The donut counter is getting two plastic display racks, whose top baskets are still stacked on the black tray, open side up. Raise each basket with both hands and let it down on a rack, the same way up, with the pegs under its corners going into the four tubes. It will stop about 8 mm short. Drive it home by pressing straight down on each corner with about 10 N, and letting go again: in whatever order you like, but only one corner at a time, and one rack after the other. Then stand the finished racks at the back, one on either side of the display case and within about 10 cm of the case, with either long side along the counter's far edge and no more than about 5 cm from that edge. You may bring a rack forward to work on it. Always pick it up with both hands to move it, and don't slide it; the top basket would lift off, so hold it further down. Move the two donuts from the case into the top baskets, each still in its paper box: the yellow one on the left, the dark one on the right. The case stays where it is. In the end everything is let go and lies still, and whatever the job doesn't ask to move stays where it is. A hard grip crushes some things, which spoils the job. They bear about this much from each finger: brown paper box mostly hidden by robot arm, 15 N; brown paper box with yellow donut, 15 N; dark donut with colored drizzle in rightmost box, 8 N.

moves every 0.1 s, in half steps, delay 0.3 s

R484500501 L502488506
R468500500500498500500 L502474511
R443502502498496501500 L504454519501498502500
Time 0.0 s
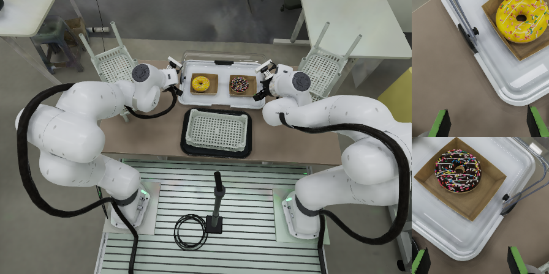C564 R566746436482584552582483555087e610640309 L458752444520586546584509447088e407640324

R435502504499494503500 L501444523
R426502505499494503500 L503442525
R426502502499494503500 L505442525501498502500
R429502503498496501472 L503442525502498503472
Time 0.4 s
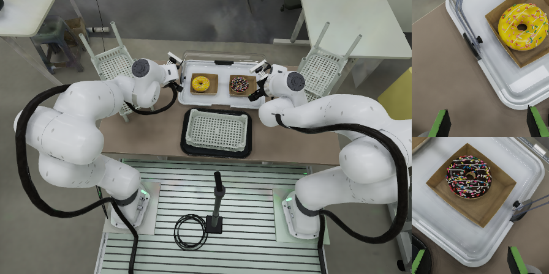C564 R559747436481584551581484557087e608640311 L459746447520586547584509447088e406640322

R430502504498496501472 L500442524502498503472
R429500503498496501475 L494444526501498502475
R429500503499494503486 L489444527501498502485
R428500501501494502500 L479448526502500499495
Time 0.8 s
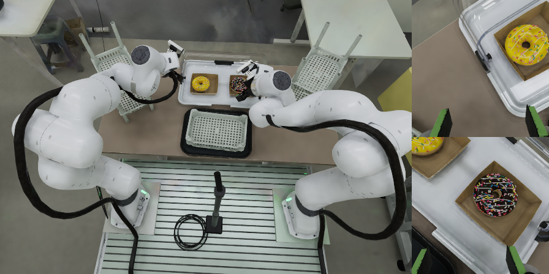C564 R543747436477584550578486560079e604640316 L460734452518585548585511448080e406641320

R428502501499494503500 L477448526
R428500498501496504500 L468452524502500496500
R430498500501494504500 L467454523
R429498495502494503500 L459458521502498496500
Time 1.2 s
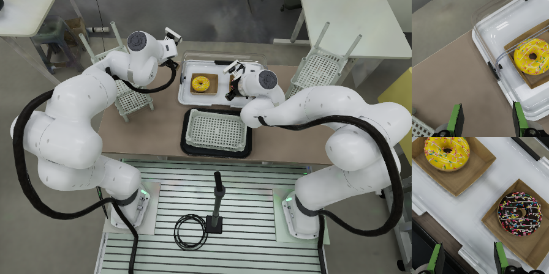C564 R528747435474584548576487564059e601641322 L457722458518585550585512449060e405641320

R427498497501494504500 L456464521502498496500
R429498495502494503500 L453468520504500495500
R428498494502494506500 L452470518503500493500
R428498491502494506500 L448472516503500493500
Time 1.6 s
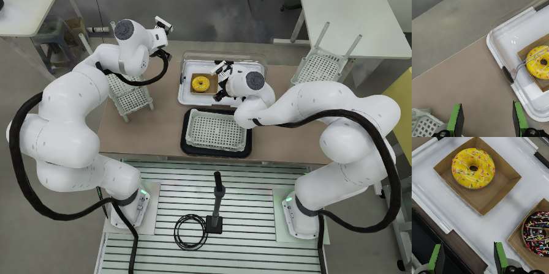C564 R514747434469582547573489567059e598643328 L449713463519583552586511451060e403641319

R427496492502494506500 L447474515503502493500
R427496492503494505500 L446478513504500492500
R429498493503494505500 L445480511504500492500
R428500491503494508500 L445484509505500494500
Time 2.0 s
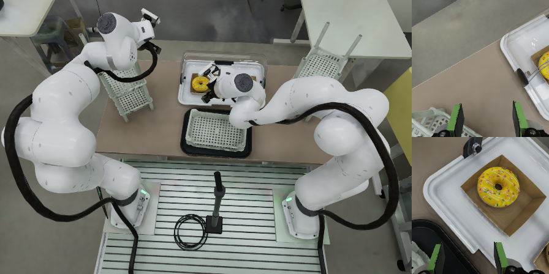C564 R501747433464581547571491570059e596644334 L440708467522582554587509452060e401641318

R428498491503494508500 L444484510505500494500
R428498491503494508500 L442486508505500494500
R427498492504494509500 L441488506507500493500
R426498491504492509500 L442492504507500493500
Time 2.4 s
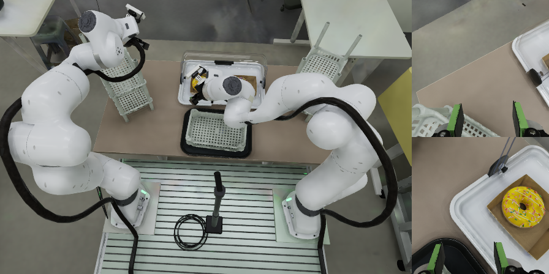C564 R484746430458578546568493573059e591648340 L426704470525578557588506453060e397641317

R428500491504492509500 L441496502507500493500
R428498491504494509500 L441496502507500493500
R428498491505494511500 L441496502507500493500
R427502489503492512500 L441496502507500493500
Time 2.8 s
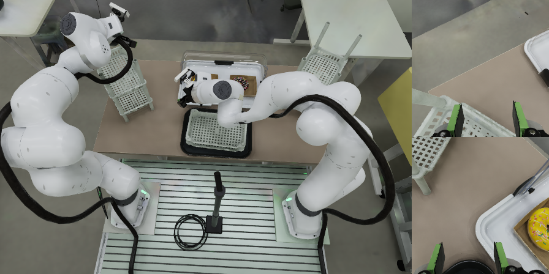C564 R470746428451574546564495577059e585651345 L413702471528575560589504454060e394642315

R431500494502492511500 L445498501507500493500
R457500498502496506500 L468498503507500495500
R463498496503496505500 L473498504505500497500
R465498495503496505500 L473496504505498497500
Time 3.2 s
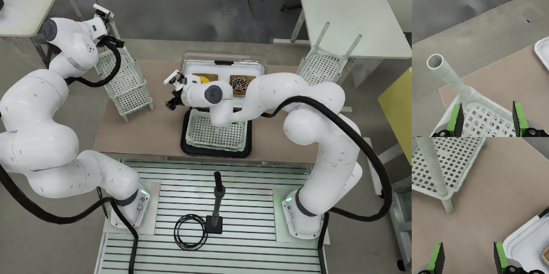C564 R455746425443569544560498580059e578656348 L401701472531570564589502455060e390643314

R458500495502496506500 L463498503
R466502499 L475498503502500496500
R477500501502498503500 L490500507
R482502505 L497502509
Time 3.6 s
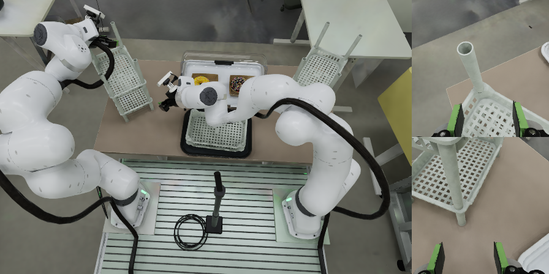C564 R447746424439566543557499582059e573660350 L394701472532568566590501456060e387644314

R482504505 L501502512502502499500
R482502505 L499502513
R483502504499500503500 L495502511
R485502503 L500502510
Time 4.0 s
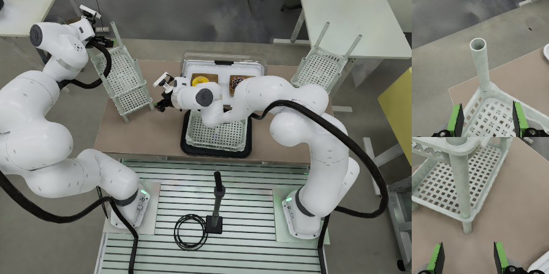C564 R442747424437565543556499583059e570662351 L391701473533567567590500456060e386644315

R489502505 L500502510
R492500503 L499500506
R496498501
hold
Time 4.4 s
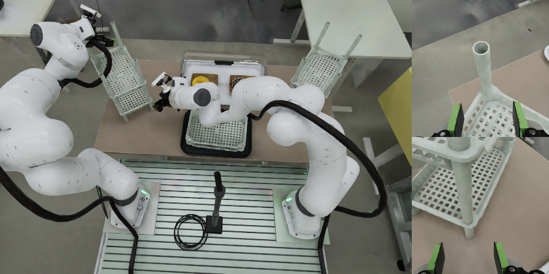C564 R440747425436564543556500583059e568664352 L391702475534566567589500455060e386644317

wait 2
R484504509 L507504514502498499500
R470510516500498500500 L515510529
R454518525500498500474 L522518546501498502474
R450520530500498500474 L523520552501498502474
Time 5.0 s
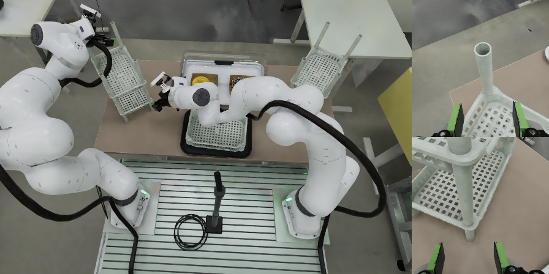C564 R439747425436564543557500583059e567666353 L391702476534566567589500455060e386643318

R456514528500500500477 L519514545500498500477
R464510522500500500488 L515514536500500500487
R480506514500500500464 L508506522500500500463
R487504506500500500466 L505504511500500500466
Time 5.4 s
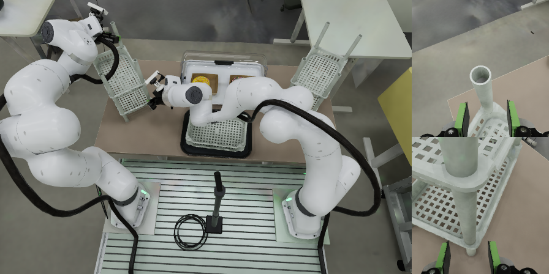C564 R431751430436564543556500583041e564673358 L396705484533566568590500457042e389642326

R496500501500500500466 L499500503500500500468
R498498501500500500474 L498500501500500500479
R498498501500500500482 L498502501500500500483
R500498500500500500482 L500502500500500500483
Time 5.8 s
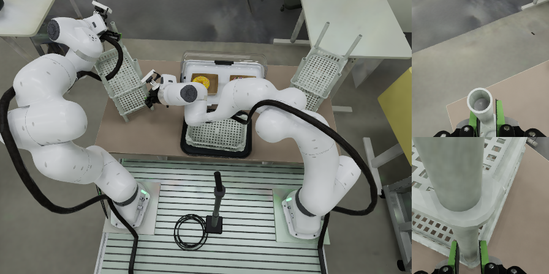C564 R427752433436564543556500583026e562677360 L398707488533566568590500457022e392642331

R500488500501500502482 L500490500500500500483
R500476500 L500478500
R500456500 L500458500
R499444498 L499446498
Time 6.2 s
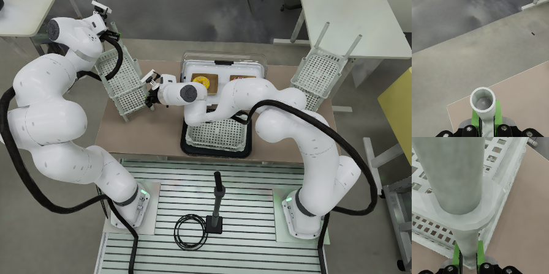C564 R427752433436564543556500583018e562677360 L397707488533566568590500457017e392642331

R501450497 L499454498
R501464497 L501468497
R501484497 L501488497
R501492497 L501494497
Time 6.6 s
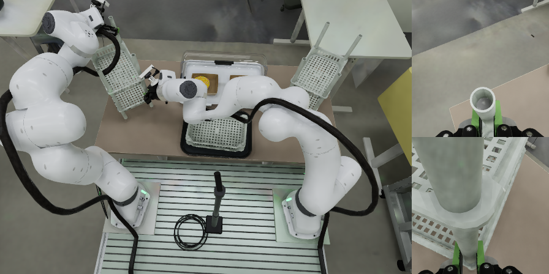C564 R427744433436564543556500583018e564675360 L397698488533565568590500457017e391642329

R501496497
hold
hold
hold
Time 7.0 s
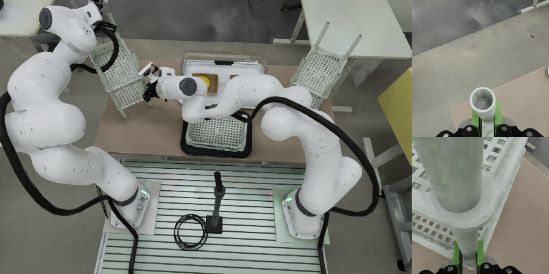C564 R427741433436564543556500583018e565673360 L397696488533566568590500457017e391642329

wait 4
R505494489 L512496492500502500490
R512490479500504500490 L522492482500506500490
R525488459500508500490 L542490466500508500490
R531490447502512499490 L553492457500510500490
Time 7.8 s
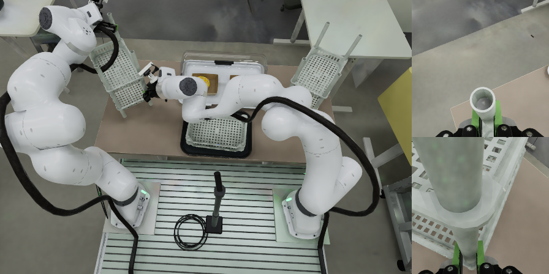C564 R427741433436564543556500583018e565672359 L398695488533566568590500457017e391642328

R536494443502512499490 L558496453500510500490
R537496448500512500490 L557498456499510498490
R535498449500512500490 L555500457500510500490
R535500449501512502490 L557500456500510500490
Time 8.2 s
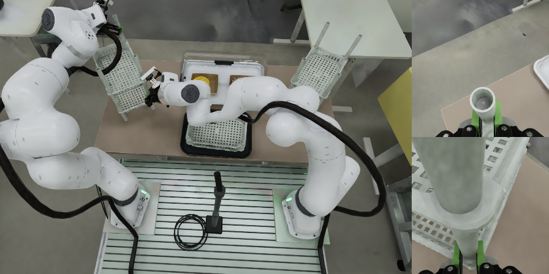C564 R432739424439564546560500580018e567665351 L406693481537566566587500451017e389643322

R534502447503512501490 L557502456502512499490
R534506450500512500490 L557506456502510499490
R535508452500512500490 L557508459502510499490
R535508452500514500490 L558508458500510500490
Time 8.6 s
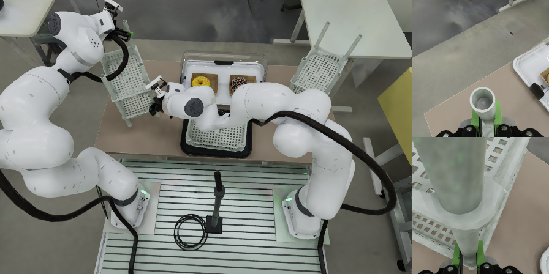C564 R438739414442564550566500575018e569658341 L417693473541566563583500445017e387644315

R533510453503514501490 L555512457499510498490
R533512453502514499490 L554512458499510498490
R533514456502512499490 L552514459502510499490
R530514462500510500490 L548512464502508499490
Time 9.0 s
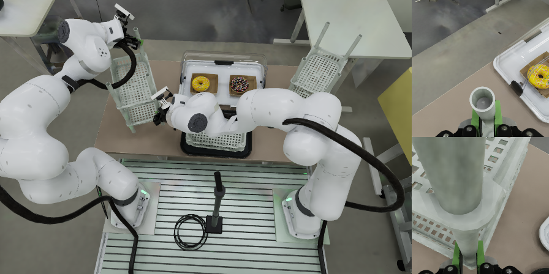C564 R446741402447564555573501569018e573652333 L430695463547566559578500437017e384645309

R522510475501508502490 L533508475502506499490
R513514484 L520514484
R509520489503504501490 L516520489502504499490
R510524490 L516524489
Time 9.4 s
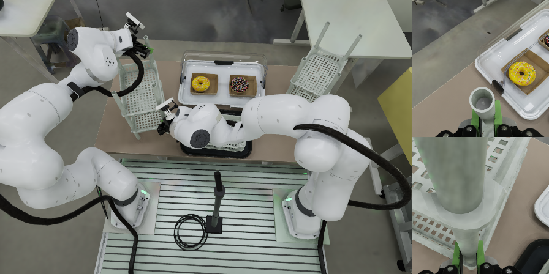C564 R452743393452565559577500563018e577649328 L440699455551566555574500432017e382647305

R505518494502504499490 L514516493
R501508497 L508508497
R500508500 L504508499
R498512501 L503512501
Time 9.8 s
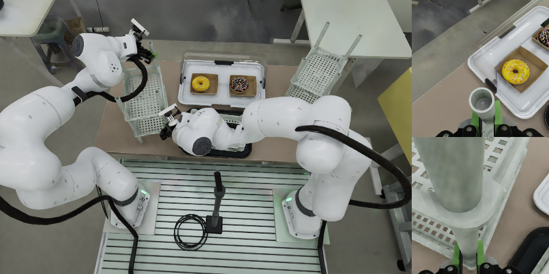C564 R454748390453564560579500562018e578649327 L444703452552566554572500431017e381647305

R498514504 L501514502
R496516505 L502514503
R496514505 L501512504
R496508505 L502508503
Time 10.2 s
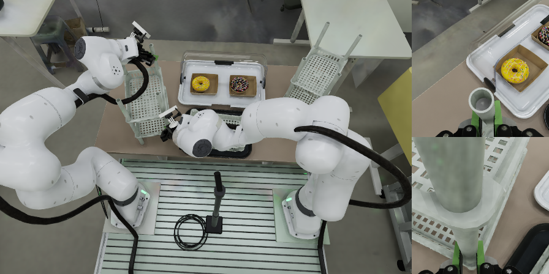C564 R454749389453565560579500561018e577649327 L444704451552566554572500431017e381647305

R498504504 L499504503
R497502502 L499504503
R497502502 L499504503
R497502502 L499504503
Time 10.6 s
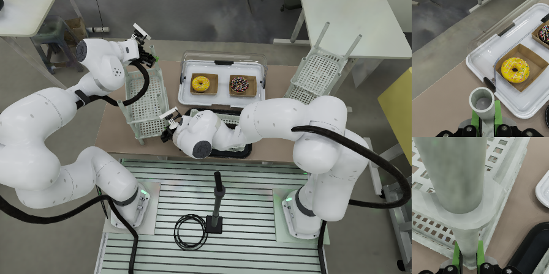C564 R454752389453564561579500561018e576650327 L444707451552566555572501431017e380647305

R498502504 L499504503
L499504503
hold
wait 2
R502500499501500502522 L499502498497502499523
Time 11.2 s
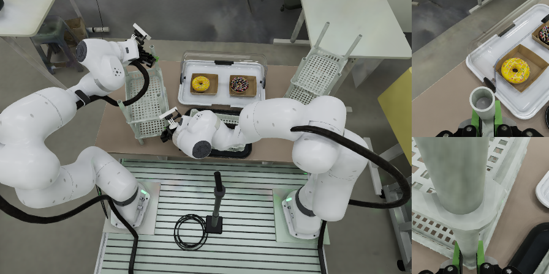C564 R454752390453564561579500561018e575650328 L444707451552565555572501431017e380647306

R502498496501500502522 L498502497498502501523
R508496490500502500522 L492498491500502500523
R515492483499502498513 L488486489502500499514
R533486467 L474480472500500500505
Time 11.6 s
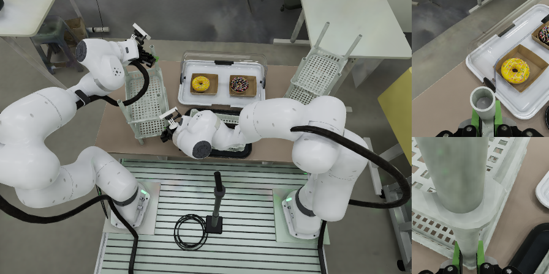C564 R454752390453564561579500561022e576650327 L444707451553566554572500430021e380648306

R545480457497502499500 L464478462
R566484472489512495500 L487490453489496505500
R575490492483518492500 L518510451480492509500
R578496507478520489500 L540522463473490514500
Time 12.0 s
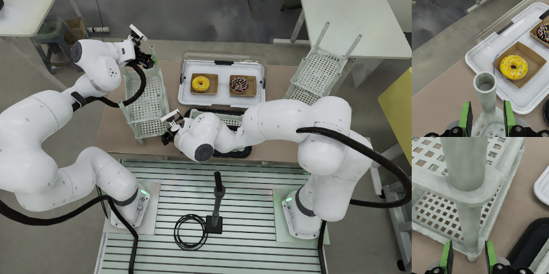C564 R456751387453564561579500561040e578648326 L442706449553566554571499430040e379649303

R576496508477522491500 L537522470475488513500
R576498508478522489500 L537522472474490511500
R576500508478520489500 L540522470475488513500
R576498511474520491500 L538524471475488513500
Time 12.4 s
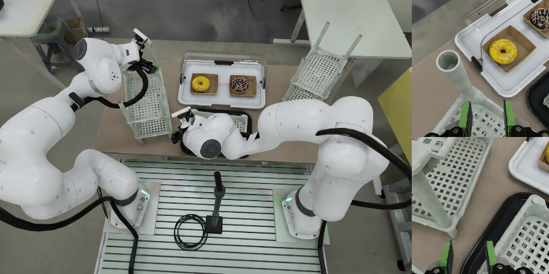C564 R469748384462571559585503552040e589644323 L444708440548574547575494434040e383649296

R576498511474520491500 L538524471476488514500
R574498509474518491500 L536526471475488513500
R573498508473518492500 L537526472476488514500
R573498511471516493500 L537526472476488514500
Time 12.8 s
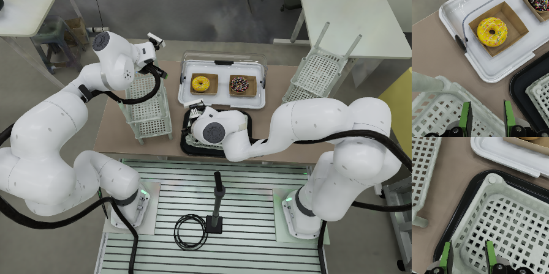C564 R486747387478584550594504535040e598641320 L453715433537587533581487442040e392646299

R573498511471516493500 L537528470479486515500
R572500509469516494500 L536530471479486515500
R572498509469516494500 L535530469479486515500
R572498509469514497500 L533532470477486516500
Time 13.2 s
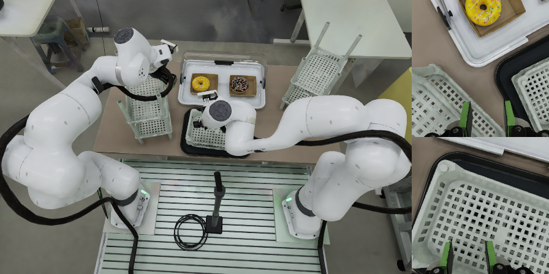C564 R501747390489593536598504521040e606640319 L461722426527594519587485452040e398644304

R569496508469514497500 L532530473478486518500
R569498508467514498500 L531532471480486516500
R569496508467514498500 L531532471480486516500
R569496508466512499500 L530536470480486516500
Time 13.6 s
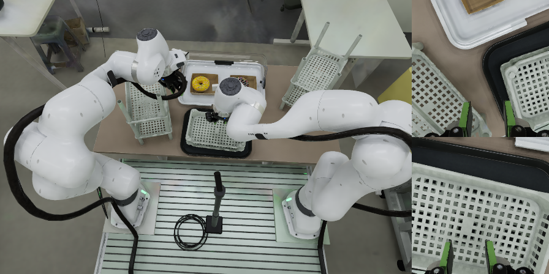C564 R514747393495598519600503509040e611640319 L468729420518598507592486462040e403642310

R566496508467512501500 L531534471480486516500
R538496506480508502500 L519518485488492511500
R529500504484506501500 L513512487491494508500
R530502498483506500500 L510512483490492510500
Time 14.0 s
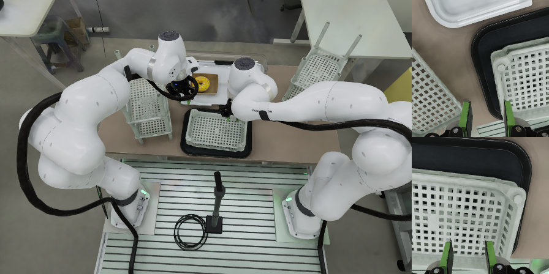C564 R531746395497600494600503496040e613640321 L475738412506599490597492475040e409641320

R541500506480506499500 L516520481488492511500
R526496506486504500500 L516514491493494507500
R512504497490504500500 L507510493496496505500
R511510498491502501500 L504508492
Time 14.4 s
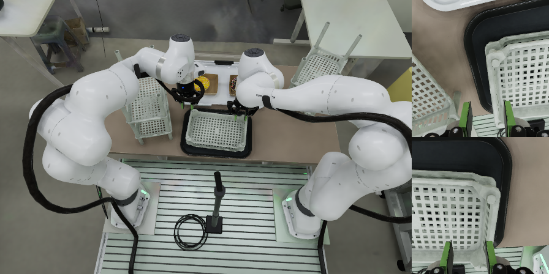C564 R539746397497598481600501490040e613641322 L479743408500598481598496481040e413641326

R512510499494502502500 L504512495498498504500
R510508500494502502500 L503510498
R508506497494502502500 L503510498499498503500
R511508498494502502500 L505508497499498503500
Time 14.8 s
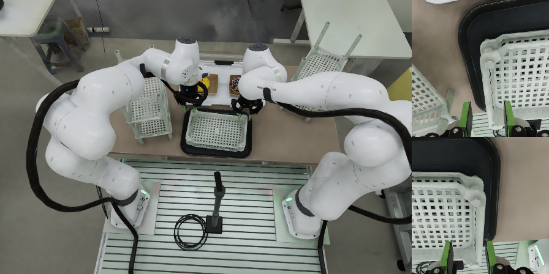C564 R542747397497597474599500488040e612641324 L480746407498597477599498484040e415641330

R509508499494502502500 L504510495498498504500
R502504496 L502504499
hold
L499494503
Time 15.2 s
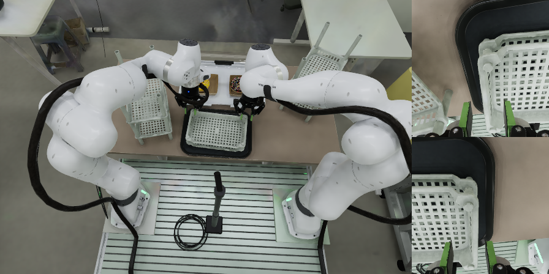C564 R545748397496596471599500486040e611641324 L481749406497597475599500485040e416641332

L498494501
L500496500
hold
hold
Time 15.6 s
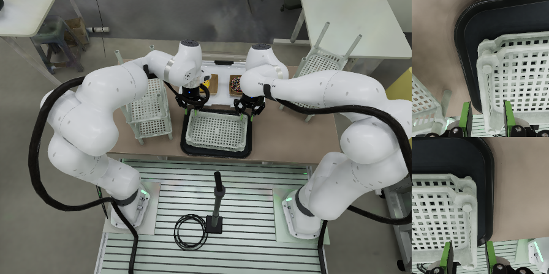C564 R545749397496595470599500486040e611641325 L481750406496597475599500486040e416641333

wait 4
R502516499 L499516498
R501532497 L501532497
R499550496500500500484 L501550494502500499484
R497554495502500499484 L501556494502500499484
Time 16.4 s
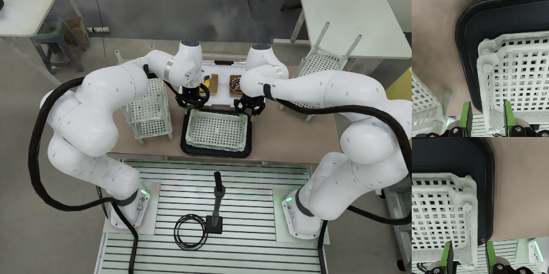C564 R545749397495595470599500486040e610641325 L481749406496597475599501486040e416641333

R497546495502500499487 L499546496502500499487
R498536497 L501538497
R499520498498500501476 L502520499500500500476
R498512501500500500476 L501512497500500500476
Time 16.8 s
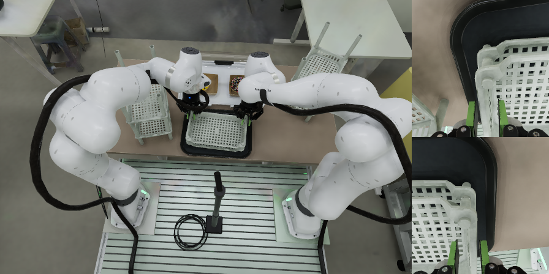C564 R545758396496595470599500486025e608641326 L481759404496597475599501486025e417642335

R499504503500500500479 L503502501500500500479
R501502502500500500489 L500502500500500500489
R503502501500500500490 L500502500500500500491
R503502501500500500490 L500502500500500500491
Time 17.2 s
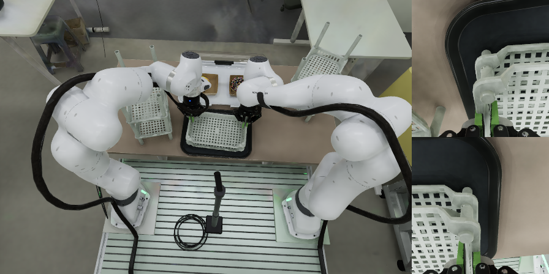C564 R544762395495595470599500486010e606641327 L481763404496597475599500486010e418642337

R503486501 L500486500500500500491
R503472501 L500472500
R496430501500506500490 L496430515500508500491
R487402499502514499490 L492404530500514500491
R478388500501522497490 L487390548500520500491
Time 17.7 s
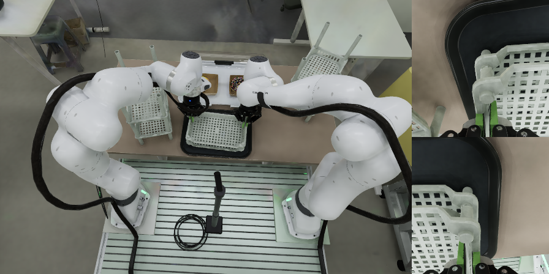C564 R544761395495595470599501486010e607641327 L481761404496597475599501486009e418642336

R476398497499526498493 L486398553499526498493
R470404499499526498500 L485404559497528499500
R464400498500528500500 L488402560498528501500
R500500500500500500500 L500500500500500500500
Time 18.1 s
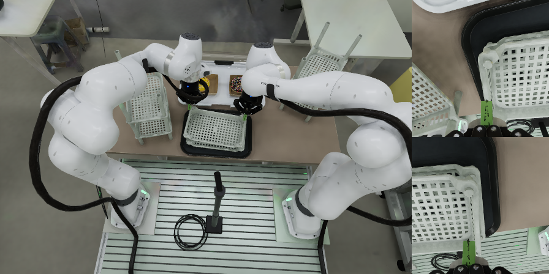C564 R542744395492595471597501476000e613641322 L480745410494597477597500477000e416642334

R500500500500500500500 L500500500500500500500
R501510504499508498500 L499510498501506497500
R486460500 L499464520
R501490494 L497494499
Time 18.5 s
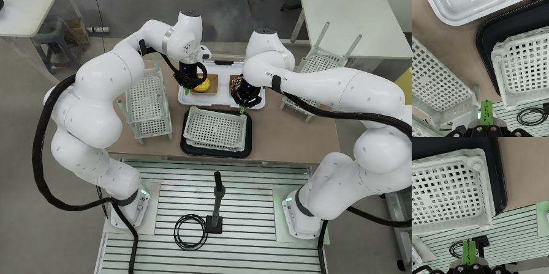C564 R538731395488595471593501464000e616640320 L478731418491597477593500464000e417642338

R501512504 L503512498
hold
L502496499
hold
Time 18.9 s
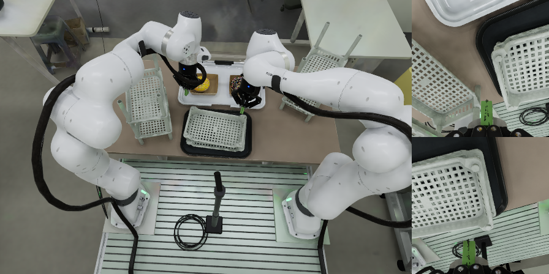C564 R537729395487595471592501461000e616640320 L477730419491597477592500462000e417642337

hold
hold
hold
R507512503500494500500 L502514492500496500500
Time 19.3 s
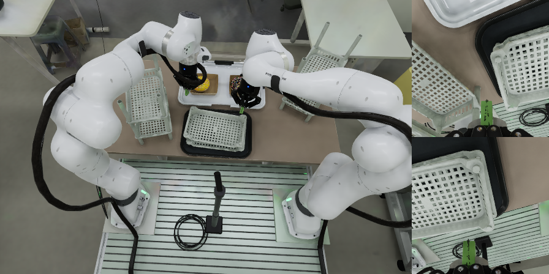C564 R537729395487595472592501461000e615640320 L478730419491597477592500462000e417642337

R511524505498490501500 L503526483501492502500
R518546509497484502538 L510546472503484501538
R520554511497482502538 L512550468504482499538
R513540508498488501535 L509536477503488498535
R509528506498490501525 L505528482503490498526
R508524504497490502516 L504524485502490499517
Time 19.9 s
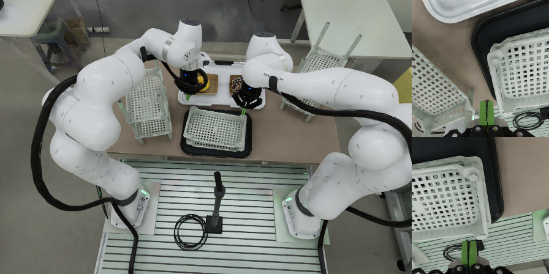C564 R540735396490595469595500470007e614640322 L479736415492597477595501469007e416642336

R511530505497492502506 L505530482503490501508
R507526507498494501500 L505524487503492501500
R505516504498494501500 L505516489
R504510502 L503508493
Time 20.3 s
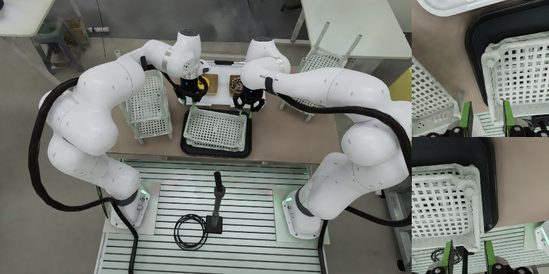C564 R542742397492594467597500477038e611641324 L480742411495597478597500477038e415641333

R501510502 L503508498500498500500
R497510499 L502510499
R499516498 L501516497
R499518498 L502518499
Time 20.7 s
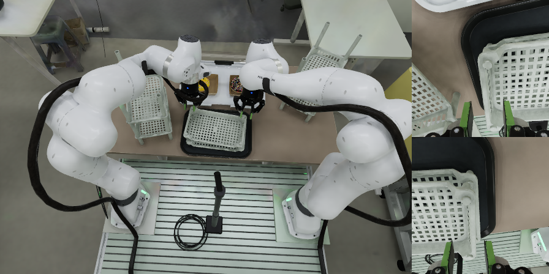C564 R544745398494594466598500481038e609641325 L480745409495598479598500480038e415641332

R499514498 L502514499
R497508499 L503508501
R497504499
hold
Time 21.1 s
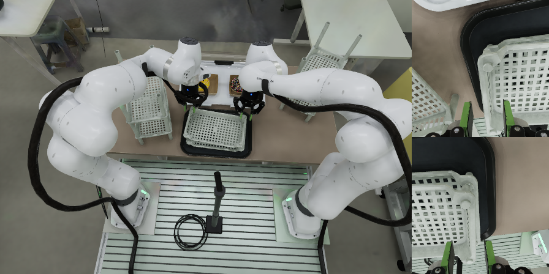C564 R544747397494594466598500481038e608641326 L480748409495598478598500480038e416641333

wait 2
R499518498 L502516499
R499534496 L501532497
R497550492501500502486 L499550496502498499486
R494552492501498502486 L498554494502498499486
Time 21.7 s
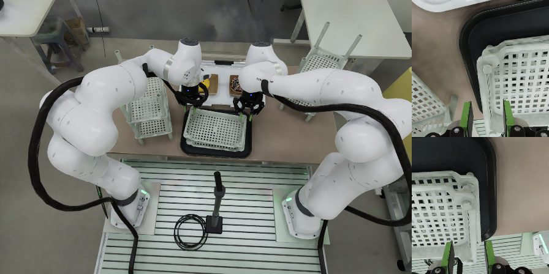C564 R543748397493594466598500481038e608641326 L480749409495598478598500480038e416641333

R497544492500500500488 L498546494500500500488
R498538494 L499536496
R498520497501500502476 L500518500500500500476
R499510498501500502476 L498510501503500501476
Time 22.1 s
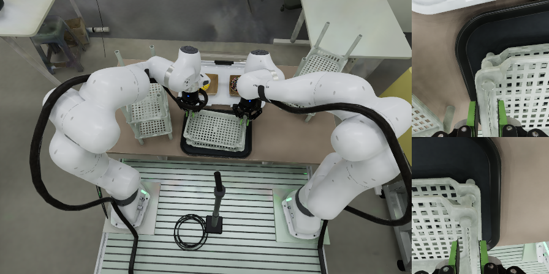C564 R543758396493594466598500481024e605641327 L480758407496598479598500481025e417642335

R500502500500500500479 L500502500503500501479
R500500500500500500490 L499502498501500502489
R500500500500500500490 L497500499500500500491
R500500500500500500490 L497500499500500500491
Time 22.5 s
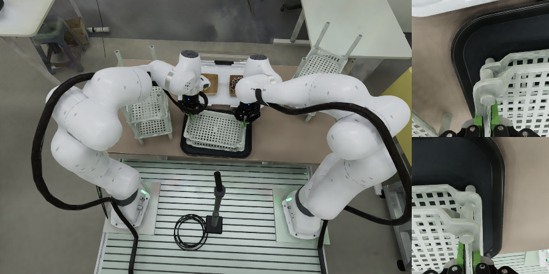C564 R543762395493594466598500481010e604642328 L480762407496598479598500481010e418642337

R500484500 L497486499500500500491
R500470500 L497472499
R494430499500506500490 L495432513500508500491
R490404500500512500490 L495404528500514500491
R482390502500520500490 L491390547498520501491
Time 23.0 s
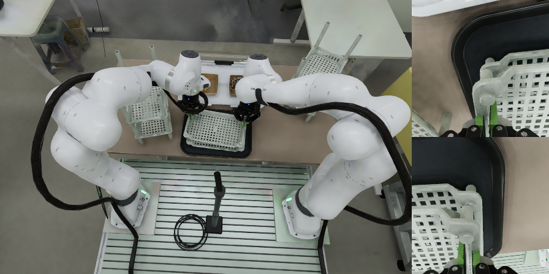C564 R543760395493594466598500481010e605642327 L480761407496598479598500481009e417642336

R478396503500524500490 L491396554498524501491
R472402502499526498490 L490404560498526501491
R470400502500526500490 L489402558498526501491
R461398500500526500490 L485398556498526501491
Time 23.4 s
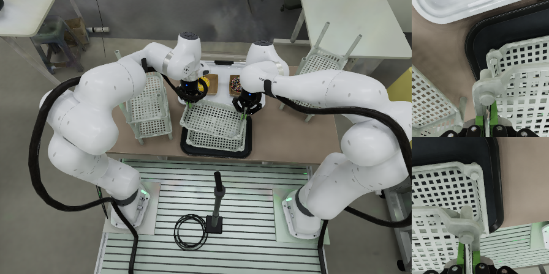C564 R540741395489594467596501471010e611641323 L479742414494598480595500470009e416642334

R456398499500528500490 L481398554499526503491
R446400496497528499490 L474400550498526501491
R441400495497528499490 L470402548498528501491
R432406493500526500490 L465406544498526501491
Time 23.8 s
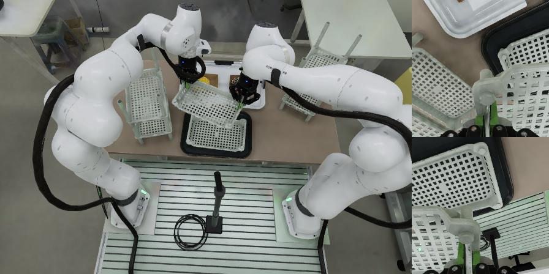C564 R534724396484594470589501455010e614640320 L477724425491598482589500454009e417642339

R428412494500524500490 L460410540499526503491
R423418490499522498490 L455418533499524503491
R423422490499522498490 L454422532498522501491
R417432489499524498490 L454432529498524501491
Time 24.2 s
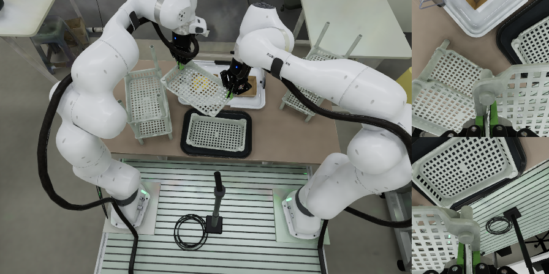C564 R522703395478594473578501438010e612640320 L472704434487598484578500438009e418644345

R416440487499524498490 L453438527498524501491
R423456487499520498490 L456454521501520502491
R432466489499518498490 L461464517501518502491
R439474489497516499490 L466472514501516502491
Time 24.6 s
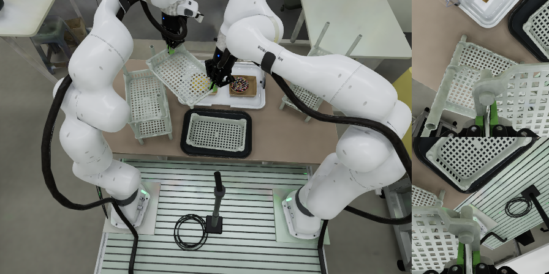C564 R503686393473594478565501424010e604641323 L462687441484598486564500423009e419646350

R436476491498516501490 L463476513500516500491
R431480492500518500490 L461480514500518500491
R432484489500518500490 L463484513500518500491
R432488489500516500490 L462488509501516502491
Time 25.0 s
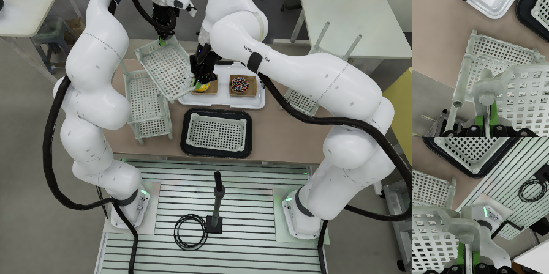C564 R488679391471594482554501416010e596643326 L455680444482598489554500416009e419646351

R432492489499516498490 L462492509500516500491
R430494490499516498490 L461496510500516500491
R431496492501516497490 L462496509501516502491
R430498490500518500490 L463498506501518502491
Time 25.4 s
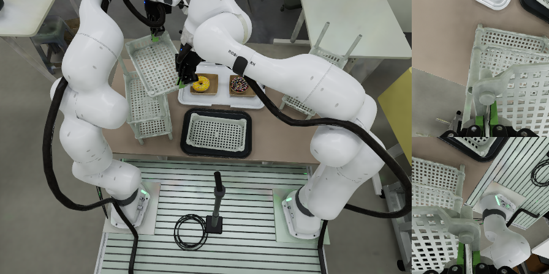C564 R474676389468594485543500410010e588645329 L448677446481598491543500410009e417646351

R432498489500518500490 L463498506501518502491
R439500493502514499490 L465502505502514499491
R451498495501512497490 L470502506502512499491
R459498494499510498490 L476502504500510500491
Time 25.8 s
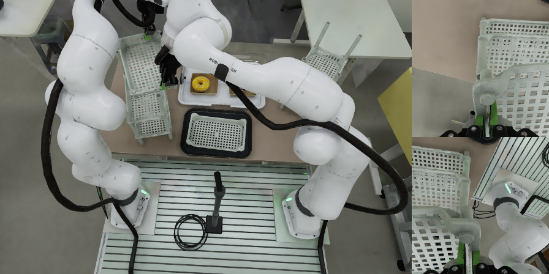C564 R460676387467594489531500405010e578650333 L441677448479598493531499405009e416645348

R469498494500508500490 L483502504501508502491
R478498496500506500490 L486500505501506502491
R479500495 L487500502
R483498497502504499490 L487500502502504499491
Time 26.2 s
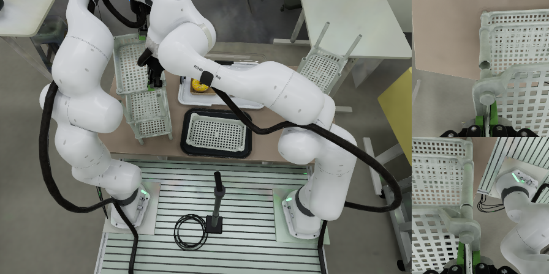C564 R450677387466594492524500403010e570655335 L436677448479598494523499403009e414644346

R489504498 L492506503
R494508495 L494512502
R495512496 L494514502
R495512496500502500490 L495516503500502500491
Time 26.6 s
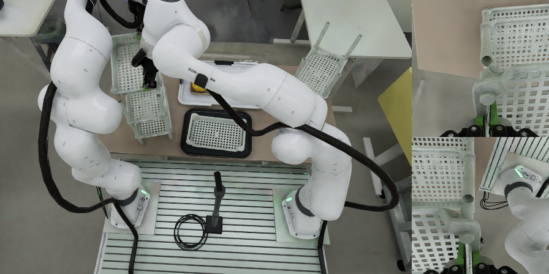C564 R446677386466594493521500402010e566658336 L434677449479598495520500402009e414643345

R498506497 L497508502
hold
R501498497
R502496496
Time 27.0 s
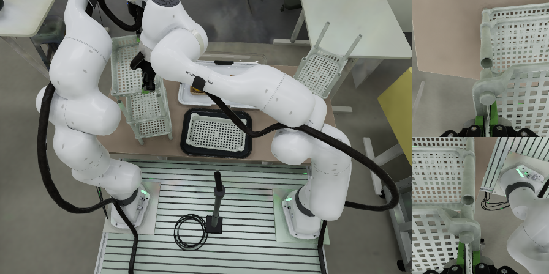C564 R445679386466594493520500402010e566658336 L433680449479598495519500402009e413643343

R502496496
R502498496
hold
hold
hold
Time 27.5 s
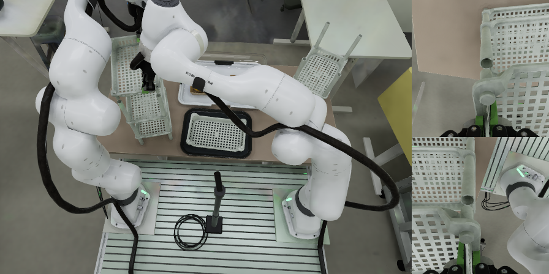C564 R445679386466594494519500402010e566658336 L433680449479598496519500402009e413643343

hold
R498502497 L497506502
R495506496496502498490 L496512501499502498491
R495504496 L497510502
R498506497 L497510502
R502510496 L498510501
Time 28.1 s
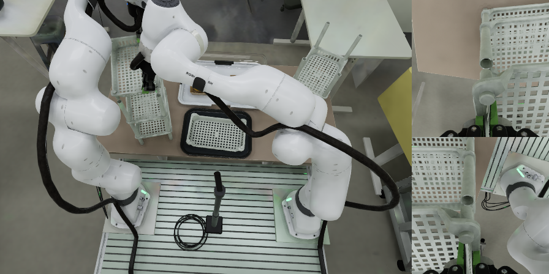C564 R444680386466594494519500402010e566658336 L433681448480598495519499402009e413643343

R502514496 L498516501
R499514496 L498514501
R499512496 L499512503
R501514497 L499514503
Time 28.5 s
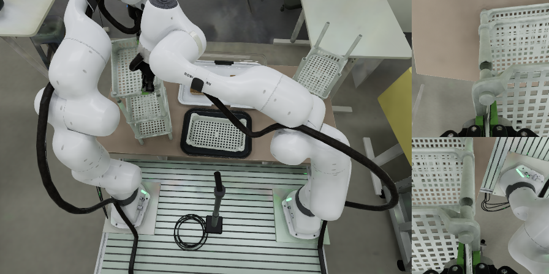C564 R444681386467594493518499402010e565658336 L433683448480598495518498402009e413643342

R501516497 L499516503
R499514496 L498514501
R501512494 L500512500
R501514494 L501512502
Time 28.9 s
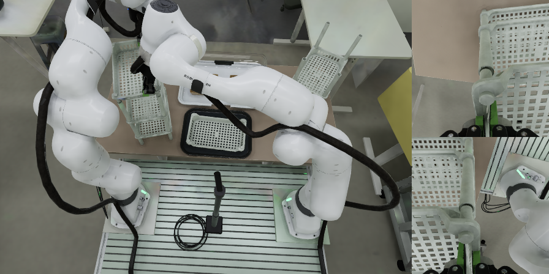C564 R444684386467594493518499402010e567657335 L433686449480598495518498402009e412642341

R501516497 L501514502
R501514497 L499514503
R499512496 L499512503
R499512496 L501510502
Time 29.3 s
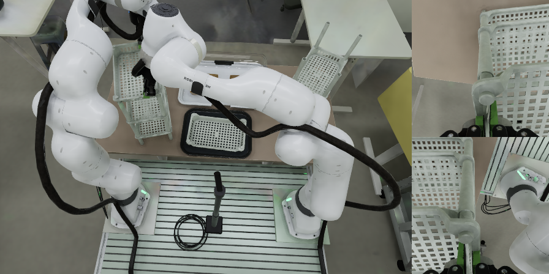C564 R444687386467594493518499402010e568656335 L433688448480598495518498402009e412642340

R499506496 L501506502
R499502496
R499500496
hold
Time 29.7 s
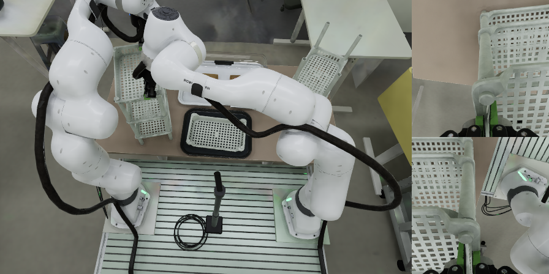C564 R444689386467594493518499402010e568655334 L433691448480598495518498402009e412642340

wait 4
R501498497499498498520 L499498503500498500521
R501496497499498498520 L499496503500498500521
R502486496500498500520 L501484502500500500520
R501478504501500502511 L505474497498500501511
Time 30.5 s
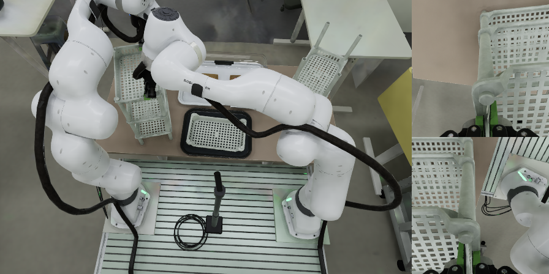C564 R444689386467594493518499402010e569655334 L433691448480598495518499402009e412642340

R516460509502504499471 L519452496499500496472
R529444514501508494470 L532440500500500493470
R541462518503514491473 L546462500501500487473
R540494519503518491483 L548490499503500486482
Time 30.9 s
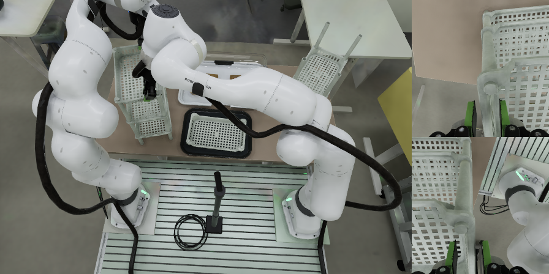C564 R445686385467594493519499402029e569655334 L433687449481598496518500402029e412642341

R531514517504516492493 L543508499503500486493
R517506508502508496500 L521514495502500492500
R506500505 L507518493
R498502504 L503518493
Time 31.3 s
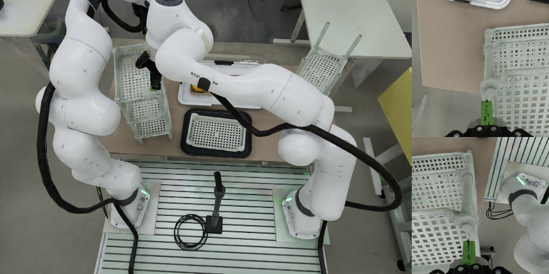C564 R453680388472596497509500400000e570655334 L441681451490599499518500402000e413643343

R497502507 L504514495
R499500506 L503510493
R499502506 L503516493
R498502504 L503520493
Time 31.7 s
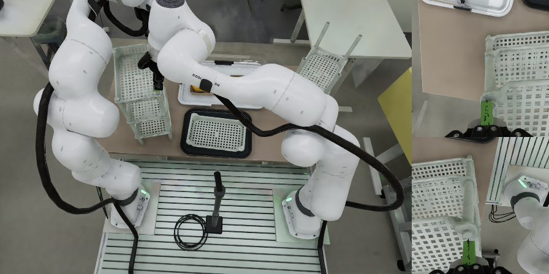C564 R454680388473596498507500400000e571653333 L442684451492600499518501402000e412642341

L503522493
L502520492
L502514492
L502514492
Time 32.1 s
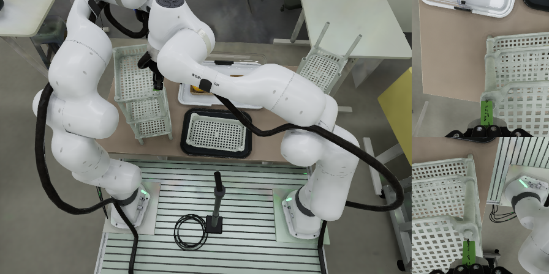C564 R454680388473596498507500400000e571653333 L443686451492600500518501402000e412642340

L502514492
L502514492
L502514492
L502514492
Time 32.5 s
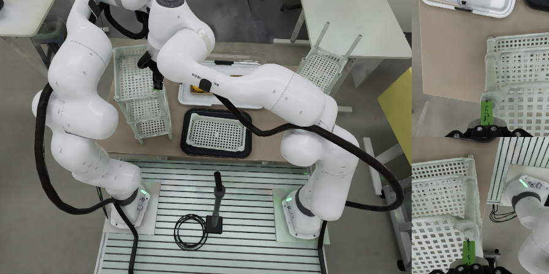C564 R454680389473596498507500400000e571654333 L443686451492600501518502402000e412642340

L502514492
L502514492
L500492493
L500470493
R500510500 L472462488
R500520500 L447468483498500497500
R500524500 L428490479
R501520497 L434498478499498496500
R502518496 L439502479499498496500
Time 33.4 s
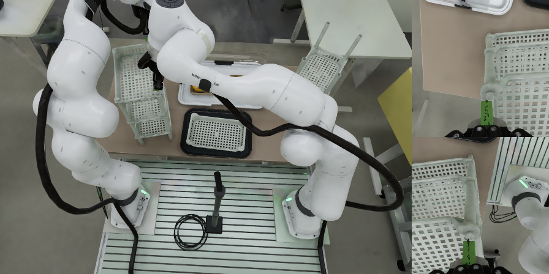C564 R454682389473596498507500400000e571653333 L439681450492600500518501402000e412642340

R502524496 L436500481
R501520497 L433500480499500496500
R499510496 L436500481499500496500
R499508496 L443506481499500496500
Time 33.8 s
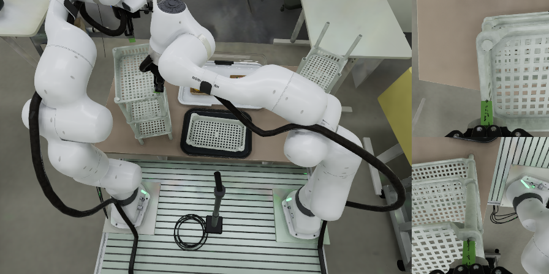C564 R454685389473596498507500400000e573652332 L424680447495600500519501402000e408641334

R499508496 L447512483499500496500
R501484497 L476510490
R501462497 L497504492
R474452494501500504500 L509510496
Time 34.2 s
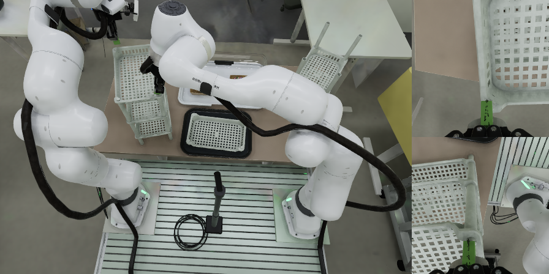C564 R454686389472596498507500400000e573652332 L410680444498600500520500402000e406641329

R447464490500502510500 L507522495
R426490488500502514500 L504526495
R426498488499502516500 L504522495
R429498485499502516500 L503520493
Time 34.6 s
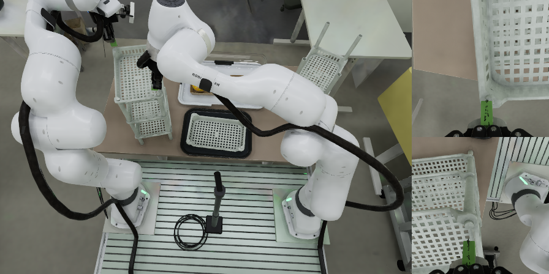C564 R451679388470596498507500400000e570654334 L408682444499600500520500402000e405641328

R429498485499502516500 L503526493
R425500486500502514500 L505520494
R427500485499502516500 L507512493
R433504488500502514500e466530497 L505512494
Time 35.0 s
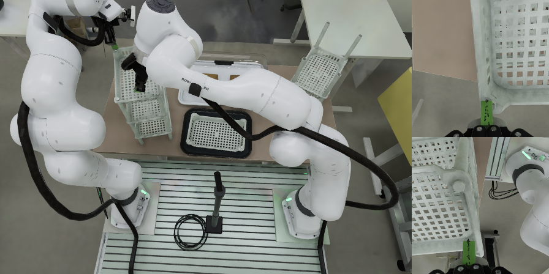C564 R436678385460592498506500400000e563660335 L407686444499600501520501402000e405641327

R439510489500502514500 L505512494
R464506491500502507500 L505492494
R489500498 L505470494
R505494504 L505472494
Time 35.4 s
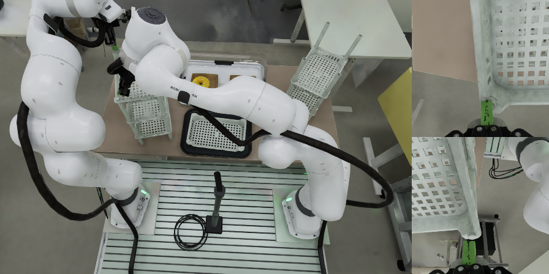C564 R422679382451587498505500400000e557666336 L407686444499600501520501402000e405641326

R502504499 L505470494
R501514497 L507476495
R500514500 L505468497
R503508501 L505472494
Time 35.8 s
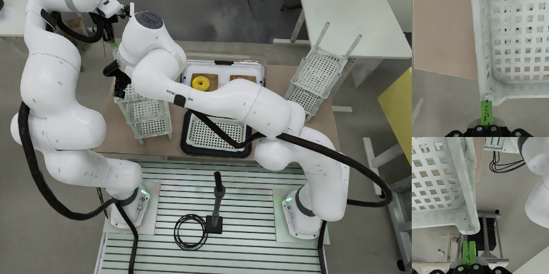C564 R419680382449586498504500400000e555667336 L407682444498600501520501402000e405641328

L505490497
R499508498 L505498497
R499512498 L505500497
R500514500 L504500495
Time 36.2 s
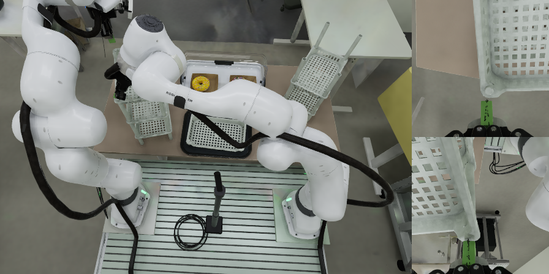C564 R419683382449586498504500400000e556666335 L408677444498600501520501402000e406641329

R502516499e503490483 L504500495
R502520499e502492482 L503500498
R500520500
R500516500
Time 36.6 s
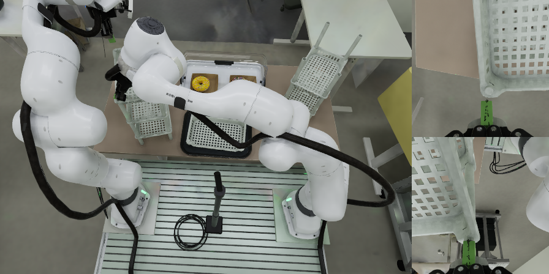C564 R419684382448586498504500400000e557665334 L408677444499600500520500402000e406641329

R503510501
R503510501
R503510501
R503510501
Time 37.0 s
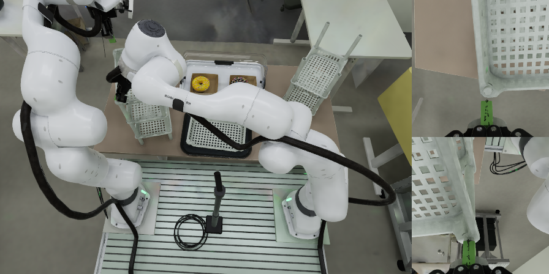C564 R419685382448585498504500400000e557664332 L408677443499600500520500402000e406641330

R503510501
R503510501
R503510501
R503492501 L500492500
R502474499 L500486500
R496466498508490502500 L496492498501500494500
R491468494517480503500 L492502498499502488500
R488494494522474504500 L486514500500502486500
R486504490523472506500 L487516502501502484500
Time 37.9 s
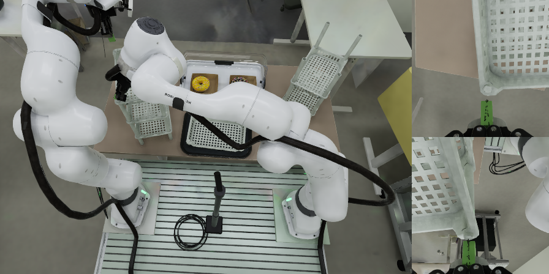C564 R419682381448586498506501400000e556665333 L408675443499600500520500402000e405641330

R486514490525472507540 L489520502503504486540
R490512490526472506540 L487520499503504486540
R490512490526472506540 L487518499501502487540
R490514490525470507540 L488518501500502486540
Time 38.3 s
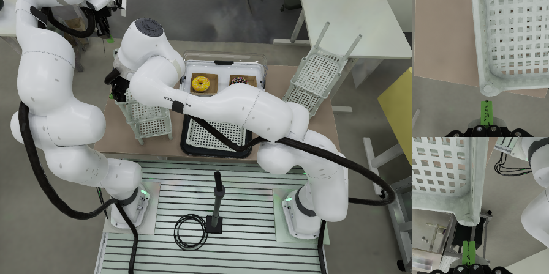C564 R416681380445584501524517405001e556664332 L406677443509600499518498402001e404641330

R492516491525470505538 L488520501501502484539
R493516490525472505528 L489520502501502484530
R492514488525472505518 L488522501503504486520
R493518490528472505509 L490518500501504487511
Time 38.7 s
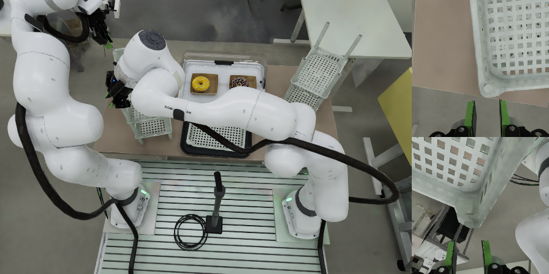C564 R414683378441581503541533415032e559661329 L404680443518598499517496401030e403641329

R497518492528472502500 L488520501503502486500
R499518491528472502500 L488520501503502486500
R502518492528474502500 L488522501503502486500
R503520493528474502500 L490520500501502484500
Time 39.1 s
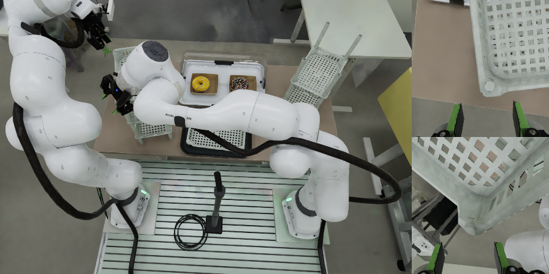C564 R412687376438578505556549433060e561658328 L402684443528596499514495401060e402641329

R506524491529476500500 L489520502503502486500
R507524493530476498500 L488522501503502486500
R511524495532476500500 L491522501503502486500
R513524494532476500500 L490522500503502486500
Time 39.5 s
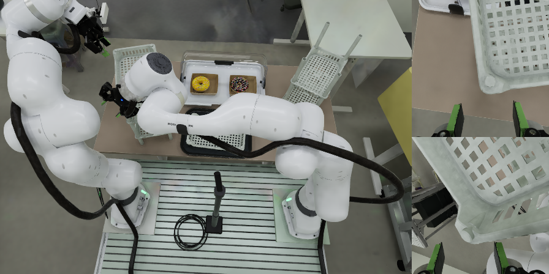C564 R412691374435576509567562458060e564656326 L400688443538593500512494401060e401641329

R515526494532478497500 L490522500503500486500
R515524494533480495500 L493522500503500486500
R517524493533482492500 L490522500504502485500
R519522496533484492500 L488522501504502485500
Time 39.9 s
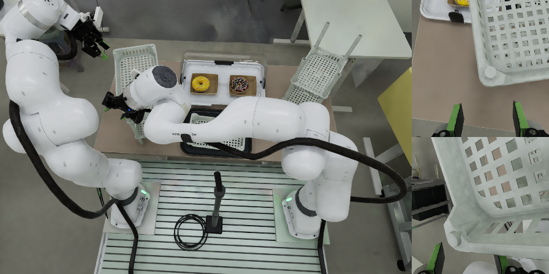C564 R414697373434574515573568489060e567654325 L398693443548588500510494401060e400641330

R520522494534484489500 L490522500504500485500
R520520494535486488500 L492522498503500486500
R520518494536488485500 L492524498503502486500
R522516492533490485500 L490524500505502487500
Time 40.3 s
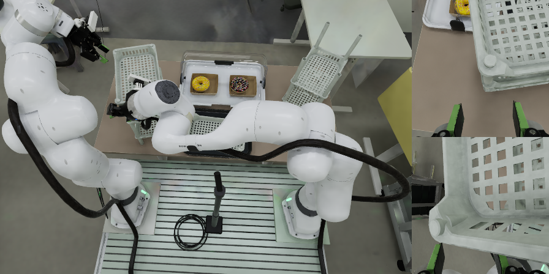C564 R417702372436573523577562515060e570652323 L396697443557582501509495401060e399641331

R523514494534492482500 L491524497504500485500
R524512496534494482500 L492522496504500485500
R522510492534496482500 L492524498504500485500
R523510491535496481500 L492524498504500485500
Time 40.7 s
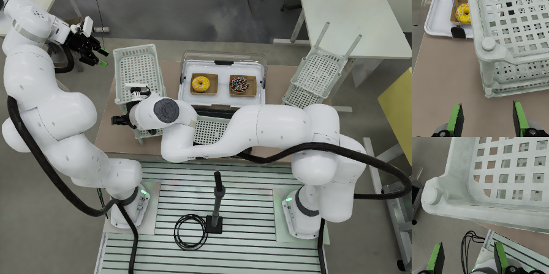C564 R421706371441573535580547537060e572650320 L394702443565576503508497400060e398641333

R523508494535494481500 L493524497504500485500
R523508494534494482500 L495524496504500485500
R514504500519498489500 L497516499503500491500
R508504502516498491500 L504512499
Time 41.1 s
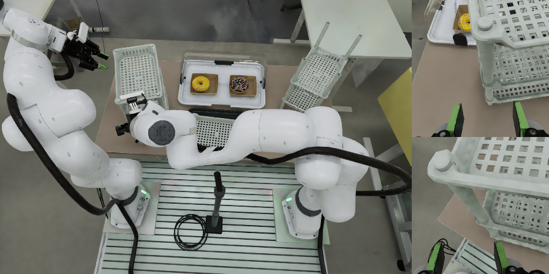C564 R425709369450570550583524550060e573650318 L393706442573568505508498400060e397642335

R508504504518496490500 L512506499502502499500
R507508503520496491500 L514510500
R504506499513498494500 L510510500501500497500
R497502507506500498500 L504506499
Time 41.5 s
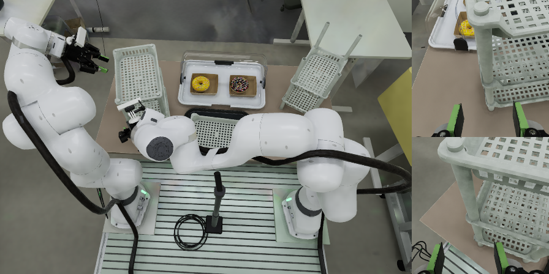C564 R428711369454566559583507555060e573649316 L393709442577564505507499400060e397642336

R494500512 L504504499
R490502514 L504504499
R491502508 L504504499
R495498503
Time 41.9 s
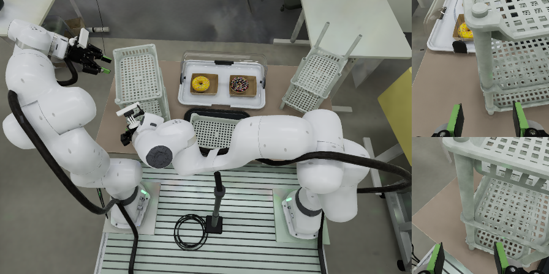C564 R429712370456564564582500557060e573650315 L395711442578563505507499400060e397642337

R497496499
hold
hold
hold
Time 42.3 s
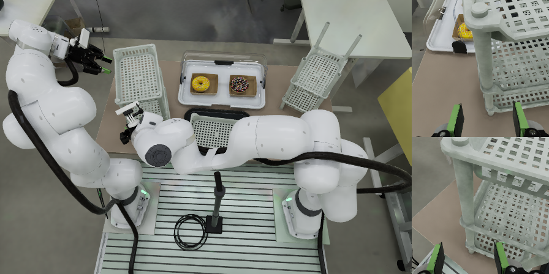C564 R428713371456563564582500557060e571650316 L395711442578562505507499400060e397642336

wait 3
R489506515 L517506500
R479512529 L534512503
R466520545500498500474 L554520504500498500474
R464522549500498500474 L558522506500498500474
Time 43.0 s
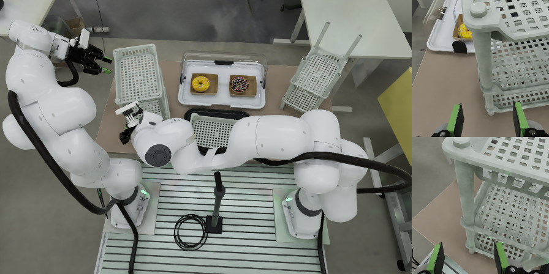C564 R428712371456563564582500557060e571651316 L396711442578562505507500400060e397642336

R471516542500500500477 L550518502500498500477
R475512531500500500487 L538512503500500500486
R484506516498500501464 L521506502500500500463
R491502511498500501466 L512504504500500500466
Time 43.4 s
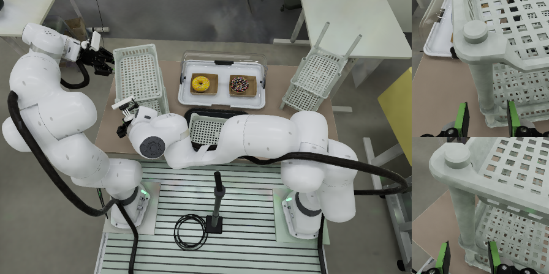C564 R422717380456563564582499557041e564655317 L406715443578563505507500400043e398641333

R496500505500498500466 L504502502500500500466
R498500501500498500472 L503500501500500500475
R500502500500500500482 L500500500500500500482
R500502500500500500482 L500500500500500500482
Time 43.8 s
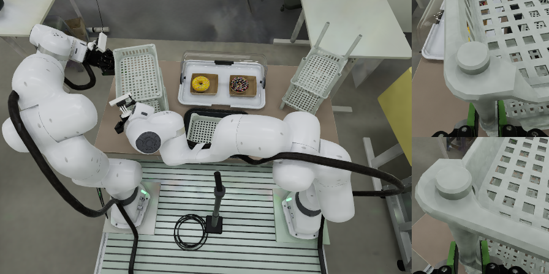C564 R419718383456563564582500557023e561658319 L410716443578563505507500400021e398641332

R500490500500500500482 L500488500500500500482
R500478500 L502476499
R500458500 L502456499
R503444501 L502444499
R501452502 L503452501
R501466502 L500464500
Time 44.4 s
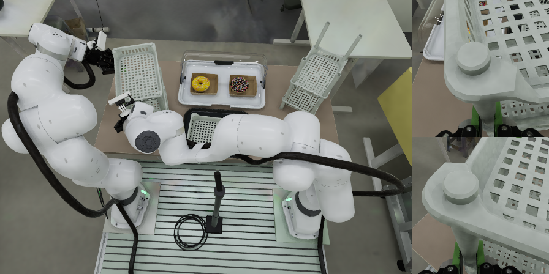C564 R419715383456563564582500557018e561657319 L410714443578563506507500400018e398641331

R500486500 L500486500
R500494500 L500492500
hold
hold
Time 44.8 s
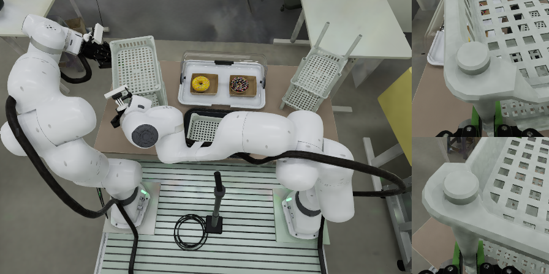C564 R419707383456563564582500557018e563656319 L410706443578563506507500400018e398641329

hold
hold
hold
hold
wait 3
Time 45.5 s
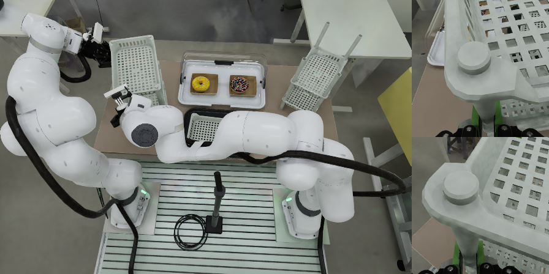C564 R419707383456563564582500557018e563656319 L410705443578563506507500400017e398641329

hold
R502494511500496500490 L487494506500492500490
R505490521500490500490 L476490514500486500490
R509486542499482503490 L456486528502476499490
R513486554498478501490 L444488536502470499490
R515488565498476501490 L437490539503464501490
R516488566500476500490 L439490535501466502490
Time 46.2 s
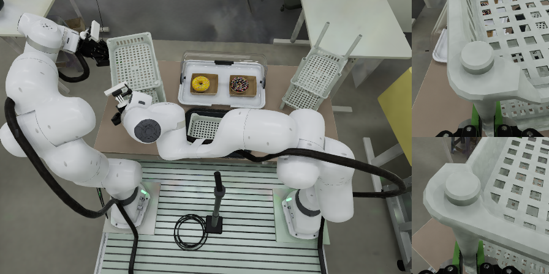C564 R419705386453563561579499561018e564655321 L407704445577563510514499401018e398641329

R516490566500476500490 L447492532501468502490
R516490569498478501490 L451496531500468500490
R517494571497480499490 L455498531501470502490
R514496570497480499490 L459500528503472501490
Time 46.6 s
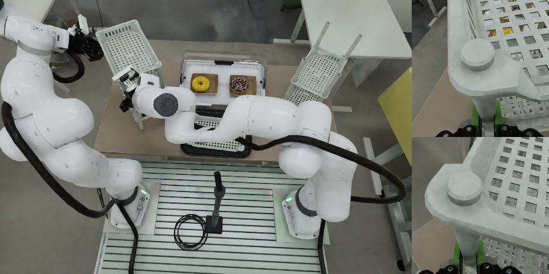C564 R422703399442563552567499575018e567654327 L395701453572563529537499407018e397641327

R512498570498482501490 L464502529503474501490
R513498571498482501490 L467502530501474502490
R513500571498482501490 L470502528501474502490
R515500572500482500490 L475504527501474502490
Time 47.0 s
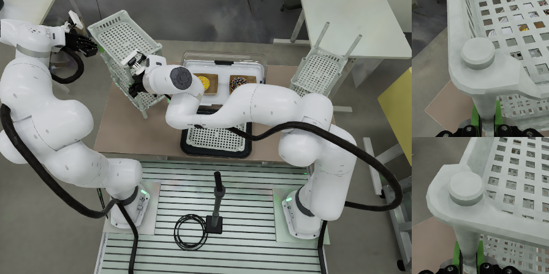C564 R425702413435563543555499584018e569655335 L386700460565563543556499417018e398641325

R517504571500484500490 L480508524501474502490
R520504571498484501490 L482508520501474502490
R523506569498482501490 L489510515501474502490
R526506570498482501490 L493512515501474502490
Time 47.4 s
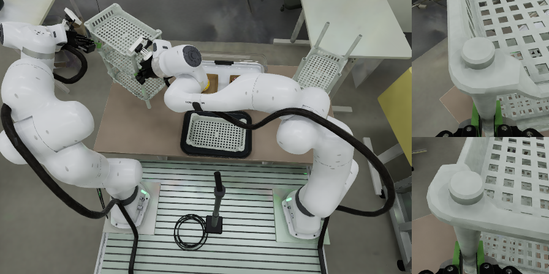C564 R428702427430563534543499590018e571658345 L381700466556563554570499428018e398641325

R528510568498482501490 L499514513501474502490
R528510568498482501490 L501514509501474502490
R531510566498482501490 L506514505501476502490
R531512563498482501490 L511516505501476502490
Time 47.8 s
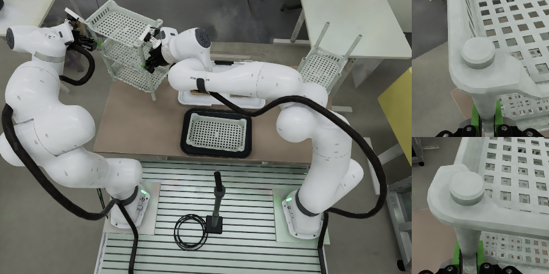C564 R433704440427563525531499595018e573663355 L380702470545563563582499442018e399641322

R533514565500482500490 L515518504501476502490
R532516568500482500490 L515520504499474503490
R529516563498484501490 L517518503499476503490
R523514555498484501490 L514518503499480503490
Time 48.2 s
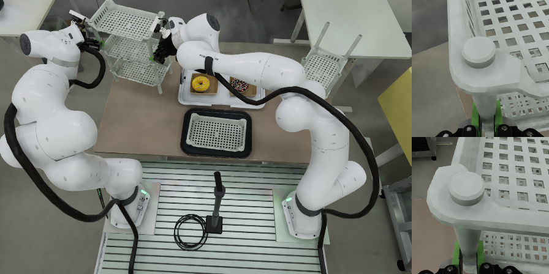C564 R439706451424563515519500598018e575668363 L382704472535563569589499455018e401641320

R514510541499488503490 L510514500501486502490
R508514529500494500490 L506520498501490502490
R505520521500496500490 L503526498501494502490
R502522518 L503526498499494503490
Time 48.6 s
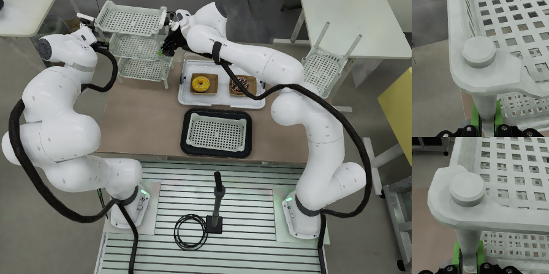C564 R446710464423563504505500600018e575679373 L386708474522563574596499472018e403641319

R501518516501498502490 L503522501
R501510512500498500490 L502516499
R499510506 L501516497
R498512504 L499518496
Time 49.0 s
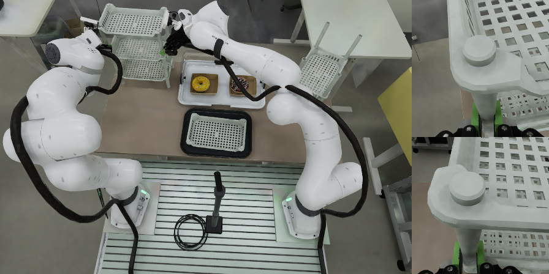C564 R448714468423563500501500600018e574686376 L387712475519563575597499477018e403641320

R496514501 L498518497
R497514502 L499518498
R498512501 L501514497
R498510501 L501512497
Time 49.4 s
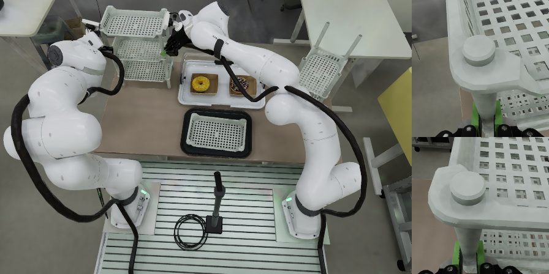C564 R448716469423563499499501600018e573688377 L387714475519563575597499477018e403641321

R498508501 L502508496
R498508501 L502508496
R498508501 L502506496
R498508501 L501506497
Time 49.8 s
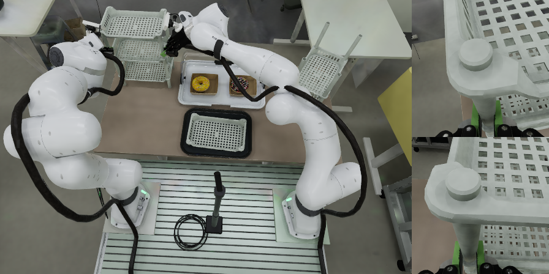C564 R448717469422563500500500600018e574688377 L387716475518563576597499477018e403641322

R498508501 L501504497
R498506501 L502504499
R498506501 L502504499
R498506501
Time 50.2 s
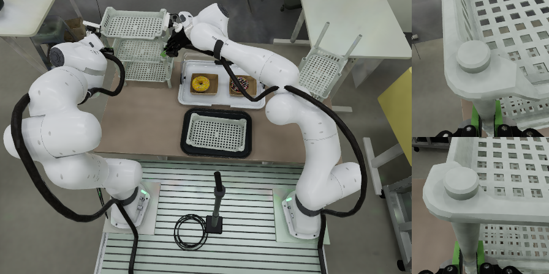C564 R448717469423563500499500600018e574688377 L387716474518563575597500477018e403641322

R498506501
R498504501
R500504500500502500522 L501502497500498500522
R503504501500502500522 L501500494500498500522
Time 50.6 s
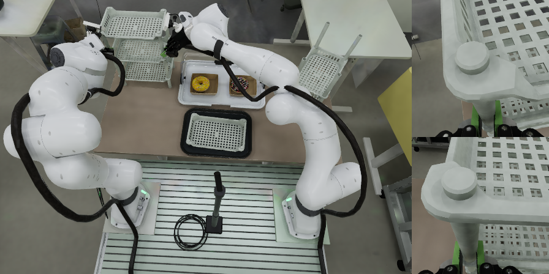C564 R448717469423563499499500600018e574688377 L387716474518563576597500477018e403641322

R518498502500502500522 L496494476500498500522
R535488498500500500514 L484480463502498499514
R559482498499502498500 L504482453502504499505
R569484498498504497500 L531490457500510500500
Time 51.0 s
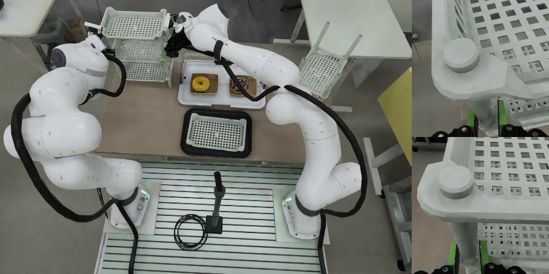C564 R448718469422563500500500600031e575686376 L388717473518563575597500477030e403641321

R565490499499506496500 L539494466500508500500
R562492501499508496500 L546498475500508500500
R562494501499512496500 L558502482500512500500
R566494504498512497500 L564506487500512500500
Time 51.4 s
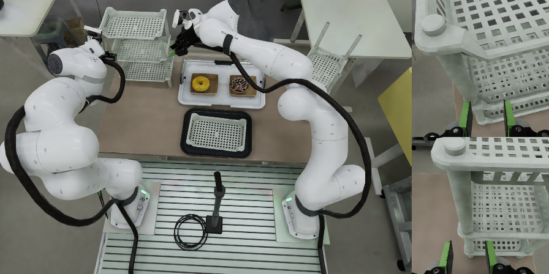C564 R460714470423564502503500600040e583677375 L392715465522563575596500473040e403642312

R567494502497512495500 L561504490502512499500
R566494504498512494500 L561504490503512501500
R564494505498514494500 L564504490502512499500
R566494504498514494520 L562504491502512499520
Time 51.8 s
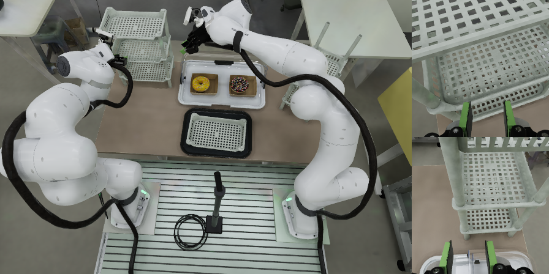C564 R473712471425566507510501599040e591667370 L405716461529563572593499464040e402642307

R566494504497512495520 L562504491502512499520
R567494505497512495517 L563506493502512499517
R566494504497514495507 L563506493502510499508
R566494504498514494500 L563506496502510499500
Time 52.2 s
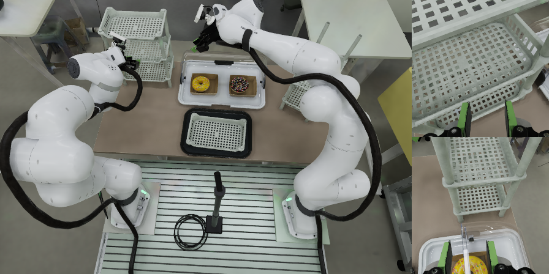C564 R486710472429569513519501598047e596660364 L420718458536563569589499454047e401643307

R564494502499512496500 L563506496503512501500
R567494502498512497500 L563506496503512501500
R567496502498514497500 L563506496500512500500
R566494501499514496500 L563506496500510500500
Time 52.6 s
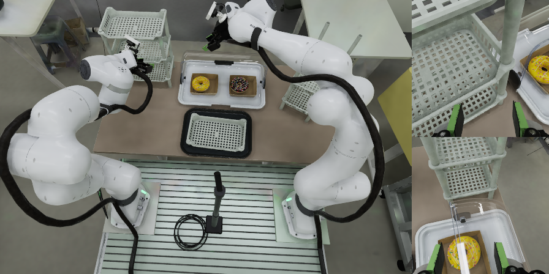C564 R500709474433572519528501596060e600654358 L435720456543562565584499446060e399642308

R565494499501514497500 L562504499500510500500
R566494501499514498500 L564506497502512499500
R566494501499512498500 L564506497502512499500
R565494499499512498500 L564506497501510497500
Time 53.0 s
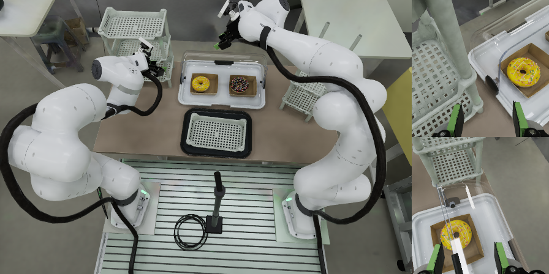C564 R512708475436573524536501593060e602651352 L447722454549562561579499438060e399642311

R567494498499512498500 L564506497500510500500
R567496498501512497500 L564506497500510500500
R565494499502512499500 L565506499500510500500
R565496496500512500500 L565506499502510499500
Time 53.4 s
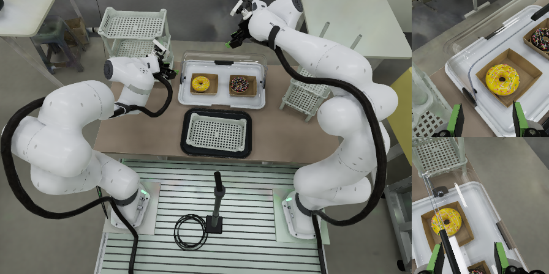C564 R527706475440574530546500589060e604647344 L463724451556562555572498430060e400641316

R567496495500514500500 L565508499500512500500
R565496496500512500500 L565508499500510500500
R563494496501512502500 L565506499499510498500
R565494496501512502500 L564506497501510497500
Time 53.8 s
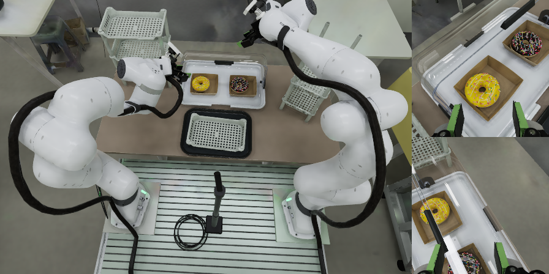C564 R541705476444575536554499584060e605644338 L478727449561562550565498424060e404641322

R567494495503512501500 L564506497502512499500
R564494495503512501500 L567508498502512499500
R564496495501514502500 L567508498500510500500
R565496496501512502500 L565508499501510497500
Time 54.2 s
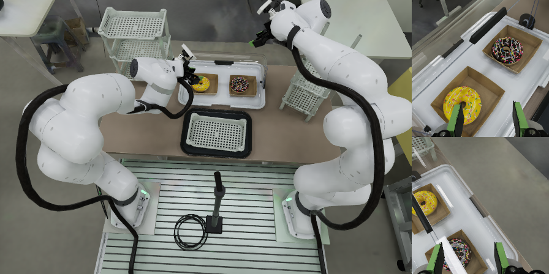C564 R554704475447574541561499579060e605643332 L492729446565562544557497418060e408641327

R564494495501512502500 L565508499501510497500
R564494495501512502500 L567508498501510497500
R566496494503512501500 L567510498502510499500
R564496495504512502500 L567508498502510499500
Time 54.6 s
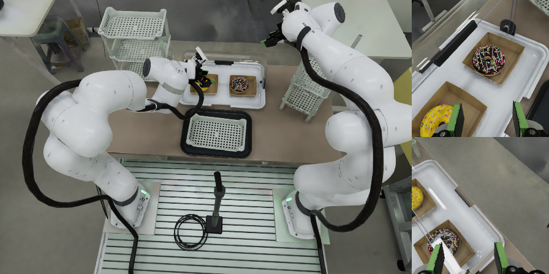C564 R568703475451573547568498573060e606641327 L507732444569562537550497413060e414641333

R563496493502512503500 L565510499502508499500
R563496493502512503500 L567508498502508496500
R566494494502512503500 L567510498502510496500
R563496493502512503500 L567510498502510496500
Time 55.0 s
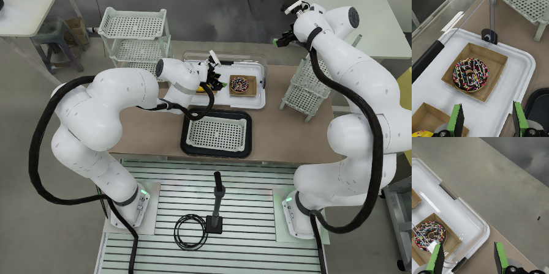C564 R582702474455572553574497567060e606641323 L521734441573561531542497409060e420643339

R563496493504512502500 L565510499503510498500
R563496493504512502500 L567510498503508498500
R565496492502510503500 L565510496502508496500
R565494492503510505500 L567510498502508496500
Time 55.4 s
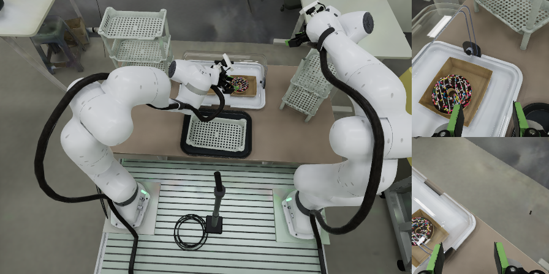C564 R595702473459570558580498560060e607640320 L535737438576560526534497406060e427645344

R565494492503510505500e494500492 L567510498502508496500
R562496491504512502500e493500490 L567510498502508496500
R560496492502512503500 L567512498502508496500
R560496492503512505500 L567512498502510496500
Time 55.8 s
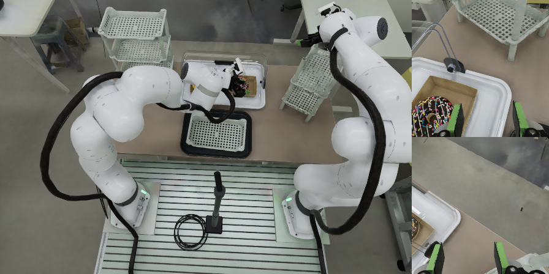C564 R607701472462568562584498554060e608640318 L548740435579558521528497404060e433648348

R563496493503510505500 L567510498503510498500
R563496493504510502500 L564510502503508498500
R554494494504510502500 L559510501502506496500
R545496495502508503500 L550508502502506496500
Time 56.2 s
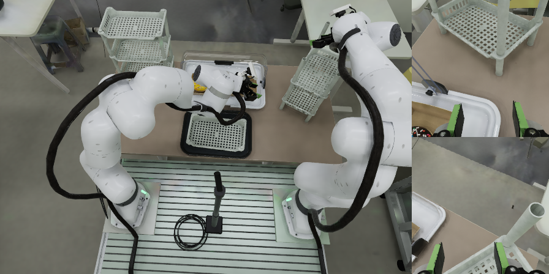C564 R622701470467566567589499545060e607640317 L564743432582556515519498402060e441654354

R535498495502506503500 L538506506
R523498499 L523500509502502499500
R512500504501502502500 L518502509
R506502508 L517502510
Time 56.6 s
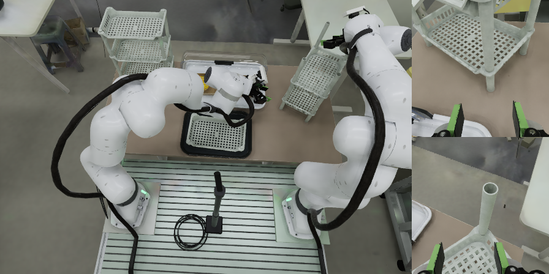C564 R633700469470564571592499539060e608640317 L575746429584554510513499401060e447659357

R505502511501502502500 L520502511502500499500
R505500511 L515502511
R504500509 L512500514
R504500509501502502500 L511500512
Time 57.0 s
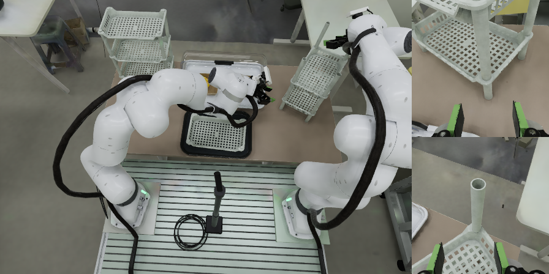C564 R636700470471563572592499538060e609640317 L579747429584554509512499401060e450661358

R504500509 L512500511
R503500508 L510500510500500500500
R502498506 L503498512
L499498513
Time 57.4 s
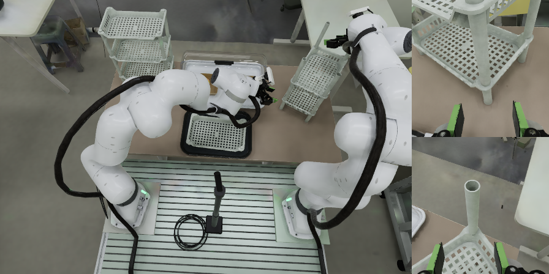C564 R637701471471563572593500537060e610640319 L583748429584553509511500401060e452663359

L496498512
L498498511
L498498511
L498498508
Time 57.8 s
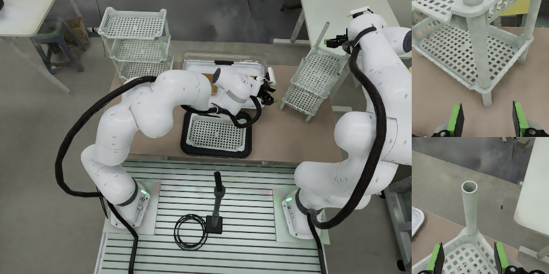C564 R637701472472563572593500537060e610640319 L584748429584553509510500401060e452664360

hold
hold
hold
R493506515 L519504504
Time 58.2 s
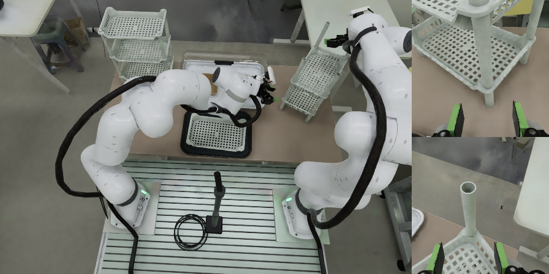C564 R638701472472563572593500537060e610640319 L584748430584553509511500401060e452664360

R487514531 L540508502
R484520550500502500474 L561516504500500500474
R482522556500502500474 L563518507502500499474
R482516549500502500476 L553514510502500499477
R487512538500502500487 L542512508500498500487
R493504522502502499463 L525504505501498502463
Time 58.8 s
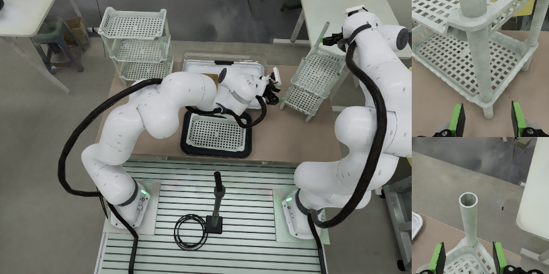C564 R635703477471563572593500537057e611641324 L590749430584553508510499401057e457669361

R498502511500500500466 L514500503501498502466
R499500503500500500466 L504500502500500500466
R501500502500500500475 L501500502500500500473
R500500500499500498482 L502502499500500500482
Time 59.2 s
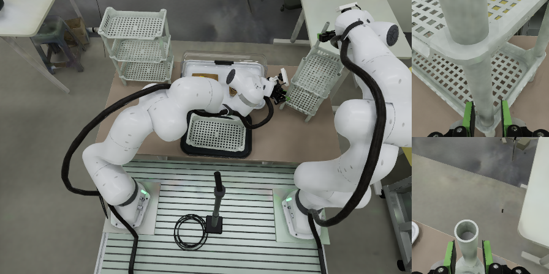C564 R632706486472562573593500536029e613642331 L600752431584553509510500401030e463676362

R500500500499500498482 L499500498500500500483
R500488500500500500482 L499490498500500500483
R500478500 L499478498
R500456500 L501458497
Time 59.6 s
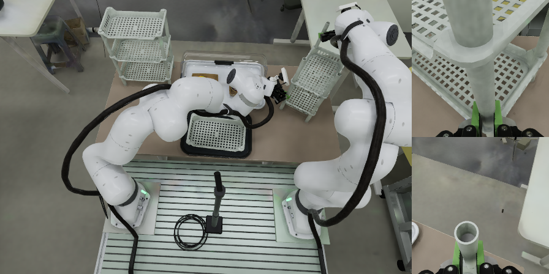C564 R632706486472562573593500536017e613642331 L600752432584553509511500401017e463677362

R501444497 L502444496
R501452497 L499452496
R501466497 L498468497
R500486500 L499488498
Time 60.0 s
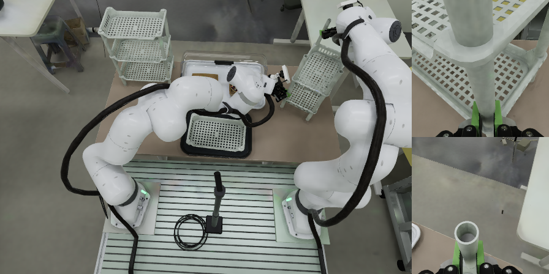C564 R632701486471562573593500537017e613642331 L600747432584553509511500401017e462675362

R502492499 L501494497
hold
hold
hold
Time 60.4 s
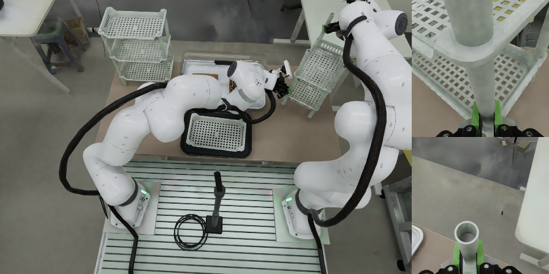C564 R632695486471562573593500537017e613642329 L600741432584553509511500401017e461672360

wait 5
R494498487 L492500488
R486496476 L486498476
R473498453 L471500454500502500490
R465502442 L463502443
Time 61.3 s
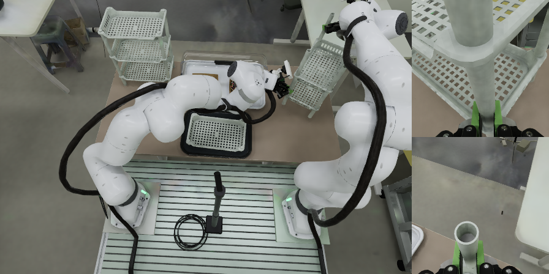C564 R632695485471563573593500537017e612641328 L600741431584553509511500401017e460671359

R461506437 L459506436
R463504438 L460504438500502500490
R464506440502498499490 L463506438
R463506438 L461506440499504498490
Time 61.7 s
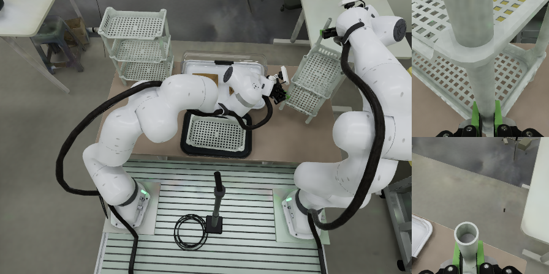C564 R627695476472563572593500536017e609640319 L594741422584553508510500400017e456665356

R464506437 L463506438
R465504439502498499490 L463504438
R465506439 L463504438
R464506440501498502490 L463504438502502499490
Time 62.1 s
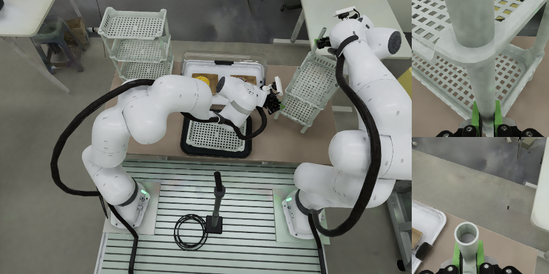C564 R619696463471563572593500537017e603641306 L587742409584553507508500400017e450658352

R465506439 L465506439
R470506446500496500490 L470504446
R478504461e501514458 L480502460
R486514476e509508474 L486512473
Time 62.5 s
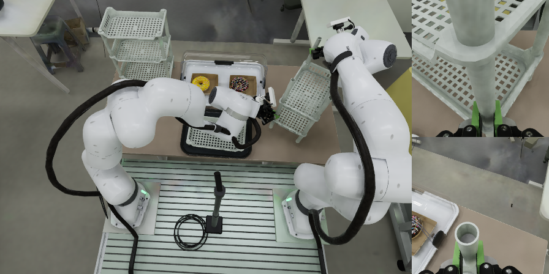C564 R612697451470563572592500538017e599643294 L579743397585553506507500400017e444653347

R490522482 L490522482
R491524484 L493524483
R494514487 L495516489
R495510493 L497510492
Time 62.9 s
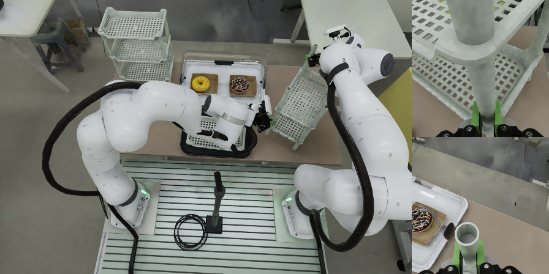C564 R607700443469563571592500540017e598646285 L575745389585553506507500400017e441650343

R498512497 L499510496
R500512500 L502512499
R503514501 L503514501
R502514503 L504514502
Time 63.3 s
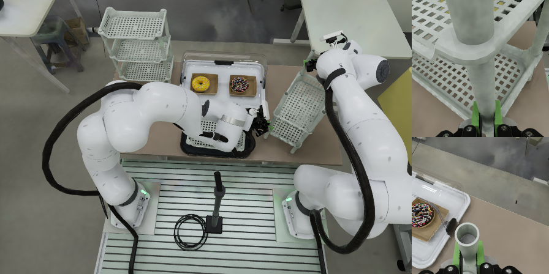C564 R606703441469563571592500540017e598646283 L573749387585553506507500400017e441651343

R502512503 L504512502
R501508502 L503508501
hold
hold
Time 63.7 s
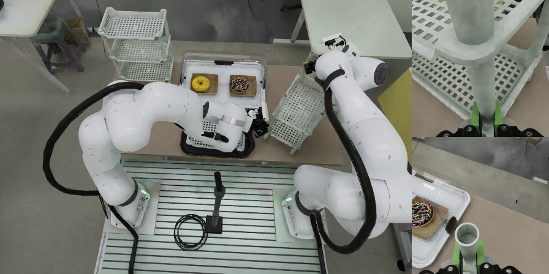C564 R606705441470563571592500540017e598646284 L573751387585553506506500400017e442651344

hold
hold
hold
hold
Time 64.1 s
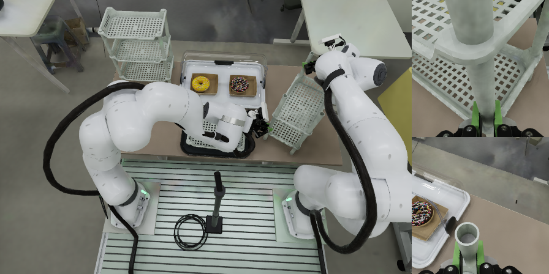C564 R606706441469563571592500540017e598646284 L573752387585553506507500400017e442651344

hold
hold
R502500499500500500522 L498500501500500500523
R502500496500500500522 L496500501500500500523
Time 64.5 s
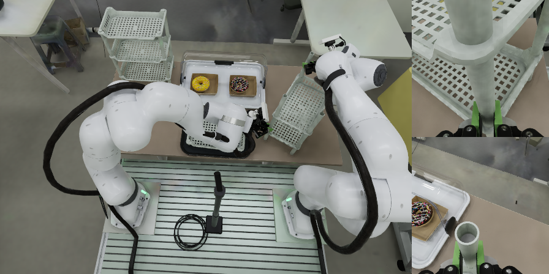C564 R606706441469563572592500540017e599646284 L574752387585553506506500400017e443651344

R506496488500500500522 L487498499500500500523
R506490481500500500514 L483486500499500498515
R506484459 L460476498499502498505
R508482444497502499500 L443474498
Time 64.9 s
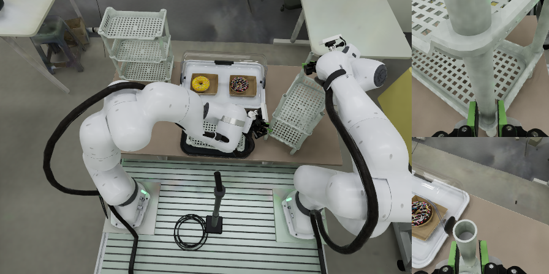C564 R607706441469563572592499540030e599646283 L573753387584553506506500400030e442651344

R478490450491506497500 L436484498504514502500
R446498467485510493500 L438492499509524503500
R427510485480514489500 L442502504508530504500
R433508488483514490500 L441500506508532504500
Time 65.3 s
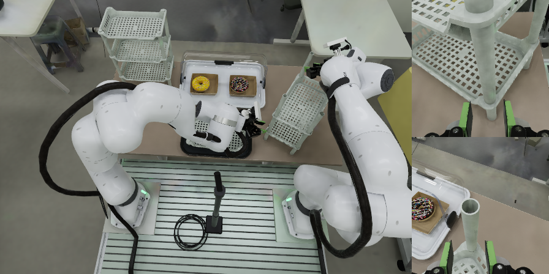C564 R608703433470563572592499539040e596650276 L564750387584554505504501400040e436648341

R436506488484512491500 L445500504509532506500
R434506489484512491500 L446502506509530506500
R435512486483514490500 L447504505509530506500
R435512486484514491500 L447502505510532508500
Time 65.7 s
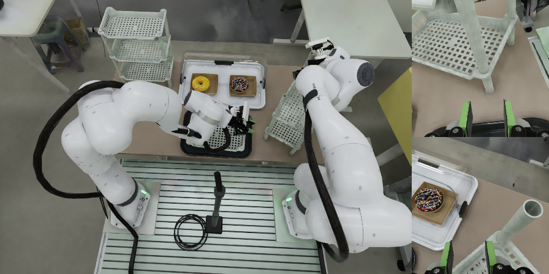C564 R594705430479572566595498533040e586655271 L552752388582557491483509402040e429645339

R437516485487514492500e471518496 L446500506510532508500
R438518484487514492500e476514497 L445500504508532509500
R439524481489514491500 L445502504508532509500
R439524479489514491500 L446500506508532509500
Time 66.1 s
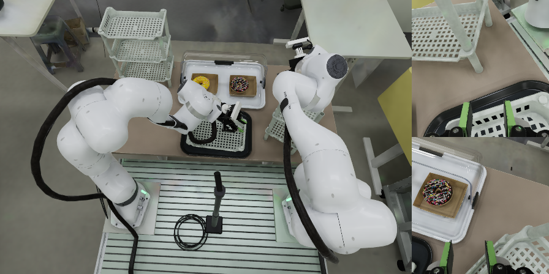C564 R581707427487579560596496526040e579659271 L543754389576562480464515408040e425644339

R445530477492516491500 L446498506508530509500
R445532477491516494500 L446498506508530512500
R449536475493514493500 L444496507509530513500
R453538474494514495500 L446496506508530512500
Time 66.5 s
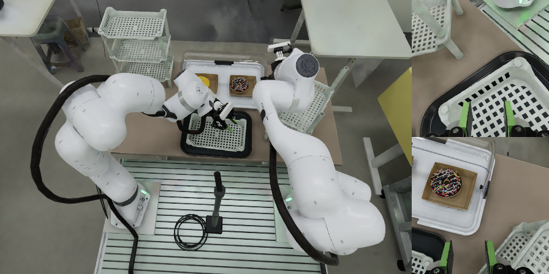C564 R567712423497584554598492518040e574663269 L530755390565569467440518422040e422643339

R458542471497514495500e487522485 L444496507508530512500
R460544467497514495500 L444498507508530512500
R466548461496512498500 L445494509508530512500
R472550459497512499500 L445494509508530512500
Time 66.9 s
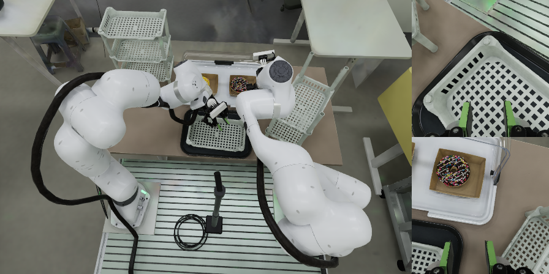C564 R556719418504587550599490510040e570667267 L519756391550576459423517438040e421643340

R478552457497512502500 L444496510508532512500
R478554454497512502500 L445496511508532512500
R484554453498512504500 L445496511507530510500
R492554452499512506500 L446496513507530510500
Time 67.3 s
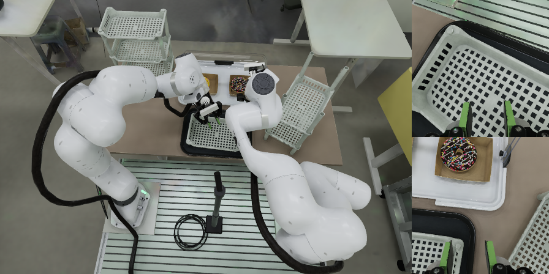C564 R548729410508588547599489503040e569672263 L508756393534582454410514458040e420643341

R496554452499512506500 L445494511507530510500
R496554452499510506500 L446494513507532510500
R497552453501510504500e530514470 L446494513507530510500
R500546461502510506500e530512472 L453496513507526510500
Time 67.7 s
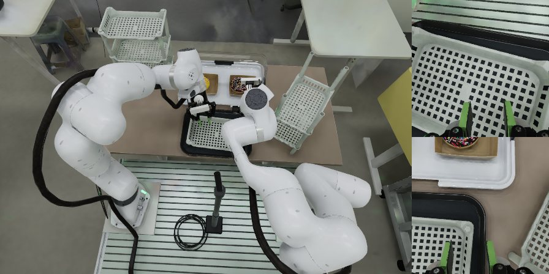C564 R545739401508589544600493496040e572676257 L497756394518586452402510481040e420643342

R500534471501508504500 L465496509505518507500
R501530480499506503500 L473498506503514505500
R501526484 L475498505503512505500
R501526484501504502500 L476498504503510505500
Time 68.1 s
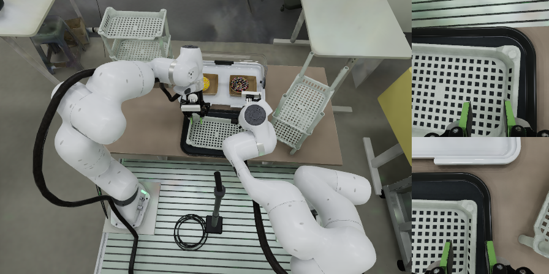C564 R544749392506590543600497490040e578679252 L487756397503589454400504502040e419643342

R503520486501506502500 L482498502502508503500
R502518489 L485498503504508502500
R502514492500504500500 L485498503504506502500
R502510496 L491496501
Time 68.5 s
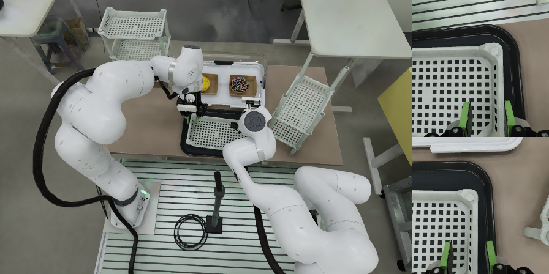C564 R543754388506590543599499488040e580680250 L483757398497590456401502510040e419643342

R504510499 L494502499
R504514502 L497508499
R504518502 L496512498
R504512502 L497504499
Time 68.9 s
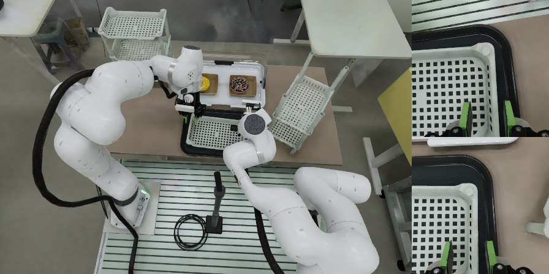C564 R543756387506590542599500487040e580680249 L481757398495590457401501514040e419643341

R502506503
L501494502
L500496500
R503504501 L500496500
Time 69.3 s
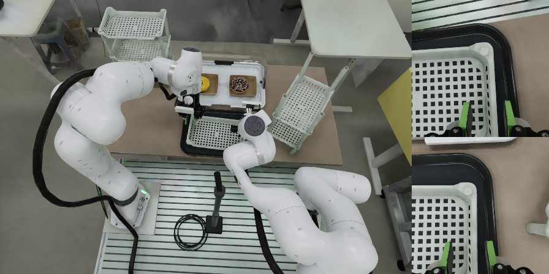C564 R543758387506590543599500487040e580680249 L480760397494590457401501514040e419643342

R503504501
hold
hold
hold
hold
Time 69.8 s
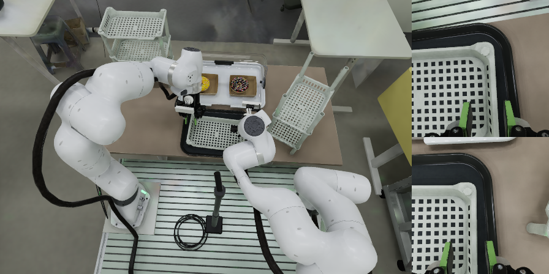C564 R544758387506590543599500487040e580680250 L481759397495590457401501514040e419643341

R501516504 L498516497
R500532507 L497532492
R502548513500500500484 L499550491500502500484
R503552515501500502484 L500556490500502500484
R501546512501500502487 L502546492500500500487
R501536509 L503536493
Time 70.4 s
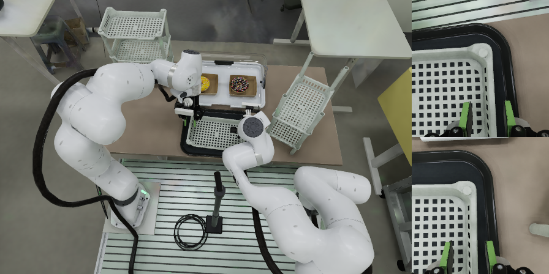C564 R544763388507590543599499486038e578679251 L480763396494590457401500514038e420643342

R499520503500498500476 L505518497499500498476
R499510503500498500476 L503512498499500498476
R500502500500500500476 L503506501499500498479
R500502500500500500486 L501502502502500499489
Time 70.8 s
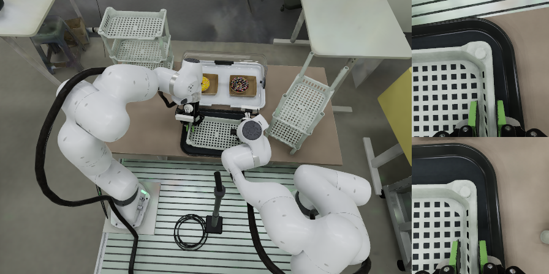C564 R544771390506590543599500486024e573676256 L479771395493590457401499514022e422644344

R503502501499500498490 L500502500500500500491
R503502501499500498490 L500502500500500500491
R503486501500500500490 L500486500500500500491
R503470501 L500470500
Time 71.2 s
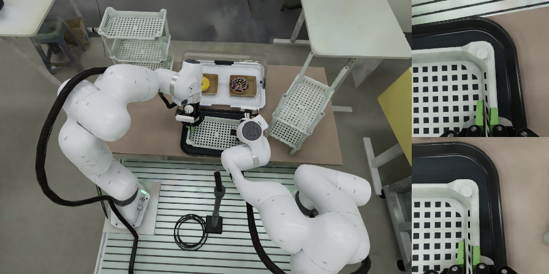C564 R544772390506590543599500486010e573676257 L480772394494590457401500514009e422645345

R500426510500494500490 L496428498500494500491
R495396521499488498490 L491398494500488500491
R489382534497480499490 L485382493500480500491
R487390541497476499490 L486388490499476498491
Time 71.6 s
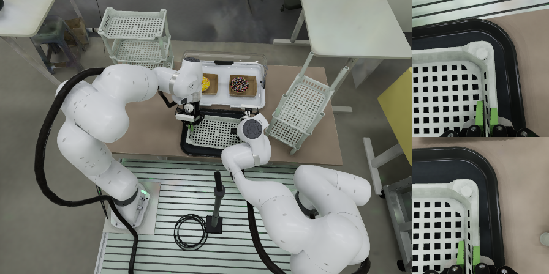C564 R544767391506590543599500487010e574676256 L480768394494590457401500513009e420644342

R492394544497476499490 L492394491499476498491
R492392544497476499490 L496394491499476498491
R506392544500474500490 L510392490498476501491
R516392545500474500490 L524392489498474501491
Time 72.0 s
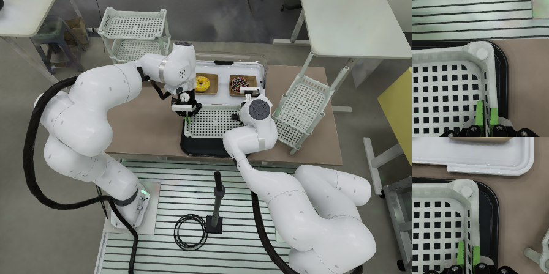C564 R541745398500590544600500501010e576673257 L478745393501590457400500499009e412641331

R531396542499476498490e532448539 L541396489498476501491
R538396542497476499490e535446544 L553396488500476500491
R550402538497476499490 L565402489500476500491
R555406535498476501490 L571406487498478501491
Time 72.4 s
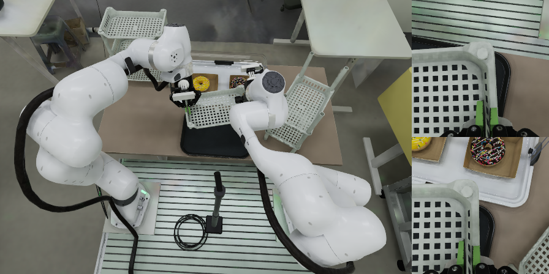C564 R542725407492590543599500517010e577666263 L480726391507590458401500483009e407640324

R560414531499478498490 L575416490497480499491
R563420532499480498490 L579422492497482499491
R565428528499480498490 L583430489498482501491
R564432526500480500490 L583432487498482501491
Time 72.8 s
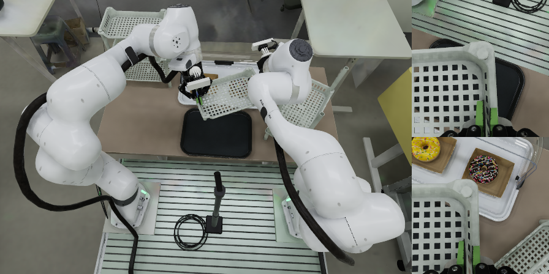C564 R552703416484590541593500536010e584656272 L494703389516591461407501464009e408641324

R558446521500482500490 L576446487498484501491
R550458516499486498490 L567460488497486499491
R546466514499486498490e531482525 L560466488498486501491
R546468514500486500490e533482523 L564468487500486500491
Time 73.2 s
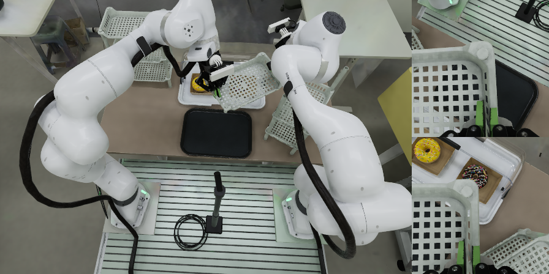C564 R565688422479590538587500549010e589651279 L511689387521590463413501452009e413641329

R548472513500486500490 L566472486500486500491
R550476512500486500490 L566476486500486500491
R548478510500486500490 L567480485498486501491
R550482509500484500490 L570482486498486501491
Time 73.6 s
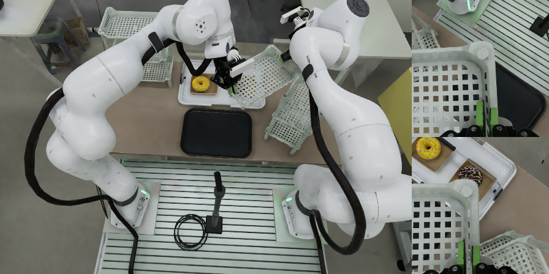C564 R574682425475590535582500557010e594647284 L524682384525590465418501443009e418642333

R550484509500486500490 L570486486498486501491
R547486509500486500490 L569490484500486500491
R546490507500486500490 L568492482501486502491
R548494506500486500490 L569496484501486502491
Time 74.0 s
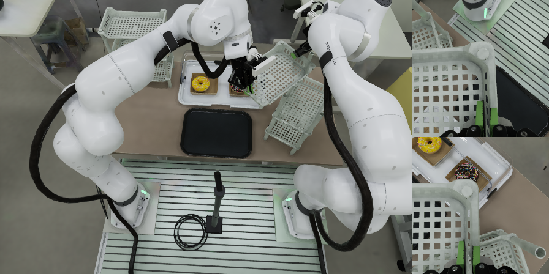C564 R584678427472590533576500565010e597645288 L539678381529590467425500434009e423643337

R549494505500486500490 L571496483500488500491
R548494503499486498490 L571496483500488500491
R547496504499484498490 L569496484498486501491
R542496505500486500490 L565498485499488503491
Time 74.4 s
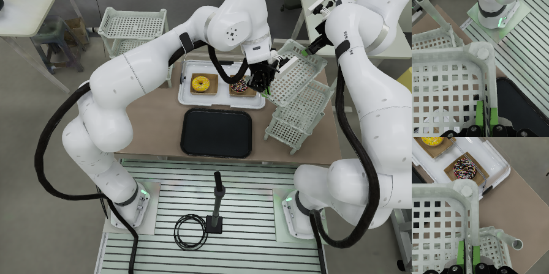C564 R594676428469590530569500573010e600643292 L553677378532590471432500427009e430646341

R537498504500488500490 L555498489500490500491
R530498501500492500490 L545500488500492500491
R523498501500492500490 L535498491500492500491
R519498504500494500490 L530498494
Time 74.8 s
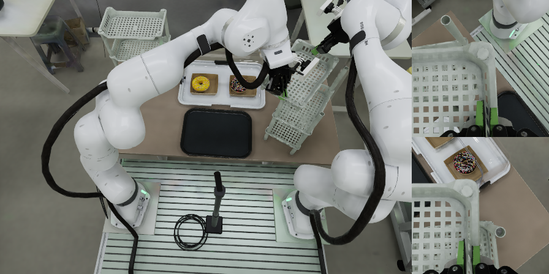C564 R602676429466590527562500579010e603642296 L565677375534590473438500421009e438650345

R515498504 L523498494500496500491
R511504502500496500490 L517504496
R507508500 L511508495
R507510500 L511512495500498500491
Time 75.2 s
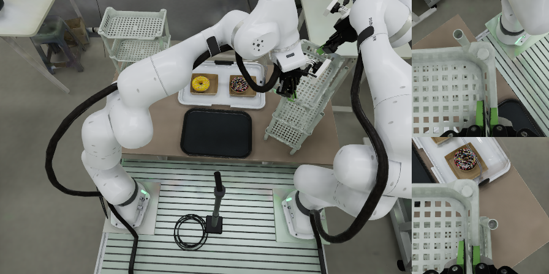C564 R607676429465590525557500582010e605641298 L573677374536590475443500418009e444653347

R507510500 L511512495
R507510503502498499490 L511510495
R506508501 L511510495500498500491
R504506502 L508506497
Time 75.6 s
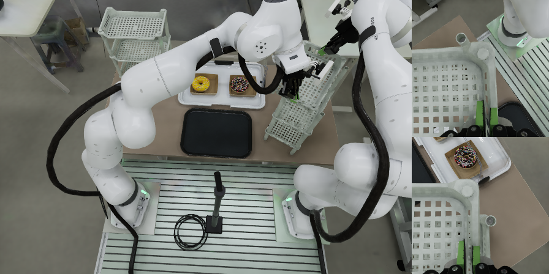C564 R608678429464590524556500583010e605641299 L576678373536590476444500417009e446654347

L505502497
hold
hold
hold
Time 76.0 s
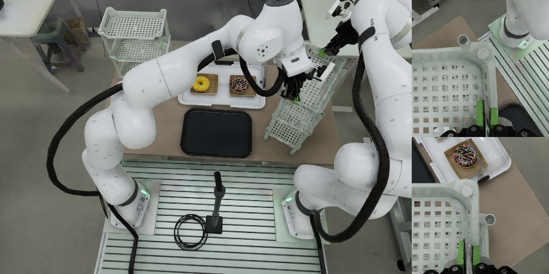C564 R609679429464590524555500583010e605641299 L577680373536590476445500417009e446654347

hold
L502498496
hold
hold
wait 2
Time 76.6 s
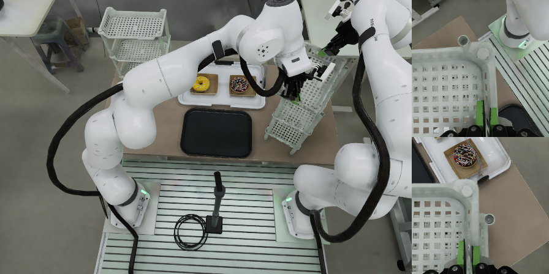C564 R609679429465590524555499583010e605641298 L577680373536590476445500417009e446654347

R506500501 L504500499
R512500504499498498490 L510500500
R511500502 L510500500
R511500505 L511500502
R512500504 L509500503497498499491
R517500503 L514500503
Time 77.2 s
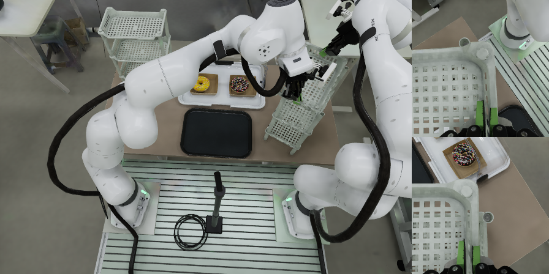C564 R610679429465591524555499583010e606641299 L579680373536590476445500417009e447655348

R517500503497500499490 L512502504
R517498503 L514500503
R515498504 L512500504
R517500503499498498490 L512502504499500498491
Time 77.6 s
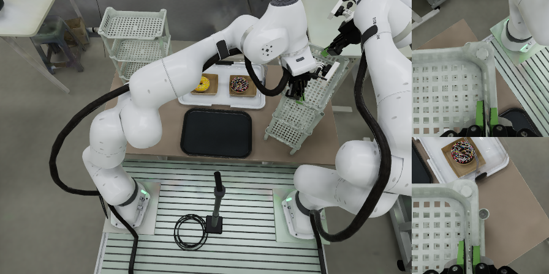C564 R613680430465591524555499583010e606641300 L581680374537590476445500416009e450657349

R516500501 L511502502
R514500503498498497490 L511502502
R517500503 L514502503
R517502503 L514502503497500499491
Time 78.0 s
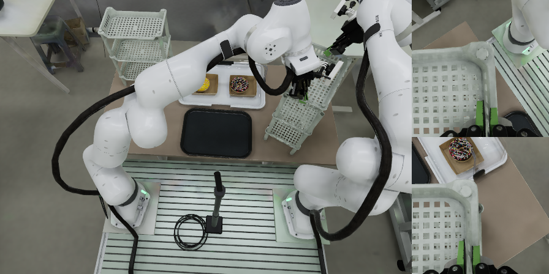C564 R615680430466591523555500583010e607641302 L584680374538589475445500416009e454660350

R517502503 L511502502
R511504502 L508506502
R508508502 L506510501
R508512502 L506514501
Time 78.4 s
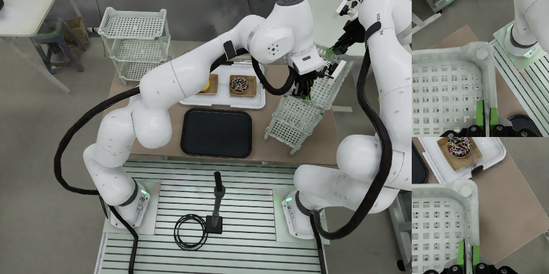C564 R618680431467592522555500584010e607641303 L587681375538589474445500416009e457663351

R508510502 L504514502
R506510501499498503490 L503514501501498502491
R503510501 L500514500502498503491
R503512501502498503490 L498516501503500505491
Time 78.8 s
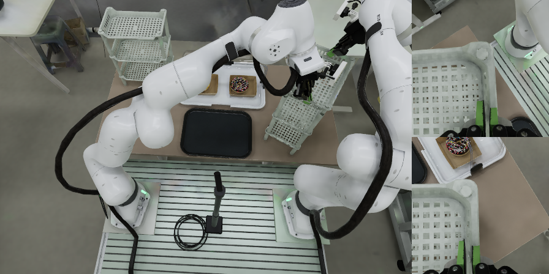C564 R619682431467592522555500584010e608640303 L588682375538589474445499416009e458664352

R503512501502500503490 L498516501
R503514501 L497516499
R502512499 L497516499501498502491
R500512500504500502490 L496516501
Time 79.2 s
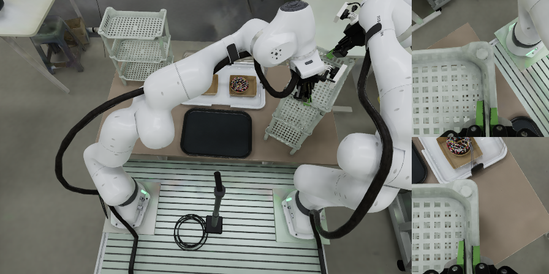C564 R620685431465591522554501584010e608640304 L589685375537590475445500416009e458665351

R502512499 L496514501
R503512501 L497514502
R503512501 L498514501
R501508502 L497510502
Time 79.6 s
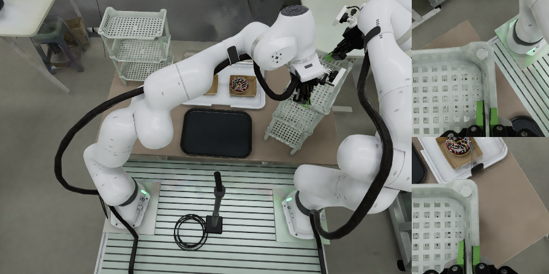C564 R620688431464591523555500584010e608641303 L589688375536590476446500416009e457664351

L496504501
L496500501
hold
hold
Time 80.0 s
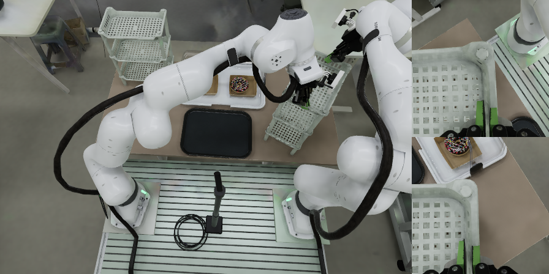C564 R620690431464590523555500584010e607641302 L589690375536590476446500416009e456663351

hold
hold
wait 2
R503498501500498500520 L497500499498500501521
R504496499500498500520 L497498499498500501521
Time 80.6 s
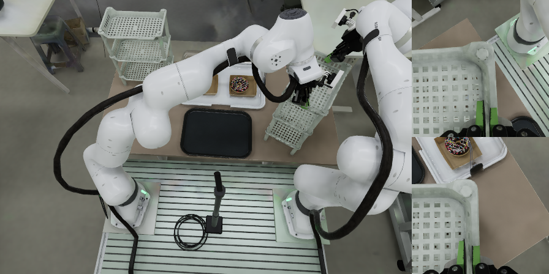C564 R620690431464590523555500584010e607641302 L589690375536590476446500416009e456662351

R506484498500500500520 L496488501499500503520
R500476493497500499511 L498478508502500499511
R491456497496498498471 L489460512503498501472
R486444500495496496470 L482446520503496501470
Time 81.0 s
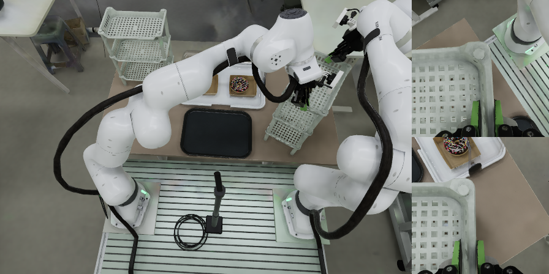C564 R621689432464590524554499584024e607641302 L588690374536590475446499416023e456663351

R463458516492492491473 L462460533501486502473
R444484529489488488483 L452486540501480502482
R437500536491490487493 L448504541502478503492
R450496530492492488500 L452498533504482502500
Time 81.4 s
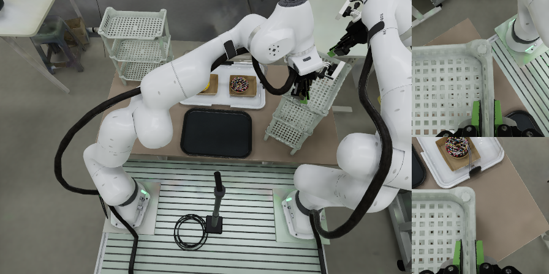C564 R619680432466591523553499585012e608640305 L585681377536590477448499415012e456662351

R467492515494494492500 L471498525503486501500
R474502508494496495500 L484510519500490500500
R483510507495498496500 L489514512
R490518500 L494510509
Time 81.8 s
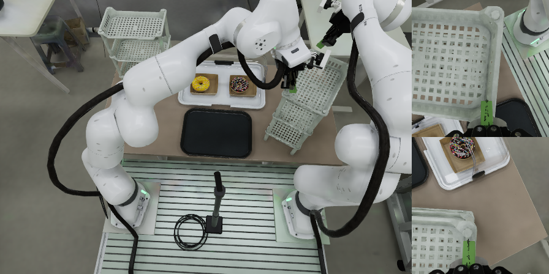C564 R608679439472595516546499589000e608640312 L575679384537591484460500408000e446655349

R494520499 L499504506
R499516496
R498512494
R497510492 L502500503
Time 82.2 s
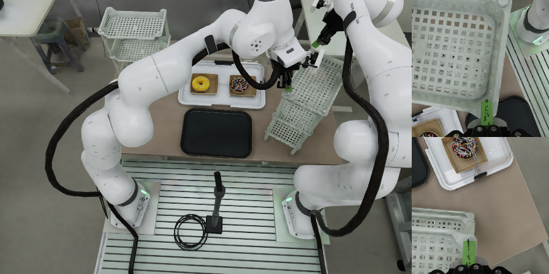C564 R606681441474596513545500589000e608640315 L573681386537591484463499407000e443653348

R495514493 L501500504
R497516495
R495520493
R497522495
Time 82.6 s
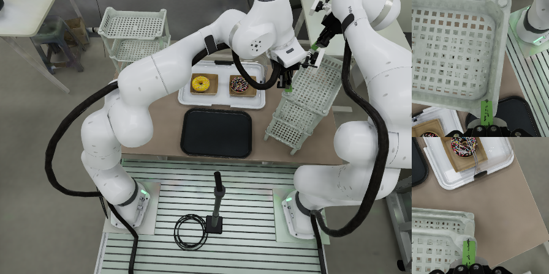C564 R606684441474596514545500589000e608640315 L573681386538591484463499407000e443653347

R497516492
R497510492
R497510492
R497510492
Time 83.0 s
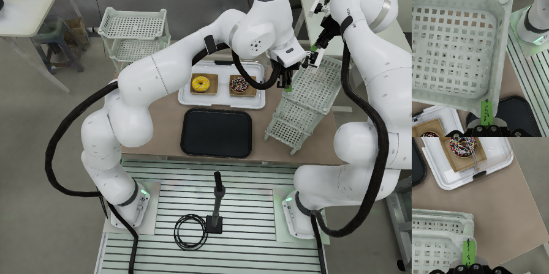C564 R606686441474596514545499589000e608640314 L573681386538591485463500407000e443653347

R497510492
R497510492
R497510492
R497510492
R497488492
R497466492
R521458478498498501500 L502508496
R547468463498496501500 L503516493
R562490453498494501500 L502522496
R553496454499494503500 L499520498
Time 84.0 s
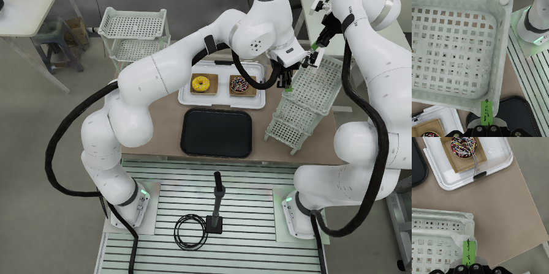C564 R606682440474595514545499589000e608640314 L573681386538591485463500407000e443653347

R549500454 L497520499
R555500453499496503500 L496526501
R555498453499494503500 L497520499
R553498454499494503500 L497510499
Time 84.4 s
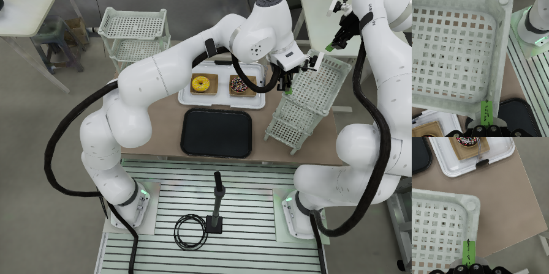C564 R618679433473595514542499591000e609640310 L573684385538591485463500407000e442652347

R550504456 L497510499
R547510458498496501500 L497510499
R523510474 L497488499
R505504489 L497464499
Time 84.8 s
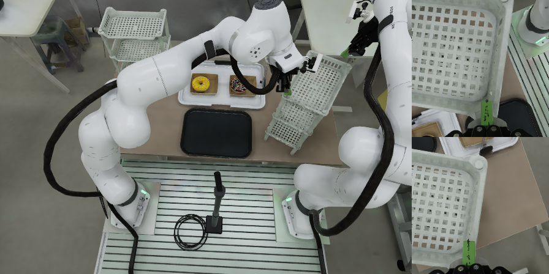C564 R631678424471595514540499592000e609640307 L573685386539591485463500407000e441651346

R491510497 L521454485499498498500
R495520496 L545462469499498496500
R497526495 L562490460498500494500
R497524495 L563500464498500494500
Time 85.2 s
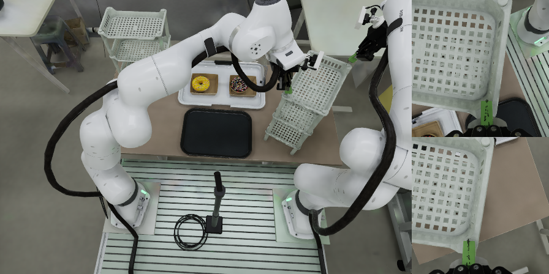C564 R636680421470595513538499592000e609640305 L573683385538591484463500407000e442652347

R497518495 L558500468498498494500
R494522495 L560498464498498494500
R494520495 L562498463497498492500
R494512495 L561500465497500492500
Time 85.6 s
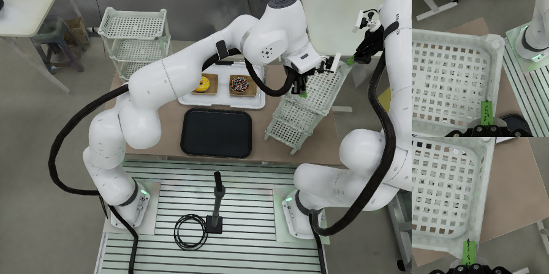C564 R636684421470595513538499592000e609640304 L585679377543589483463500407000e450657348

R494506495 L557506466498500494500
R495506493 L552510467498498494500
R495486493 L530506484
R495464493 L509502499
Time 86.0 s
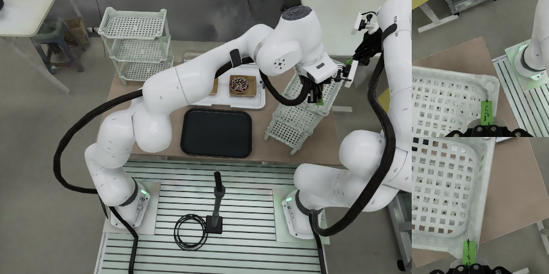C564 R636686421470595513538499592000e609640304 L598679369547586481463500407000e458663348

R498466497 L495496506
R499468498 L495504503
R500476500 L498512501
R499466498 L498514501
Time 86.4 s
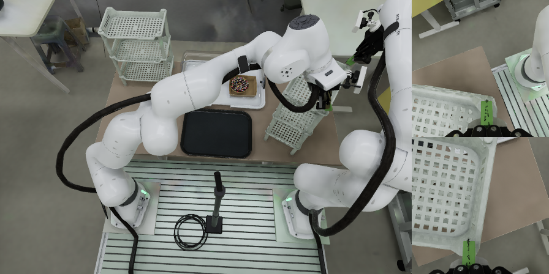C564 R635682420470595513538499592000e609640304 L604681366550585481464500407000e462667347

R498470497 L497508499
R499486498 L496502501
R497494499 L498506501
L498512501
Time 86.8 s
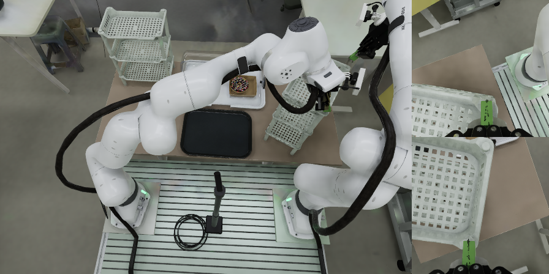C564 R635676420470595513538499592000e609640305 L603683366549585482464500407000e461666347

R498498497 L498514501
R498498497 L496520501
R498498497 L498522501
L498520501
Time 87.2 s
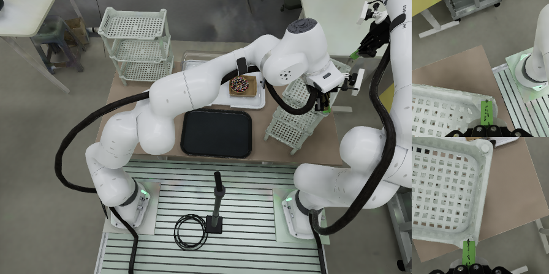C564 R635675421470595513538499592000e610640306 L603683366550585481464501407000e460665347

L498514501
L497514502
L498514501
L498514501
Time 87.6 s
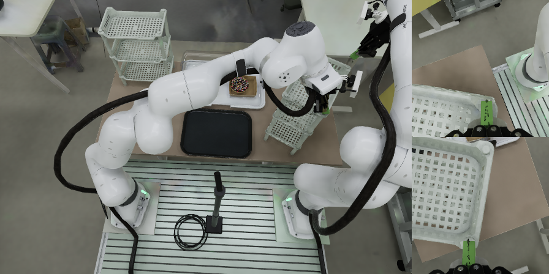C564 R635675420470595512538500592000e610640306 L603685366550584481464501407000e459663347

L498514501
L498514501
L498514501
L498514501
R500490500 L498496501
R502482499501500502500 L498480501
R509498496504500509500 L491466497501490502500
R518522495507498517500 L483460492503480501500
R523540494508498519540 L469484487506470501540
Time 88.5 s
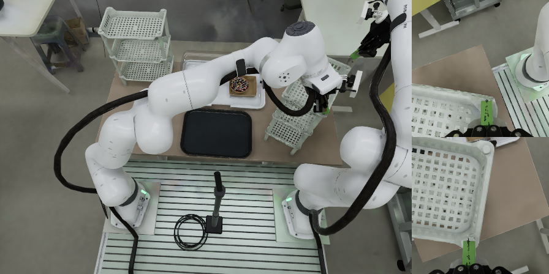C564 R635674420470595513538500592000e610640306 L603685366550585481464500407000e458663346

R520536494509498516540 L467504487507464500540
R514532493509498516540 L467520487508460497540
R519536492510500518540 L465518485508460497540
R522538492510500518538 L467520487507460495539
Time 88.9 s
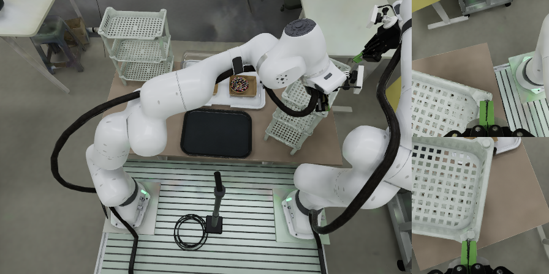C564 R639678419462591515538500593002e611640305 L600678364551585488476501403002e455659344

R517536493509500516528 L470522489507460495530
R515536494507498517518 L475528488506462491520
R519536496507498517509 L479528490506462491511
R520538498507500517500 L482530491506464488500
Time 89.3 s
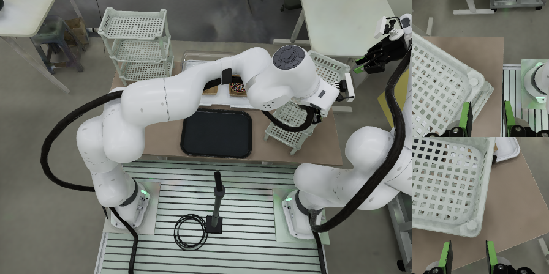C564 R643686416450584520537500593046e612640303 L593683361554584509508506401044e442649335

R518536498507500514500 L484532491506464488500
R514534495507500514500 L490536490505466487500
R516534499506500513500 L494538492505468487500
R516536499506500513500 L502540492507470485500
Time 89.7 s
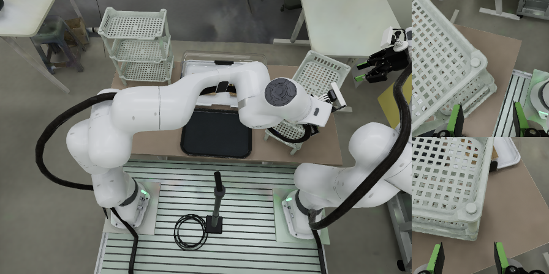C564 R646693415441577523537500593060e614640305 L589689359554580527535507407060e436646331

R514536500506500513500 L503542491507470485500
R513536498506500513500 L509548489506472484500
R513534498505500511500 L510546490507474485500
R510520500503500508500 L508528497505484489500
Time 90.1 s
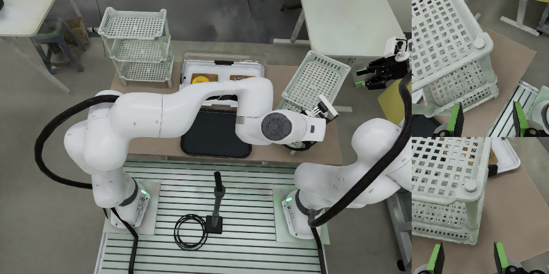C564 R649700414434570526536500593060e616640307 L588697357554573542556506417060e435646329

R502514503503500505500 L507520500504488492500
R498512504503500505500 L508516504503488493500
R496516505 L510524500503488493500
R499514506502502503500 L509518496503490493500
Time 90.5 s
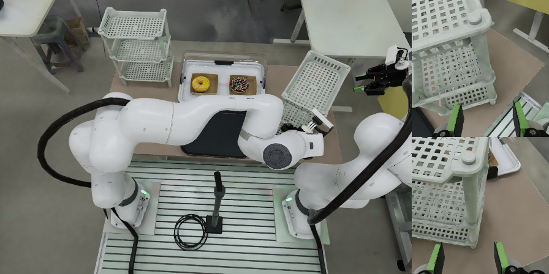C564 R651706414429565527536500593060e618640310 L590705355553567552568503427060e439647329

R499508506 L507510503504492495500
R499506503502500503500 L504508502502494496500
R498506504 L508506504
R496504505 L510500510
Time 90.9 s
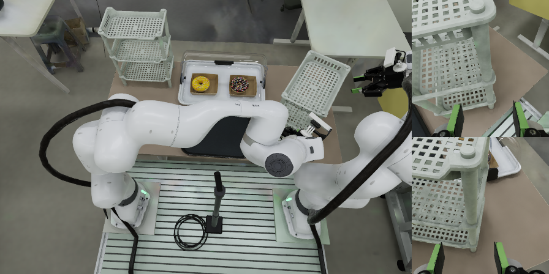C564 R650709414428563528536500593060e618640311 L591710355552565556573501432060e441648329

R493504505 L512502511
R495502506 L509502506
R498500504 L505500504
L501496502
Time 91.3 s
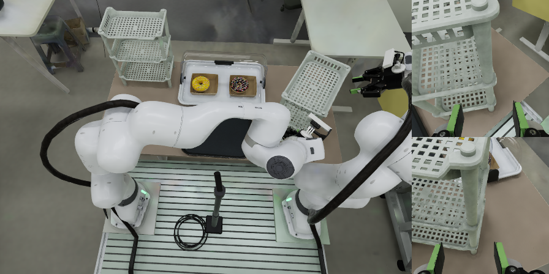C564 R649710414427562528536501593060e619640311 L592711356551564558575500434060e443649329

hold
hold
hold
hold
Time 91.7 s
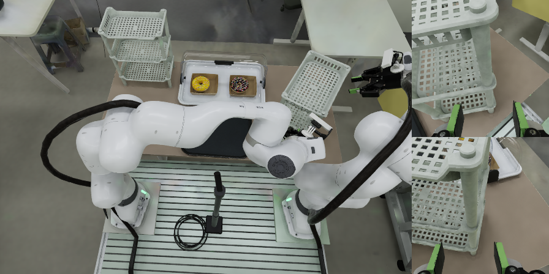C564 R649710415427562528536500593060e618640311 L593711357551564558575500434060e444649329

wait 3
R483508507 L512508514
R466514514 L524514527
R449522521502500499474 L540522540500500500474
R445522523502502499474 L544522543500500500474
R454518517500502500477 L537516536500500500477
R463514513500500500487 L529512528500500500487
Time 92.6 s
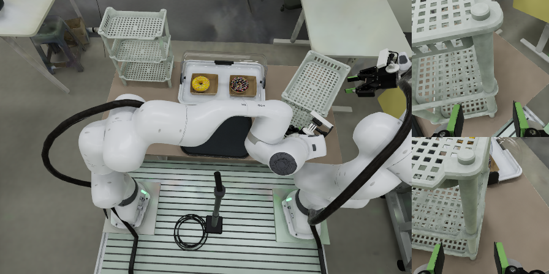C564 R644712417427562528536500593058e617640310 L596713360551563558575500434059e446651330

R480506509500500500463 L519506516501502502463
R489504505500500500466 L510504508501502502466
R497500502500500500466 L504502502500500500468
R498498501500500500472 L501502502500500500479
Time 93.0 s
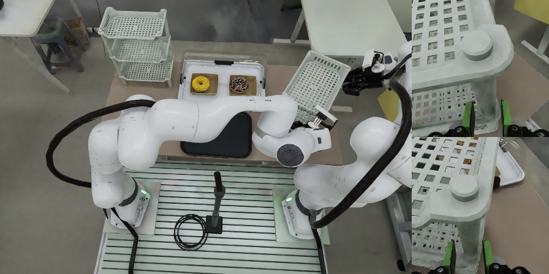C564 R636715420427562529537499593034e616640308 L602716367551563558575500434033e452655333

R498498501500500500482 L500502500500500500482
R498498501500500500482 L500502500500500500482
R498488501500500500482 L500490500500500500482
R497476499 L500478500
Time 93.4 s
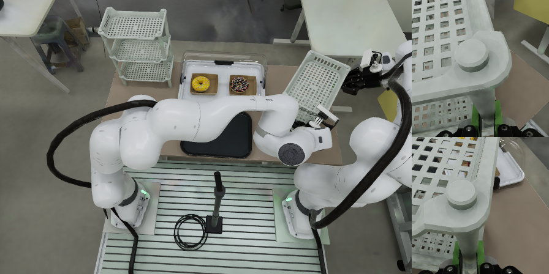C564 R635716421427562529537499593018e615640308 L603716368551563558575501434018e453656333

R499456498 L502458499
R499446498 L502446499
R499454498 L502454499
R501466497 L502468499
R501486497 L502486499
R499494498 L502494499
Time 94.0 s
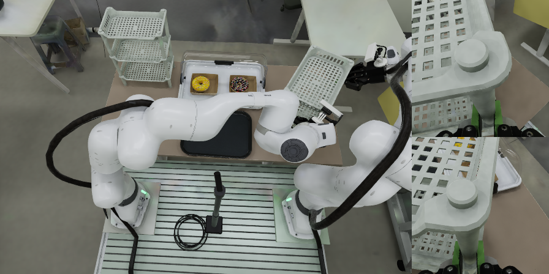C564 R635707421428562530537499593018e615640306 L603708368551563558575500434018e452655333

R498498497
hold
hold
hold
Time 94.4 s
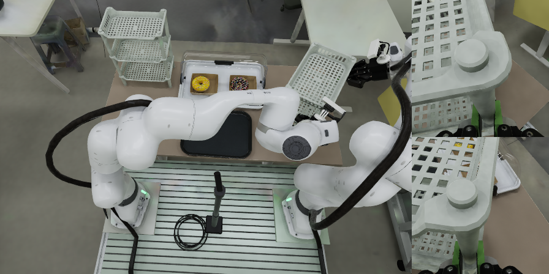C564 R635704421428562529537499593018e615640306 L603705368551563558575500434018e452654333

R511494505498506501490 L500494514500504500490
R522488511498512501490 L500490529500508500490
R539486524500520500490 L499488554499516498490
R545490530501524502490 L496490568497520499490
R549492532501526502490 L496492578498522501490
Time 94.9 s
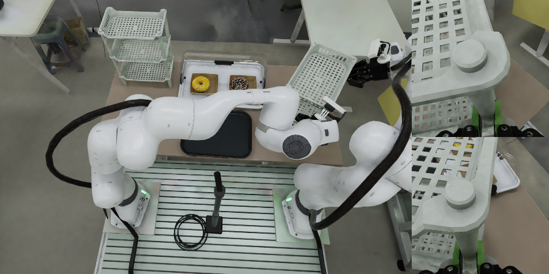C564 R635704421428563530538500592018e615640306 L603705368551563558574501433018e452654333

R546492529500526500490 L498492574500520500490
R541494525500524500490 L498492572500518500490
R538496527502524499490 L498496574500518500490
R534498528502522499490 L498498574498518501490
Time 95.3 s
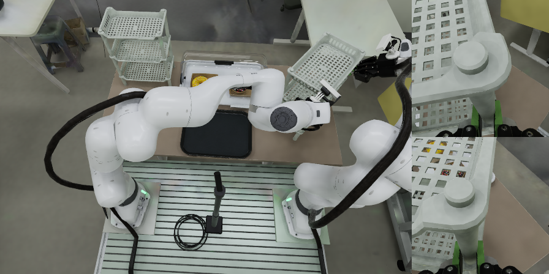C564 R644702427434562542554500584018e615640306 L604703380559564549564500423018e449654338

R531498527500520500490 L499498573497518499490
R528500527500520500490 L499498573497516499490
R526502528500520500490 L500498575500516500490
R523504530500520500490 L500500575500516500490
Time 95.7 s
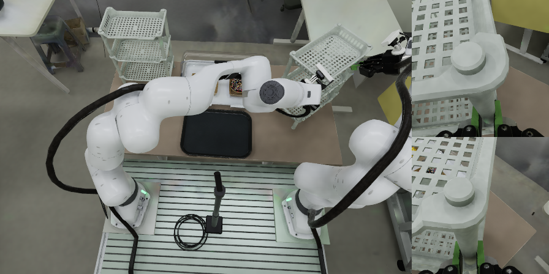C564 R653700434444562554569500572018e614640306 L604702397566564540551501414018e449655345

R520504530500518500490 L501500572499516498490
R516506528500518500490 L498502572499516498490
R514508527502520499490 L497504573499516498490
R507510524500520500490 L492506573498516501490
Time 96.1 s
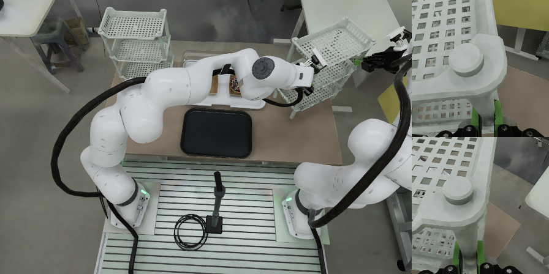C564 R658700440452562562579500561018e614640307 L604702411570564531540501408018e449659354

R504510524499520498490 L490506570498516501490
R501510523501518497490 L489506568500516500490
R498512521502520499490 L488508567499516498490
R495516521502520499490 L485510566499518498490
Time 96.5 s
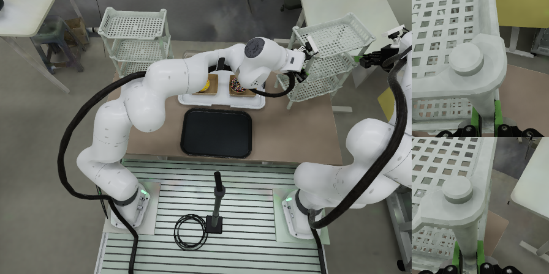C564 R660701446462562568587500549018e613640308 L602703426574564523529501404018e449665365

R490514521500520500490 L483510567499518498490
R489514522502520499490 L483512567500516500490
R488518521502520499490 L485514563500516500490
R490518517501518497490 L489514558500516500490
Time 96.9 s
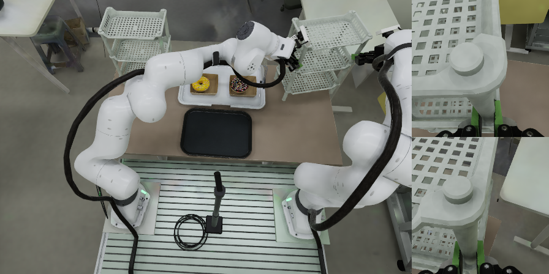C564 R659704451472562573593500536018e611640308 L599705440576564514517500401018e448672374

R490516517499516498490 L491512550497514499490
R492514513499512498490 L493508539497510499490
R497520509500508500490 L499516523
R501524504 L504520509500502500490
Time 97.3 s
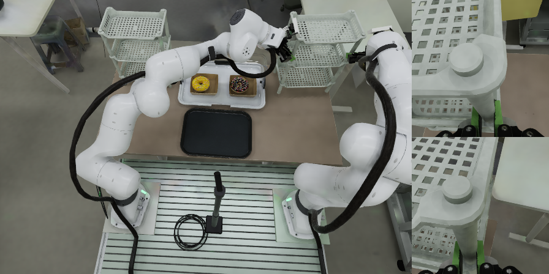C564 R656707455482562576597500523018e610640308 L595709453577564505506500400018e449682382

R502526503 L504522502
R502518503 L502516503502502499490
R501514504501502497490 L502512503
R501512502 L503510501
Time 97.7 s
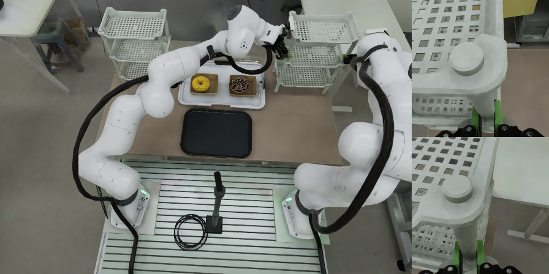C564 R655711456486562577598501518018e610640310 L594713458577564501502499400018e451688384

R502514503 L504510499
R504516502 L505512497
R504518502 L505512497
R501512502 L504510495
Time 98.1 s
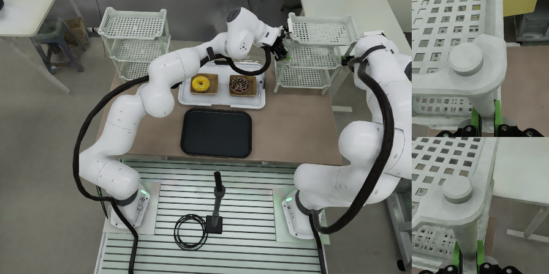C564 R655713457487563577599500517018e610640311 L594715459577564501501500400018e451690385

R501508502 L501508494
R501504502 L501506494
R501504502 L501506494
R501504502 L501506494
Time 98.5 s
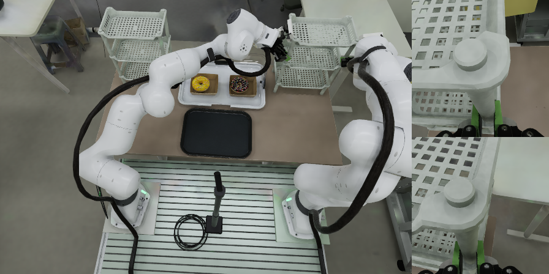C564 R655715457487562577599500517018e611640312 L594716459577563501501500400018e451690385

R501504502 L501506494
R501504502 L502504496
L502504496
L501504497
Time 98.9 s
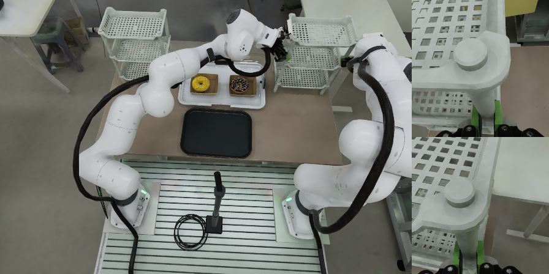C564 R655715457487562577599500517018e611640312 L594717459578563501501500400018e451690385

L501504497
R502500499500500500522 L501502497498502501522
R501500497500500500522 L498502497498502501522
R503496486500500500522 L491498497500502500522
R506492477501500502513 L483488504502498499514
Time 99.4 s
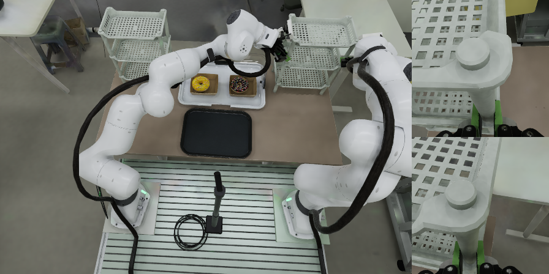C564 R655716457487562577599500517018e611640312 L594717459578563501501500400018e451689385

R503484454499502503500 L462482502502500499505
R497482439498504504500 L450476501
R469498451492514510500 L439492496505498507500
R444514471487520516500 L438510491507496514500
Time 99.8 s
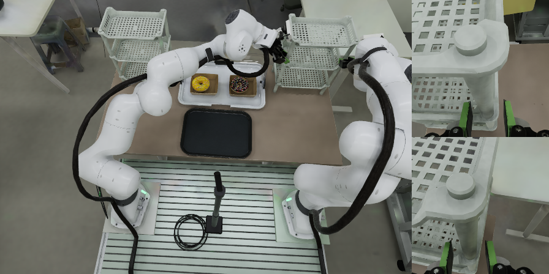C564 R656715455487562577599500517040e610640309 L592717459577564500500500400040e448687385

R430528490485524517474 L448520487510494518474
R436522491486524519474 L448524492511494519474
R439520489486524519477 L447530493512494521477
R439522493485524517487 L448528492512494521487
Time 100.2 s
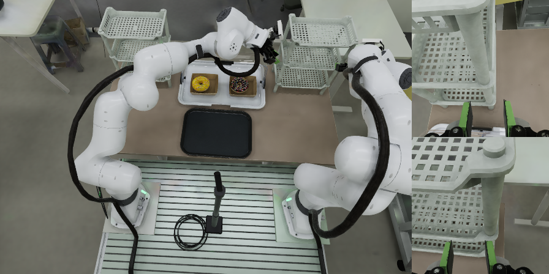C564 R647716447489565575599510506038e605641301 L580717457572569503501503400039e438676384

R438524494487524516500 L450528491512494521500
R437526493487524516500 L450526491512494521500
R439524493487524516500 L448526492511494519500
R441524492487526516500 L448526492512496518500
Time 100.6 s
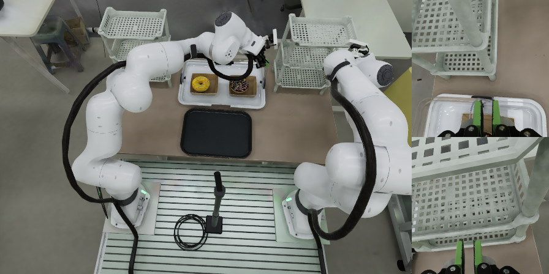C564 R633721447491571570596524488013e600642300 L569724455561579510504510401014e434667378

R442524494489526515500 L449526493511496516500
R441524492487526513500 L449524493511496516500
R439524493489526515500 L449522493510496515500
R441526495490526514500e476506500 L448522492510496515500
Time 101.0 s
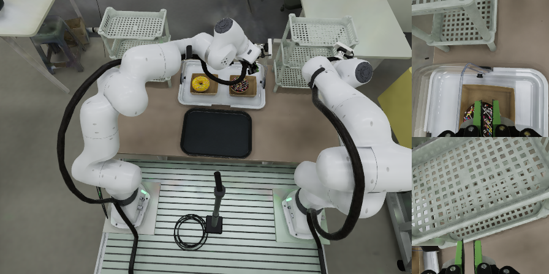C564 R619726446492575565589535470013e594643300 L558731453548586518504518402014e431661372

R442528494489524512500e477506501 L448522492510496515500
R442528494489526512500 L448522492510496515500
R441528495489526512500 L449520493509498513500
R442526496491526511500 L447520493509498513500
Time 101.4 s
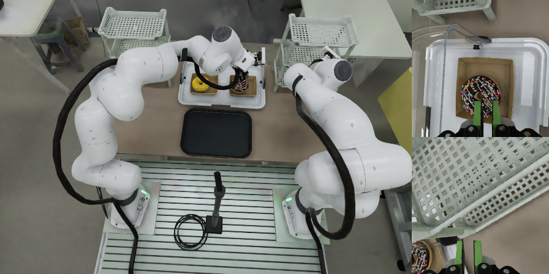C564 R605731445494579561577542452013e589644300 L546737451537590524504524403014e429656366

R442528494491526511500 L446520496508498512500
R443528495491526511500 L447518493508498512500
R444528497491526511500 L448518495507500510500
R443526498490528510500 L446518496508500512500
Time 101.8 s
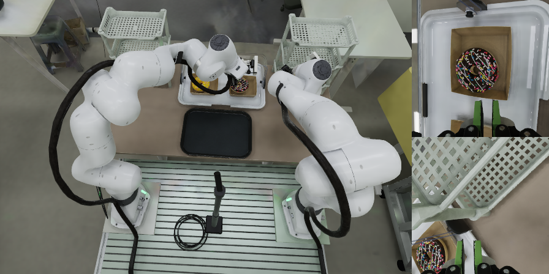C564 R592737445496583556562546437013e583646301 L535742449527592529503529404014e427652360

R444528497491528508500 L446516496507500510500
R443528495491528508500 L448516495507498510500
R443530495491528508500 L446514496506500508500
R444532497491528508500e467516513 L444516497507500510500
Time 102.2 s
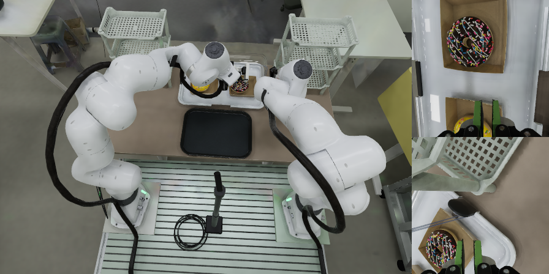C564 R578742444498586551545547424013e577648303 L523747448519593532501533406014e425649355

R444530500493528507500e466518514 L446516499506502508500
R446532499493528507500 L447516497506502508500
R447532500493528507500 L447514497506502508500
R451530500492526506500 L450512498506500508500
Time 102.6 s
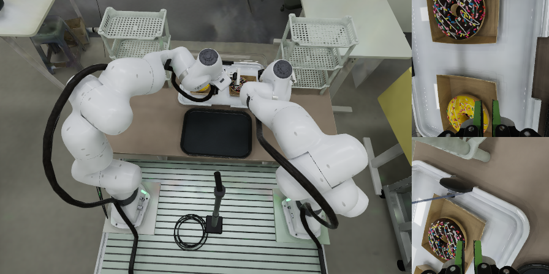C564 R564748443500588547526545415013e570652304 L510752446511593535499535406014e423646350

R471522500495516503500 L471506500
R480518502497514502500 L480504502504502502500
R484518501496514505500 L480506502504502502500
R478520500495514503500 L477506501502500503500
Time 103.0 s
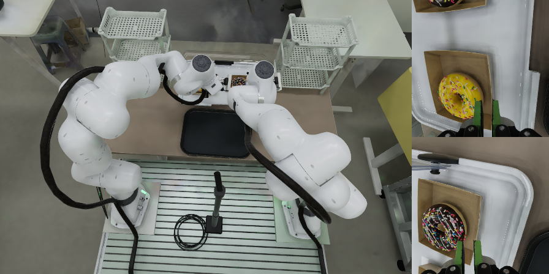C564 R552753442502590543508543410013e563656306 L499756445505593537496537407014e421645347

R487516502496512501500 L484502501502500503500
R492514503497510499500 L489500502
R497516502497506499500 L493502505
R502518503 L499504506
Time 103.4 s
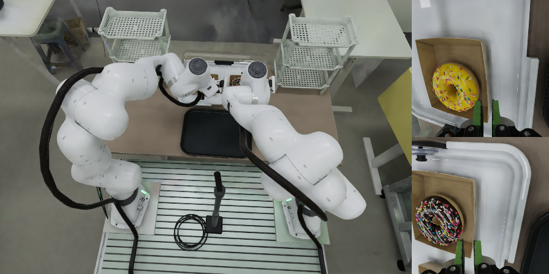C564 R546756442502591541499541409013e560658307 L494758445503593538495538408014e421644345

R507520507499504498500 L502506511
R505518507500506500500 L504508509
R503520505 L504506509
R505514504 L505500507
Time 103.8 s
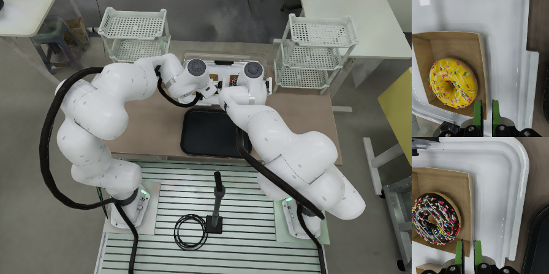C564 R544758443502592540496540408013e558659308 L492760445502593538495538408014e420644346

R509508503 L506496505
R511504502 L506494505
R510504500 L506494505
R510506500 L506496505
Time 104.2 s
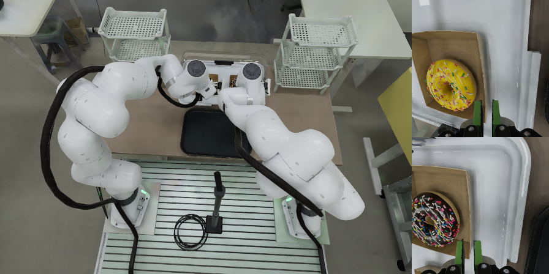C564 R543760443502592540495540408013e557660309 L492762446502593538495538408014e420645347

R510506500 L505496504
R508504502 L502498503
hold
hold
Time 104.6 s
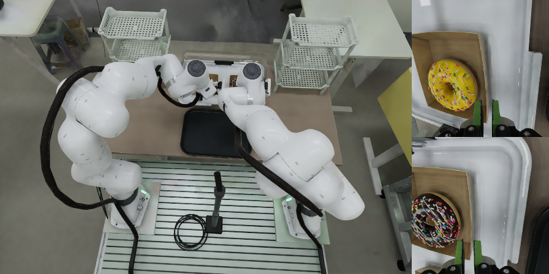C564 R544760444503592540494540408013e557660309 L492761446502592538495538408014e420645347

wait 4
R501512504 L499512506
R501524509 L497524509
R502538518 L497538517
R500542522 L499542520
R499540520 L501538519
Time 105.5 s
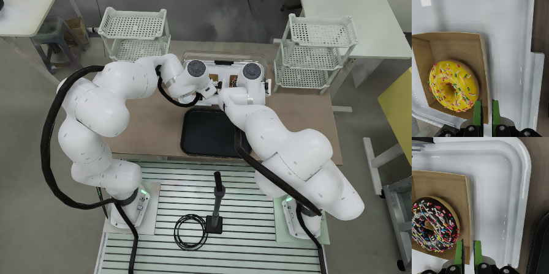C564 R545762444504592539494539408013e557661311 L492762447503592539495539408014e421645349

R497534517 L503534515
R498522511 L502520511
R498516508 L502514506
R499508506500500500489 L501506504501500502489
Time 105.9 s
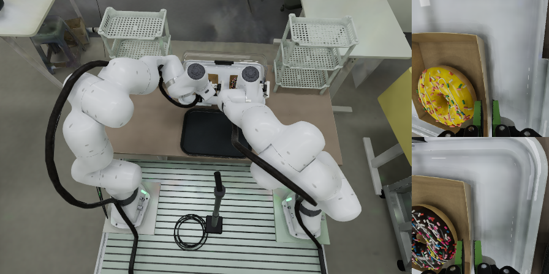C564 R545770447504592539494539408013e554663317 L492771450503592538495538408014e422648356

R498504504500500500489 L499504503501500502489
R498500501500500500492 L501500502500500500491
hold
R500490500 L500490500
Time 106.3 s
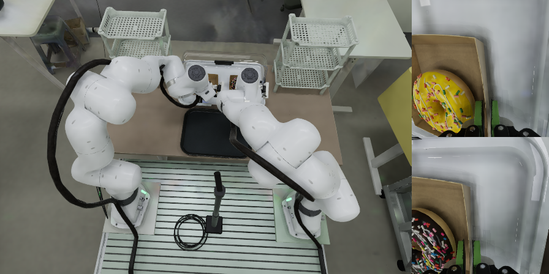C564 R545773449504592539494539408007e553664319 L492774451502592539494539408008e422650359

R500480500 L500480500
R499462498 L499462498
R498452497 L498452497
R498456497 L497458495
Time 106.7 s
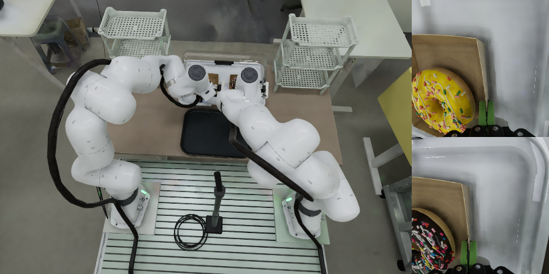C564 R545773449504592539494539408003e553664319 L492773452503592539494539408003e422649358

R501468497 L497470495
R501486497 L499490496
R501494497 L499496498
hold
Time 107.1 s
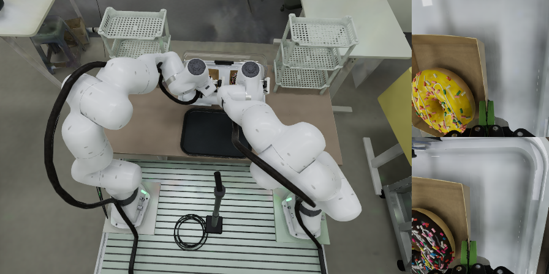C564 R545764449504592539494539408003e555663316 L492765452503592539494539408003e421647354

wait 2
R499486488 L498486487
R496474476 L497474478
R491458458 L490456461
R489452449 L488450450
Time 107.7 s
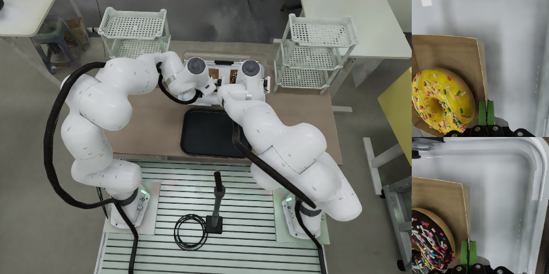C564 R545763449504592539494539408003e555662314 L492764452503592539494539408003e421646352

R490448446 L487450446
R491448445 L488450447
R493446444 L490448446
R491442441 L488444443
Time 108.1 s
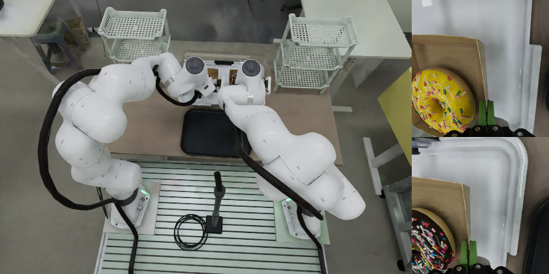C564 R543756443503592539494539408003e558660307 L491756445503592539494539408003e420644343

R495428436 L482430435
R501414431 L475420432
R515402441 L465408439
R525398451 L460406450
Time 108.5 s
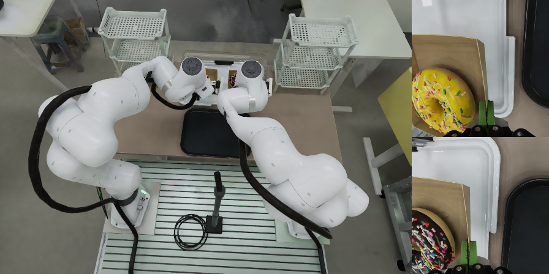C564 R541745432504592539494539408003e561660293 L489745435502592539494539408003e417641326

R540398470 L454404468
R544396479 L451404478
R549398490 L446402491
R554402497 L446404499
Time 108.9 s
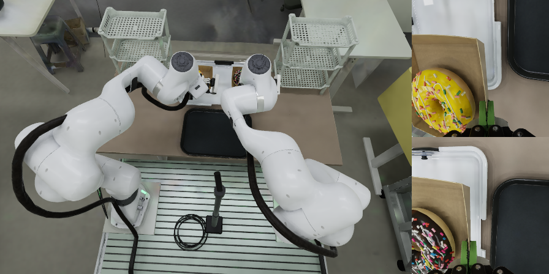C564 R544723419504592539493540408003e567663277 L482725422502592539494539408003e408643305

R559404505 L444406510
R561406511e522474519 L443408515
R561412519e522468529 L440414522
R564418522 L438418526
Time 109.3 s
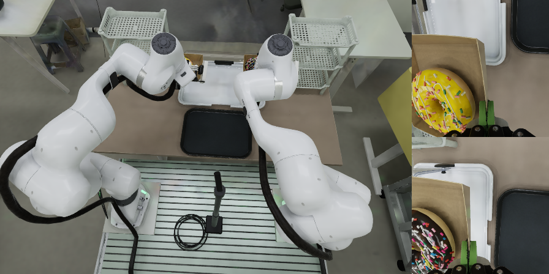C564 R555703418504592539493540408003e570662275 L471704421502592539494539408003e402646296

R558434521 L444434529
R551448521 L452446528
R547460526 L457460532
R551460528 L453460534
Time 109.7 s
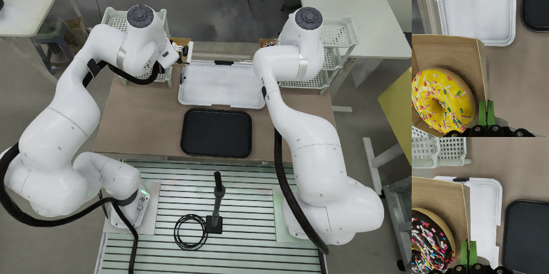C564 R566687421504592539493539408003e574657279 L460689425503592539494539408003e400646295

R553466531 L451464538
R553472534 L451468541
R553480539 L451478548
R554484543 L452482550
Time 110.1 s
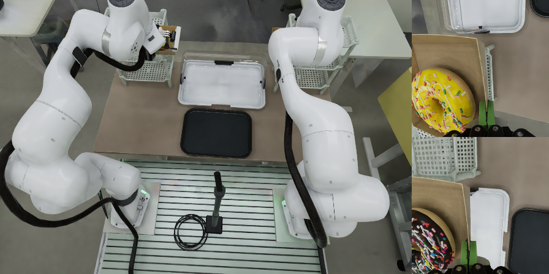C564 R579677427504592539493539408003e576653286 L449678432503592539494539408003e400645299

R553492546 L453492552
R553498546 L454496553
R552506547 L456506557
R550508548 L459510560
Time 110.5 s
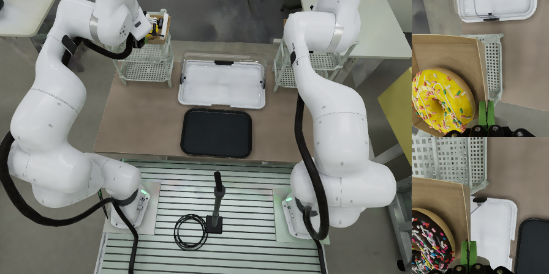C564 R589673433504592539493539408003e580649293 L440674441503592539494539408003e401643305

R548512549 L460514559
R548512549 L460512559
R548514549 L461514556
R550514551 L462514558
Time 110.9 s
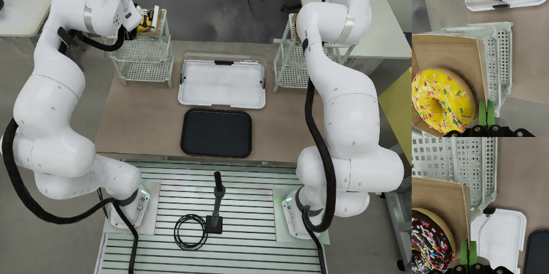C564 R602675444504592539493539408003e585645303 L430676453502592539494539408003e402641314

R546514549 L464516554
R538512542 L470512548
R526508531 L478510535
R518512522 L484512526
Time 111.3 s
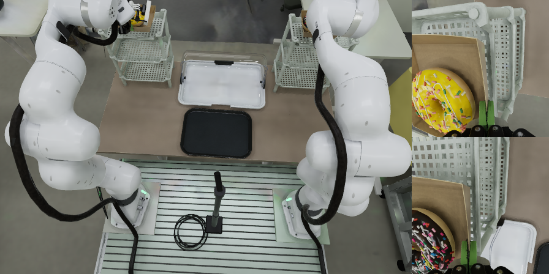C564 R613679454504592539493539408003e591642311 L422679465502592539494539408003e403641322

R514514517 L488516518
R512516514 L489518515
R511512512 L492514513
R507510510 L492510510
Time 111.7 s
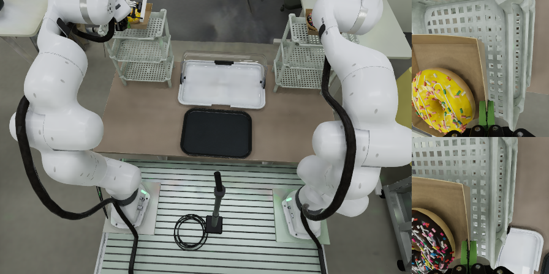C564 R618682459504592539493539408003e596641317 L417682472502592538494538408003e404641328

R506508508 L494508509
R502510506 L496510505
R499512503 L499514503
R499514503 L500516500
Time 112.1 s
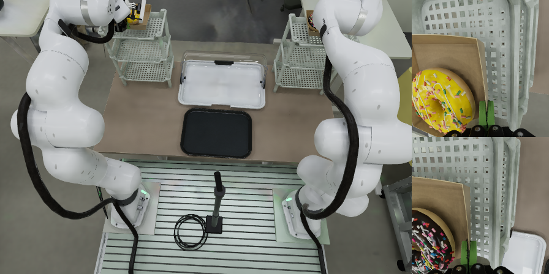C564 R620684461504592539493539408003e597641318 L416685474502592538494539408003e404641329

R499508503 L500508500
hold
hold
hold
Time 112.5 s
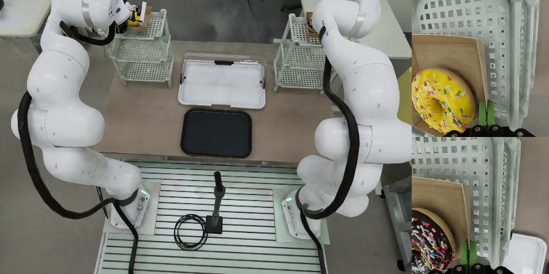C564 R621687461504592539493539408003e597641318 L416688474502592538494538408003e404641330

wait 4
R500508500 L500510500
R500518500 L500520500
R500526500 L500524500
R499524498 L500522500
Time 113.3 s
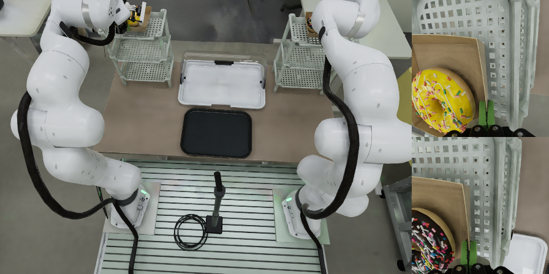C564 R621687462504592539494539408003e597641318 L415688474503592539494539408003e404641330

R499516498 L500514500
R499510498 L501510502
R500504500 L499502503
L498500501
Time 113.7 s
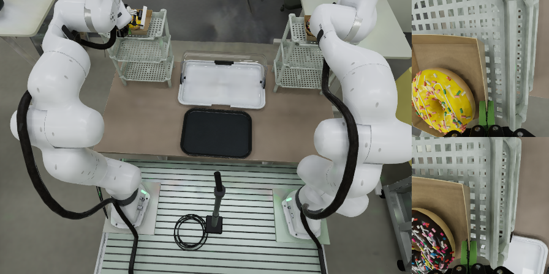C564 R621691462504592539494539408003e597641318 L415692474503592538494539408003e404641329

R499498498500500500514 L500498500501500502514
R499498498500500500509 L500496500501500502509
R499492496500500500507 L501492497500500500507
R500488493 L500488493
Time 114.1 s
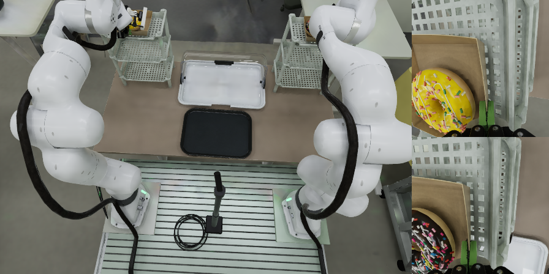C564 R621692462504592539494539408003e597641318 L415693474503592539494539408003e404641329

R498472487 L498472487
R498460482 L498460482
R496446476 L499448477
R496442473 L500444476
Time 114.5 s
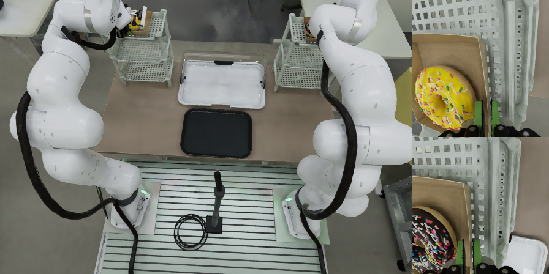C564 R621690461504592539494539408012e596641317 L415691473503592539494539408012e404641328

R497446475498498501540 L500446476501500502540
R498454480498498501540 L500452478501500502540
R499476488499500503540 L499478488498500501540
R499494496500500500535 L499494498498500501536
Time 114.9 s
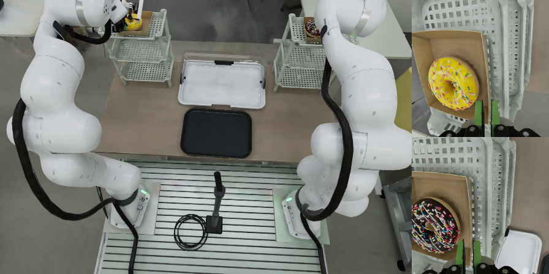C564 R620679456504592539494539408013e594642315 L415680469503592539494539408013e403641325

R499504498500500500526 L501504504498500501527
R500502500500500500516 L499500503500500500517
R500500500500502500506 L500500500500500500508
hold
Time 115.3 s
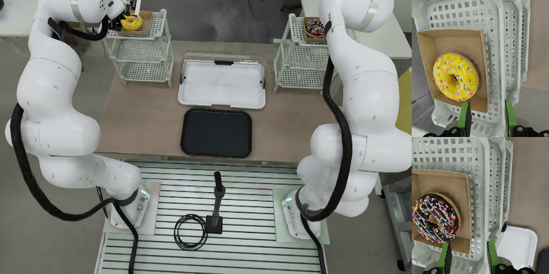C564 R620675454503592539494539408048e594642314 L415675467503592539494539408047e403641324

hold
hold
hold
hold
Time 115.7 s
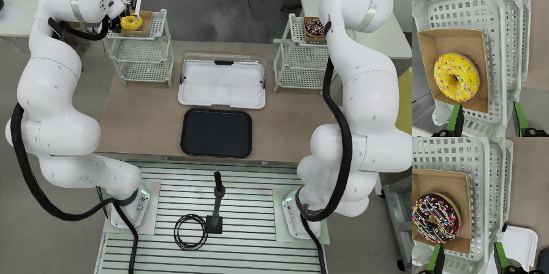C564 R620675454503592539494539408059e594642314 L415675467503592539494539408060e403641324

hold
hold
hold
hold
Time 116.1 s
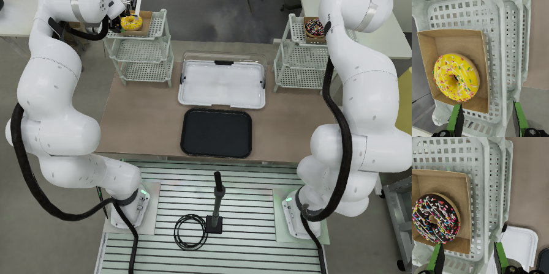C564 R620675454503592539493539408059e594642314 L415676467503592539494539408060e403641324

hold
hold
hold
hold
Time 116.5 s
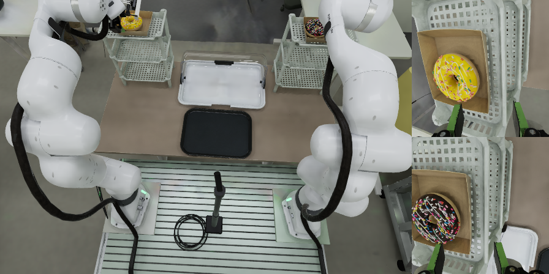C564 R620675454503592539493539408059e594642314 L415676467503592539494539408060e403641324

hold
hold
hold
hold
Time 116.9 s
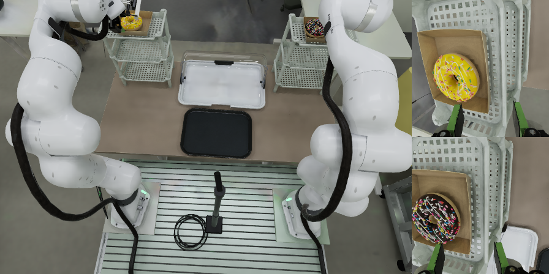C564 R620675454503592539493539408059e594642314 L415676467503592539494539408060e403641324

done
